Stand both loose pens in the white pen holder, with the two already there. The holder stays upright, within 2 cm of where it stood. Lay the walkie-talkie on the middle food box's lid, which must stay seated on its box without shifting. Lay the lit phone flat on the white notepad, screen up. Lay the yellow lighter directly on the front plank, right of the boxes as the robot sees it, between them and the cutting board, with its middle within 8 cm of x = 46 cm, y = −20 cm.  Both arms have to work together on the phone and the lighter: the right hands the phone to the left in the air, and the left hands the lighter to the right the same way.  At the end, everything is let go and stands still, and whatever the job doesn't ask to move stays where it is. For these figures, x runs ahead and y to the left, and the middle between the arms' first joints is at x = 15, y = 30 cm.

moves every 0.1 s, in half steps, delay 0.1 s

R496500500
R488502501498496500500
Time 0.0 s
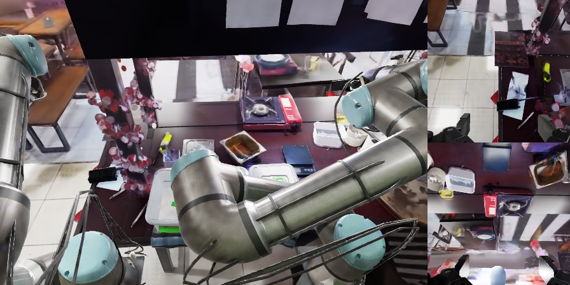C543 R599602418496555584400501495088 L362604402496588548600501507088

R472502504496490500500
R454504505494482498500
R434506507492474499500
R416506506492466497500
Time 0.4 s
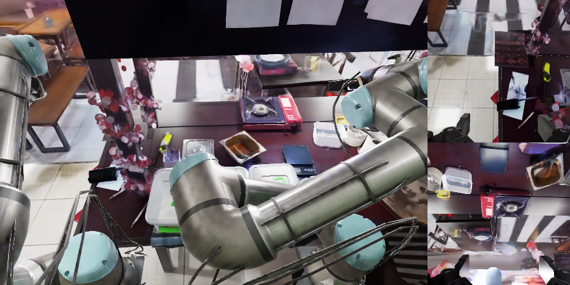C543 R595603419492556582401501490088 L362604402496588548600501507088

R396508505490460497500
R380510502488454495500
R364512500486448495500
R347514495485442493500
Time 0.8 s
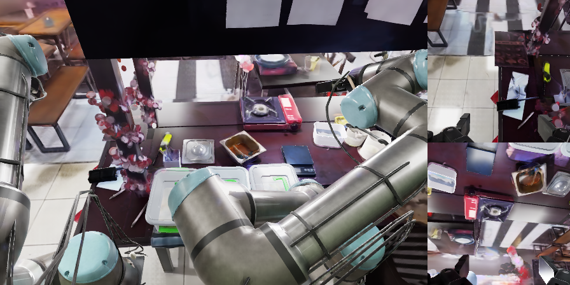C543 R582604419479560577404501473088 L362604402496588548600501507088

R335516488485438491500
R324518480485434489500
R314520471485432485500
R307522461487430485500
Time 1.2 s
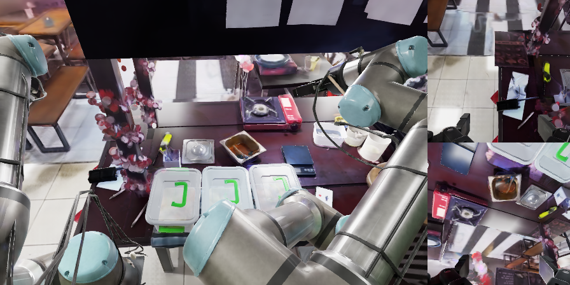C543 R562606418463566565414502449088 L362604402496588548600501507088

R300524452489428483500
R295526440491428481500
R290526428493426480500
R290528416495428480500
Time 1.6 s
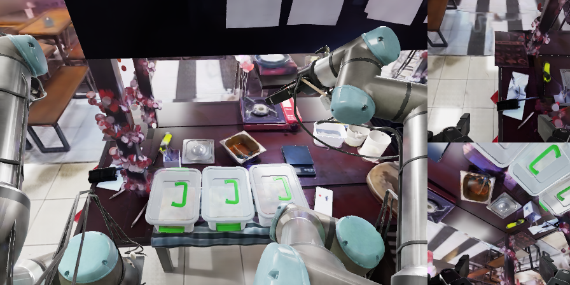C543 R541609413452571551431504428088 L362604402496588548600501507088

R293528404497428480500
R296528394499430480500
R303528383501432482500
R313528375503436482500
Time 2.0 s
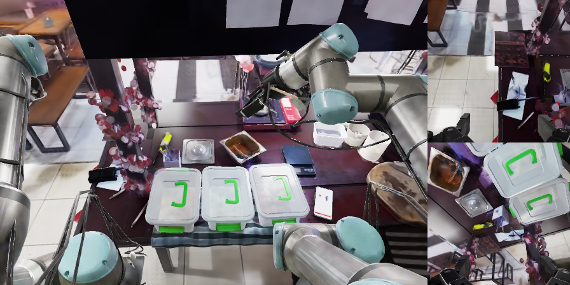C543 R516613402445577533455507411088 L362604402496588548600501507088

R324528368505438484500
R338526365505444486500
R354526366505448488500
R371522371505454490500
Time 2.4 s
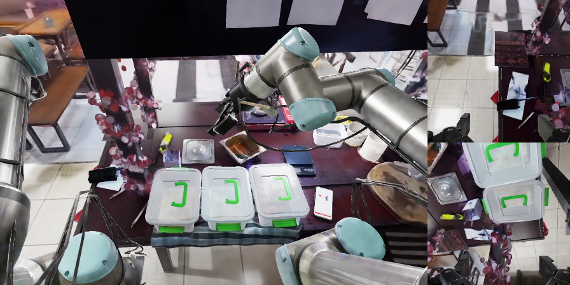C543 R493617385444581518483511402088 L362604402496588548600501507088

R389520381505460492500
R409516396506466494500
R430512415506472496500
R450508437504480496500
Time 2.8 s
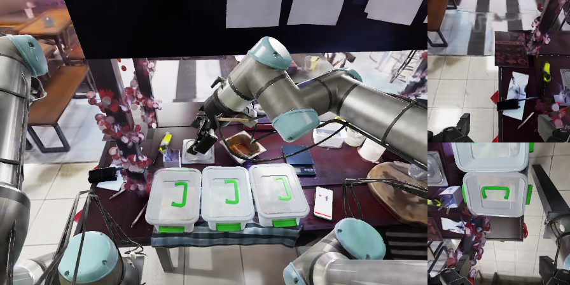C543 R481619372444582512498513401088 L362604402496588548600501507088

R469506460504486498500
R482502477502492500500
R489500489
R494500494
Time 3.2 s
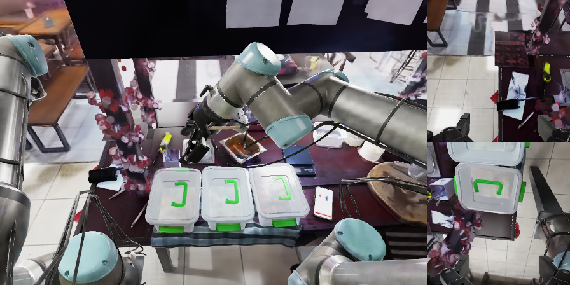C543 R477620366444583509505514401088 L362604402496588548600501507088

R496500498
hold
hold
hold
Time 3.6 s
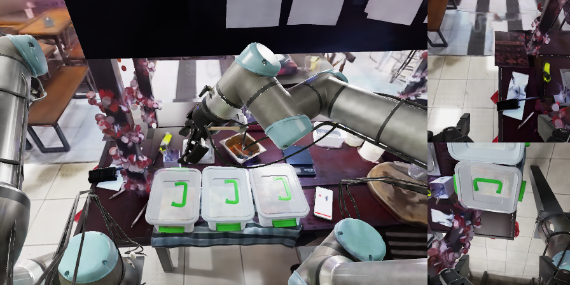C543 R476620366444582509506514401088 L362604402496588548600501507088

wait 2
R498502502500500498500
R487512513504496494500
R472526526507488485500
R451544544512480477500
R426568559516470469500
R403596569521462460500
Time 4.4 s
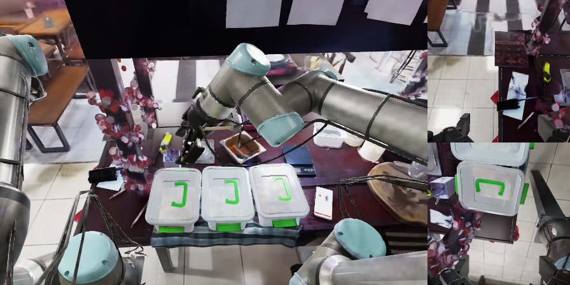C543 R473623368448585508511516402088 L362604402496588548600501507088

R379626577525454454500
R359658576528444448500
R342690569530438442500
R375654549525450454500
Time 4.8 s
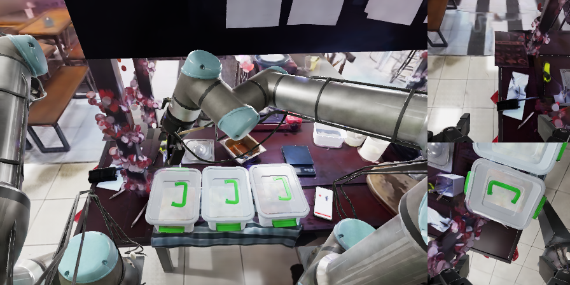C543 R457639378465593509535522409088 L362604402496588548600501507088

R368678537525446452500
R363700524527442450500
R354734512528434446500
R384692506523446456500
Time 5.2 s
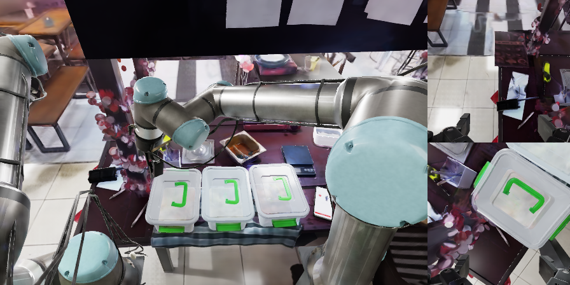C543 R443659383480597512556521420088 L362604402496588548600501507088

R385708492523444454500
R392718479523442454500
R396734469525440452500
R420686472519452463500
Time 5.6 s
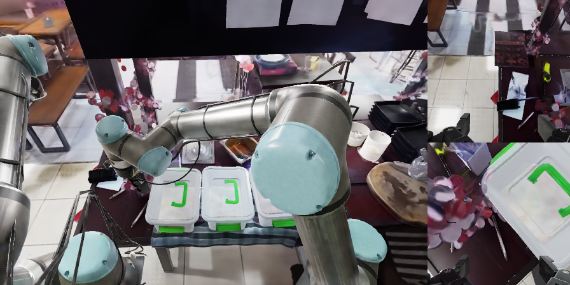C543 R427688382498598520580514441088 L362604402496588548600501507088

R432682467520454465500
R443666466518460469500
R453650465516464471500
R464620470512470477500
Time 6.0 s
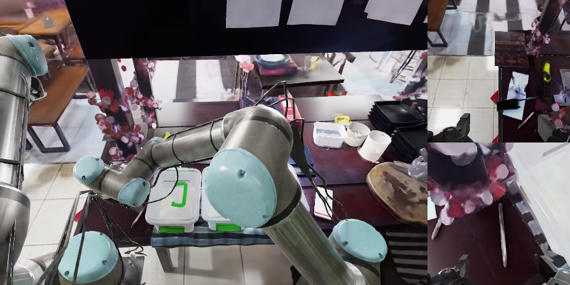C543 R420707378507596527590506456088 L362604402496588548600501507088

R477580480507480483500
R485548489505488492500
R492524495502494496500
R496510498
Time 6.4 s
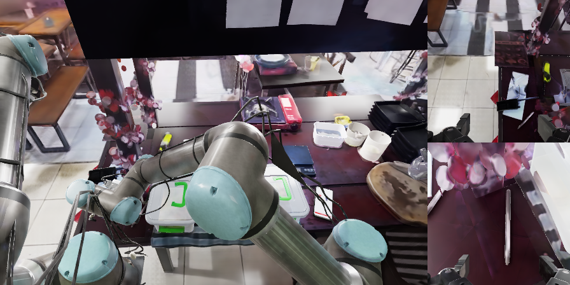C543 R417719375512594532594500466088 L362604402496588548600501507088

R498504500
hold
hold
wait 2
R502506504500502500472
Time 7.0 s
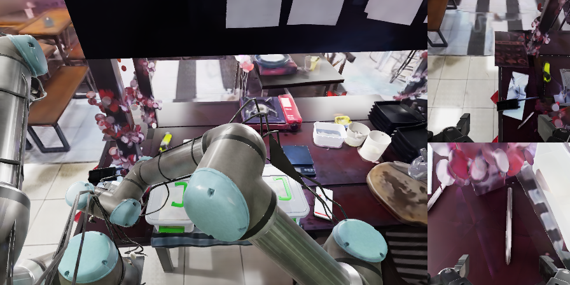C543 R416720375512594532594500466088 L362604402496588548600501507088

R508514505500504500472
R511520509500504500472
R515524511500506500490
R517526509500506500479
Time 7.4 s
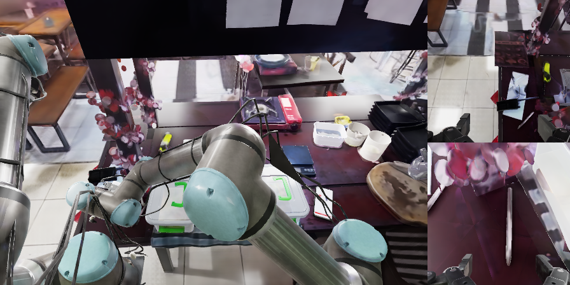C543 R417721376512594532594500466074 L362604402496588548600501507088

R517526509500506500494
R515526509
R515524507
R513522507
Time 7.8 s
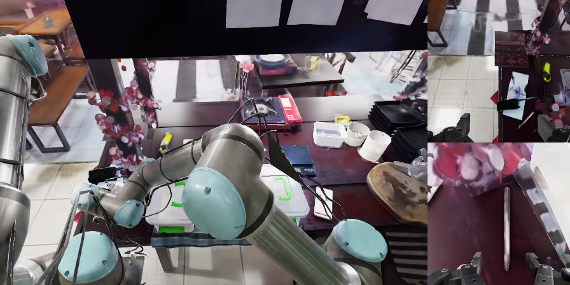C543 R418724377512594532593500464060 L362604402496588548600501507088

R510520505
R510520505500502498500
R508518503
R508516503
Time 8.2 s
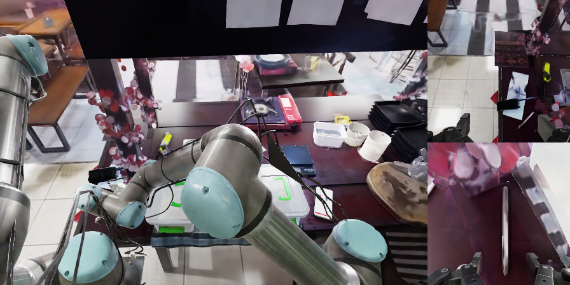C543 R419726377512594532593500463060 L362604402496588548600501507088

R506516504
R506514504
R506512504
R504510502
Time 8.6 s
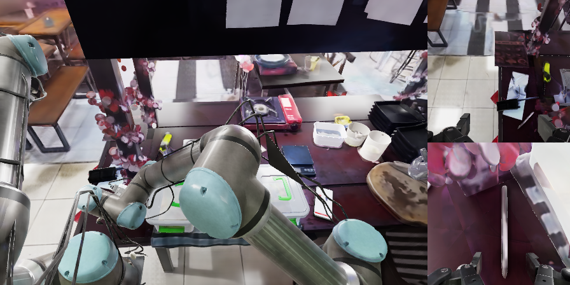C543 R420728378513594532593500463060 L362604402496588548600501507088

R504510502
R504510502
R504510502
R504510502
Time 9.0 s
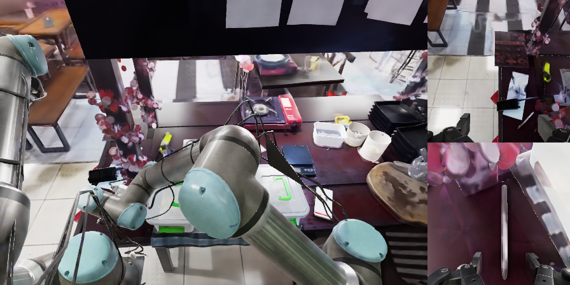C543 R420729378513594532593500463060 L362604402496588548600501507088

R504510502
R504510502
R504510502
R504510502
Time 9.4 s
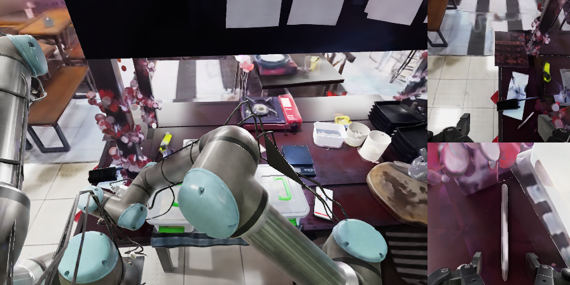C543 R420729378513594532593500463060 L362604402496588548600501507088

R506510502
R506510502
R504508502
R504506502
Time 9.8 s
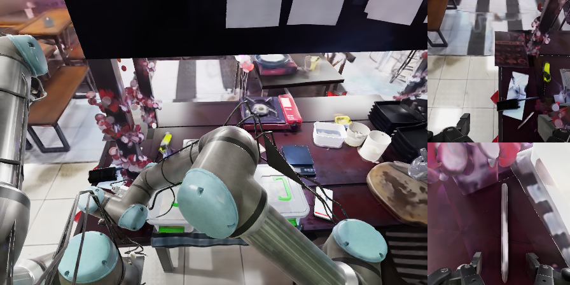C543 R420730378513594532593500463060 L362604402496588548600501507088

R504504500
R504502500
hold
hold
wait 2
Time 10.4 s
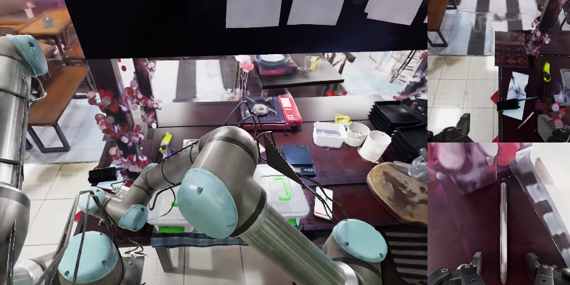C543 R421731378513594532593499463060 L362604402496588548600501507088

hold
hold
hold
R498498500500502502460
R498498500500502502460
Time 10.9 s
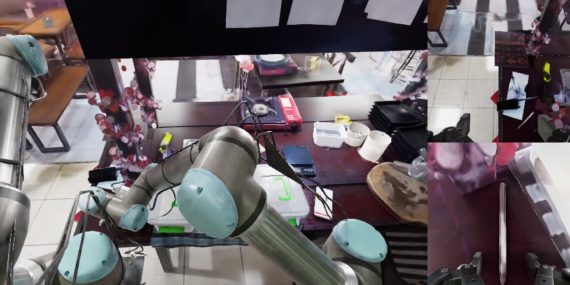C543 R421731378513594532593499462060 L362604402496588548600501507088

R498498500500502502460
hold
R500500500500500500460
R500500500500500500461
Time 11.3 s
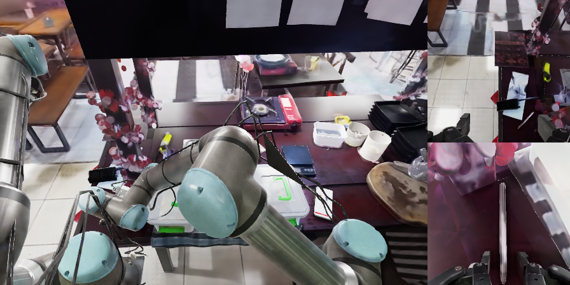C543 R421731378513594532592500462031 L362604402496588548600501507088

R500502500500500498476
R500502500500500498480
R500502500500500498483
R500502500500500500492
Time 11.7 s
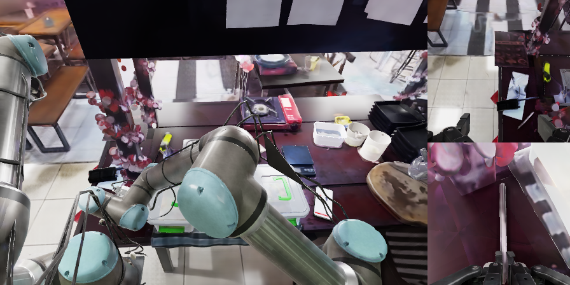C543 R420731378513594531592500462008 L362604402496588548600501507088

R500504500500500500493
R500502500500500500493
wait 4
R500492496
R497484492
R497474488
R495464484
R491454481498496502493
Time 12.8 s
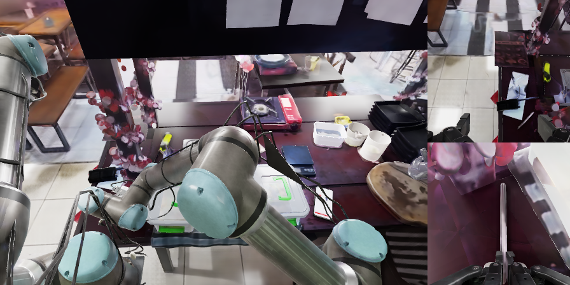C543 R421730378514594531592499462007 L362604402496588548600501507088

R488452479494492504493
R484454475489484509493
R484456473483478511493
R482460471479472514493
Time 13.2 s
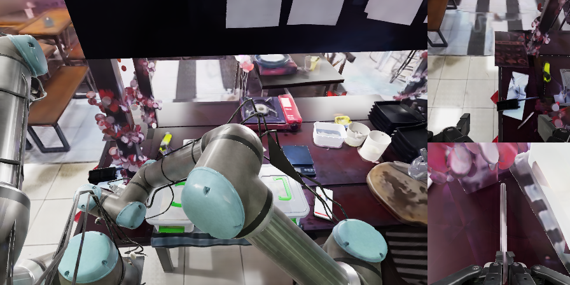C543 R419725375512595530593500464007 L362604402496588548600501507088

R482460471477470516493
R482460469475468516493
R482460469475466518493
R482460469475466518493
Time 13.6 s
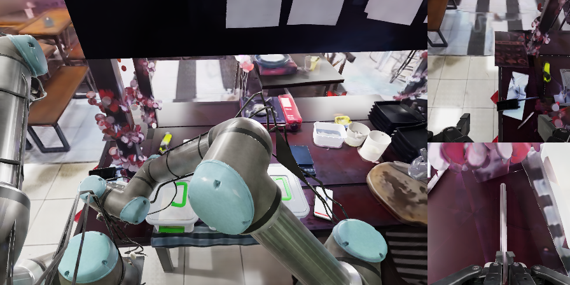C543 R417721372503598522597502476007 L362604402496588548600501507088

R482460469475466518493
R486468477481476513493
R489476485489484509493
R493484492494490504493
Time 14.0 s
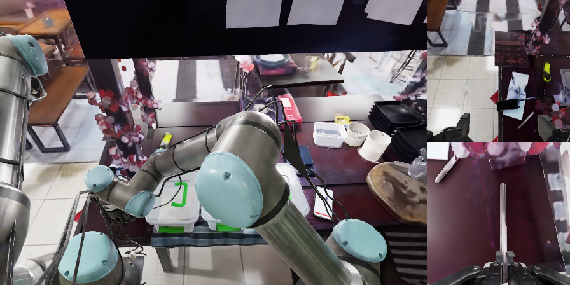C543 R415717368495599512599507488007 L362604402496588548600501507088

R496490496496496502493
R498492498
R500494500
R500494500
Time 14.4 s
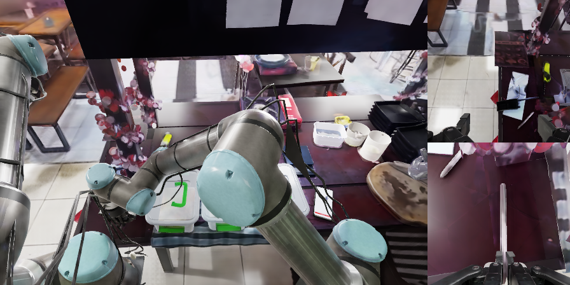C543 R415716368493599509599508491007 L362604402496588548600501507088

R500496502
hold
hold
hold
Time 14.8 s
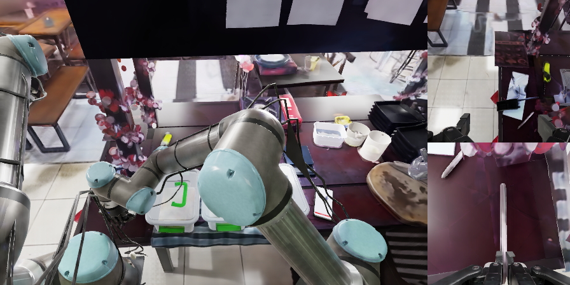C543 R414716368493599509599508491007 L362604402496588548600501507088

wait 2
R506488504498500504493
R523454514491500513493
R548402527480500527493
R577346535471500544493
R607296537464498561493
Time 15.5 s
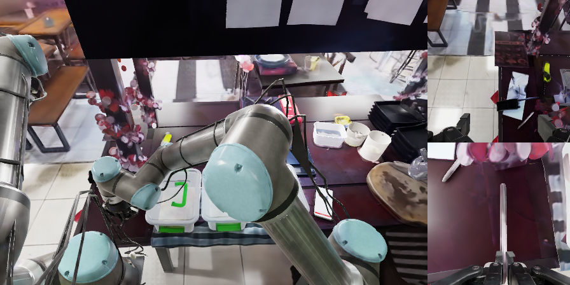C543 R417711369488599505599512490007 L362604402496588548600501507088

R632264529465496575493
R608308519474496562493
R617306504479494568493
R616318490487492567493
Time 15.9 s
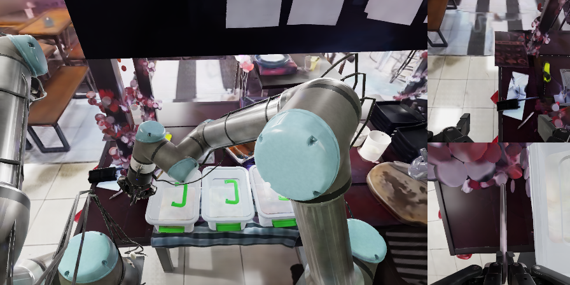C543 R432684374460591490591539487007 L362604402496588548600501507088

R611332480491492565493
R593362477494494555493
R563406482497496538493
R537444487500498522493
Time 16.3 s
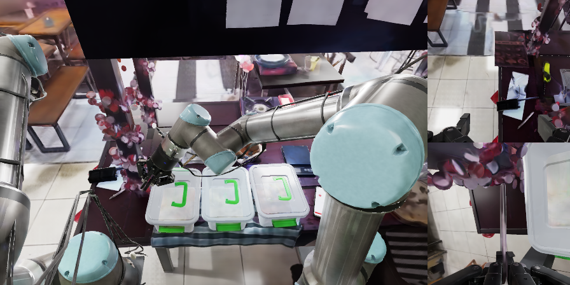C543 R444665372439578485579560487007 L362604402496588548600501507088

R520472493501498512493
R510486495
R504494498
hold
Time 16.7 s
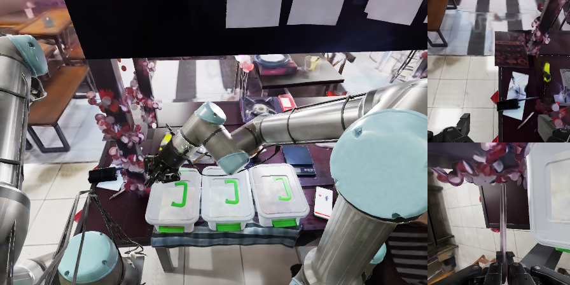C543 R447661371436575485577563488007 L362604402496588548600501507088

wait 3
R498502502
R495504510496500496493
R492506523492500495493
R485510537487500491493
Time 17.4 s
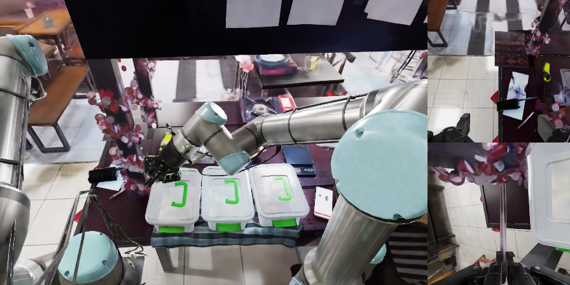C543 R447661371435575485576564488007 L362604402496588548600501507088

R480514552481500489493
R477518568477500486493
R474520580471500484493
R472522592467500482493
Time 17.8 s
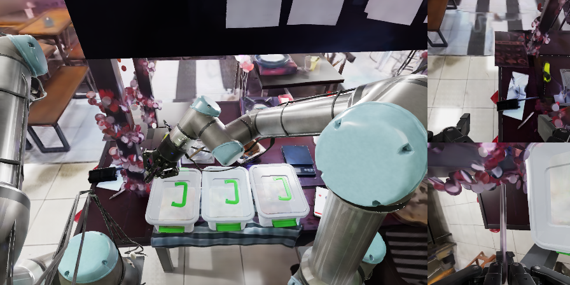C543 R444663378439576479579558483007 L362604402496588548600501507088

R473524602461502481493
R476526610457502481493
R478526618455502481493
R482524622451504481493
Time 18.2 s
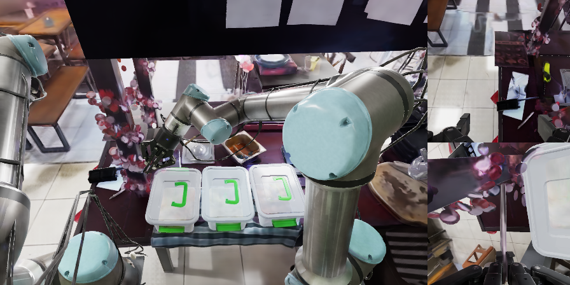C543 R441665388444577468583550475007 L362604402496588548600501507088

R487522625449504482493
R493520625447506484493
R497518625445508484493
R503516624445510486493
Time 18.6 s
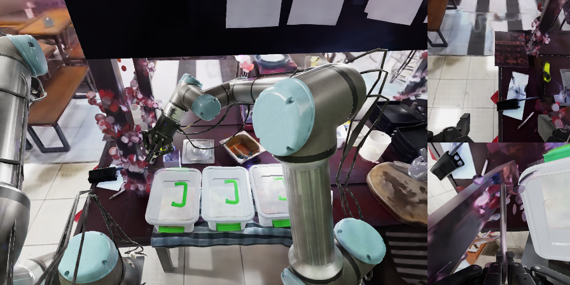C543 R439668405450572451586536464007 L362604402496588548600501507088

R507514622443510488493
R512512617445512490493
R516508611445512492493
R519506605449512492493
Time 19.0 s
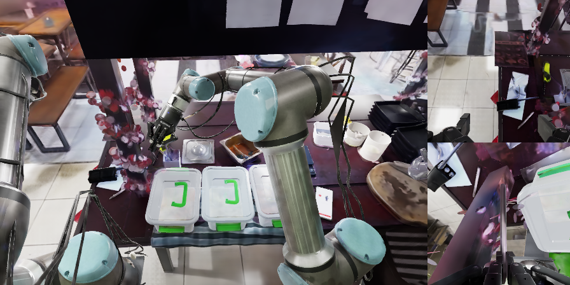C543 R440670419451561438586522453007 L362604402496588548600501507088

R521504597451514493493
R522504589455514493493
R522504579460512495493
R521502569464512497493
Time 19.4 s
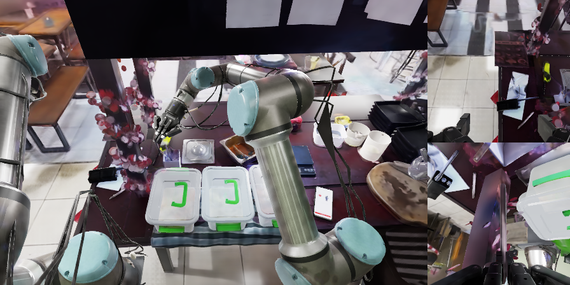C543 R442670429449551431584511446007 L362604402496588548600501507088

R518502559470510498493
R515502547476508498493
R510502533482506499493
R508502522488504499493
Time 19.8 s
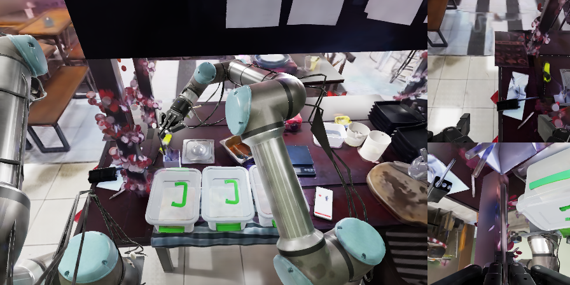C543 R444670437446542427581502442007 L362604402496588548600501507088

R505502512494502498493
R502500506
hold
hold
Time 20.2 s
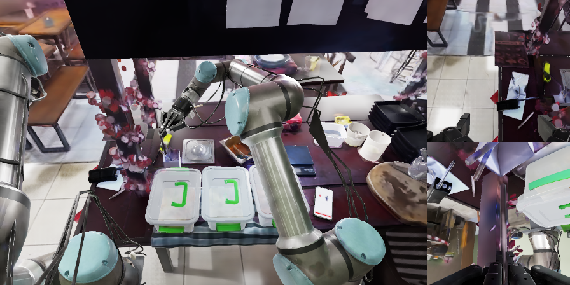C543 R445670439446540426581500441007 L362604402496588548600501507088

hold
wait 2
R500510500
R500520500
R500530502
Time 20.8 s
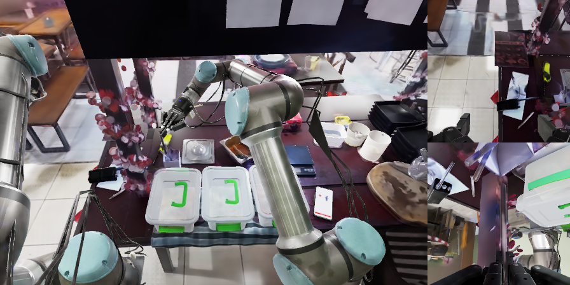C543 R445671439446540426581499441007 L362604402496588548600501507088

R502538502
R502542502
R502544502
R502546500
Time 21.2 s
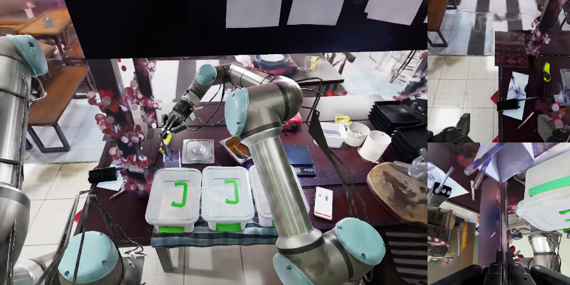C543 R445674439446540426581499441007 L362604402496588548600501507088

R502546500
R502546500
R502546502
R502546502
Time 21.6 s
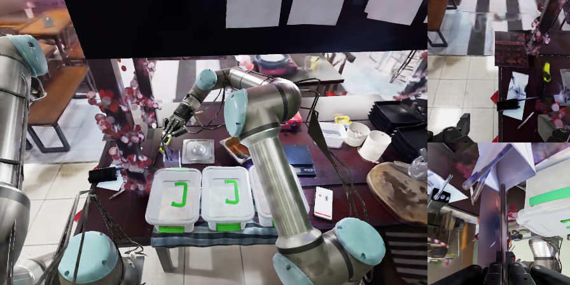C543 R445680439446540426581499441007 L362604402496588548600501507088

R502546502
R502546502
R500546500
R500536500
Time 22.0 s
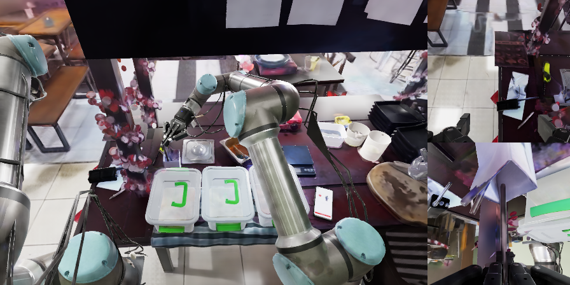C543 R446686440446540426581499441007 L362604402496588548600501507088

R500534500
R500532500
R502530500
R502530500
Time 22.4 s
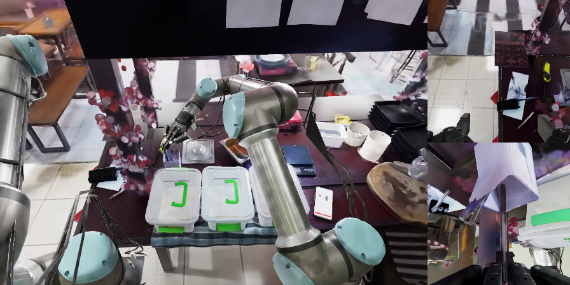C543 R446689440446540426581499441007 L362604402496588548600501507088

R502528500
R500526500
R500524500
R500518500
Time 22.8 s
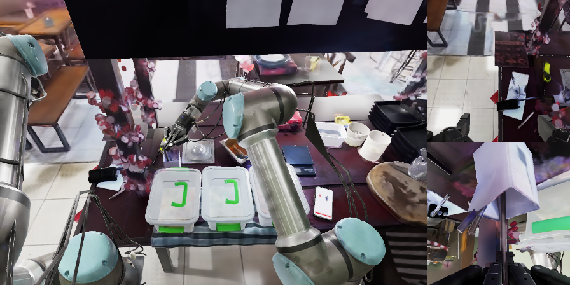C543 R446692440446540426581499441007 L362604402496588548600501507088

R500516500
R500516500
R502516500
R502516500
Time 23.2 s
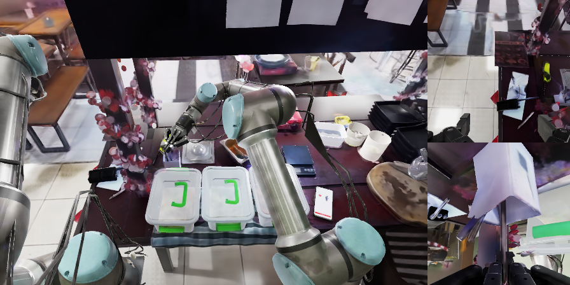C543 R446694440446540426581499441007 L362604402496588548600501507088

R502514500
R500514500
R500512500
R500510500
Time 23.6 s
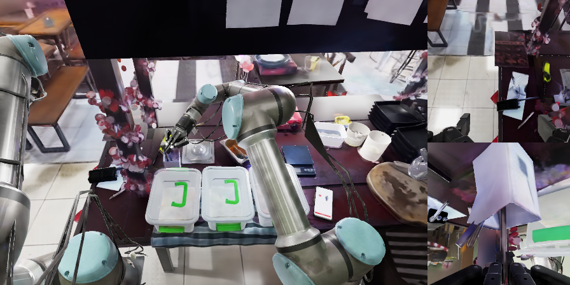C543 R446696440446540426581499441007 L362604402496588548600501507088

R500508500
R500508500
R500508500
R500508498
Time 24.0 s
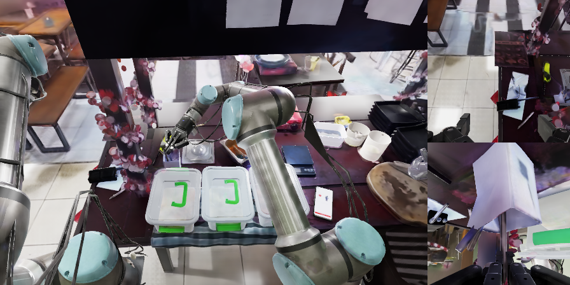C543 R446697440446540426581499441007 L362604402496588548600501507088

R500508498
R500506498
R500506500
R500506500
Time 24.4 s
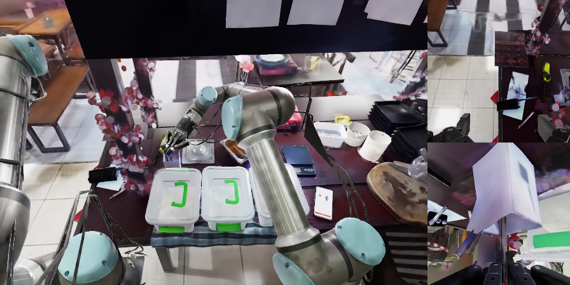C543 R446698440446540426581500441007 L362604402496588548600501507088

R500506500
R500506500
R500504500
hold
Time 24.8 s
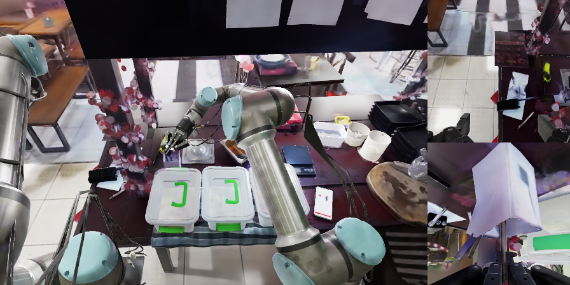C543 R446699440446540426581500441007 L362604402496588548600501507088

hold
hold
hold
R500498500500500500517
R500498500500500500517
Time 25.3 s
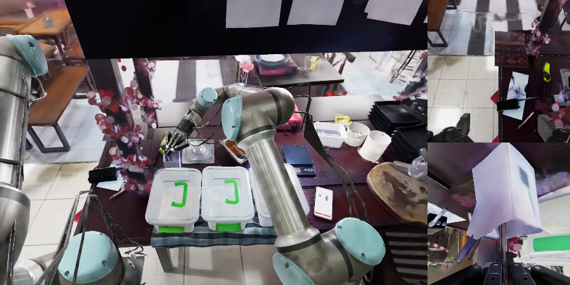C543 R446700440446540426581500441007 L362604402496588548600501507088

R500498500500500500517
R500498500500500500517
R500498500500500500516
hold
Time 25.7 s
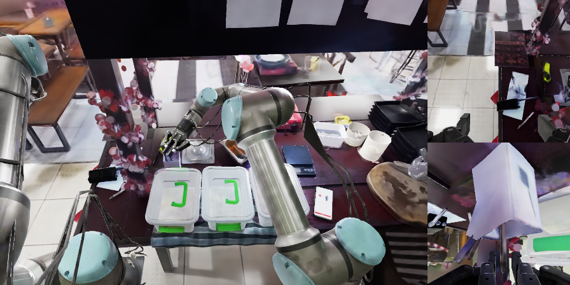C543 R446700440446540426581500441024 L362604402496588548600501507088

hold
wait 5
R502492502
R502484502
R502476504
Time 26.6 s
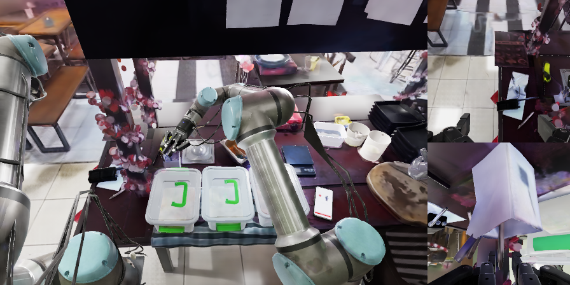C543 R446699440446540426581499441024 L362604402496588548600501507088

R504468506
R504464506
R505462508
R505460508500502500540
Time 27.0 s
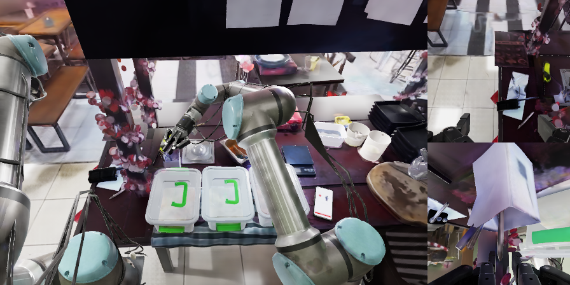C543 R447695441446540426581499441024 L362604402496588548600501507088

R505460508500504500540
R504468506504512496540
R504476504508518493540
R504486500511524489540
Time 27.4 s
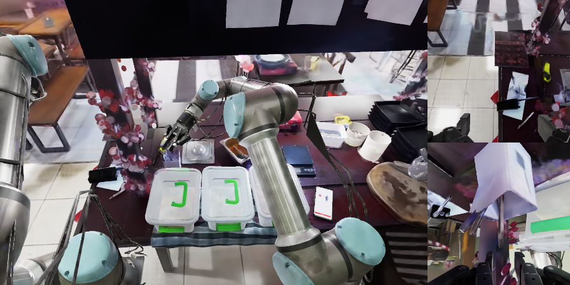C543 R447691442445541427580499439038 L362604402496588548600501507088

R504494498513528489540
R504498498511524491527
R502500498508516493523
R502500498504510496521
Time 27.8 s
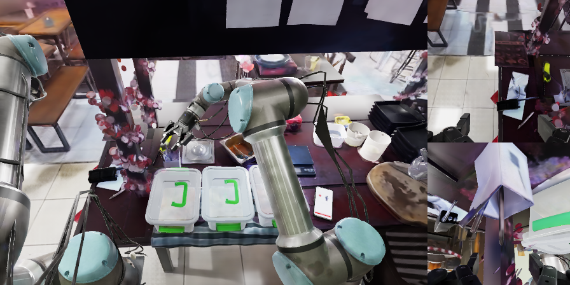C543 R447690442440546435573499432071 L362604402496588548600501507088

R502500500502506498512
hold
hold
hold
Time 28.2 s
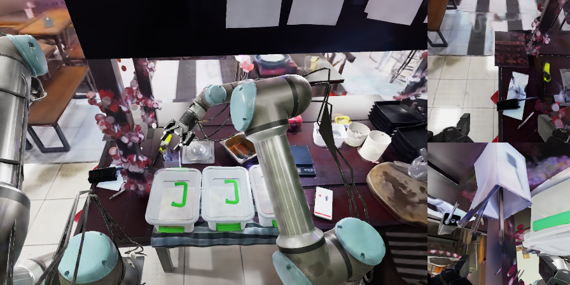C543 R448690441438548438571499429087 L362604402496588548600501507088

hold
R504502502
R517502507498502494500
R535504516495508488500
R562508526490514479500
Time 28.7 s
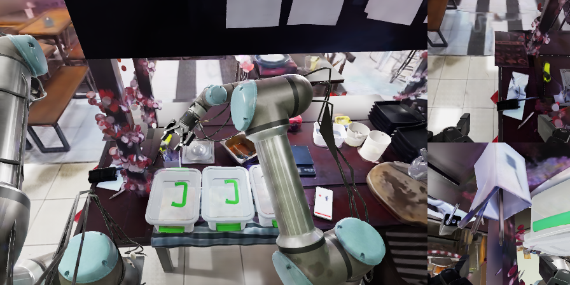C543 R448690442438548438570499429087 L362604402496588548600501507088

R591510536486520471500
R619512544483528461500
R646516550479534453500
R670518554474542448500
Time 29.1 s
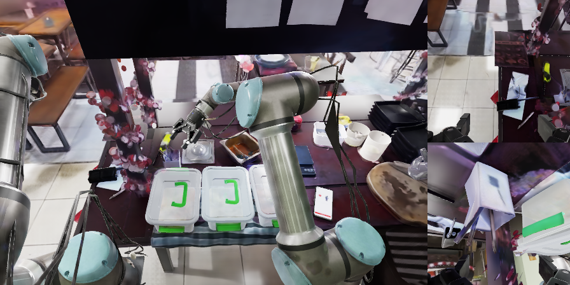C543 R460691446439553441562485423087 L362604402496588548600501507088

R694520555472548442500
R714520551467556436500
R732522546465562432500
R745522537463568428500
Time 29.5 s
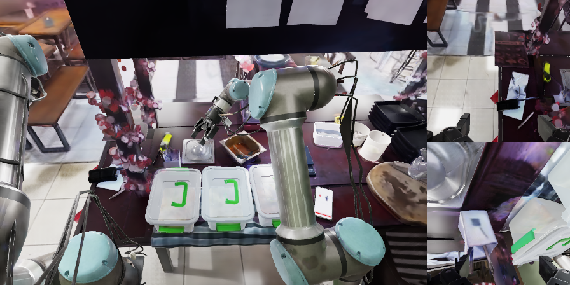C543 R480693452441560446542466416087 L362604402496588548600501507088

R757524528463572426500
R764524516461578425500
R703518508470560442500
R704516498470562442500
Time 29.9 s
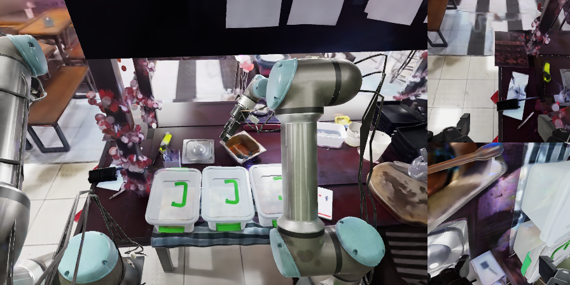C543 R510696456446569453504446416087 L362604402496588548600501507088

R708516487468566442500
R725516476465574436500
R736516465463580432500
R737516455463584432500
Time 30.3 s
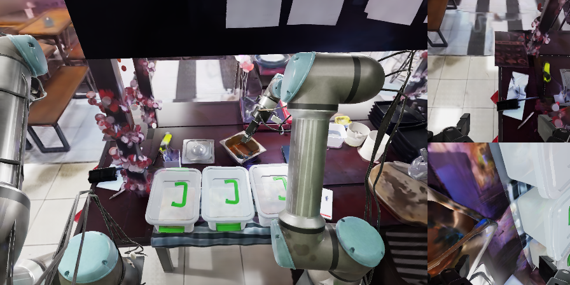C543 R535698455451576457467439428087 L362604402496588548600501507088

R731514446465584434500
R718512439467582436500
R704510434470580440500
R684508431472574446500
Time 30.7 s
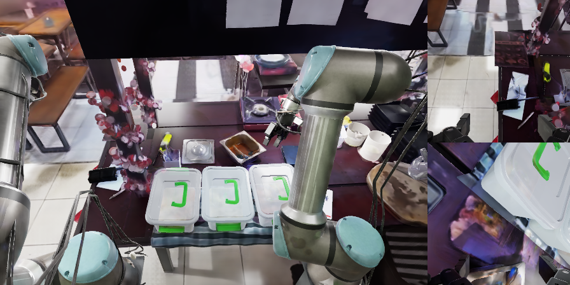C543 R566700449460584462426446459087 L362604402496588548600501507088

R664506432474568450500
R640506436477560458500
R616504442481552463500
R591504452484540471500
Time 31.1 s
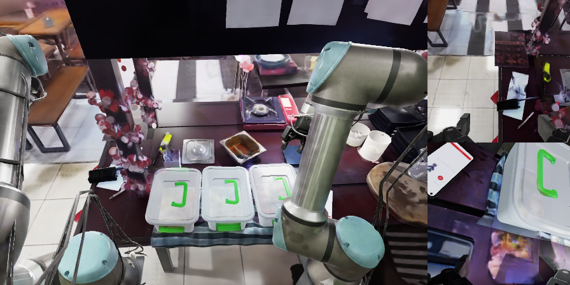C543 R583701442466587463410459484087 L362604402496588548600501507088

R566502465488530479500
R542502477493518486500
R523500486495510492500
R512500493
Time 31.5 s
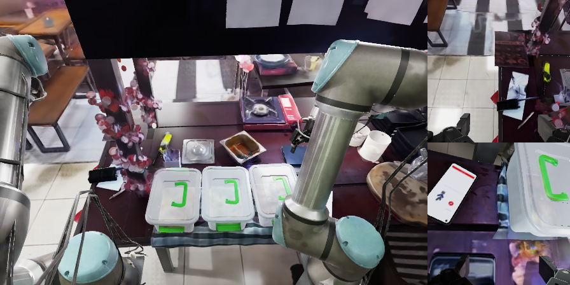C543 R592701437470588463405467499087 L362604402496588548600501507088

R506500498
hold
hold
hold
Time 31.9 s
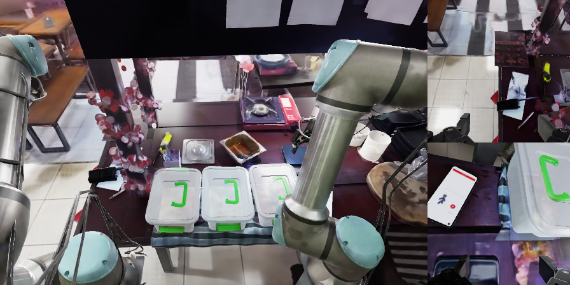C543 R593701437471588463405469501087 L362604402496588548600501507088

R536530473493510490500
R608590408482534467500
R667642334470558444500
R650630345472554448500
R635616340472552450500
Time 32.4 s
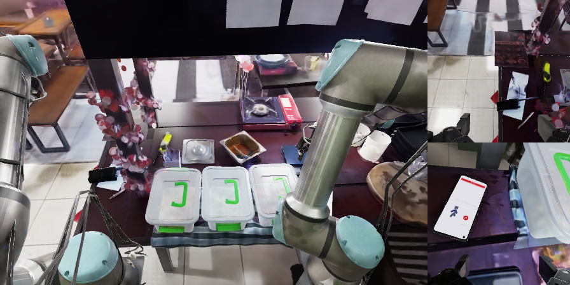C543 R603709428476589461403480513087 L362604402496588548600501507088

R588576388482536465500
R553546426488522479500
R527526458493512488500
R513514479496506494500
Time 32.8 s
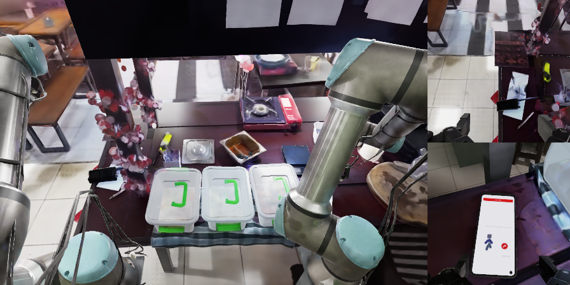C543 R616720413484588456405498531087 L362604402496588548600501507088

R505508490
R502504494
R500502496
hold
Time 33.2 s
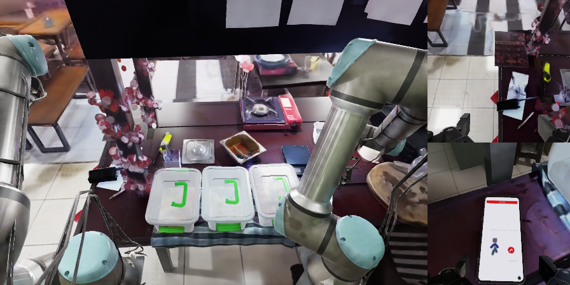C543 R618721411485588455406500533087 L362604402496588548600501507088

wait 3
L500504504500502500500
L497518514498508502500
L496540532494516504500
L494570553490528505500
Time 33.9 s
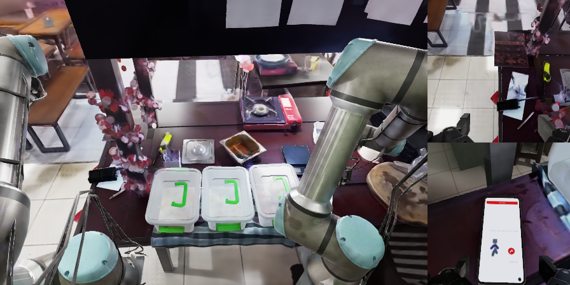C543 R617721411484588455406500533087 L362604403496588548600501506088

L491600573486540507500
L492632589485552509500
L493662599483562509500
L495688605483570509500
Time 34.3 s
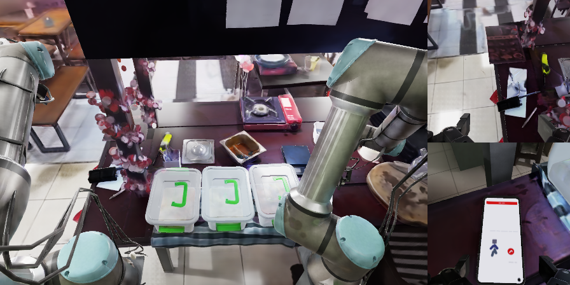C543 R617721411484588455406500533087 L361615410501590544599504491088

L499714604483578509500
L505734598482584507500
L512750589484588505500
L512696563488568503500
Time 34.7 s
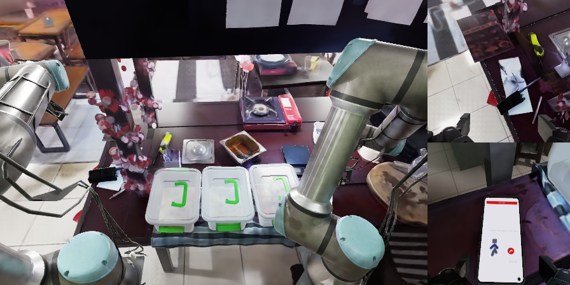C543 R617721411484588455406500533087 L360639423509593535592506460088

L518702551490568503500
L523708541492570501500
L528726530492576499500
L534738522494580496500
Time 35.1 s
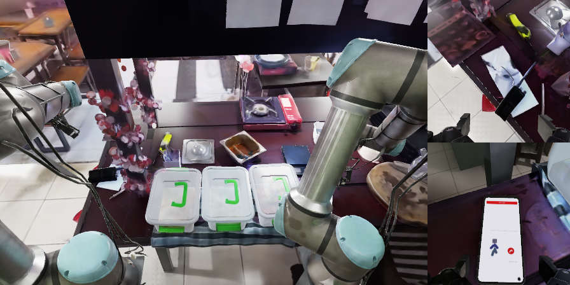C543 R617721411484588455406500533087 L362664430518595527575504435088

L539736509494578494500
L540722497496574494500
L539700487497566492500
L537672483499558492500
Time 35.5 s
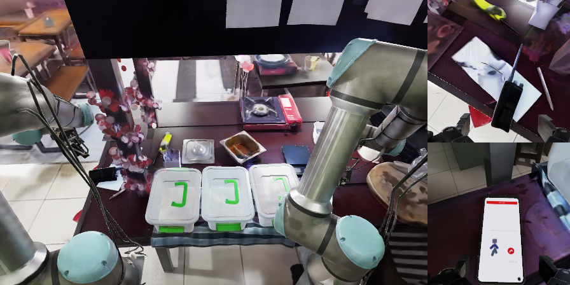C543 R617721411484588455406500533087 L366692432526595517551501414088

L531638482500546494500
L525602484500534494500
L517566489500522496500
L509538491500512498500
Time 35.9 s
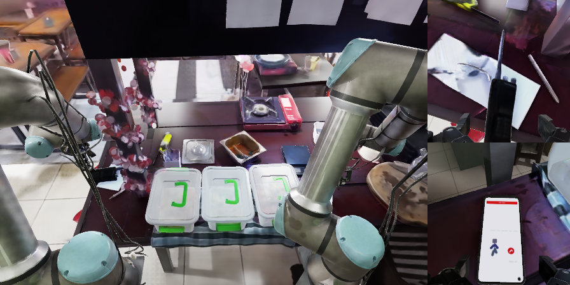C543 R617721411485588455406500533087 L370709430532594511532500405088

L506520496500506498500
L504510498
L502506498
L502504498
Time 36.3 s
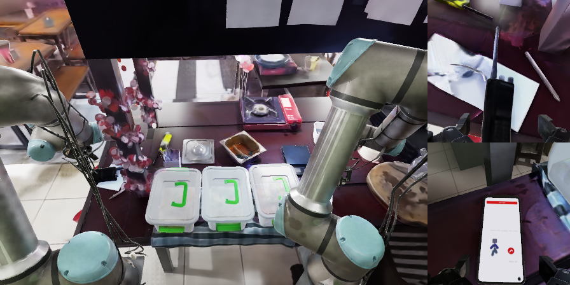C543 R617721411485588455406500533087 L371712430533594509529500404088

hold
hold
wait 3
L500508504500500502490
L502518506500502502490
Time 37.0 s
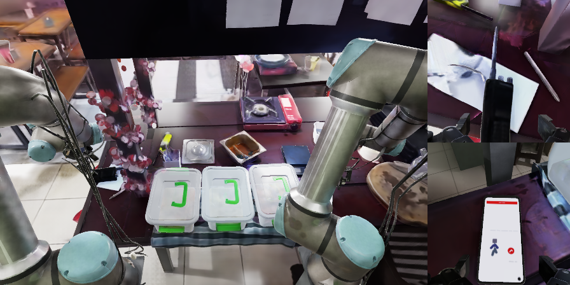C543 R617721411485588455406500533087 L371713429533594509528499404088

L505528508500504502490
L505534508
L505530508
L504530506
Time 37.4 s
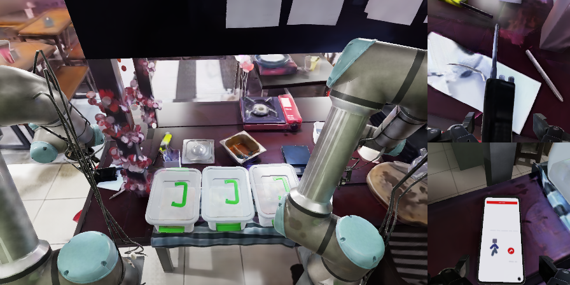C543 R617721411485588455406500533087 L372716430533594509527500404077

L504530506
L504528506
L504528504
L506526504
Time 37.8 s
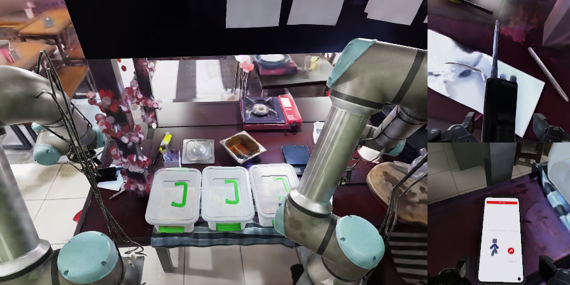C543 R617721411485588455406500533087 L372719431533594509527500404077

L506526502
L504524502
L504522502
L504520502
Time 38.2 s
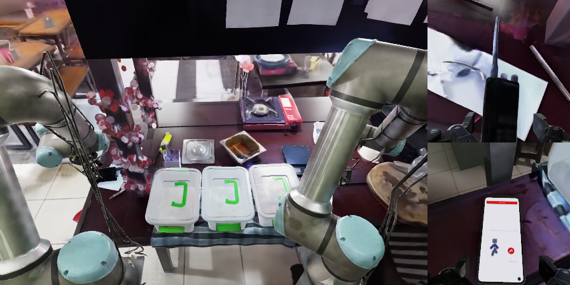C543 R617721411485588455406500533087 L372722431533594509527500404077

L504518502
L504516502
L502514502
L502512502
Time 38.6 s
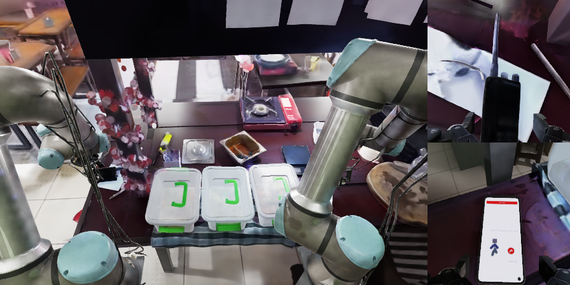C543 R617721411485588455406500533087 L373724431533594509527500404077

L502512502
L502510502
L502510502
L502510500
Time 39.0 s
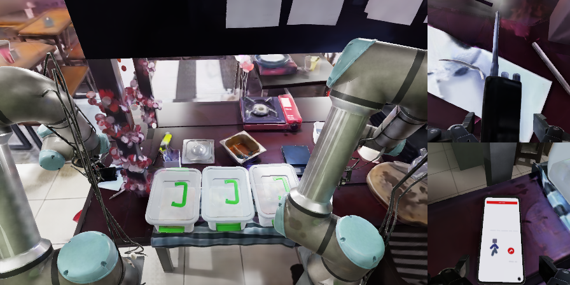C543 R617721411485588455406500533087 L373726431533594509527500404077

L502508500
L502508500
L502508502
L502508502
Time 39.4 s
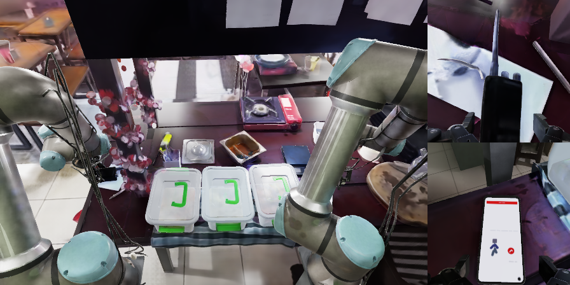C543 R617721411485588455406500533087 L373727431533594509527500404077

L502508502
L502508502
L502508502
L502508502
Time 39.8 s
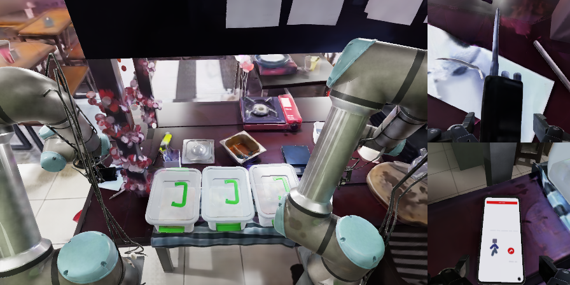C543 R617721411485588455406500533087 L373728431533594509527500404077

L502506500
hold
hold
hold
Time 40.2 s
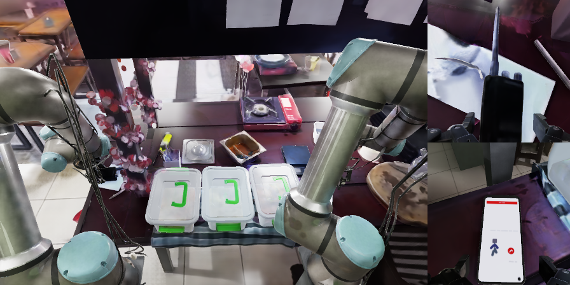C543 R617721411485588455406500533087 L374729431533594509527500404077

hold
L500500500500502500460
L500500500500502500460
L500500500500502500460
hold
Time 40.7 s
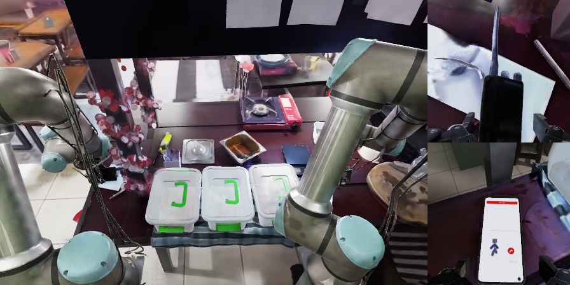C543 R617721411485588455406500533087 L374729431533594509526500404072

L498500502500500500460
L498500502500500500460
L498500502500500500460
L500500502500500500460
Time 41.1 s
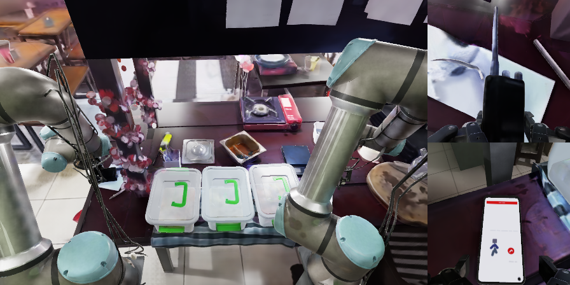C543 R617721411485588455406500533087 L374729431533594508526500403053

L500500500
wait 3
L500492500
L498484500
L498476498
L496468500
L496464500
L494460500502498500490
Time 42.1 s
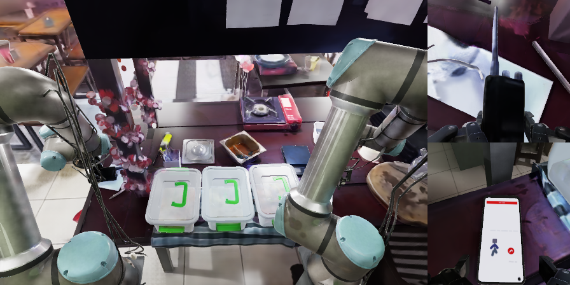C543 R617721411485588455406500533087 L374727431533594508526499403053

L490464499500492506490
L486466497501486510490
L488476495501486510490
L492482497501490508490
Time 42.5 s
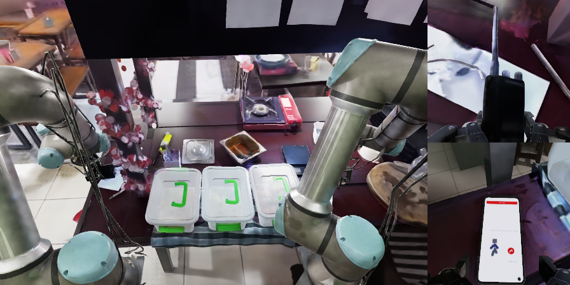C543 R617721411485588455406500533087 L372723431531595509528500404053

L496488498500494506490
L498492500
L500494500
L500496502
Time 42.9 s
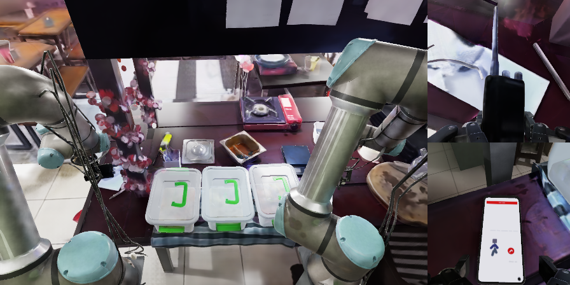C543 R617721411485588455406500533087 L372722430528595510532500405053

hold
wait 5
L493492490
L477468461500504502490
L456434417498508504490
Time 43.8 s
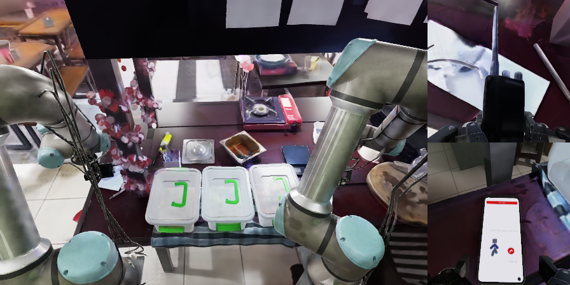C543 R617721411485588455406500533087 L372721430528596510532501405053

L436398360499514508490
L424370303497518510490
L440392330497516508490
L445384293497518508490
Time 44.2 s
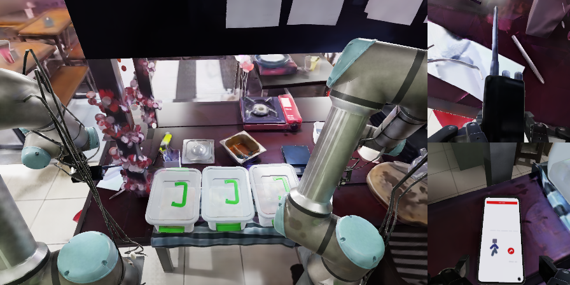C543 R617721411485588455406500533087 L365710417525596509527501404053

L457384262495520508490
L470410306494516506490
L482410279494518506490
L500418267494520504490
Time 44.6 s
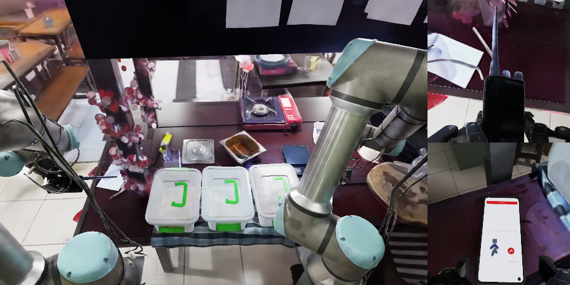C543 R617721411485588455406500533087 L359697392523597505520501402053

L513426260492520505490
L522440276494520502490
L526458322494516502490
L520476380496510500490
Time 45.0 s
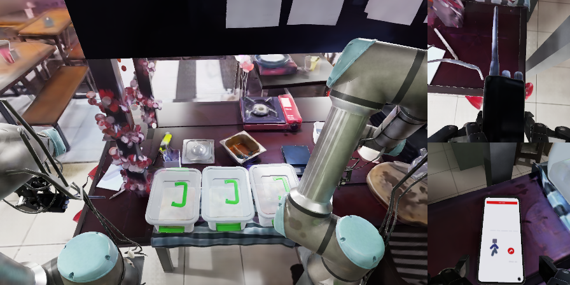C543 R617721411485588455406500533087 L359687365521598501512499401053

L513488429498506500490
L507494463
L505498482
L503500490
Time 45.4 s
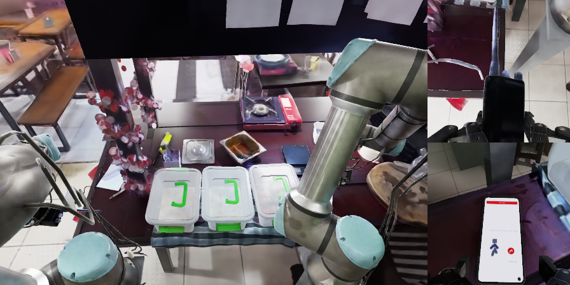C543 R617721411485588455406500533087 L361685354521598500508498400053

L502500494
hold
hold
hold
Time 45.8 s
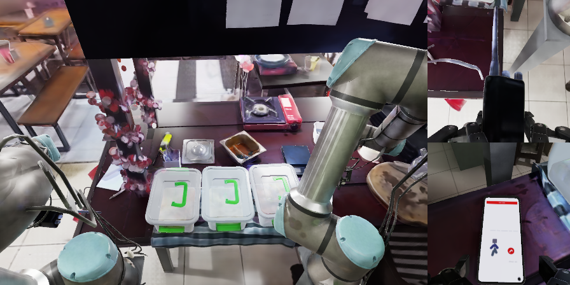C543 R617721411484588455406500533087 L361685353521598499508498400053

hold
L504500506
L521496517498504500490
L548492533498506500490
L580486549498510502490
L612480560498514502490
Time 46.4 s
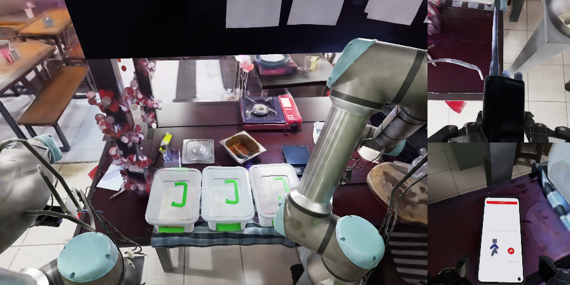C543 R617721411484588455406500533087 L364685355521598499507497400053

L643478564498516502490
L667478561498518502490
L684480549498520502490
L691484533498522502490
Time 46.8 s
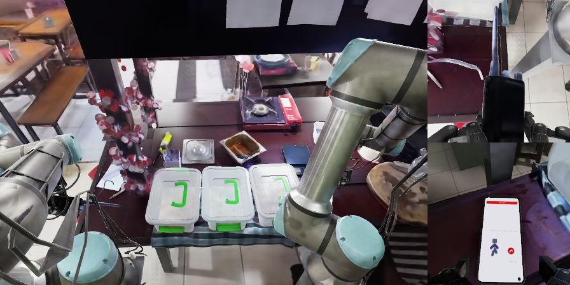C543 R617721411484588455406500533087 L379682362519598496501496400053

L691488515498524502490
L684494497498524502490
L669498484498522502490
L649502474496520500490
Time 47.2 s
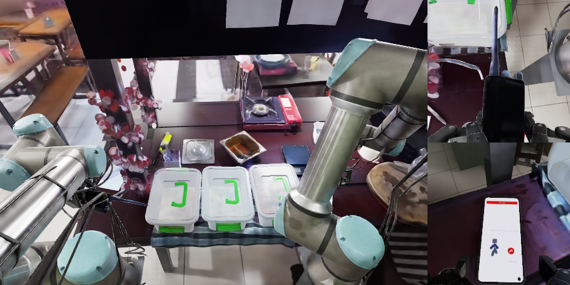C543 R617721411484588455406500533087 L402680365518598494491495400053

L626504469498518500490
L600506469498516500490
L572506475498512500490
L545504483498508500490
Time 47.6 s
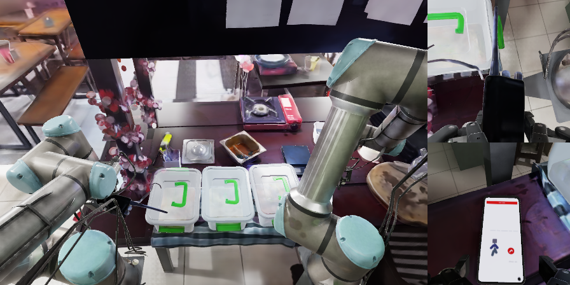C543 R617721411484588455406500533087 L418681362517598491483494402053

L525502490
L514502495
L508500497
L504500500
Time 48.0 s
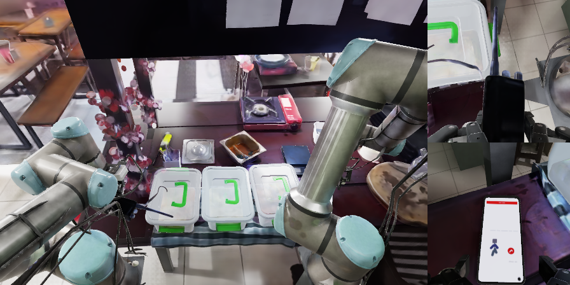C543 R617721411484588455406500533087 L422681361517598490481494402053

hold
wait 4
L502500504500496500490
L505500510500494502490
L509500517500490504490
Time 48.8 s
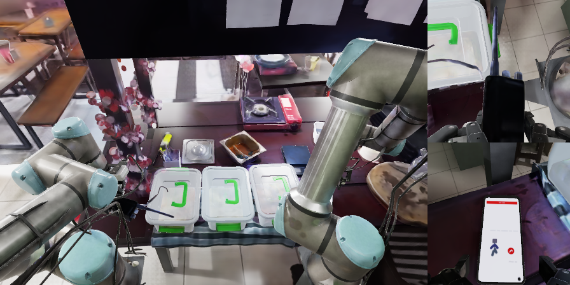C543 R617721411484588455406500533087 L422681361517598490481493402053

L516500525500484506490
L520500533503480508490
L527500540503476510490
L533502546503472510490
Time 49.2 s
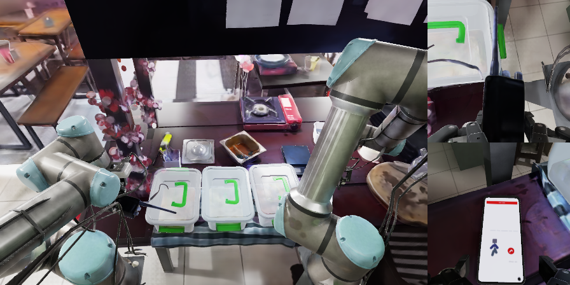C543 R617721411484588455406500533087 L424681363515598491487493401053

L540502551503468512490
L546502557505464512490
L554502560507460512490
L561502564507458512490
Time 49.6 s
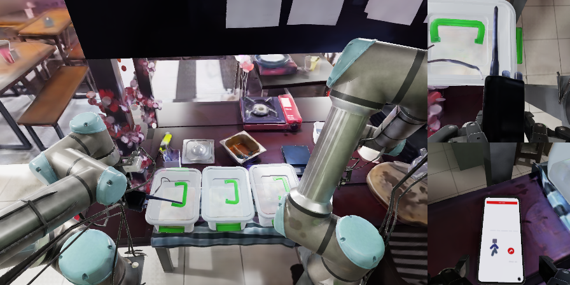C543 R617721411484588455406500533087 L428682369511599494500494400053

L569504565509456511490
L579504567511452509490
L587504566513450507490
L595504564513448507490
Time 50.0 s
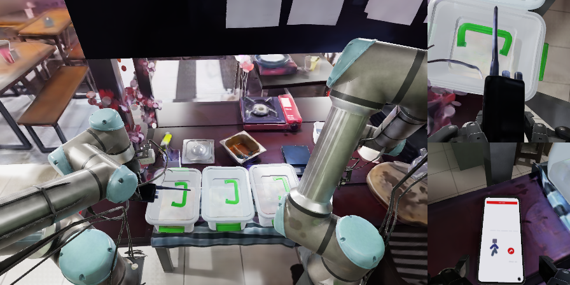C543 R617721411484588455406500533087 L437682377507600500521498402053

L603506561514446505490
L608506557514446503490
L616506552516446499490
L622508548516444497490
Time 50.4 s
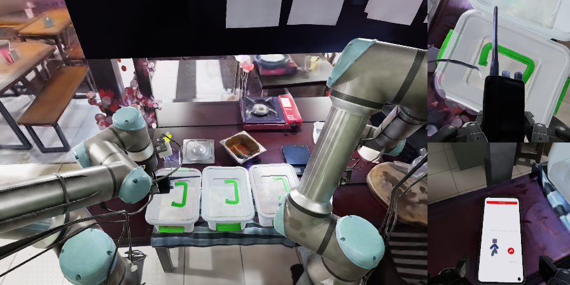C543 R617721411484588455406500533087 L448683384504600506540504408053

L625508541518444495490
L629508535518444493490
L630508529517446491490
L632508521517448487490
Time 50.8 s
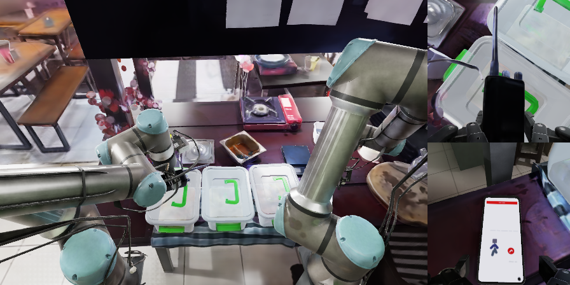C543 R617721411484588455406500533087 L462684389503599514560509420053

L631508515515450485490
L629508507515452483490
L624508501515454483490
L618508498513456483490
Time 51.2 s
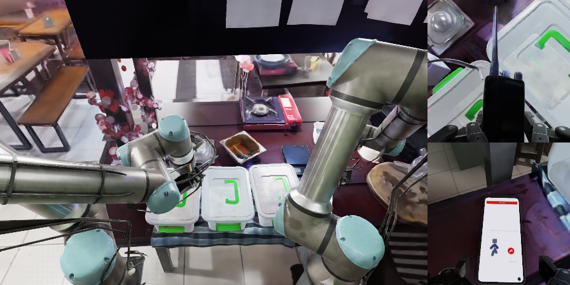C543 R617721411484588455406500533087 L477685391505598521576510435053

L612508492511458481490
L605508489511460481490
L597508487509464481490
L587508486507468483490
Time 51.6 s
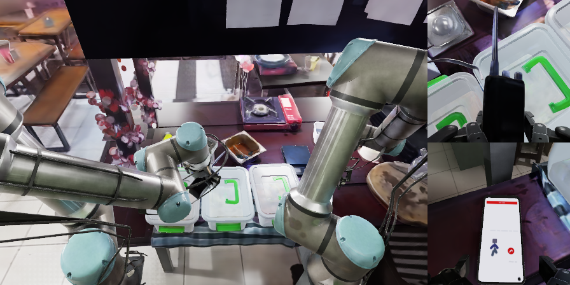C543 R617721411484588455406500533087 L491686391508596527587507450053

L575506485507474485490
L563504486505478488490
L551504488503482490490
L537502491503488492490
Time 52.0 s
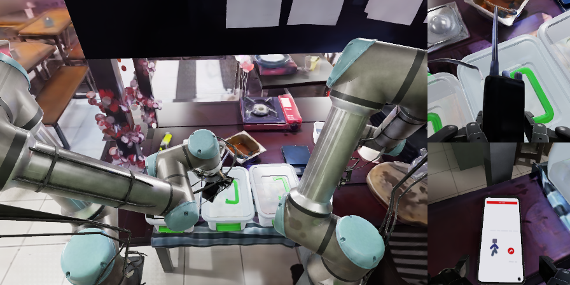C543 R617721411484588455406500533087 L500687389510595530592502461053

L524500494502492494490
L514500497
L508498499
L504498500
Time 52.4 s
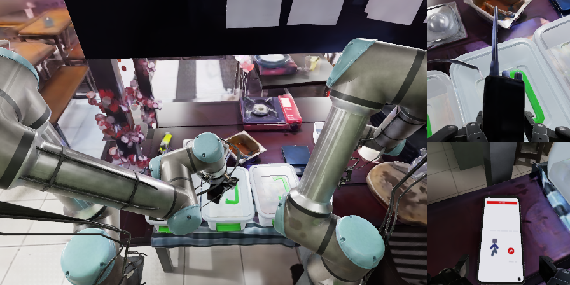C543 R617721411484588455406500533087 L503688388512594532594500465053

hold
hold
L502506500
L500512500
L500516500
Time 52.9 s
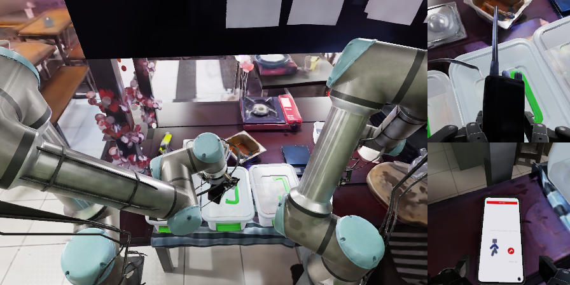C543 R617721411484588455406500533087 L504687388512594532594500465053

L498520500
L498522500
L498522500
L498520500
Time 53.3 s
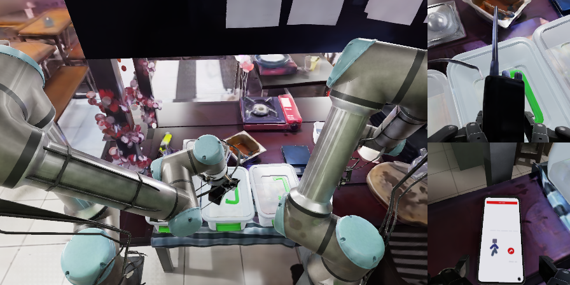C543 R617721411484588455406500533087 L504689388512594532594500465053

L496516498
L496514498
L496514498
L498514500
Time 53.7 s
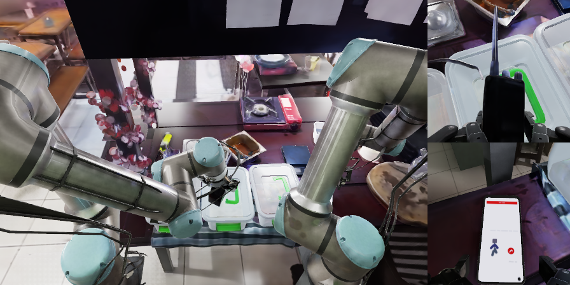C543 R617721411484588455406500533087 L504691388512594532594500465053

L498514500
L498514500
L496514500
L496512500
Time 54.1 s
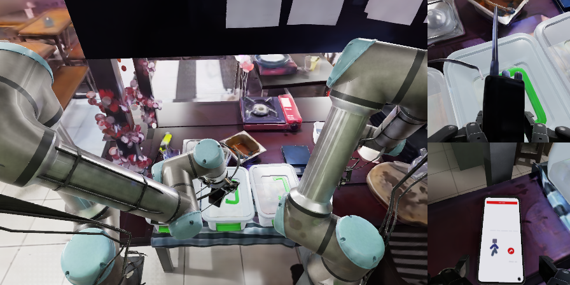C543 R617721411484588455406500533087 L504693388512594532594499465053

L496510500
L496510500
L496508500
L496510500
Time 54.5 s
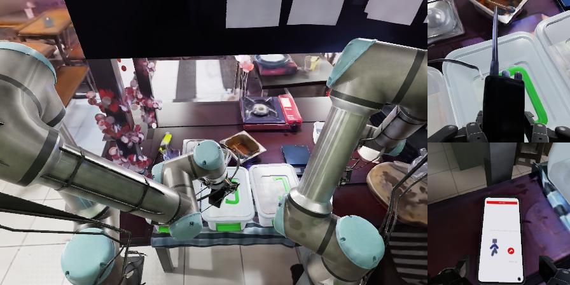C543 R617721411484588455406500533087 L504694388512594532594499465053

L496510500
L498510500
L498510500
L498510500
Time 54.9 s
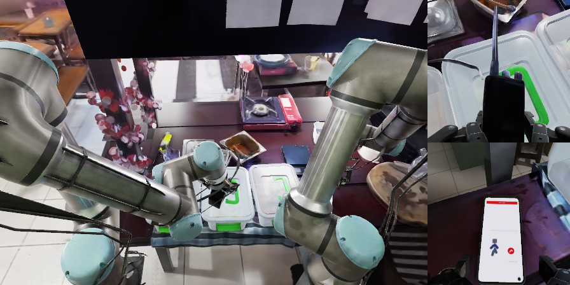C543 R617721411484588455406500533087 L504695388512594532594499465053

L496510498
L496510498
L496508498
L496506500
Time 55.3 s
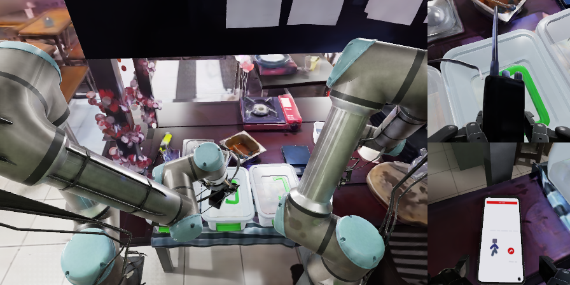C543 R617721411484588455406500533087 L504695388512594532594500465053

L498504500
L498502500
hold
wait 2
L498502500500500502525
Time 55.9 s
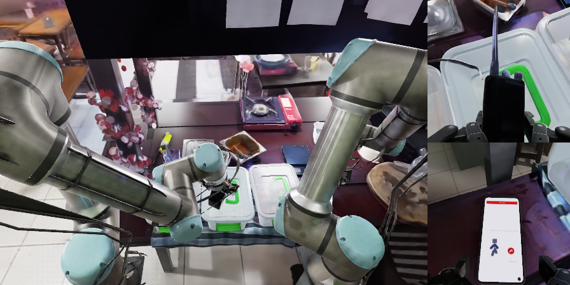C543 R617721411484588455406500533087 L504696388512594532594500465053

L498502500500500502525
L500500500500500500525
L500500500500500500525
L502498500500500500524
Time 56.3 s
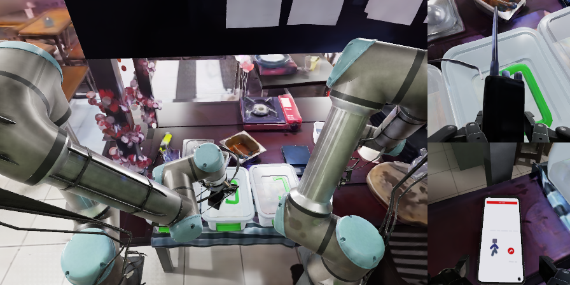C543 R617721411484588455406500533087 L504696388511594532594500465061

L502498500500500500509
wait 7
L500492498
L498484498
L498474496
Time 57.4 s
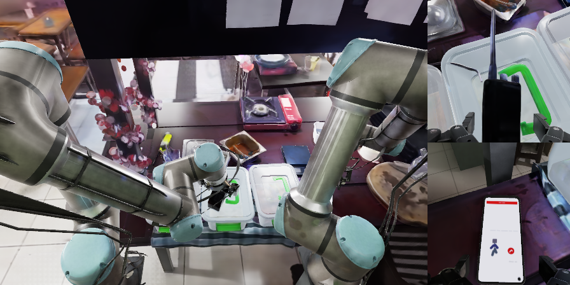C543 R617721411484588455406500533087 L504696388511594532594500465078

L498466496
L498462494
L498458494
L498458494
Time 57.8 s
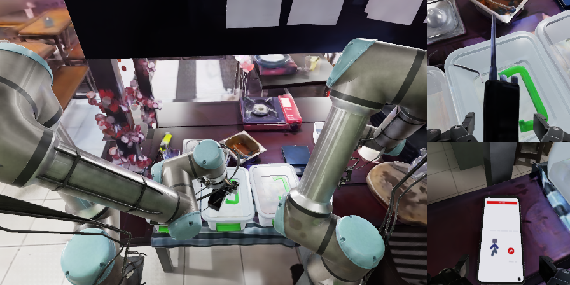C543 R617721411484588455406500533087 L504692387511594532594500465078

L498456494
L498456494
L498456494
L498458494500500500510
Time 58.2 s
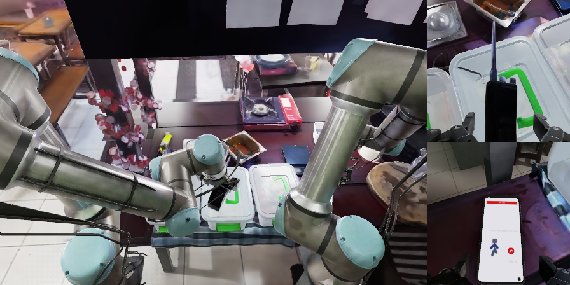C543 R617721411484588455406500533087 L503687387511594532594500465078

L498460494500500500510
L500470496500500500510
L500480498500500500510
L500488500
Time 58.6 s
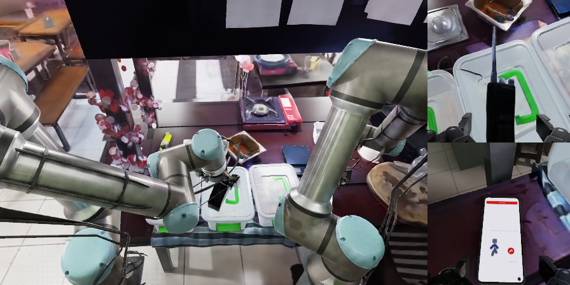C543 R617721411484588455406500533087 L503682386512594532594500465086

L500494500
hold
hold
hold
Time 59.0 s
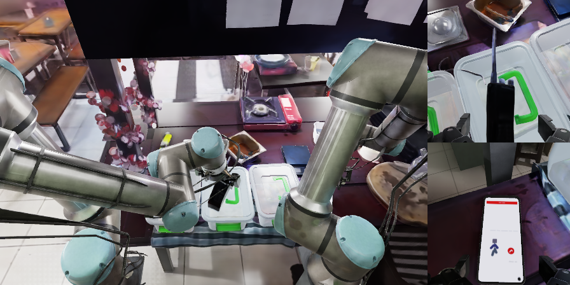C543 R617721411484588455406500533087 L503681386512594532594500465087

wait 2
R500508498
R500516494
R499524492500502500500
R497528490
R497526490
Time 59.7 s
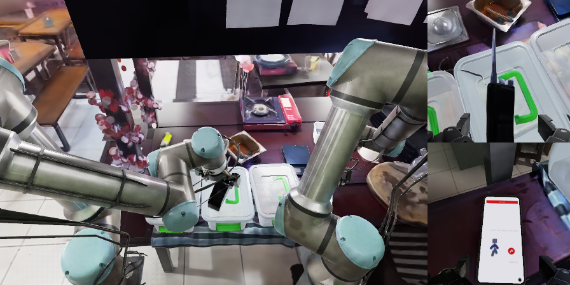C543 R617723411484588455406500533087 L503681386512594532594500465087

R497526490
R497524490
R499522492500502500500
R499520492
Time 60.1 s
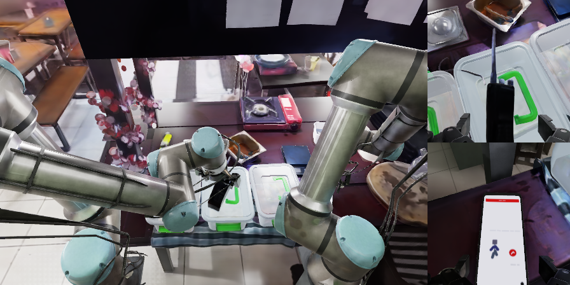C543 R617726410484588455406500533087 L503681386512594532594500465087

R500520494
R500518494
R498516494
R498514494
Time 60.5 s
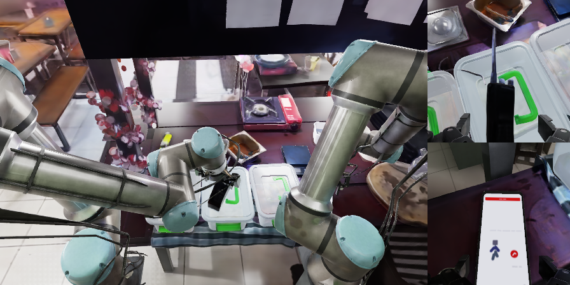C543 R617728409484588456406500534087 L503681386512594532594500465087

R498514496
R498512496
R500512496
R500510496
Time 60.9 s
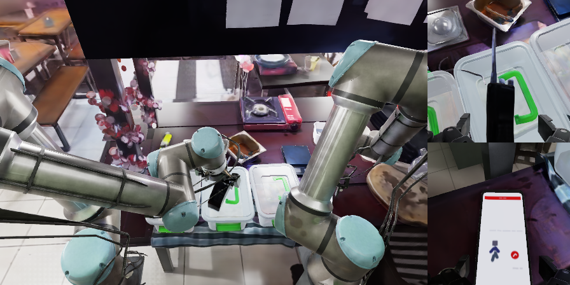C543 R617730408484588456406500534087 L503681386512594532594500465087

R500510496
R500510496
R500510498
R500510498
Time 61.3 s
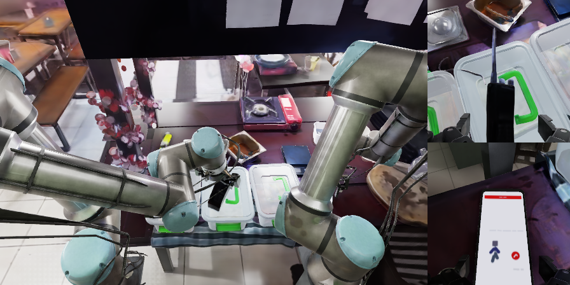C543 R617731408484588456406500534087 L503681386511594532594500465087

R500508498
R498508496
R498508496
R498508496
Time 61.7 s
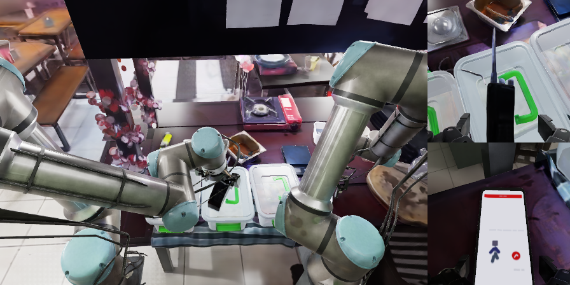C543 R617732408484588456406500534087 L503681386511594532594500465087

R500508498
R500506498
R500504498
hold
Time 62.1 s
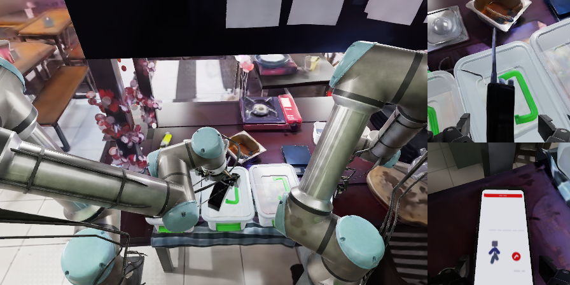C543 R617732408484588456406500534087 L503681386511594532594500465087

hold
hold
R500500500500502500460
R500500500500502500460
R500500500500502500460
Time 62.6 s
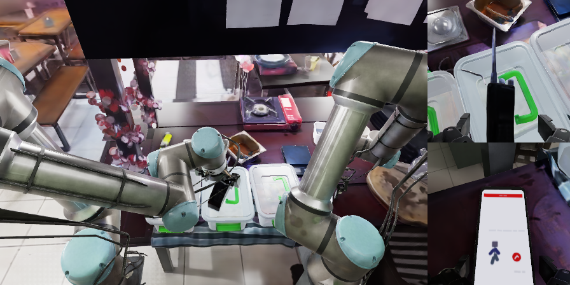C543 R617733407484588456406500534087 L503681386511594532594500465087

hold
R500500500500500500460
R500500500500500500460
R500500500500500500460
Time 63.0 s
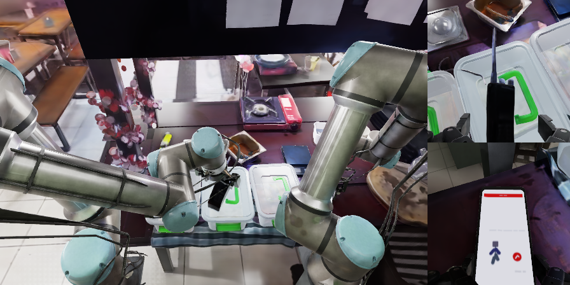C543 R617733407484588456406500535076 L503681386511594532594500465087

R500500500500500500460
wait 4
R500492502
R500482504
R500472504
R503462508
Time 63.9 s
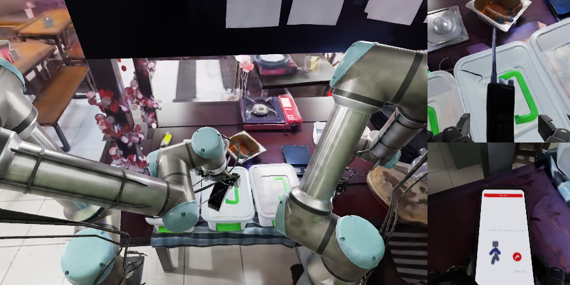C543 R616732407483588455406500535076 L503681386511594532594500465087

R505456508500500502490
R505454510498502504490
R507452510495504510490
R509452509491506517490
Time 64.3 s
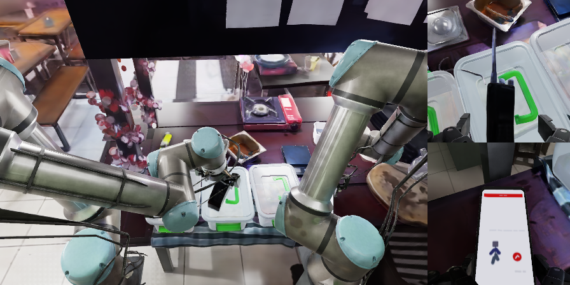C543 R617728408483588455406499535076 L503681386511594532594500465087

R511452509488508523490
R511452507486510525490
R511452507484510527490
R511454507482510529490
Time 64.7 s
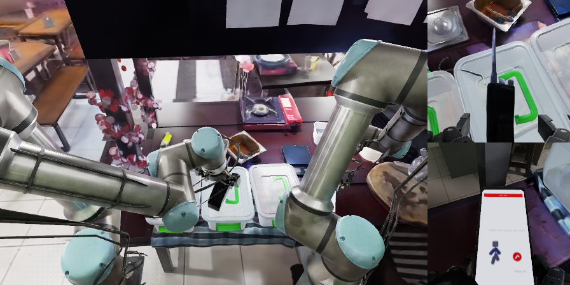C543 R618722409474584452408493538076 L503681386511594532594500465087

R511454507482510529490
R511454507482510529490
R511452507482512529490
R511452507482512529490
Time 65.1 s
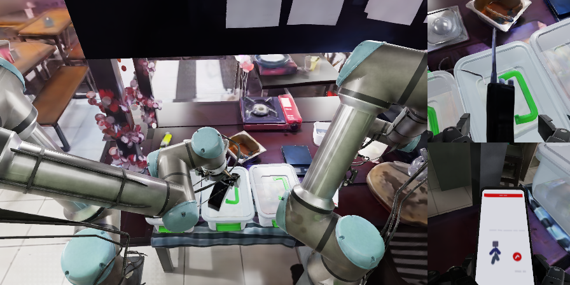C543 R619716409461575447411485544076 L503681386511594532594500465087

R511454507482512529490
R513454507484510529490
R508466505487508521490
R506476506491506515490
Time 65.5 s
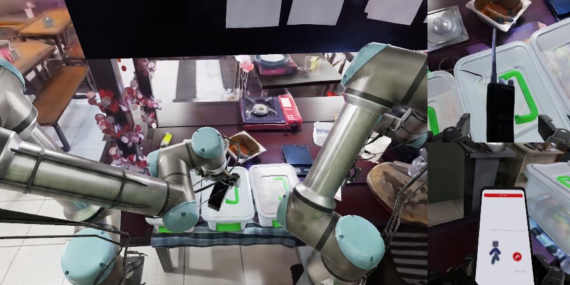C543 R620711410451567444415478548076 L503681386511594532594500465087

R504486504495502508490
R502492502
R502496502
hold
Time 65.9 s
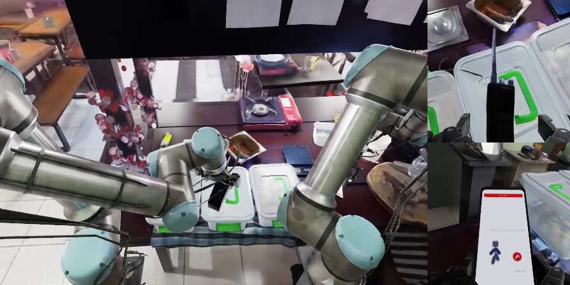C543 R620709410447563443417476550076 L503681386511594532594500465087

hold
hold
hold
hold
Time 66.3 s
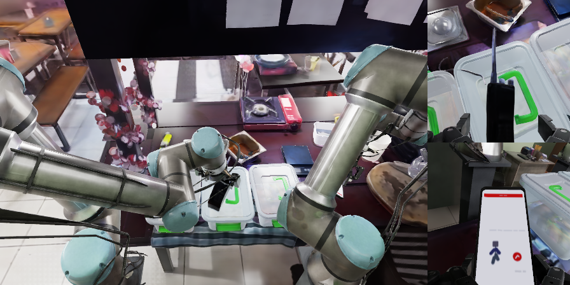C543 R621709411447562442417476550076 L503681386511594532594500465087

R492496503502502498490
R472482508501506490490
R441464514503510480490
R403442521504516468490
R367424521505524460490
R335410518509530453490
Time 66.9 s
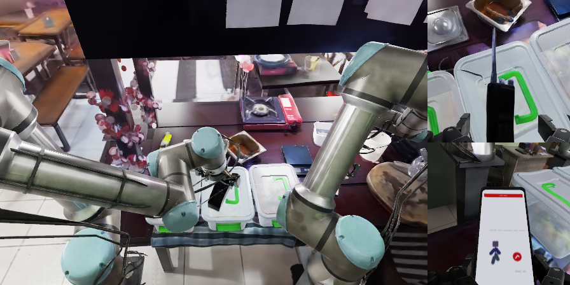C543 R613704413450567446418483554076 L503681386512594532594500465087

R312402507511536451490
R297402494515538453490
R294406478517540457490
R301416468517540463490
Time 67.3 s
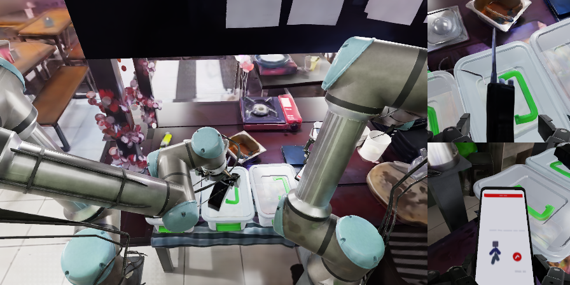C543 R594694414457578454423495564076 L503681386512594532594500465087

R319428459518538469490
R347444459516532477490
R385460464513524485490
R424476473507516491490
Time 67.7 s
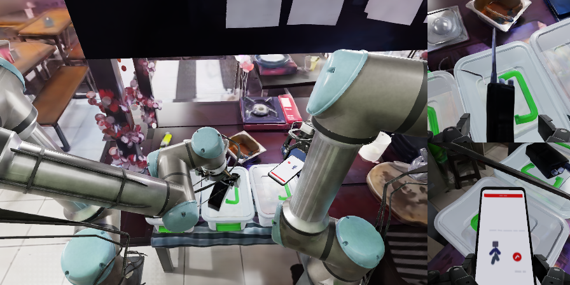C543 R572685410462586466433500575076 L503681386512594532594500465087

R457486483506510496490
R477494492502506498490
R490496495
R494498498
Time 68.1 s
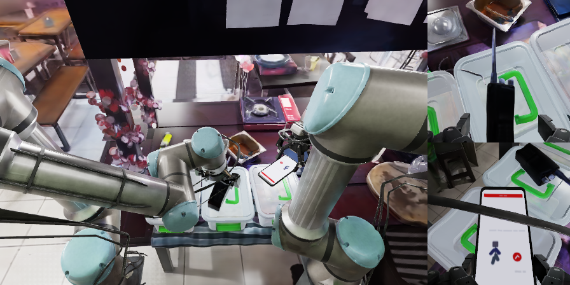C543 R565683408463588470437500578076 L503681386512594532594500465087

R496500498
hold
hold
L512496501502504498500
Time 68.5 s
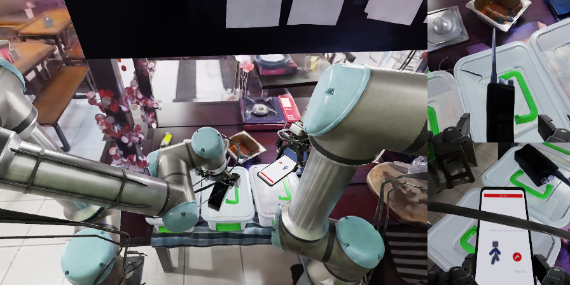C543 R565683407463588470438500578076 L503681386512594532594500465087

L545488507502516496500
L591476514505532492500
L642466522509550489500
L680456527515566487500
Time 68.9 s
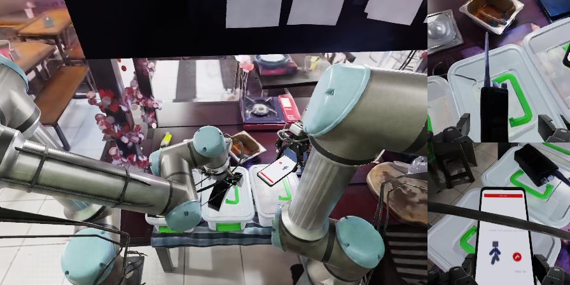C543 R565683407463588471438500578076 L508680387515594532592499460087

L705450532521574484500
L709452533525576484500
L691456531525568484500
L650468524521554488500
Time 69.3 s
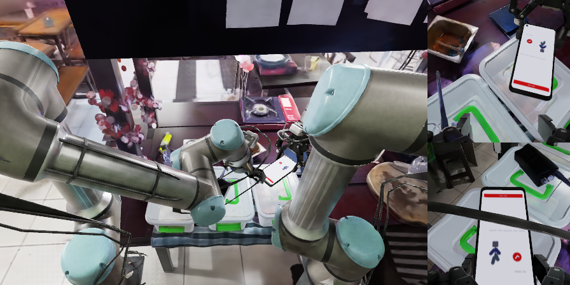C543 R565683407463588471438500578076 L531674390530590532576498436087

L599478517513536491500
L559488510508522495500
L530496506504510498500
L514500503
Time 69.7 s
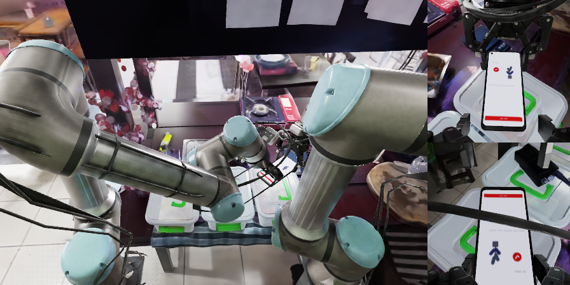C543 R565683407463588470438500578076 L545671393540586532563500422087

L506500502
hold
hold
hold
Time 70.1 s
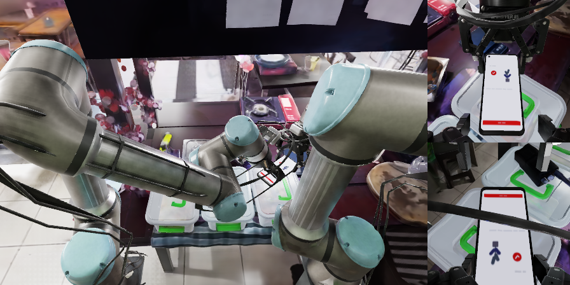C543 R565683407463588470438500578076 L546671393540586532563500422087

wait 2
L502508502
L504516504
L509524507
L511528509
L509526507
L509524507
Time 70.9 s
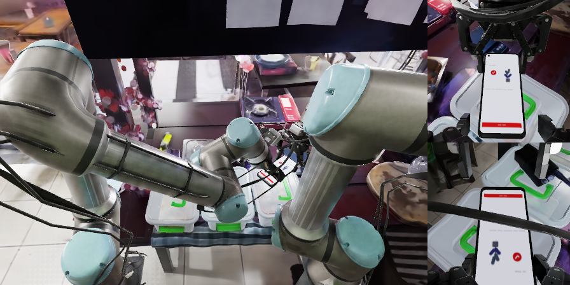C543 R565683407463588470438500578076 L547673394540586532563500422087

L509524507
L509522507
L506518506
L506516506
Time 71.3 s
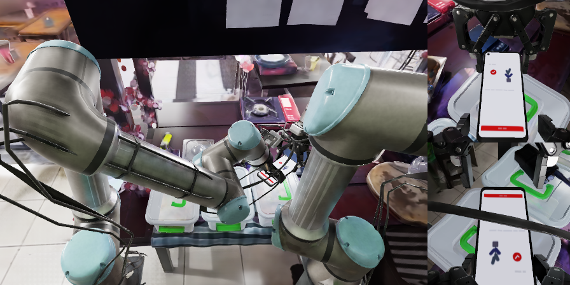C543 R565683407463588470438500578076 L548676394540586532563500422087

L506516506
L506516506
L506514506
L506512506
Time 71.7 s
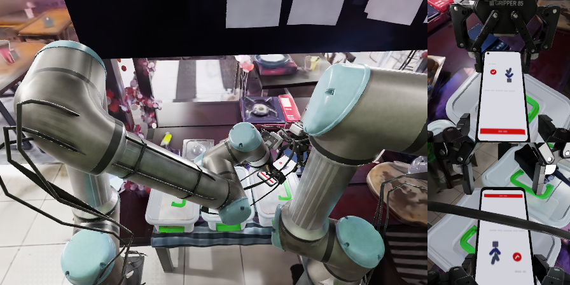C543 R565683407463588470438500578076 L549678395540586532563500422087

L506512506
L504510506
L504510504
L504510504
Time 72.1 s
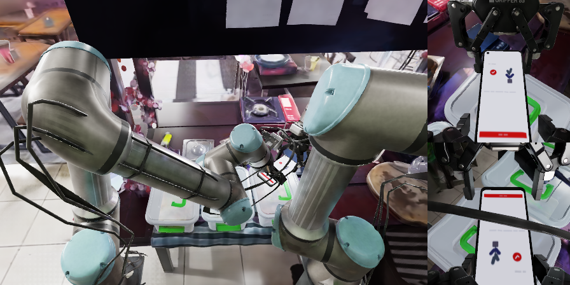C543 R565683407463588470438500578076 L550679396540586532563500422087

L504510504
L504508504
L504508504
L504508504
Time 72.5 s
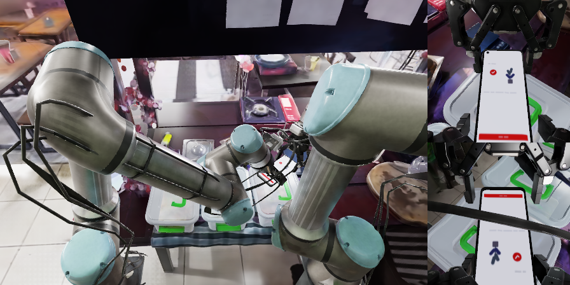C543 R565683407463588470438500578076 L550681396540586532563500422087

L502506502
L502506502
L502506502
L502506502
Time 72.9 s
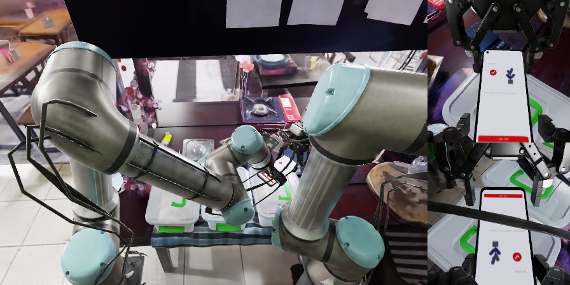C543 R565683407463588470438500578076 L551681396540586532563500422087

L504506502
L504506502
L504506502
L502506502
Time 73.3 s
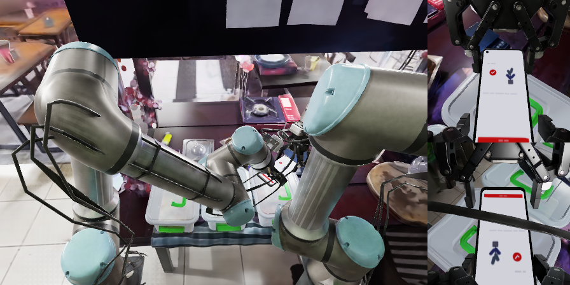C543 R565683407463588470438500578076 L551682397540586532563500422087

L502504502
hold
L500502502500500498460
L500500500500500498460
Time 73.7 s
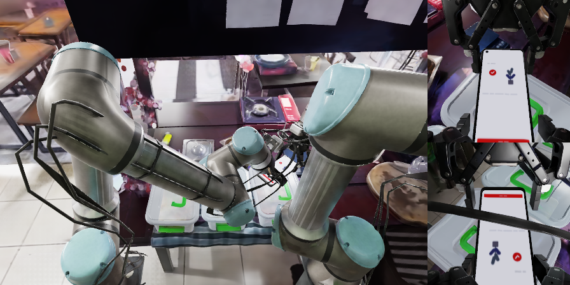C543 R565683407463588471438500578076 L551683397540586532563500422087

L500500500500500498460
hold
L498502500500500500460
L498500498500500500460
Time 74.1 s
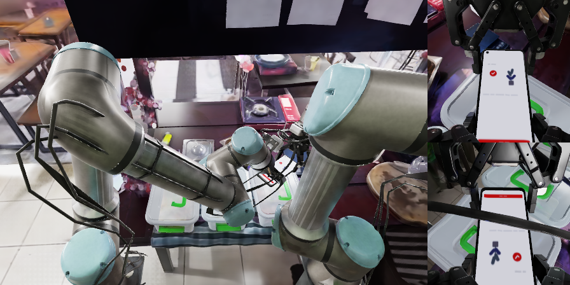C543 R565683407463588470438500578076 L551683397541585532563500422076

L500500498500500500460
L500500498
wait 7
R500500500500500500514
R500500500500500500511
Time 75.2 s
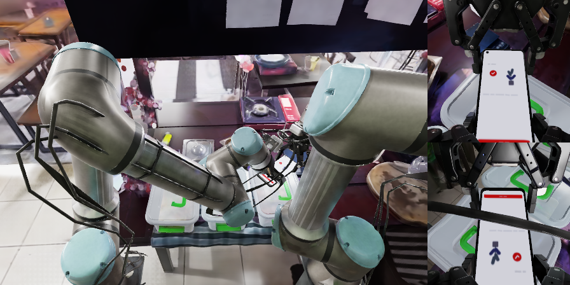C543 R565683407463588470438500578076 L551683397541585532563500422076

R500500500500500500511
R500500500500500500511
R500500500500500500511
R502500500
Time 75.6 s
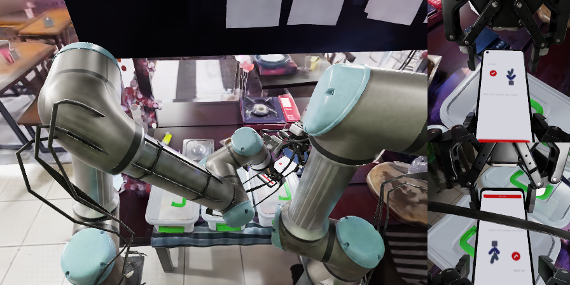C543 R564683407463588471438500578087 L551683397541586532563500422076

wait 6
R502490504
R506482506
R511472509
R513466511498500502500
R515460513494500506500
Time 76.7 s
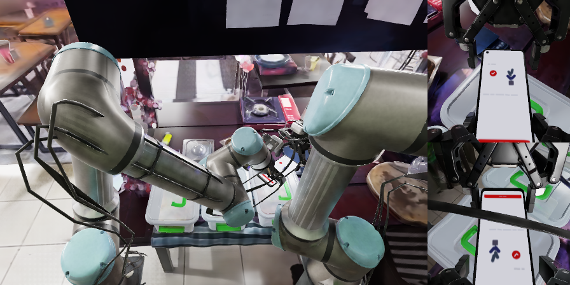C543 R565681408463588470438500578087 L551683397541585532563500422076

R515458513493500511500
R515458513487500515500
R515458513485500519500
R515458513483500521500
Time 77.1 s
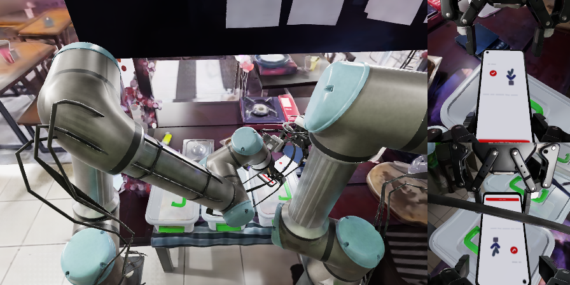C543 R568675409459585467438500578087 L551683397541585532563500422076

R515458513482500523500
R511468509485500519500
R507478508491500513500
R504488504495500508500
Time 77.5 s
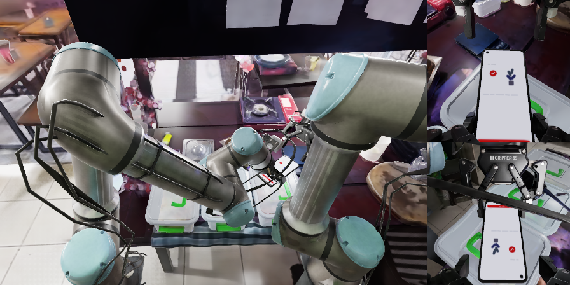C543 R569671411453580462438500578087 L551683397541585532563500422076

R502494502
hold
hold
hold
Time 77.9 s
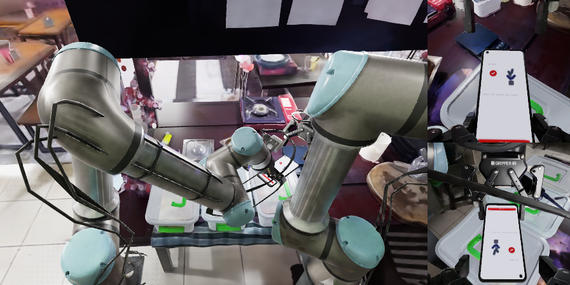C543 R570670411451578461438500578087 L551683397541585532563500422076

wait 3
L490498505498498500490
L465492510494490500490
L425484521486478503490
L376472531478462504490
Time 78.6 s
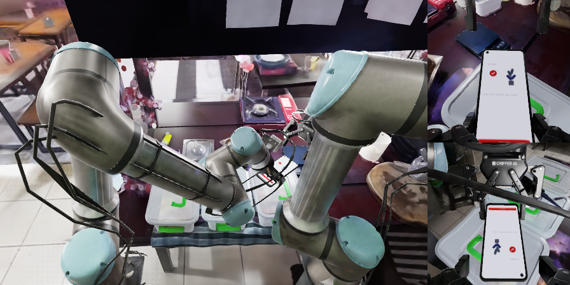C543 R570670411451578461438500578087 L549682397540586532564499423076

L324464534470446504490
L276460532462430505490
L233458519456416505490
L282468509464432505490
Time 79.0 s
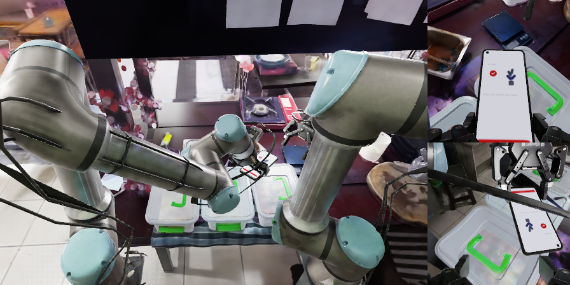C543 R570670411451578461438500578087 L527678402531591529580491441076

L259472491460424505490
L239478470458416505490
L289484469466432502490
L264490446462420505490
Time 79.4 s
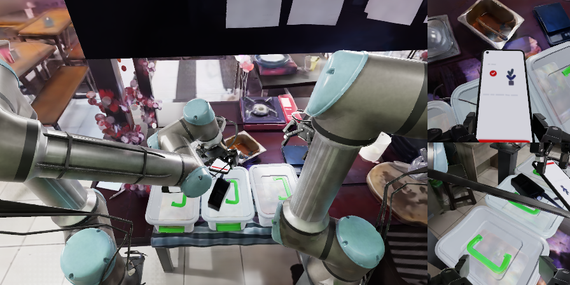C543 R570670411451578461438500578087 L502675401522595523593486467076

L252496423458412505490
L301500432466428504490
L287504411464420505490
L290510390462416505490
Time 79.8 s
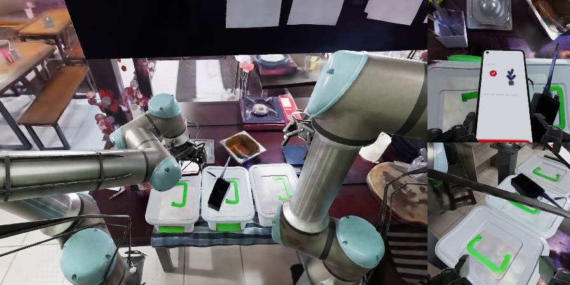C543 R570670411451578461438500578087 L474674394514598513599485501076

L287518373462410507490
L298522362462408507490
L324524364464416507490
L359524382470428506490
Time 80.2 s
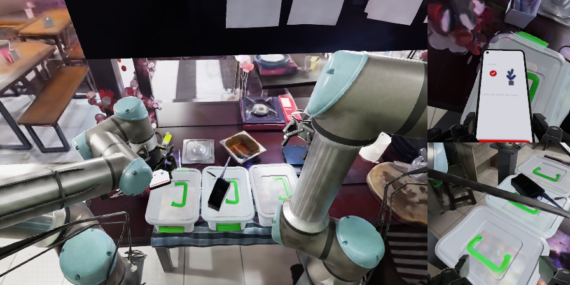C543 R569670411451578461438500578087 L447676378509600501590492542076

L399520409478446504490
L436514438486466503490
L463508464492480501490
L481504481496490500490
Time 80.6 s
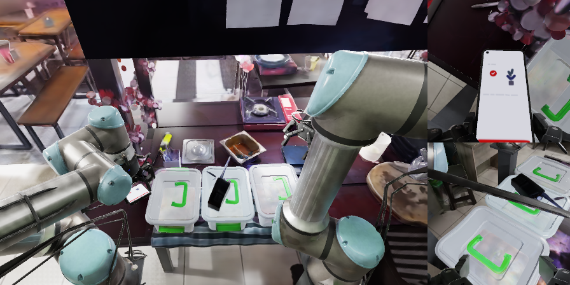C543 R569670411451578461438500578087 L436678369508600494580497560076

L491502491
L496500496
hold
hold
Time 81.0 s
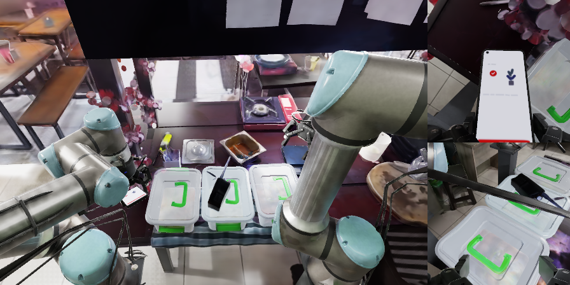C543 R569670411451578461438500578087 L434678367508599493578498562076

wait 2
L496504504
L487514515500496500490
L468530528500494498490
L443550544500490496490
L415568552500486494490
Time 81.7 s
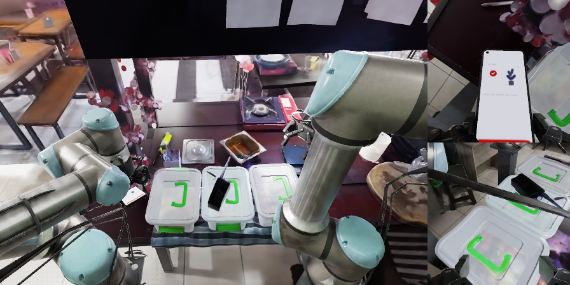C543 R569670411451578461438500578087 L432679368508599493577498563076

L388586556501482492490
L365598548501480492490
L348604535503480492490
L341606517505480492490
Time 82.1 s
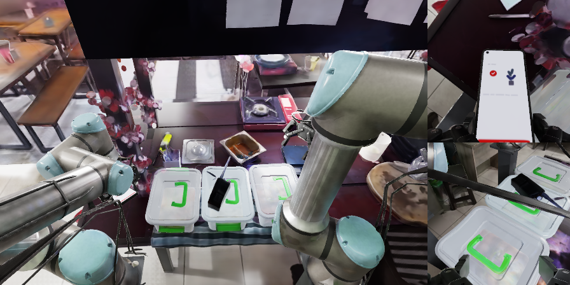C543 R569670411451578461438500578087 L420689375512599494573496569076

L348598499506482494490
L367586487506484494490
L399566483504488496490
L433544485504492498490
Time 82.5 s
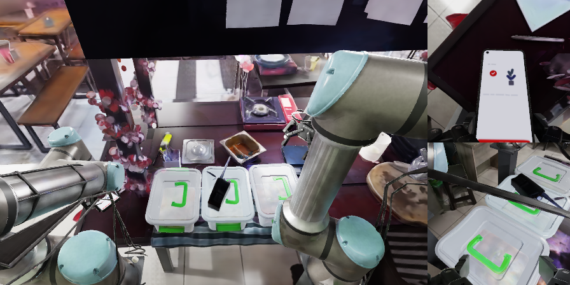C543 R569670411451578461438500578087 L402700376515599497567492574076

L461526489
L479514493
L490506497
L496504498
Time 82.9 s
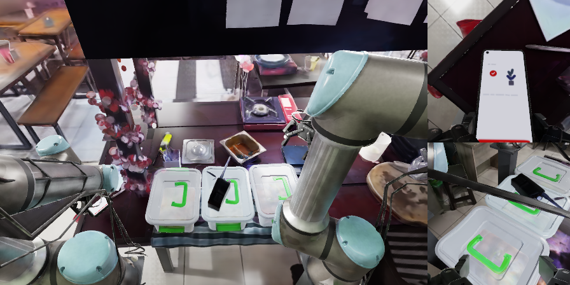C543 R569670411451578461438500578087 L396704375516599499565491576076

hold
hold
hold
hold
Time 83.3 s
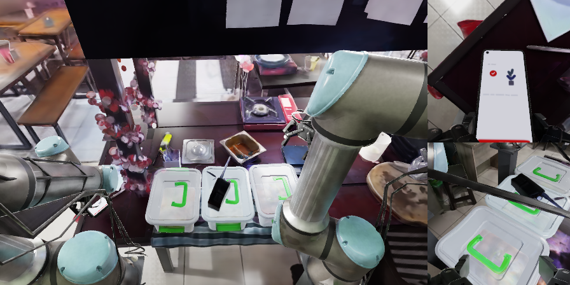C543 R569670411451578461438500578087 L396705374516599499565490576076

L500500506500502500490
L498500524504508500490
L494502551512516501490
L490506583520528503490
L484510613528538504490
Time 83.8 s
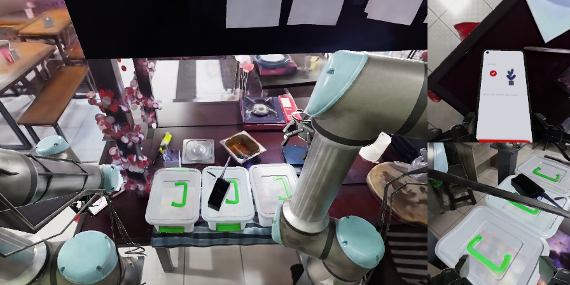C543 R569670411451578461438500578087 L395705377516599500567489574076

L480516640534548506490
L475522662541556509490
L472530678547564513490
L469536687549568517490
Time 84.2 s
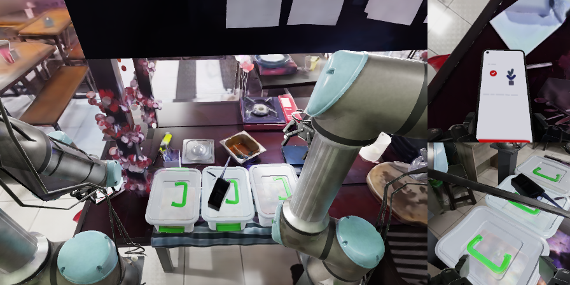C543 R569670411451578461438500578087 L393707392515598511579482558076

L467544689552572520490
L465550685552572524490
L464556675552572528490
L465560659550568531490
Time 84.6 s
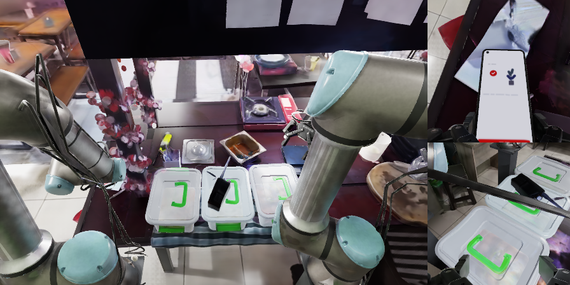C543 R570670411451578461438500578087 L389712414513595527594479528076

L468560641546564533490
L470558620542558531490
L475552598536550530490
L479544576530540524490
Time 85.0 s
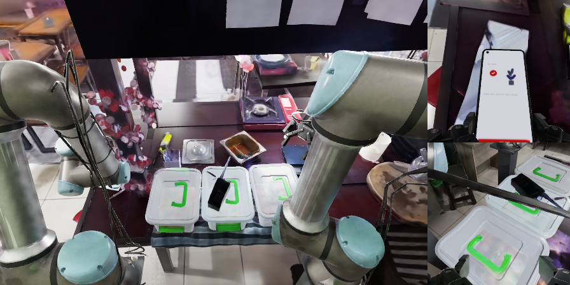C543 R570670411451578461438500578087 L386719432510590542599489498076

L486532553521528519490
L490522535515518513490
L493512521509510507490
L497506512504504504490
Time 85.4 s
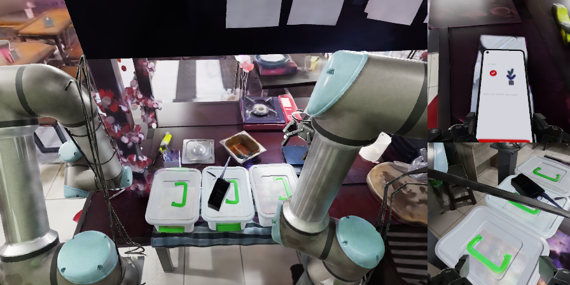C543 R570670411451578461438500578087 L383724439509586550599499484076

L498502506
hold
hold
hold
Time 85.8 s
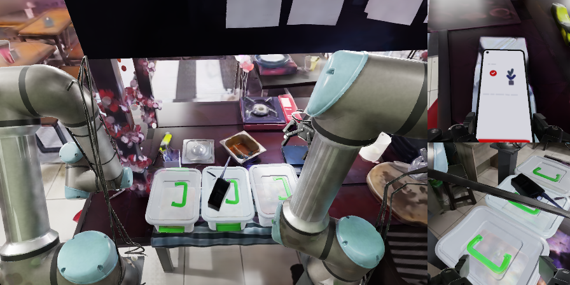C543 R570670411451578461438500578087 L383724440509586551599500483076

L500506502
L500510502
L500516500
L500516500
L500516500
L500516500
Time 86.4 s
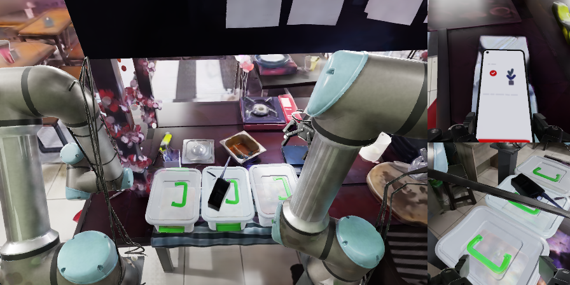C543 R570670411451578461438500578087 L383726440509586551599500483076

L500514500
L500514498
L500514498
L500512498
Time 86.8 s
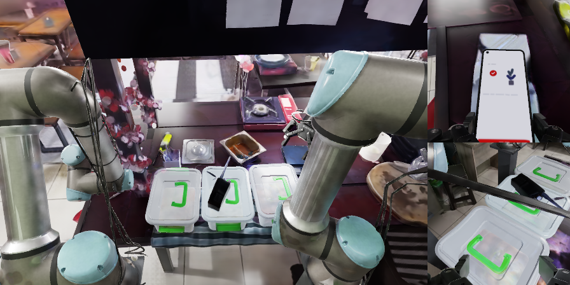C543 R570670411451578461438500578087 L383727440509586551599500483076

L500512498
L500508500
L500508500
L500508500
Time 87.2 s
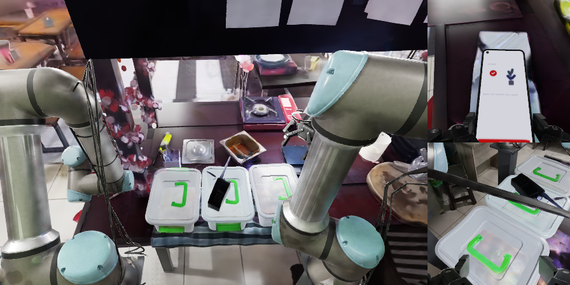C543 R570670411451578461438500578087 L383729440509586551599500483076

L500508500
L500508498
L500508498
L500508498
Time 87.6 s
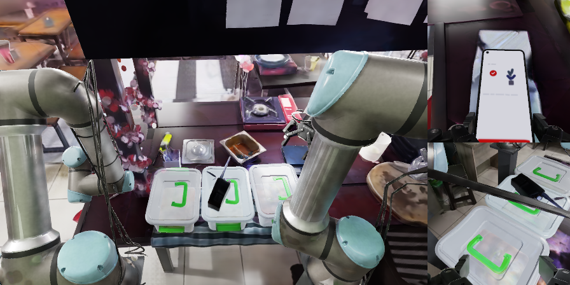C543 R570670411451578461438500578087 L383730440509585551599500483076

L500508500
L500508500
L500508500
L500508500
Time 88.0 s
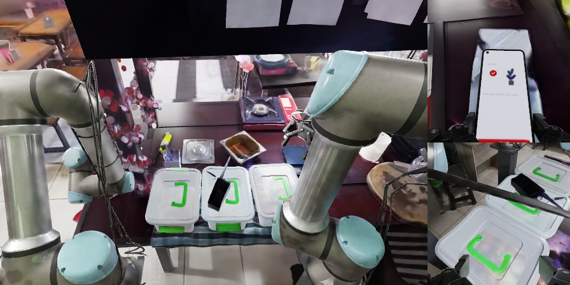C543 R570670411451578461438500578087 L383731440509585551599500483076

L500506498
L500504498
hold
hold
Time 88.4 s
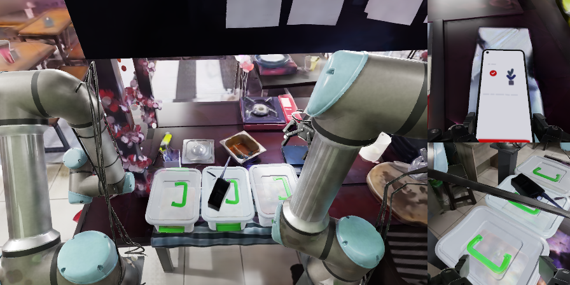C543 R570670411451578461438500578087 L383731440509585551599500483076

hold
L500500500500500500514
L500500500500500500511
L500500500500500500511
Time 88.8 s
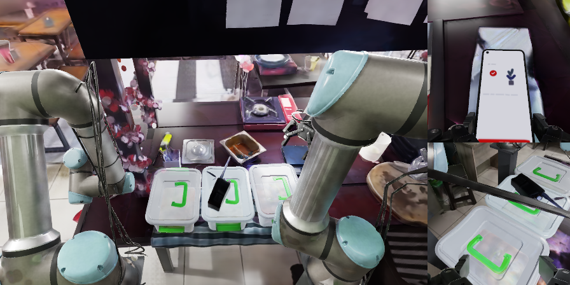C543 R570670411451578461438500578087 L383731440509585551599500483076

L500500500500500500511
L500500500500500500511
hold
hold
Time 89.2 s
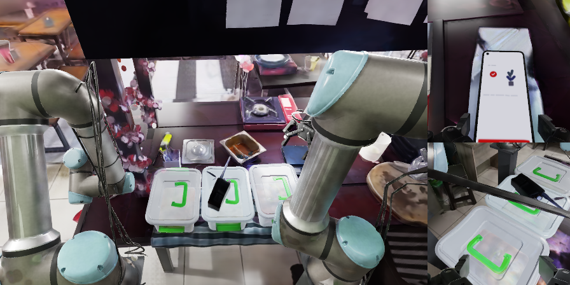C543 R570670411451578461438500578087 L383731440509585551599500483087

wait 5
L500492498
L500482496
L500470496
L500460498
L500454498
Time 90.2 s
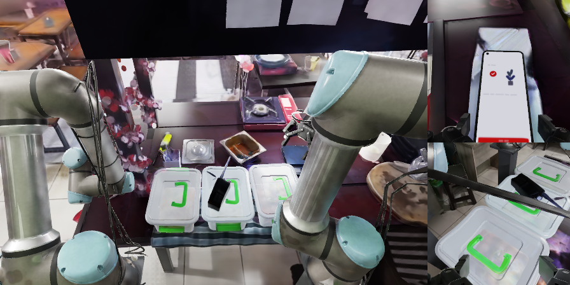C543 R570670411451578461438500578087 L383730440509586551599500483087

L500452496
L500454494502508500460
L500456494502514502460
L500466494502514502460
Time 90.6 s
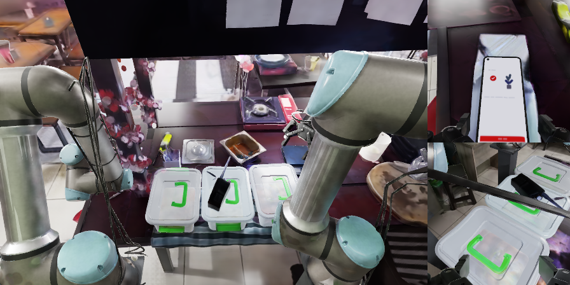C543 R570670411451578461438500578087 L383725439509586551598500482087

L500476496502510502490
L500484498502506500466
L500490500502502500481
L500494502502502500494
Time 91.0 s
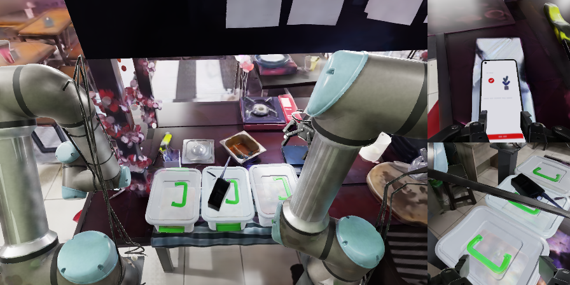C543 R570670411451578461438500578087 L383722439511585551597500478047

L500496502500500500495
L500496502
hold
hold
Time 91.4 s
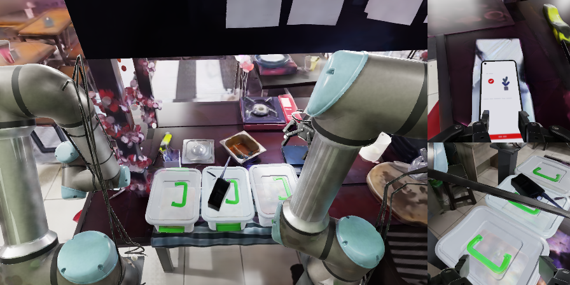C543 R570670411451578461438500578087 L383722439512585551597500477042

hold
hold
L500500494498504502500
L504500476494512504500
L508500449489526509500
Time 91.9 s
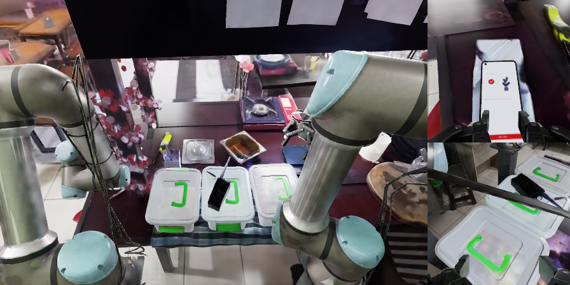C543 R570670411451578461438500578087 L383721439511585551597501477042

L514500417483542511500
L520498388477554514500
L525498364475564514500
L530496352473568512500
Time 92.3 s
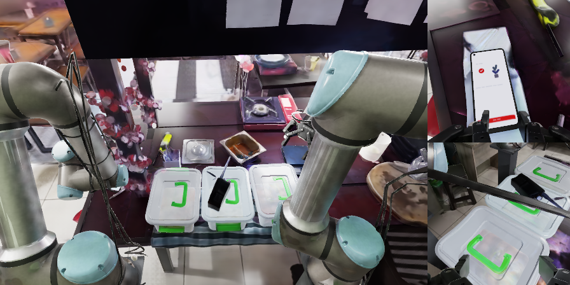C543 R570670411451578461438500578087 L385721430514589543593503463042

L530496350475568510500
L529496364478562506500
L523496392484548503500
L517498427490532501500
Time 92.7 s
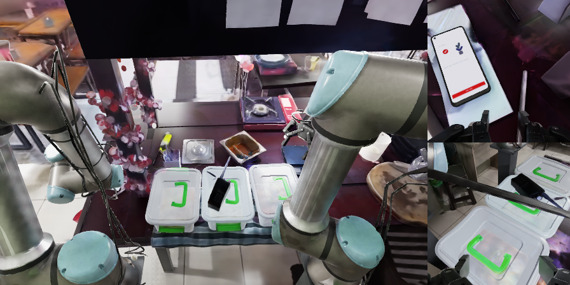C543 R570670411451578461438500578087 L388720414520594529579502439042

L511500455494518500500
L506500475498510500500
L503500488
L501500492
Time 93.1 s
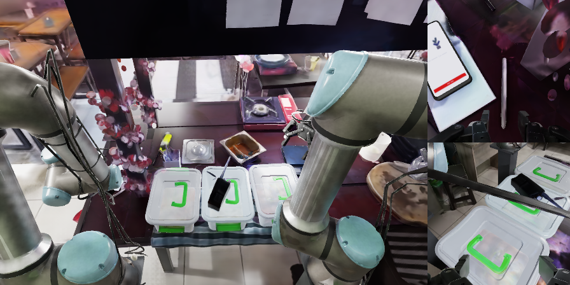C543 R570670411451578461438500578087 L389720407522595524573500431042

L500502496
L500502496
hold
hold
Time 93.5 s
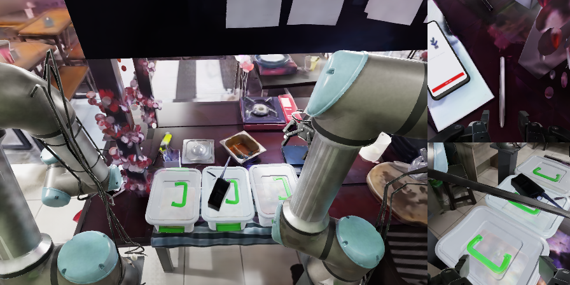C543 R570670411451578461438500578087 L390720406523595524572500430042

hold
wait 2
L502508502498500500484
L502516504498500500484
L504522506500500500484
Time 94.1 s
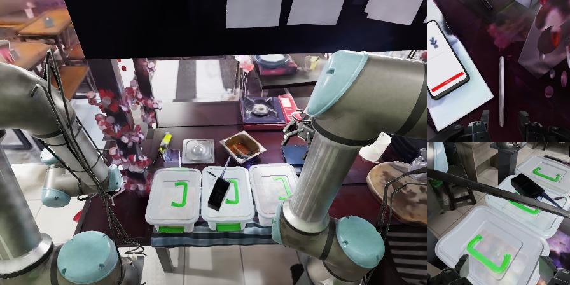C543 R570670411451578461438500578087 L390721406523595524572500430042

L505524508
L504524506500500500494
L504524506
L502522506
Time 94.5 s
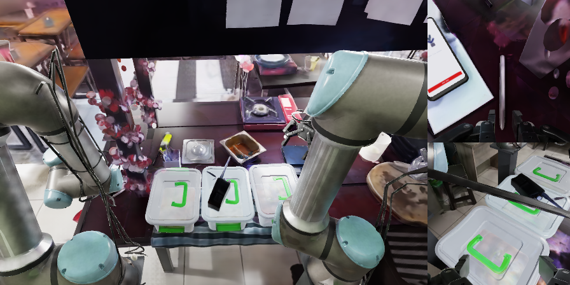C543 R570670411451578461438500578087 L390724407523595523572500430026

L502520506
L502518506
L502514504
L502512504
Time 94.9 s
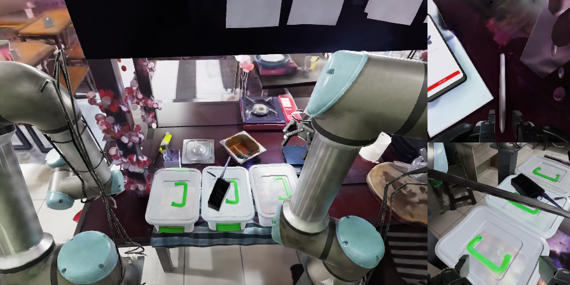C543 R570670411451578461438500578087 L390726407523595523572500430026

L502512504
L502510504
L502510504
L500510504
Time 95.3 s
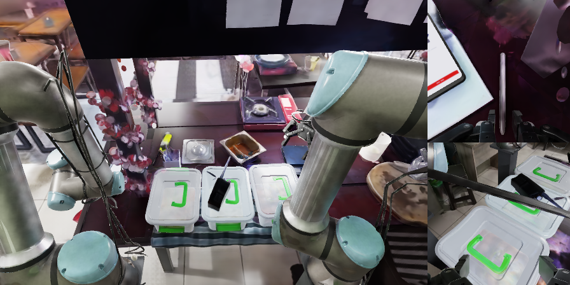C543 R570670411451578461438500578087 L391727407523595523572500430026

L500510502
L500510502
L500506502
L500506502
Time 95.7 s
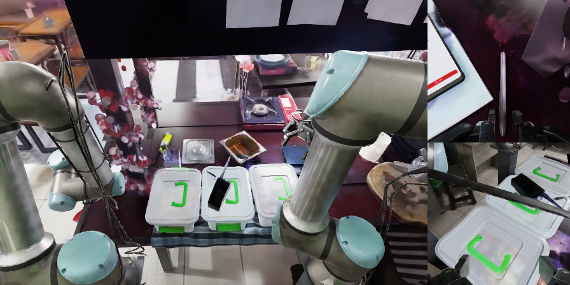C543 R570670411451578461438500578087 L391729407523595523572500430026

L500506504
L502506504
L502506504
L502508504
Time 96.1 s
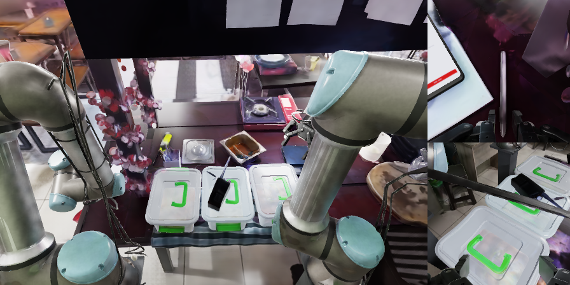C543 R570670411451578461438500578087 L391729407523595523572500430026

L500508502
L500508502
L500508502
L500506502
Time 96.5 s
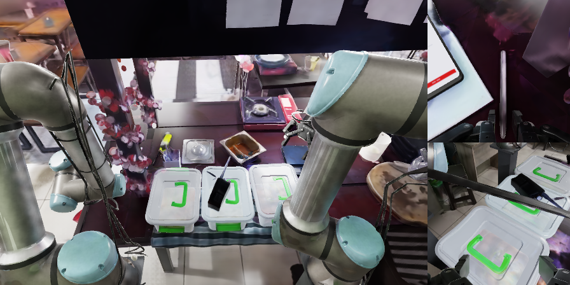C543 R570670411451578461438500578087 L391731408523595523572500430026

L500504502
hold
hold
hold
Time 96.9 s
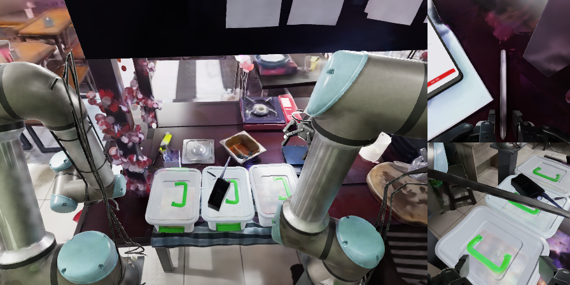C543 R570670411451578461438500578087 L391731408523595523572500430026

hold
L500500502500500500474
L500500500500500500474
L500500500500500500474
hold
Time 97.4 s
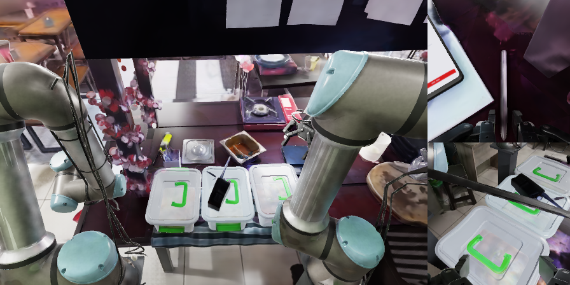C543 R570670411451578461438500578087 L391731408523595523572500430021

L500500500500500500485
L500500500500500500492
L500500500500500500492
L500500500500500500492
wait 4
L500492500
L500484498
L500476498
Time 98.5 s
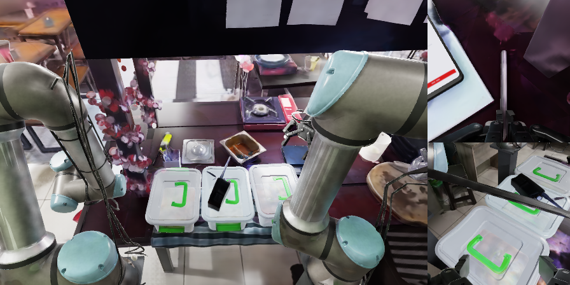C543 R570670411451578461438500578087 L391731408523595523572500430008

L498468498
L498464498
L496462498498498500492
L492464499492494501492
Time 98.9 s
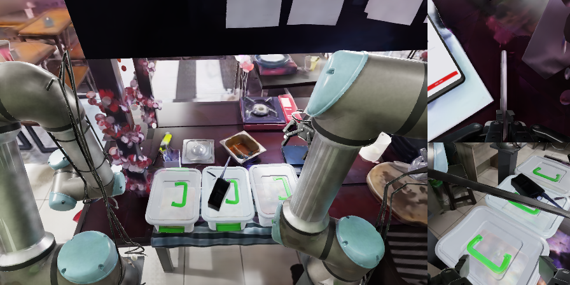C543 R570670411451578461438500578087 L391728408523595523572500431008

L488466501486490499492
L488474503488490499492
L490480503490492499492
L494488500494494500492
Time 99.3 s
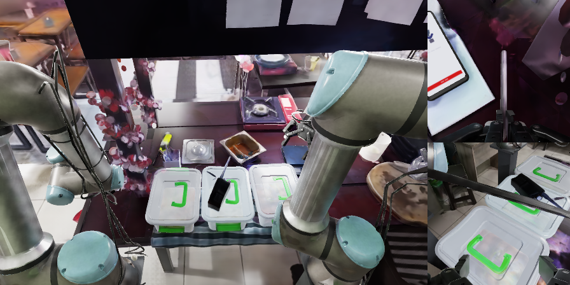C543 R570670411451578461438500578087 L390724408522595520574496433008

L496492500
L498494500
L500496502
hold
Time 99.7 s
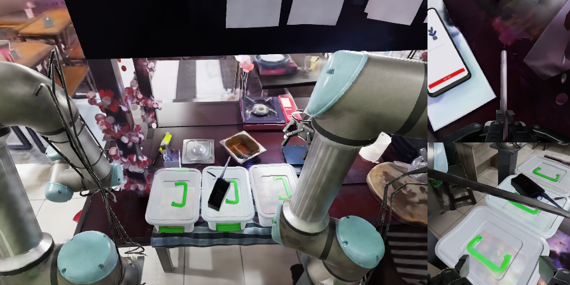C543 R570670411451578461438500578087 L389723408522596518575495434008

hold
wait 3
L498494496
L495476488
L494452474498500502492
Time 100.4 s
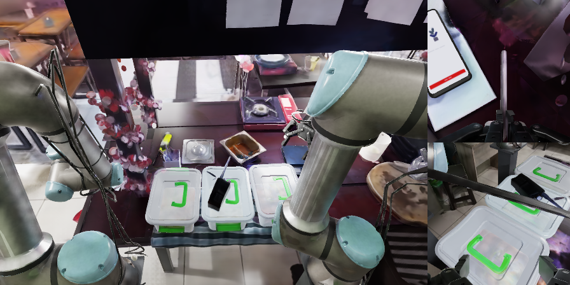C543 R570670411451578461438500578087 L390723408522596518575495434008

L491424455
L489400435494498504492
L490382412492498507492
L491376394492496507492
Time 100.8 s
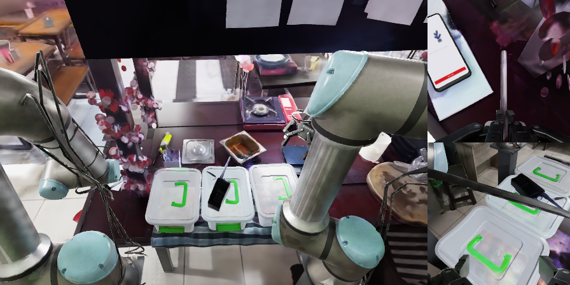C543 R570670411451578461438500578087 L388713403520596517576496435008

L494378380490496507492
L497388372490496507492
L499404376492498507492
L500424388492498505492
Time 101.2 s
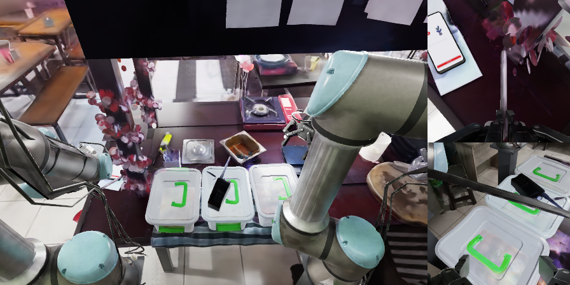C543 R570670411451578461438500578087 L388700391518597515577496436008

L500448412494498504492
L500468440
L499484464
L501494480
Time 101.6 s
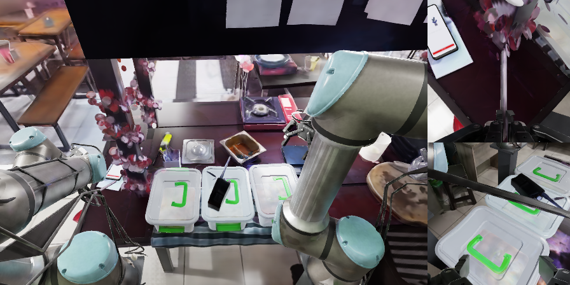C543 R570670411451578461438500578087 L388692380516598513577496437008

L501498488
L499500492
L500502496
hold
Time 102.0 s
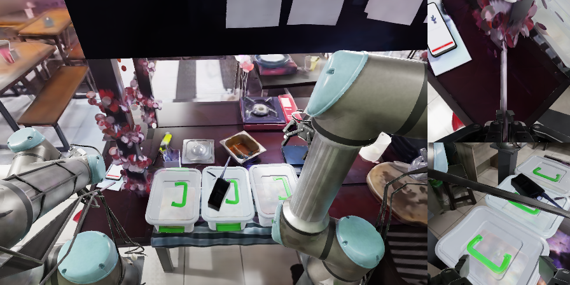C543 R570670411451578461438500578087 L388691378515598512577496437008

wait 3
L506500502500502500492
L525496508500508500492
L551490514500516500492
L586484520500524502492
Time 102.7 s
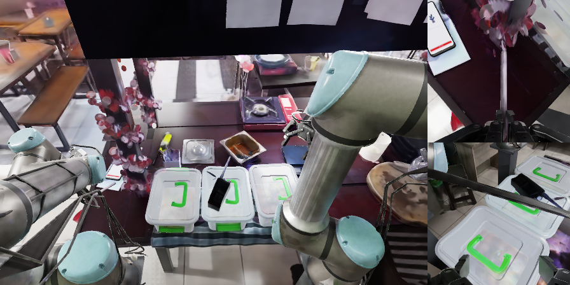C543 R570670411451578461438500578087 L389691378515598512577495436008

L618480524500534502492
L646476520500540504492
L665474512498548504492
L678474500500552504492
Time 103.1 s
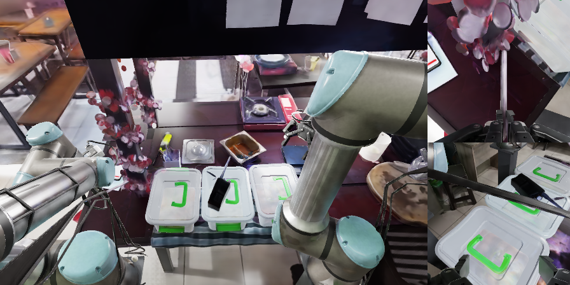C543 R570670411451578461438500578087 L401689381516598509568496427008

L684474487500556504492
L680476471500556504492
L672478460500554504492
L653480453502550504492
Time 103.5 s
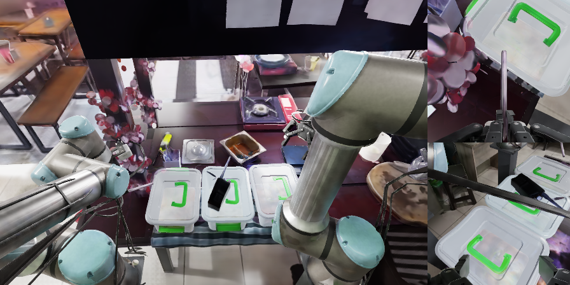C543 R570670411451578461438500578087 L423686380516599506550497414008

L633484451502544502492
L605486455502538502492
L576490463502528500492
L548494475500518500492
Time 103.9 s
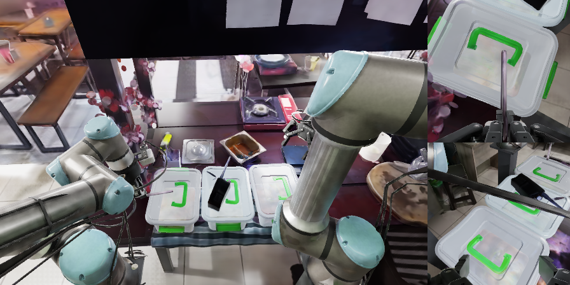C543 R570670411451578461438500578087 L440684374515599503532498405008

L529496484500510500492
L515498491
L508498495
L504498498
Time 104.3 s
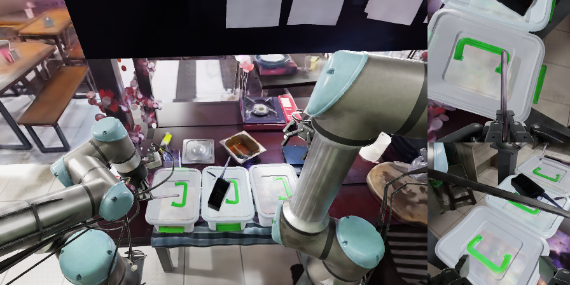C543 R570670411451578461438500578087 L444684372515599502528498404008

hold
hold
hold
L500498504
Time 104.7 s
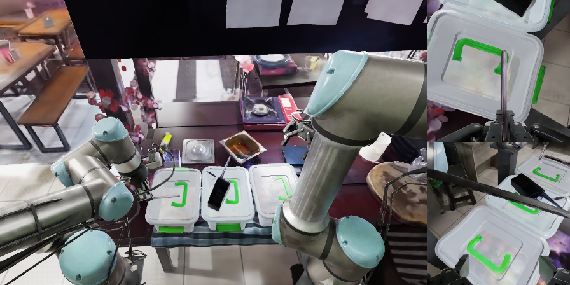C543 R570670411451578461438500578087 L444684372515599502527498404008

L497492510498498506492
L494484523495498514492
L491474537492496527492
L490466551487494537492
L489456567485492547492
L488450583482492557492
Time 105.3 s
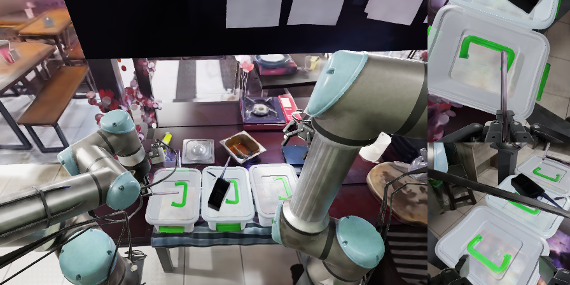C543 R570670411451578461438500578087 L443680377504600499529498404008

L491444601481492566492
L494440617479494574492
L499440630478496580492
L506440644478500584492
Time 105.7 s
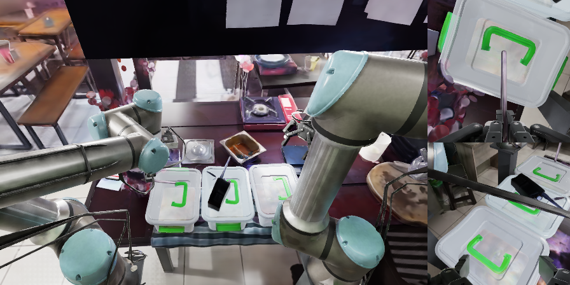C543 R570670411451578461438500578087 L442674387480598491533498406008

L513446655478504588492
L522454665478508588492
L530464672478512588492
L537476678478516588492
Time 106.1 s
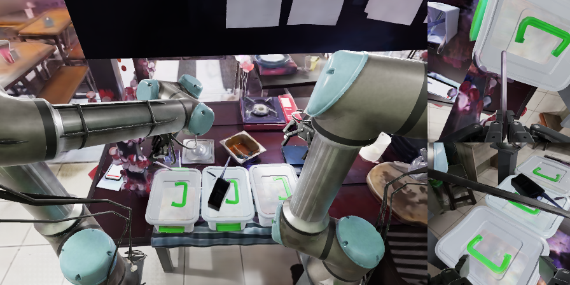C543 R570670411451578461438500578087 L443667405447583483532501405008

L545490679478520584492
L548504677478524580492
L552518669477526574492
L553530659479526568492
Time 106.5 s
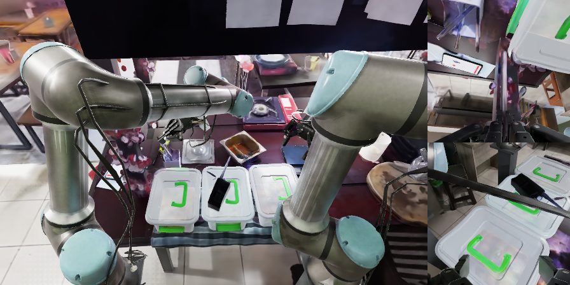C543 R570670411451578461438500578087 L447665426421558482524503403008

L552540645480526562492
L549544629482526553492
L542546609483522543492
L534542588486518535492
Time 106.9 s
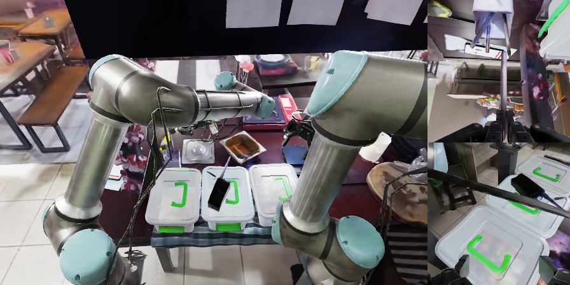C543 R570670411451578461438500578087 L454668443407534487513500401008

L524534562490514525492
L515524539493508517492
L510516523495506508492
L505510512496502504492
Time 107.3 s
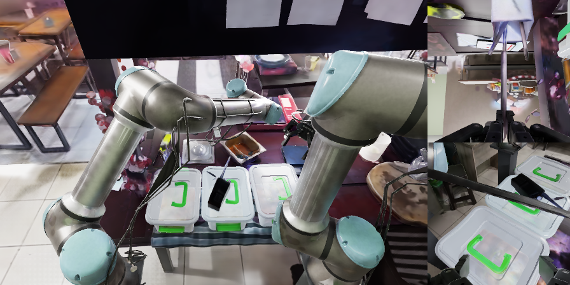C543 R570670411451578461438500578087 L457672452403522492507496400008

L502508506
L500506504
L498506502
L498504502
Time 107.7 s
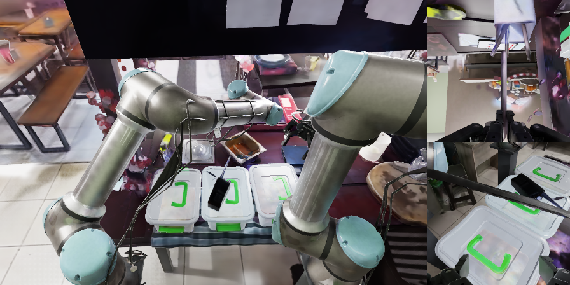C543 R570670411451578461438500578087 L458673453403521493506495400008

hold
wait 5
L500508498
L498518498
L498528496
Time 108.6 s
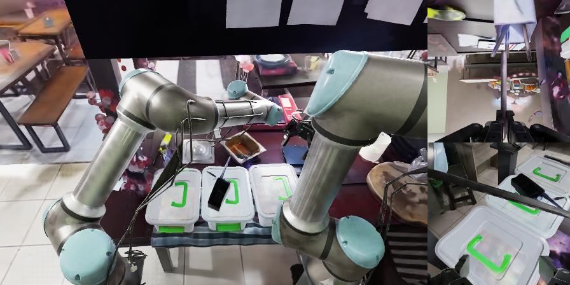C543 R570670411451578461438500578087 L457673453403521492507495400008

L496536496
L496542496
L496544496
L496546498
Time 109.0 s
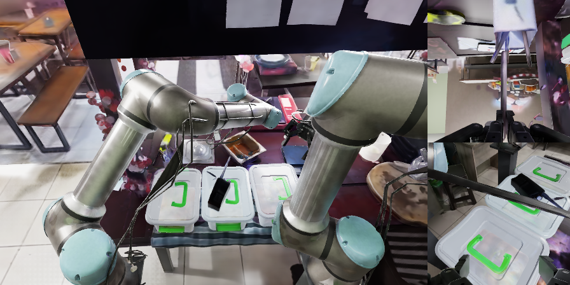C543 R570670411451578461438500578087 L457677453403521492507495400008

L494546498
L494546498
L494546496
L494546496
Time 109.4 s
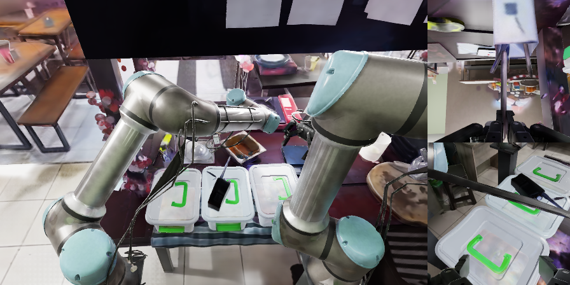C543 R570670411451578461438500578087 L457682452403521492507495400008

L494548496
L494548496
L494546496
L496536498
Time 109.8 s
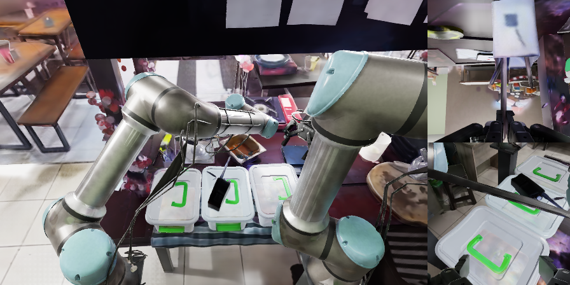C543 R570670411451578461438500578087 L456688452403521492507495400008

L496534498
L496532498
L496530498
L496528498
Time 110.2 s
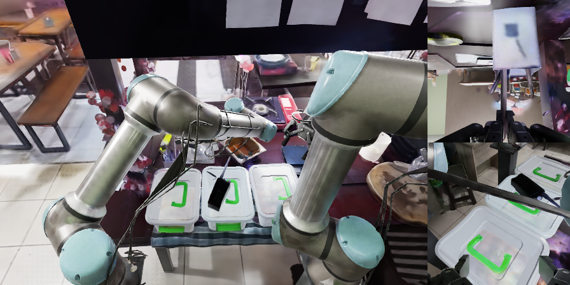C543 R570670411451578461438500578087 L455692452403521492507495400008

L498528498
L498526498
L498524498
L498522498
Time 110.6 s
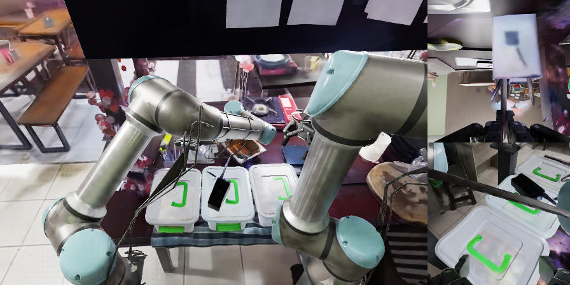C543 R570670411451578461438500578087 L455695452403521492507495400008

L498520498
L498518498
L498518498
L498516498
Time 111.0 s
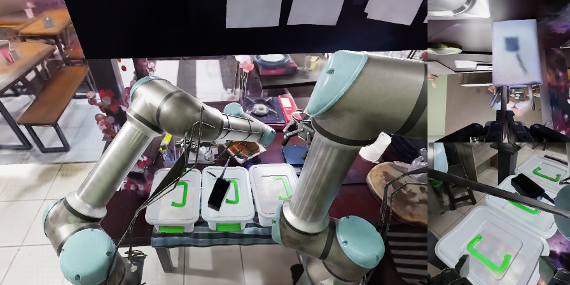C543 R570670411451578461438500578087 L455697452403521492507495400008

L498514498
L498512498
L498510498
L498510498
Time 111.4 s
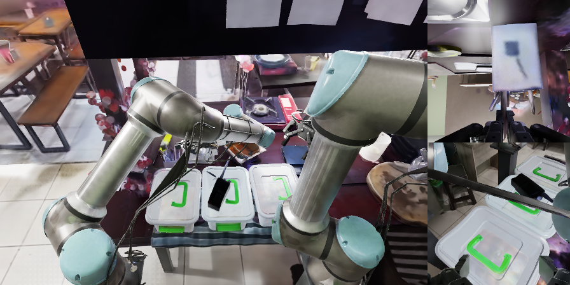C543 R570670411451578461438500578087 L455699451403521492507495400008

L498508500
L498508500
L498510500
L498510498
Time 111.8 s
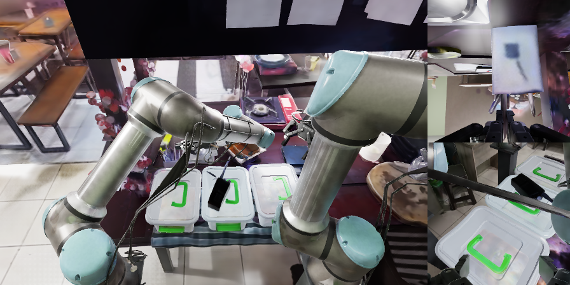C543 R570670411451578461438500578087 L454700452403521492507495400008

L498510498
L498510498
L500510498
L500510498
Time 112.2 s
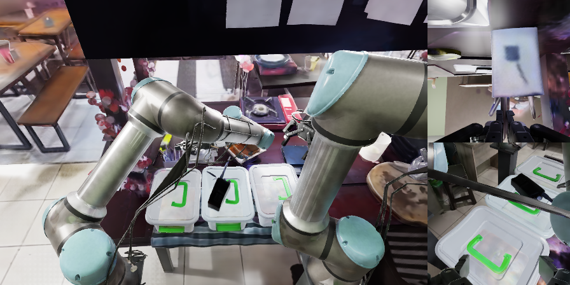C543 R570670411451578461438500578087 L454701451403521492507495400008

L500510500
L500508500
L500506500
hold
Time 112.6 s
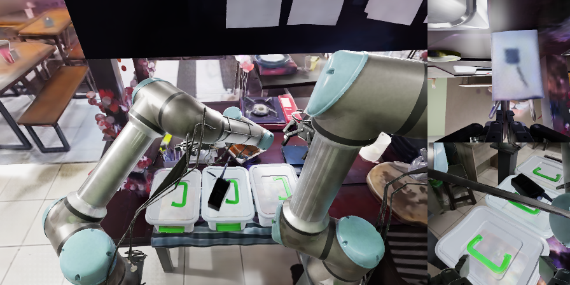C543 R570670411451578461438500578087 L454702451403521492507495400008

hold
hold
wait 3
L500498500500500500516
L500498500500500500516
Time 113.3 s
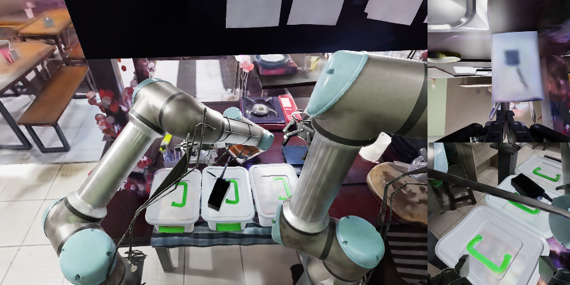C543 R570670411451578461438500578087 L454702451403521492507495400008

L500498500500500500516
L500498500500500500516
L500498500500500500511
hold
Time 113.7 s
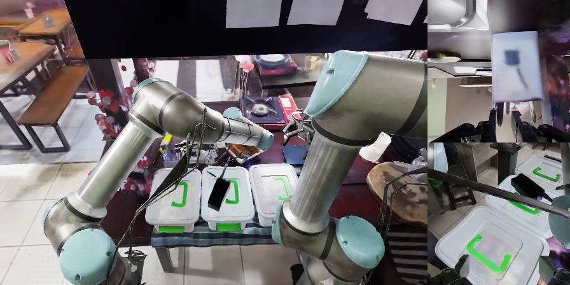C543 R570670411451578461438500578087 L454702451403521492507495400024

hold
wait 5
L502492500
L504482500
L508472501
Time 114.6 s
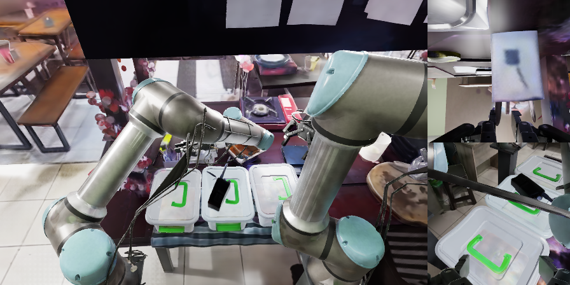C543 R570670411451578461438500578087 L454702451402521492507495400024

L510466501
L514462501
L514460501
L514458501502506498500
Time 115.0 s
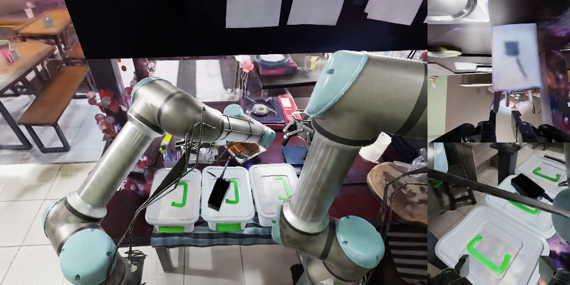C543 R570670411451578461438500578087 L455698452402521492507495400024

L512458503504510498500
L510466505507524491500
L507476508511536487500
L505482510515546483500
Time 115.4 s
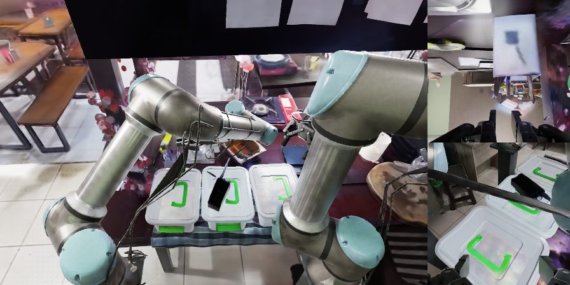C543 R570670411451578461438500578087 L457693452403522497502496400024

L503486510517552481500
L503488510517554481500
L503488510517556481500
L503492508513542485500
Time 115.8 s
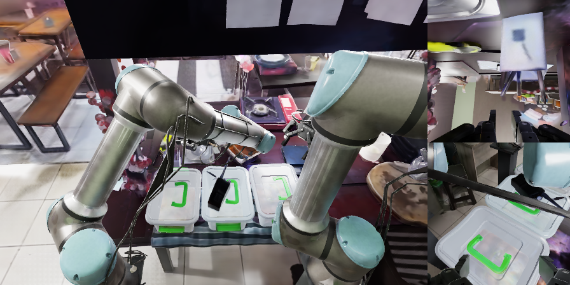C543 R570670411451578461438500578087 L457691454406529518482503402024

L500494504509530491500
L500496502506516496500
L500498500504508498500
hold
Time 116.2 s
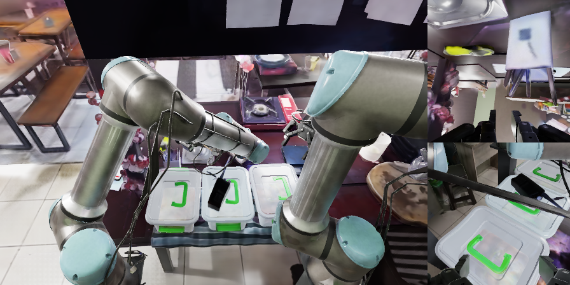C543 R570670411451578461438500578087 L457690454411533533468509406024

hold
hold
hold
hold
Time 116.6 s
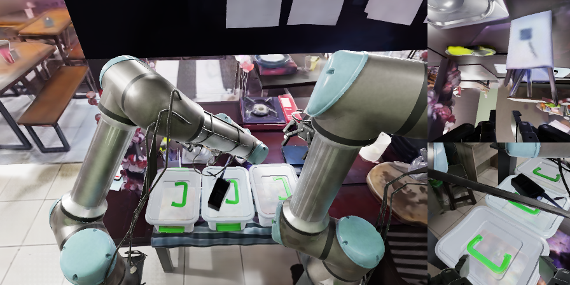C543 R570670411451578461438500578087 L457690454412533534467510406024

L490500503504492494500
L468496508518474473500
L437488518540448445500
L412478532562420417500
L395462549583396394500
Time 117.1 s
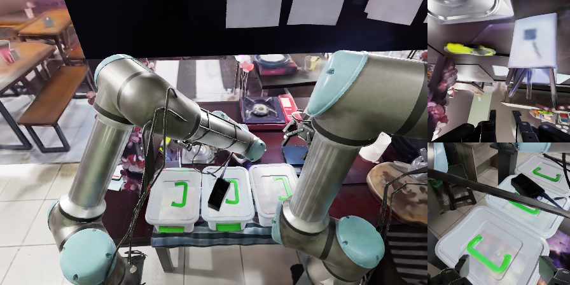C543 R570670411451578461438500578087 L454690455413539529477519404024

L392444568594382381500
L397426581598378379500
L412416586591390391500
L433422575572414415500
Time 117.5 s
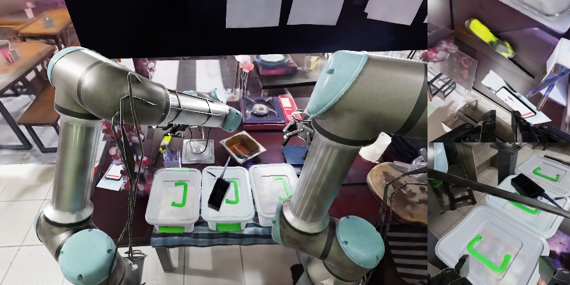C543 R570670411451578461438500578087 L441685461429570512536549420024

L456440555548442442500
L474460536528466466500
L485478519515482481500
L493488511507492491500
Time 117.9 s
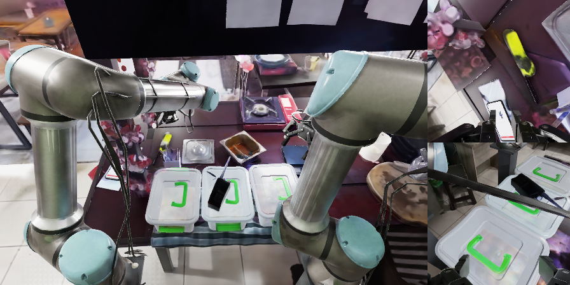C543 R570670411451578461438500578087 L435678469448585512569550448024

L496494506504496496500
L498496502
hold
hold
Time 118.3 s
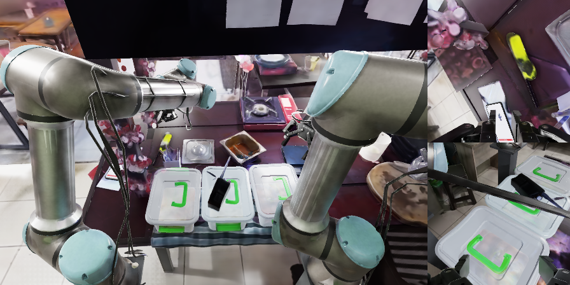C543 R570670411451578461438500578087 L434676470450586513572549451024

L498522498500494494500
L490578495496480478500
L481650487495462458500
L472718478492446440500
L468750472493434426500
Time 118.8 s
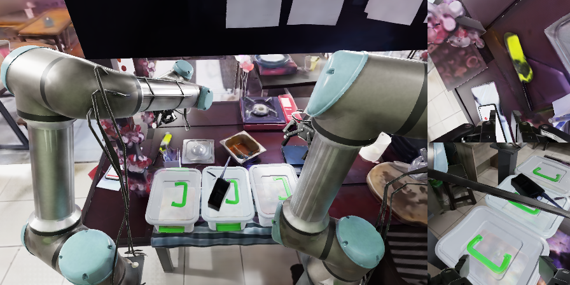C543 R570670411451578461438500578087 L433684469457590509579543456024

L474702476494448440500
L478682473494450442500
L484638477497460456500
L489598483496472468500
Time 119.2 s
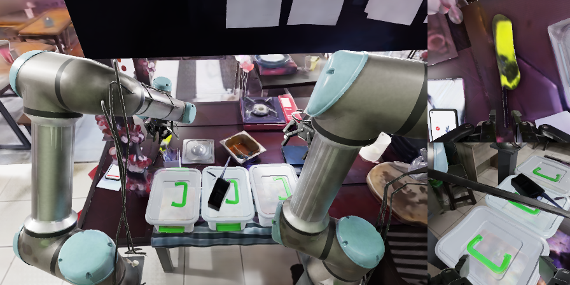C543 R570670411451578461438500578087 L430709467481598500596518477024

L493564486497482480500
L495538490497492490500
L497522492498496496500
L500514494
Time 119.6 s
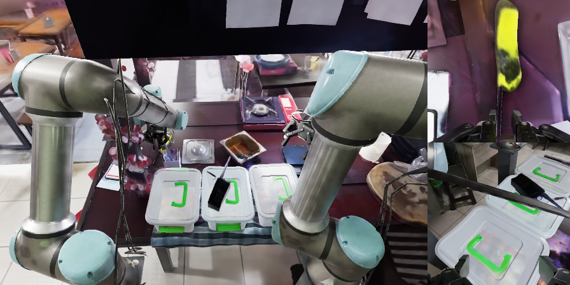C543 R570670411451578461438500578087 L429718466492600498599507486024

L500510494
L500508496
L500506496
hold
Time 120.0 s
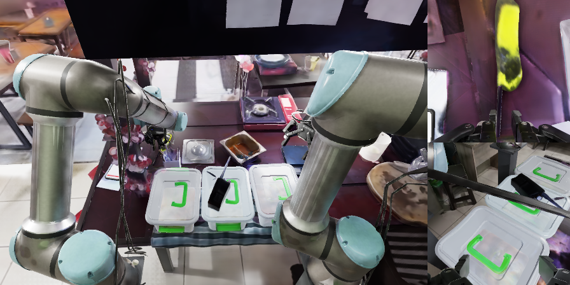C543 R570670411451578461438500578087 L429719465493600497599507486024

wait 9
L498506500
L496514498
L494522496
L492530495
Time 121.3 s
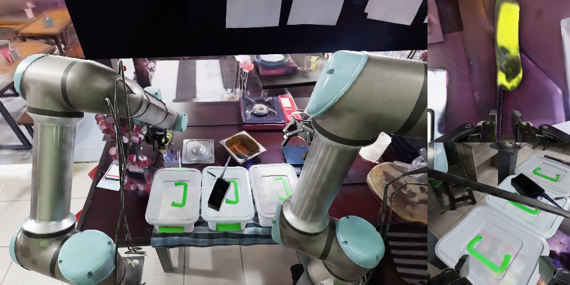C543 R570670411451578461438500578087 L429719465492600497599507486024

L491532493
L492532495
L492530495
L494528494
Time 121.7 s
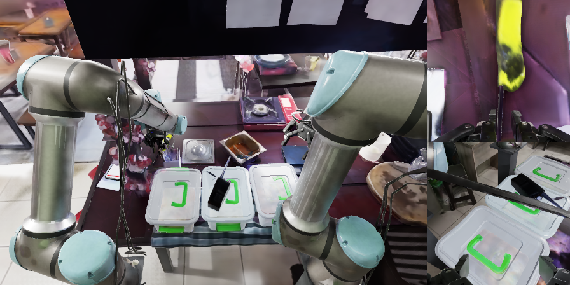C543 R570670411451578461438500578087 L428723464492600497599507486024

L494526494
L494526494
L496524496
L496522496
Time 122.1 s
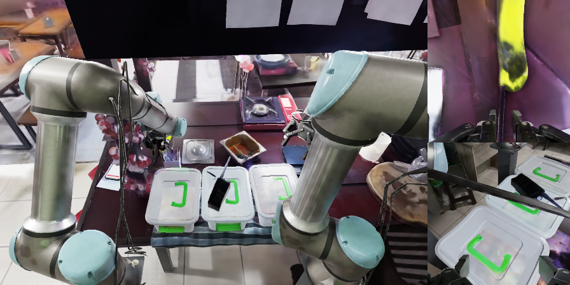C543 R570670411451578461438500578087 L428725464492600497599507486024

L496520496
L496518496
L498516496
L498516498
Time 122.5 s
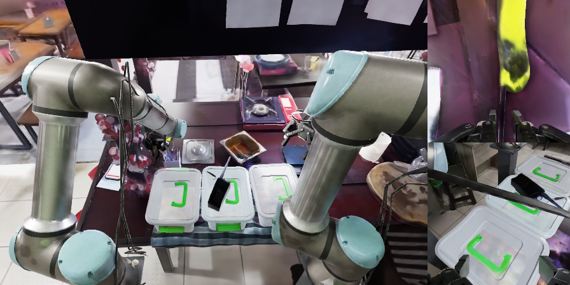C543 R570670411451578461438500578087 L427727464492600497599507486024

L498514498
L498514498
L498514498
L498512498
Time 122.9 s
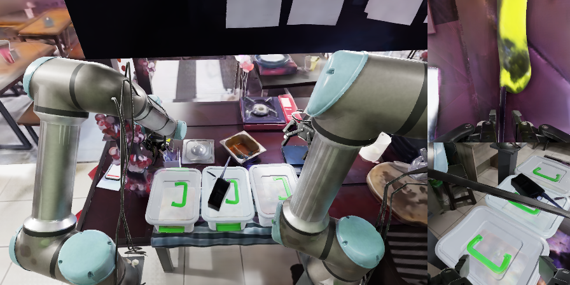C543 R570670411451578461438500578087 L427728464492600497599507486024

L498512498
L498512498
L498512498
L498514496
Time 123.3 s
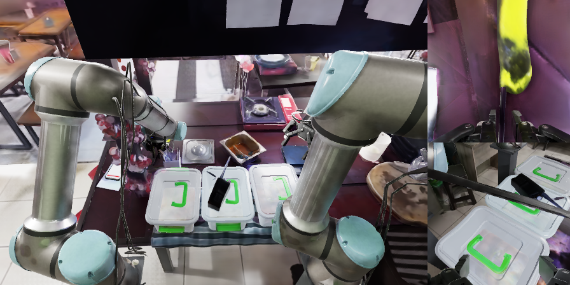C543 R570670411451578461438500578087 L427729464492600497599507486024

L498514496
L498514496
L498512498
L498508498
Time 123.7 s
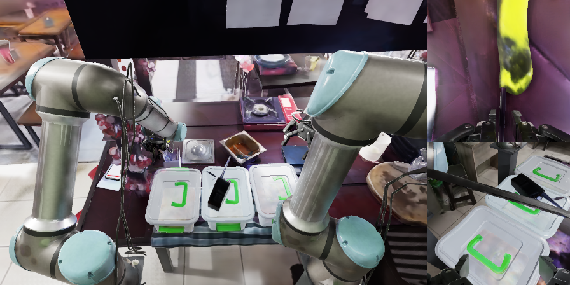C543 R570670411451578461438500578087 L427730464492600497599507486024

L498506498
L498506498
L498504498
L498504498
hold
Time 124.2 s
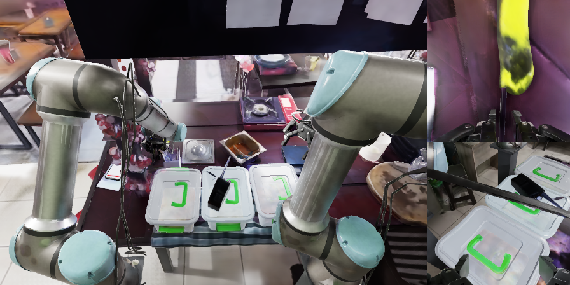C543 R570670411451578461438500578087 L427731464492600497599507486024

hold
hold
hold
hold
L500500500500502500476
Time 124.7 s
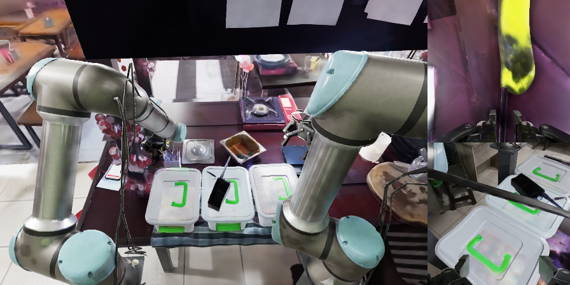C543 R570670411451578461438500578087 L427732463492600497599507486024

L500500500500502500476
L500500500500502500476
hold
L500498502500500500486
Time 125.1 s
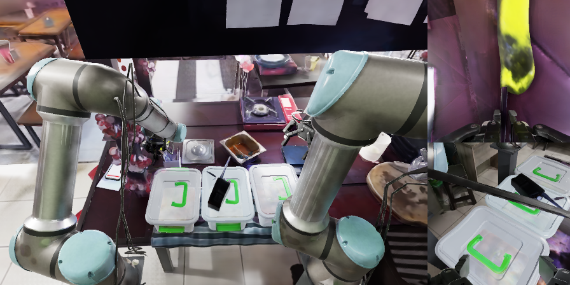C543 R570670411451578461438500578087 L427732463492600497599507486010

L500498502500500500492
L500498502500500500492
L500500500500500500492
L500500500
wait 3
L502492502
L504482504
L504474506
L507464508
L509460507
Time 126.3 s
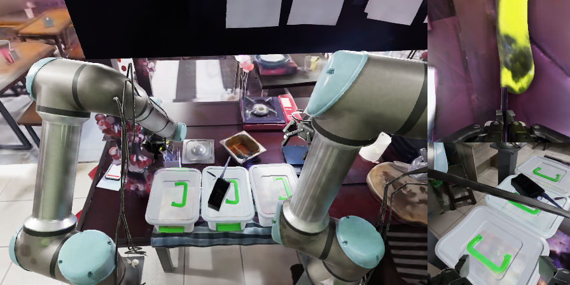C543 R570670411451578461438500578087 L427730463492600497599507485008

L509458507
L506466506
L504476506
L504484504
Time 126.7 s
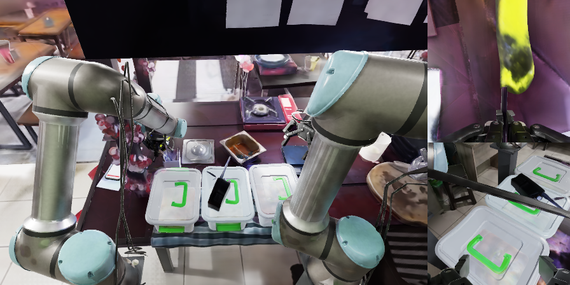C543 R570670411451578461438500578087 L427726464492600497599507485008

L502490502
L502494502
L502494502
L502496502
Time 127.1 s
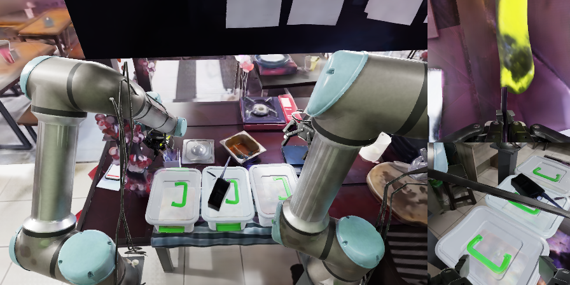C543 R570670411451578461438500578087 L428725464492600497599507485008

hold
hold
hold
hold
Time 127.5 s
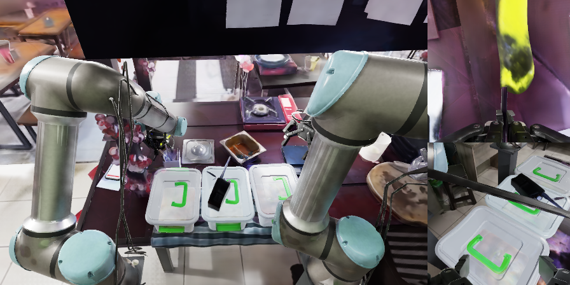C543 R570670411451578461438500578087 L428725465492600497599507485008

hold
L511478511502502500493
L541420539506508502493
L579342571510518503492
L612270588514526505492
L597300573512524505492
L601282563512524505492
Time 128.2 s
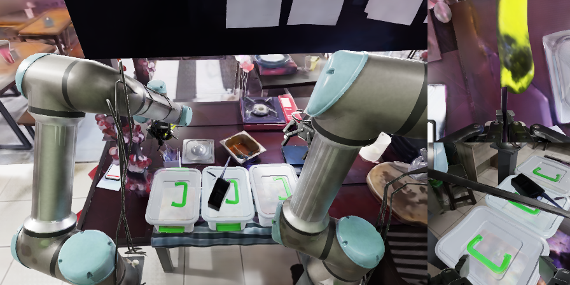C543 R570670411451578461438500578087 L436710472491600501598509480008

L583316542510520503492
L560366528508514503492
L537412515506510502492
L521452509504506502493
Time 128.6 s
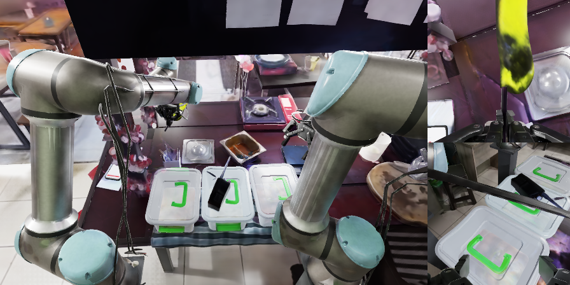C543 R570670411451578461438500578087 L446687478490599506595511472008

L508476503
L504490502
L502496500
L500498500
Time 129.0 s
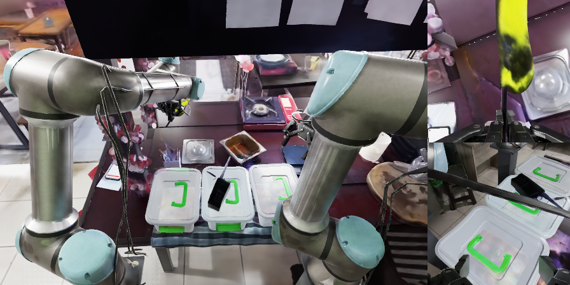C543 R570670411451578461438500578087 L448683478490599508595512471008

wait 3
L518502493498502498493
L566500471498508498493
L638498436498518498493
L717498387498530498492
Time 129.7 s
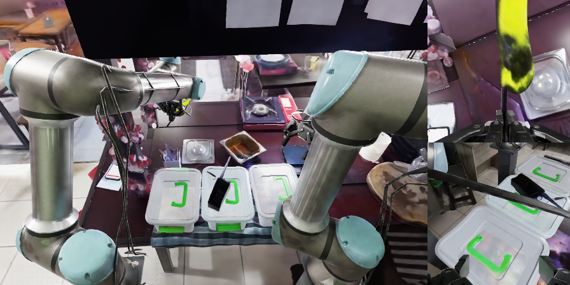C543 R570670411451578461438500578087 L451683478490599508594512469008

L691498396498526498492
L738498353498536498492
L678500383498528498492
L719500332498536498492
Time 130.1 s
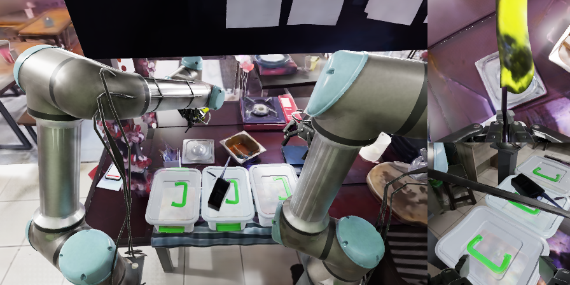C543 R570670411451578461438500578087 L478682463492599508589511456008

L665500366498528498492
L703500307496538498492
L654502347498530498492
L680502293496538498492
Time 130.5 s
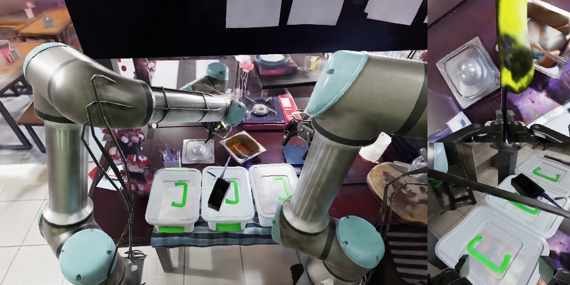C543 R570670411451578461438500578087 L498682447493599508583510446008

L633502336498528498492
L648504289496536498492
L646506259496540498492
L614506300496534498492
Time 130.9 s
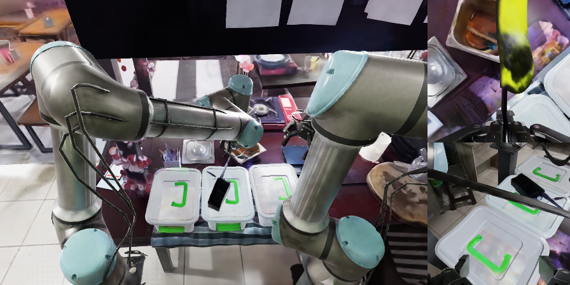C543 R570670411451578461438500578087 L517682425495600508575509435008

L604506290496534500492
L583506308498532500492
L563506341498526500492
L540504387498518500492
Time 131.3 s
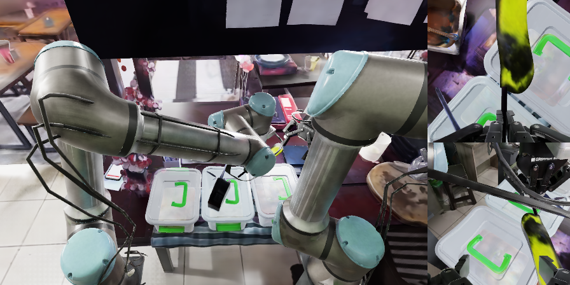C543 R570670411451578461438500578087 L530683400496600507565508424008

L523504430498510500492
L511504463
L505502482
L501502490
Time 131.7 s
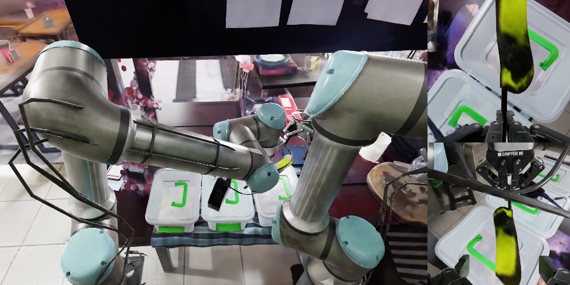C543 R570670411451578461438500578087 L534683389497600507560507420008

L500502496
hold
hold
hold
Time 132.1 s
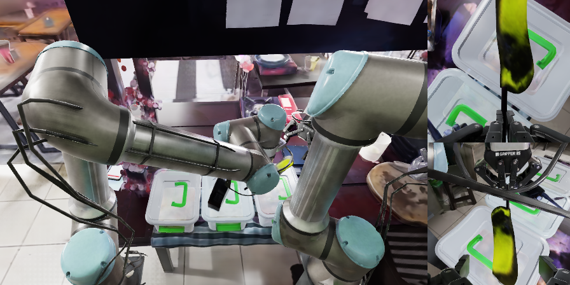C543 R570670411451578461438500578087 L534683388497600506560507420008

hold
R496508498500500500479
R490514495500498500479
R485522493500498500479
R483526491
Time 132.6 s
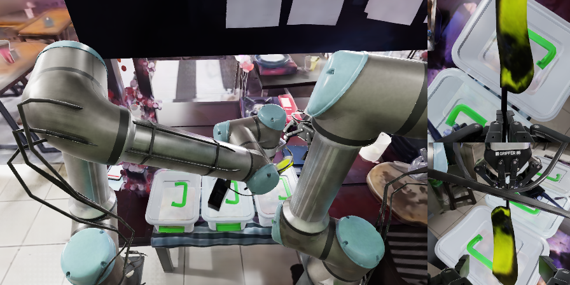C543 R569671411451578461437500578084 L534683388497600506560507420008

R485522491500498500485
R485522491
R485522491
R485522491500498500500
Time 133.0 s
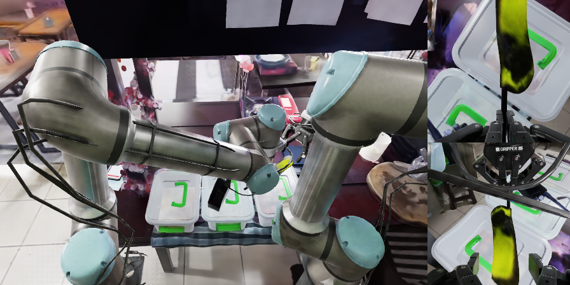C543 R567674410451578460437500577066 L534683388497600506560507420008

R487518493
R489516493
R489516493
R489516493
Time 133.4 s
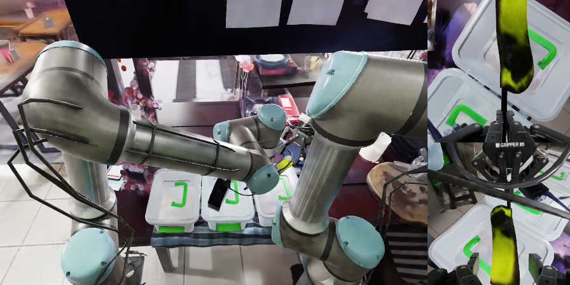C543 R566676409451578460436500577066 L534683388497600506560507420008

R489514493
R492514495
R492512495
R494512494
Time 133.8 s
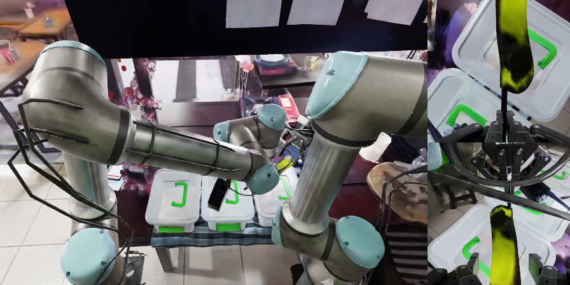C543 R565677408452578460436500577066 L534683388497600506560507420008

R494510494
R494510494
R494510496
R494508496
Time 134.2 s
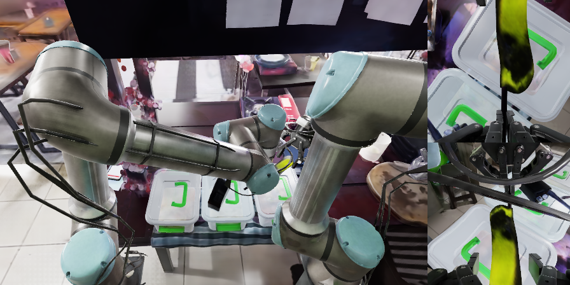C543 R564678408452578460436500577066 L534683388497600506560507420008

R494508496
R494508496
R496506496
R496506496
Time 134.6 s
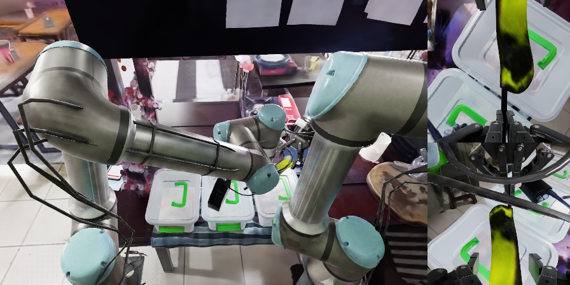C543 R564679407452578460436500577066 L534683388497600506560507420008

R496506496
R496508496
R496508496
R496508496
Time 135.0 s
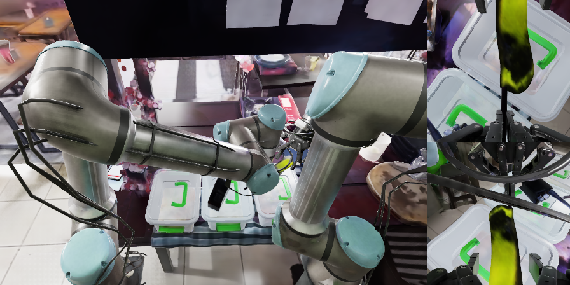C543 R563680407452578460436500577066 L534683388497600506560507420008

R496508496
R496506496
R496504498
R498504498
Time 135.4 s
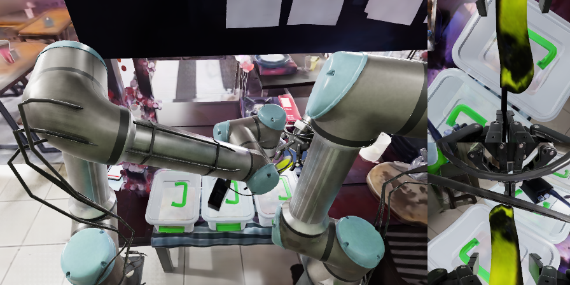C543 R563681406452578460436500577066 L534683388497600506560507420008

R498502498498498500460
R498502498498498500460
R500500500498498500460
R500500500
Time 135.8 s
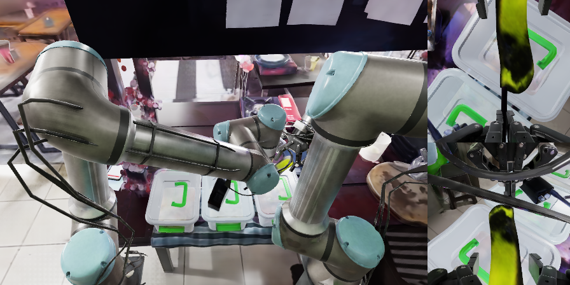C543 R562681406452577459436500577060 L534683388497600506560507420008

R502498502500500500460
R500498502500500500460
R500498502502500500463
R500498502502500500463
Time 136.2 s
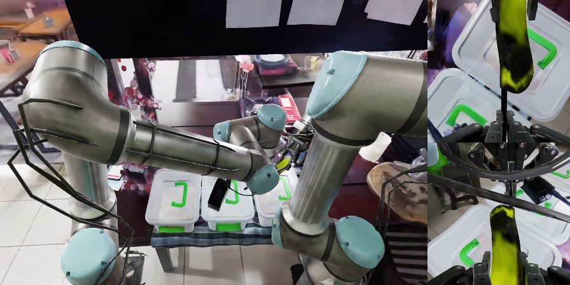C543 R562681406452577459436501576037 L534683388497600506560507420008

R500500500502500500463
hold
hold
hold
hold
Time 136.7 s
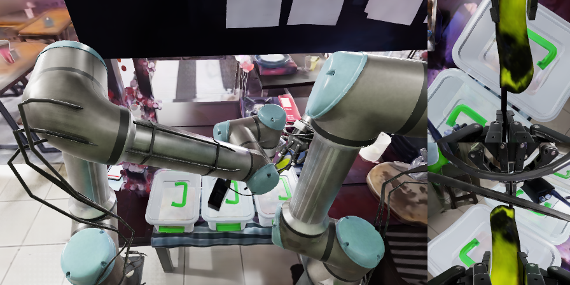C543 R563681406452578459435500576037 L534683388497600507560507420008

hold
hold
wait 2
L502500498500500500528
L502500498500500500528
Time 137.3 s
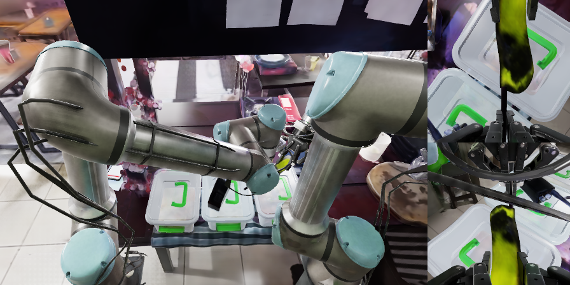C543 R562681406452578459435500576037 L534683388497600506560507420008

L500500498500500500528
L500500500500500500528
L500500502502500500521
L500500502502500500505
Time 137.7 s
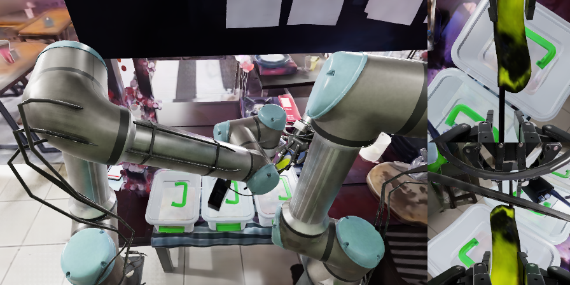C543 R562681406452578460436500576037 L534683388497600506560507420033

hold
hold
hold
hold
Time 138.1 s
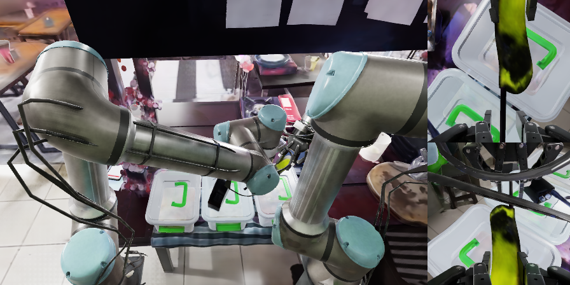C543 R562681406452578459436500576037 L534683388497600507560508420036

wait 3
L500490498
L500482498
L500472498
L502464498
L502460498
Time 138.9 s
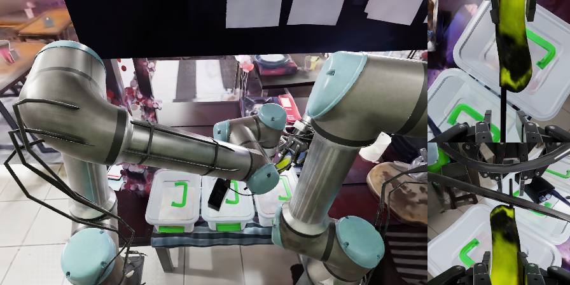C543 R563681406452578459436500576037 L534681388497600507560508420036

L502458498
L502456496
L502456496
L502456496
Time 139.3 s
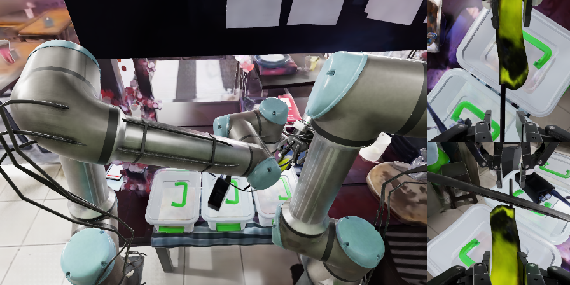C543 R563681406452578459436500576037 L534677388497600507560508420036

L502456496
L502468498
L502478498
L502486500
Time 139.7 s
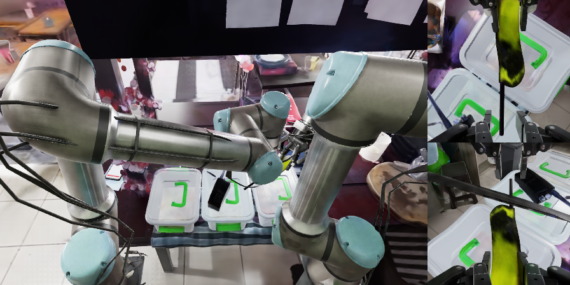C543 R562681406452578459436500576037 L534672387497600507560508420036

L502492500
L502496500
hold
hold
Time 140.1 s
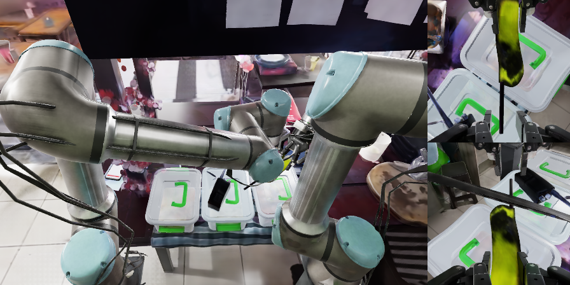C543 R562681406452578459436500576037 L535671387497600507560508420036

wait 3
R524506504498496500490
R587522512492486499490
R674544516484472497490
R759566512476458500490
R727558506478462502490
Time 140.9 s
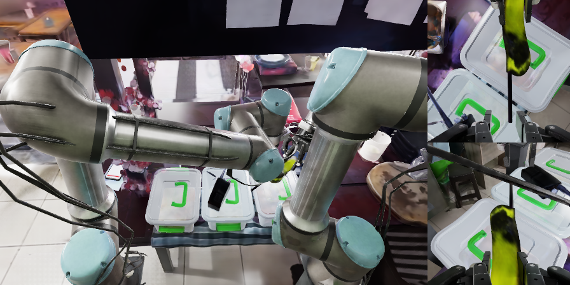C543 R575684408456576453430504572037 L535670387497600507560508420036

R760566492474456506490
R755566480473456512490
R701550480479466512490
R667542478483472511490
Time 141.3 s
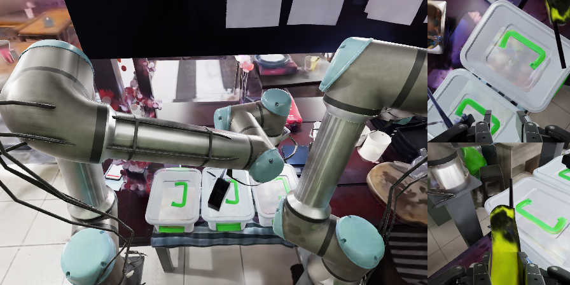C543 R601691407463571440420508559037 L535671387497600507560508420036

R607528484489482509490
R565518489492490505490
R536510495496494502490
R518506499
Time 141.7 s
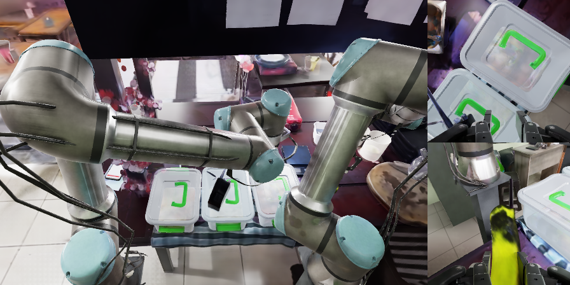C543 R617695405466566433414508551037 L535671387497600507560508420036

R510502499
R506502500
hold
hold
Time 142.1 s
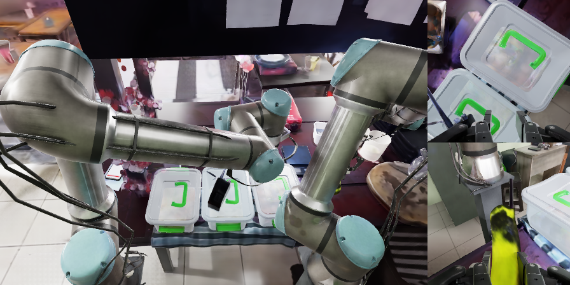C543 R618695405467565432414508550037 L535671387497600507560508420036

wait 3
R510516503502506500490
R539556509508522499490
R577608513516542499490
R611652512524560498490
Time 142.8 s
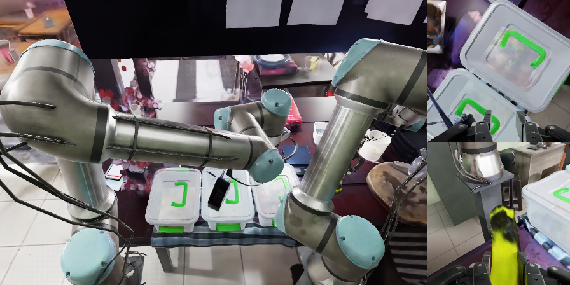C543 R620698405465566434415508553037 L535671387497600507560508420036

R629670505528566496490
R616650500524558496490
R584608496518542497490
R552566496510526499490
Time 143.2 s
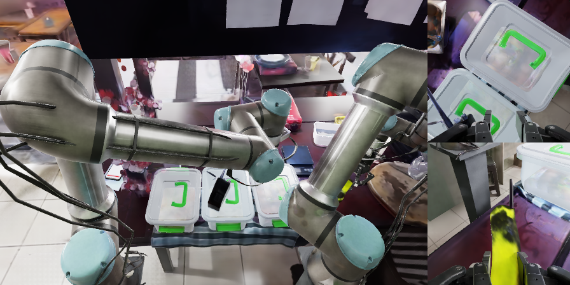C543 R634716407451572451431502572037 L535671387497600507560508420036

R526536496506514500490
R512518497502508500490
R504508498
R500504500
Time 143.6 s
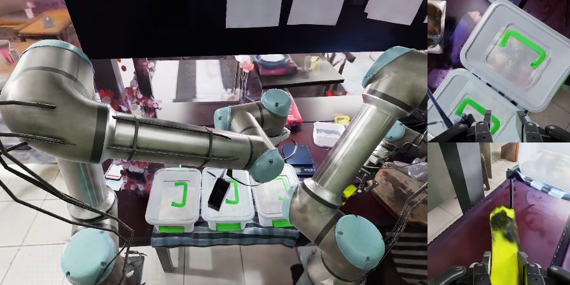C543 R639722406448574458437500578037 L535671387497600507560508420036

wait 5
R498506500
R500510500
R500516500
R500516500
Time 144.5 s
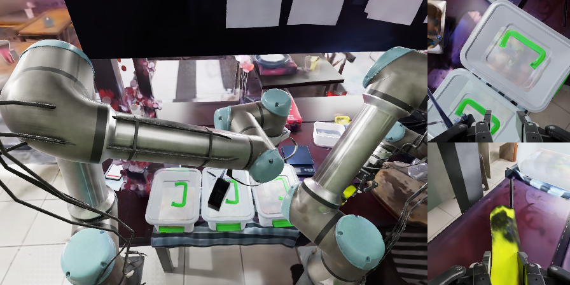C543 R639723406447574458438500578037 L535671387497600507560508420036

R500516500
R500516500
R500516500
R502514500
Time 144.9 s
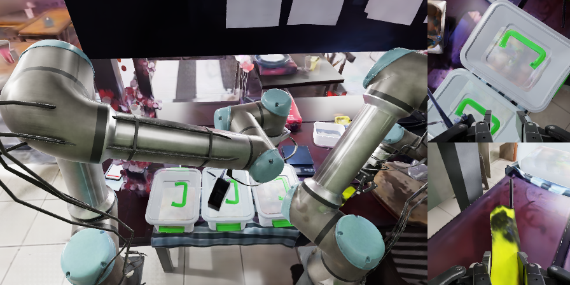C543 R639725406447574458438500578037 L535671387497600507560508420036

R502514500
R502512500
R502512500
R502508500
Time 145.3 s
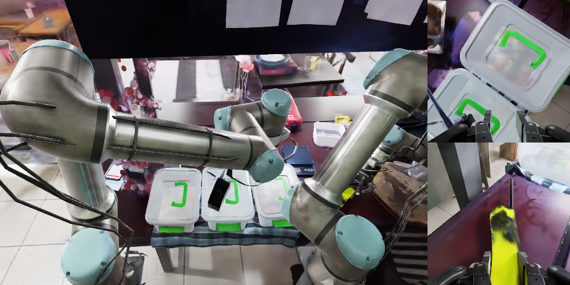C543 R639726406447574458438500578037 L535671387497600507560508420036

R502508498
R500508498
R500508498
R502508500
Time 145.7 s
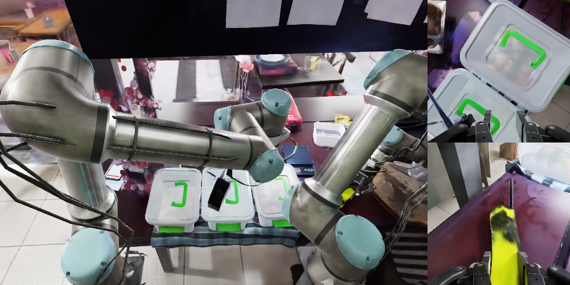C543 R639727406447574458438500578037 L535671387497600507560508420036

R502508500
R502510500
R502510500
R502510500
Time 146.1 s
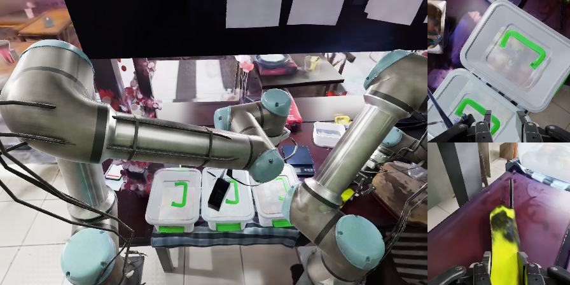C543 R639728406447574458438500578037 L535671387497600507560508420036

R502508500
R502508500
R502506500
R502504500
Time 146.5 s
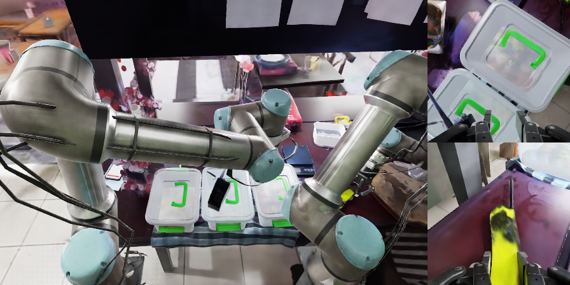C543 R639729406447574458438500578037 L535671387497600507560508420036

hold
hold
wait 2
R502500500500500500529
R500500500500500500529
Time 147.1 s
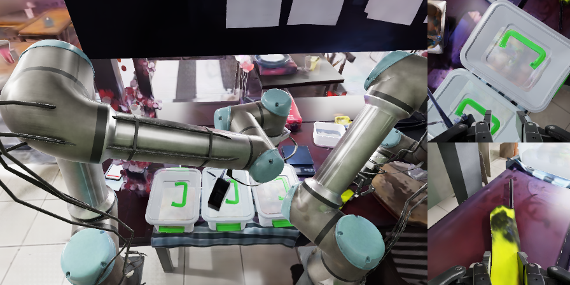C543 R639730406447574458438500578037 L535671387497600507560508420036

R500500500500500500529
R500500500500500500529
R500500500500500500529
R500500500500500500515
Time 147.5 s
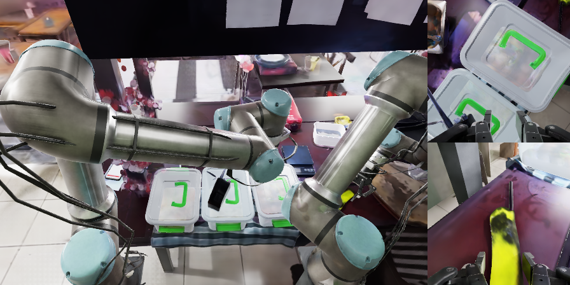C543 R639730406447574458438500578065 L535671387497600507560508420036

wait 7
R500492502
R502482502
R502472504
R504464504
R504458504
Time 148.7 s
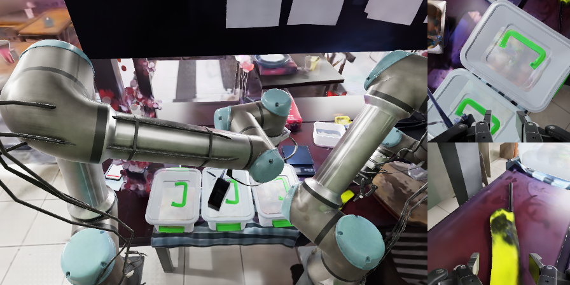C543 R639728406447574458438500578066 L535671387497600507560508420036

R506456504
R506456504
R506454504
R506454504
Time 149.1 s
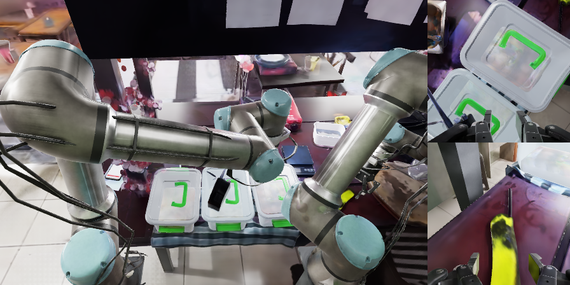C543 R640723407447574458438500578066 L535671387497600507560508420036

R506454504
R504456506
R504456506
R504466504
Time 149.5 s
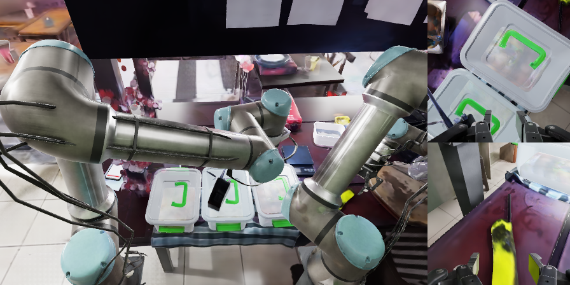C543 R640718407447574458438500578066 L535671387497600507560508420036

R502476502
R502486502
R500492502
R500494502
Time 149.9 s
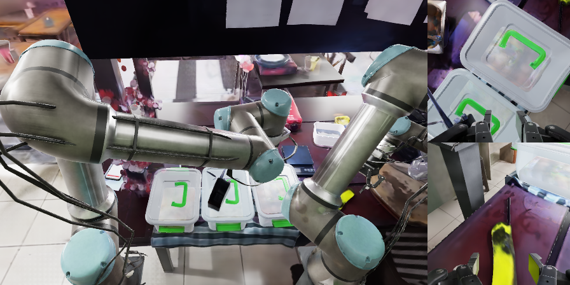C543 R641715407447574458438500578066 L535671387497600507560508420036

hold
hold
hold
hold
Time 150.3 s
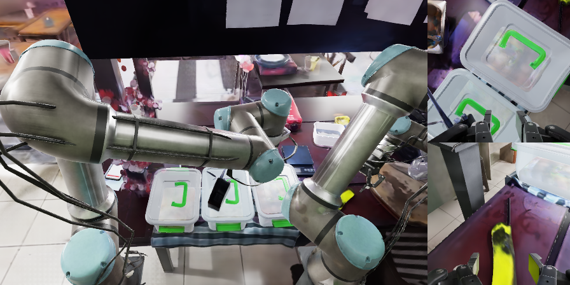C543 R641715407447574458438500578066 L535671387497600507560508420036

hold
hold
hold
hold
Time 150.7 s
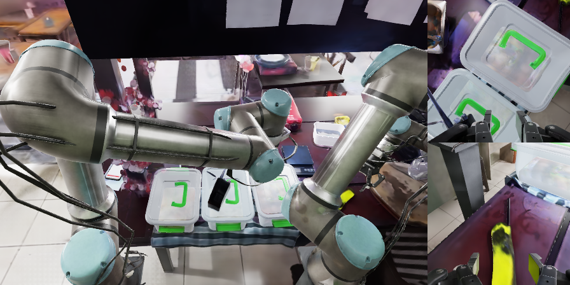C543 R641715408447574458438500578066 L535671387497600507560508420036

hold
hold
hold
hold
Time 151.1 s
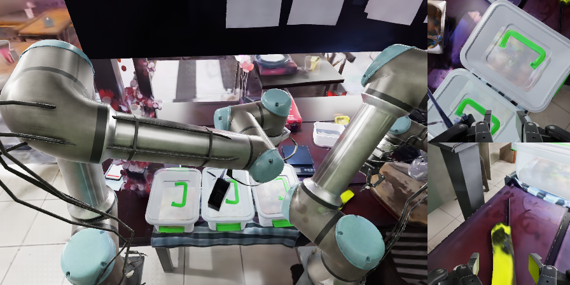C543 R641715408447574458438500578066 L535671387497600507560508420036

hold
hold
hold
hold
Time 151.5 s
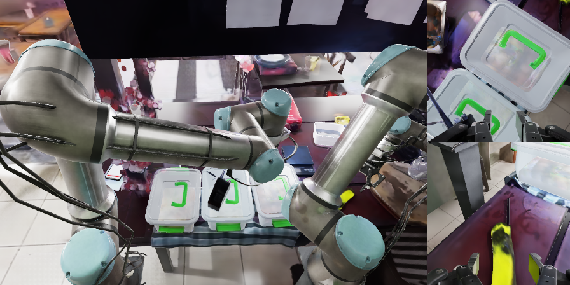C543 R641715408447574458438500578066 L535671387497600507560508420036

done
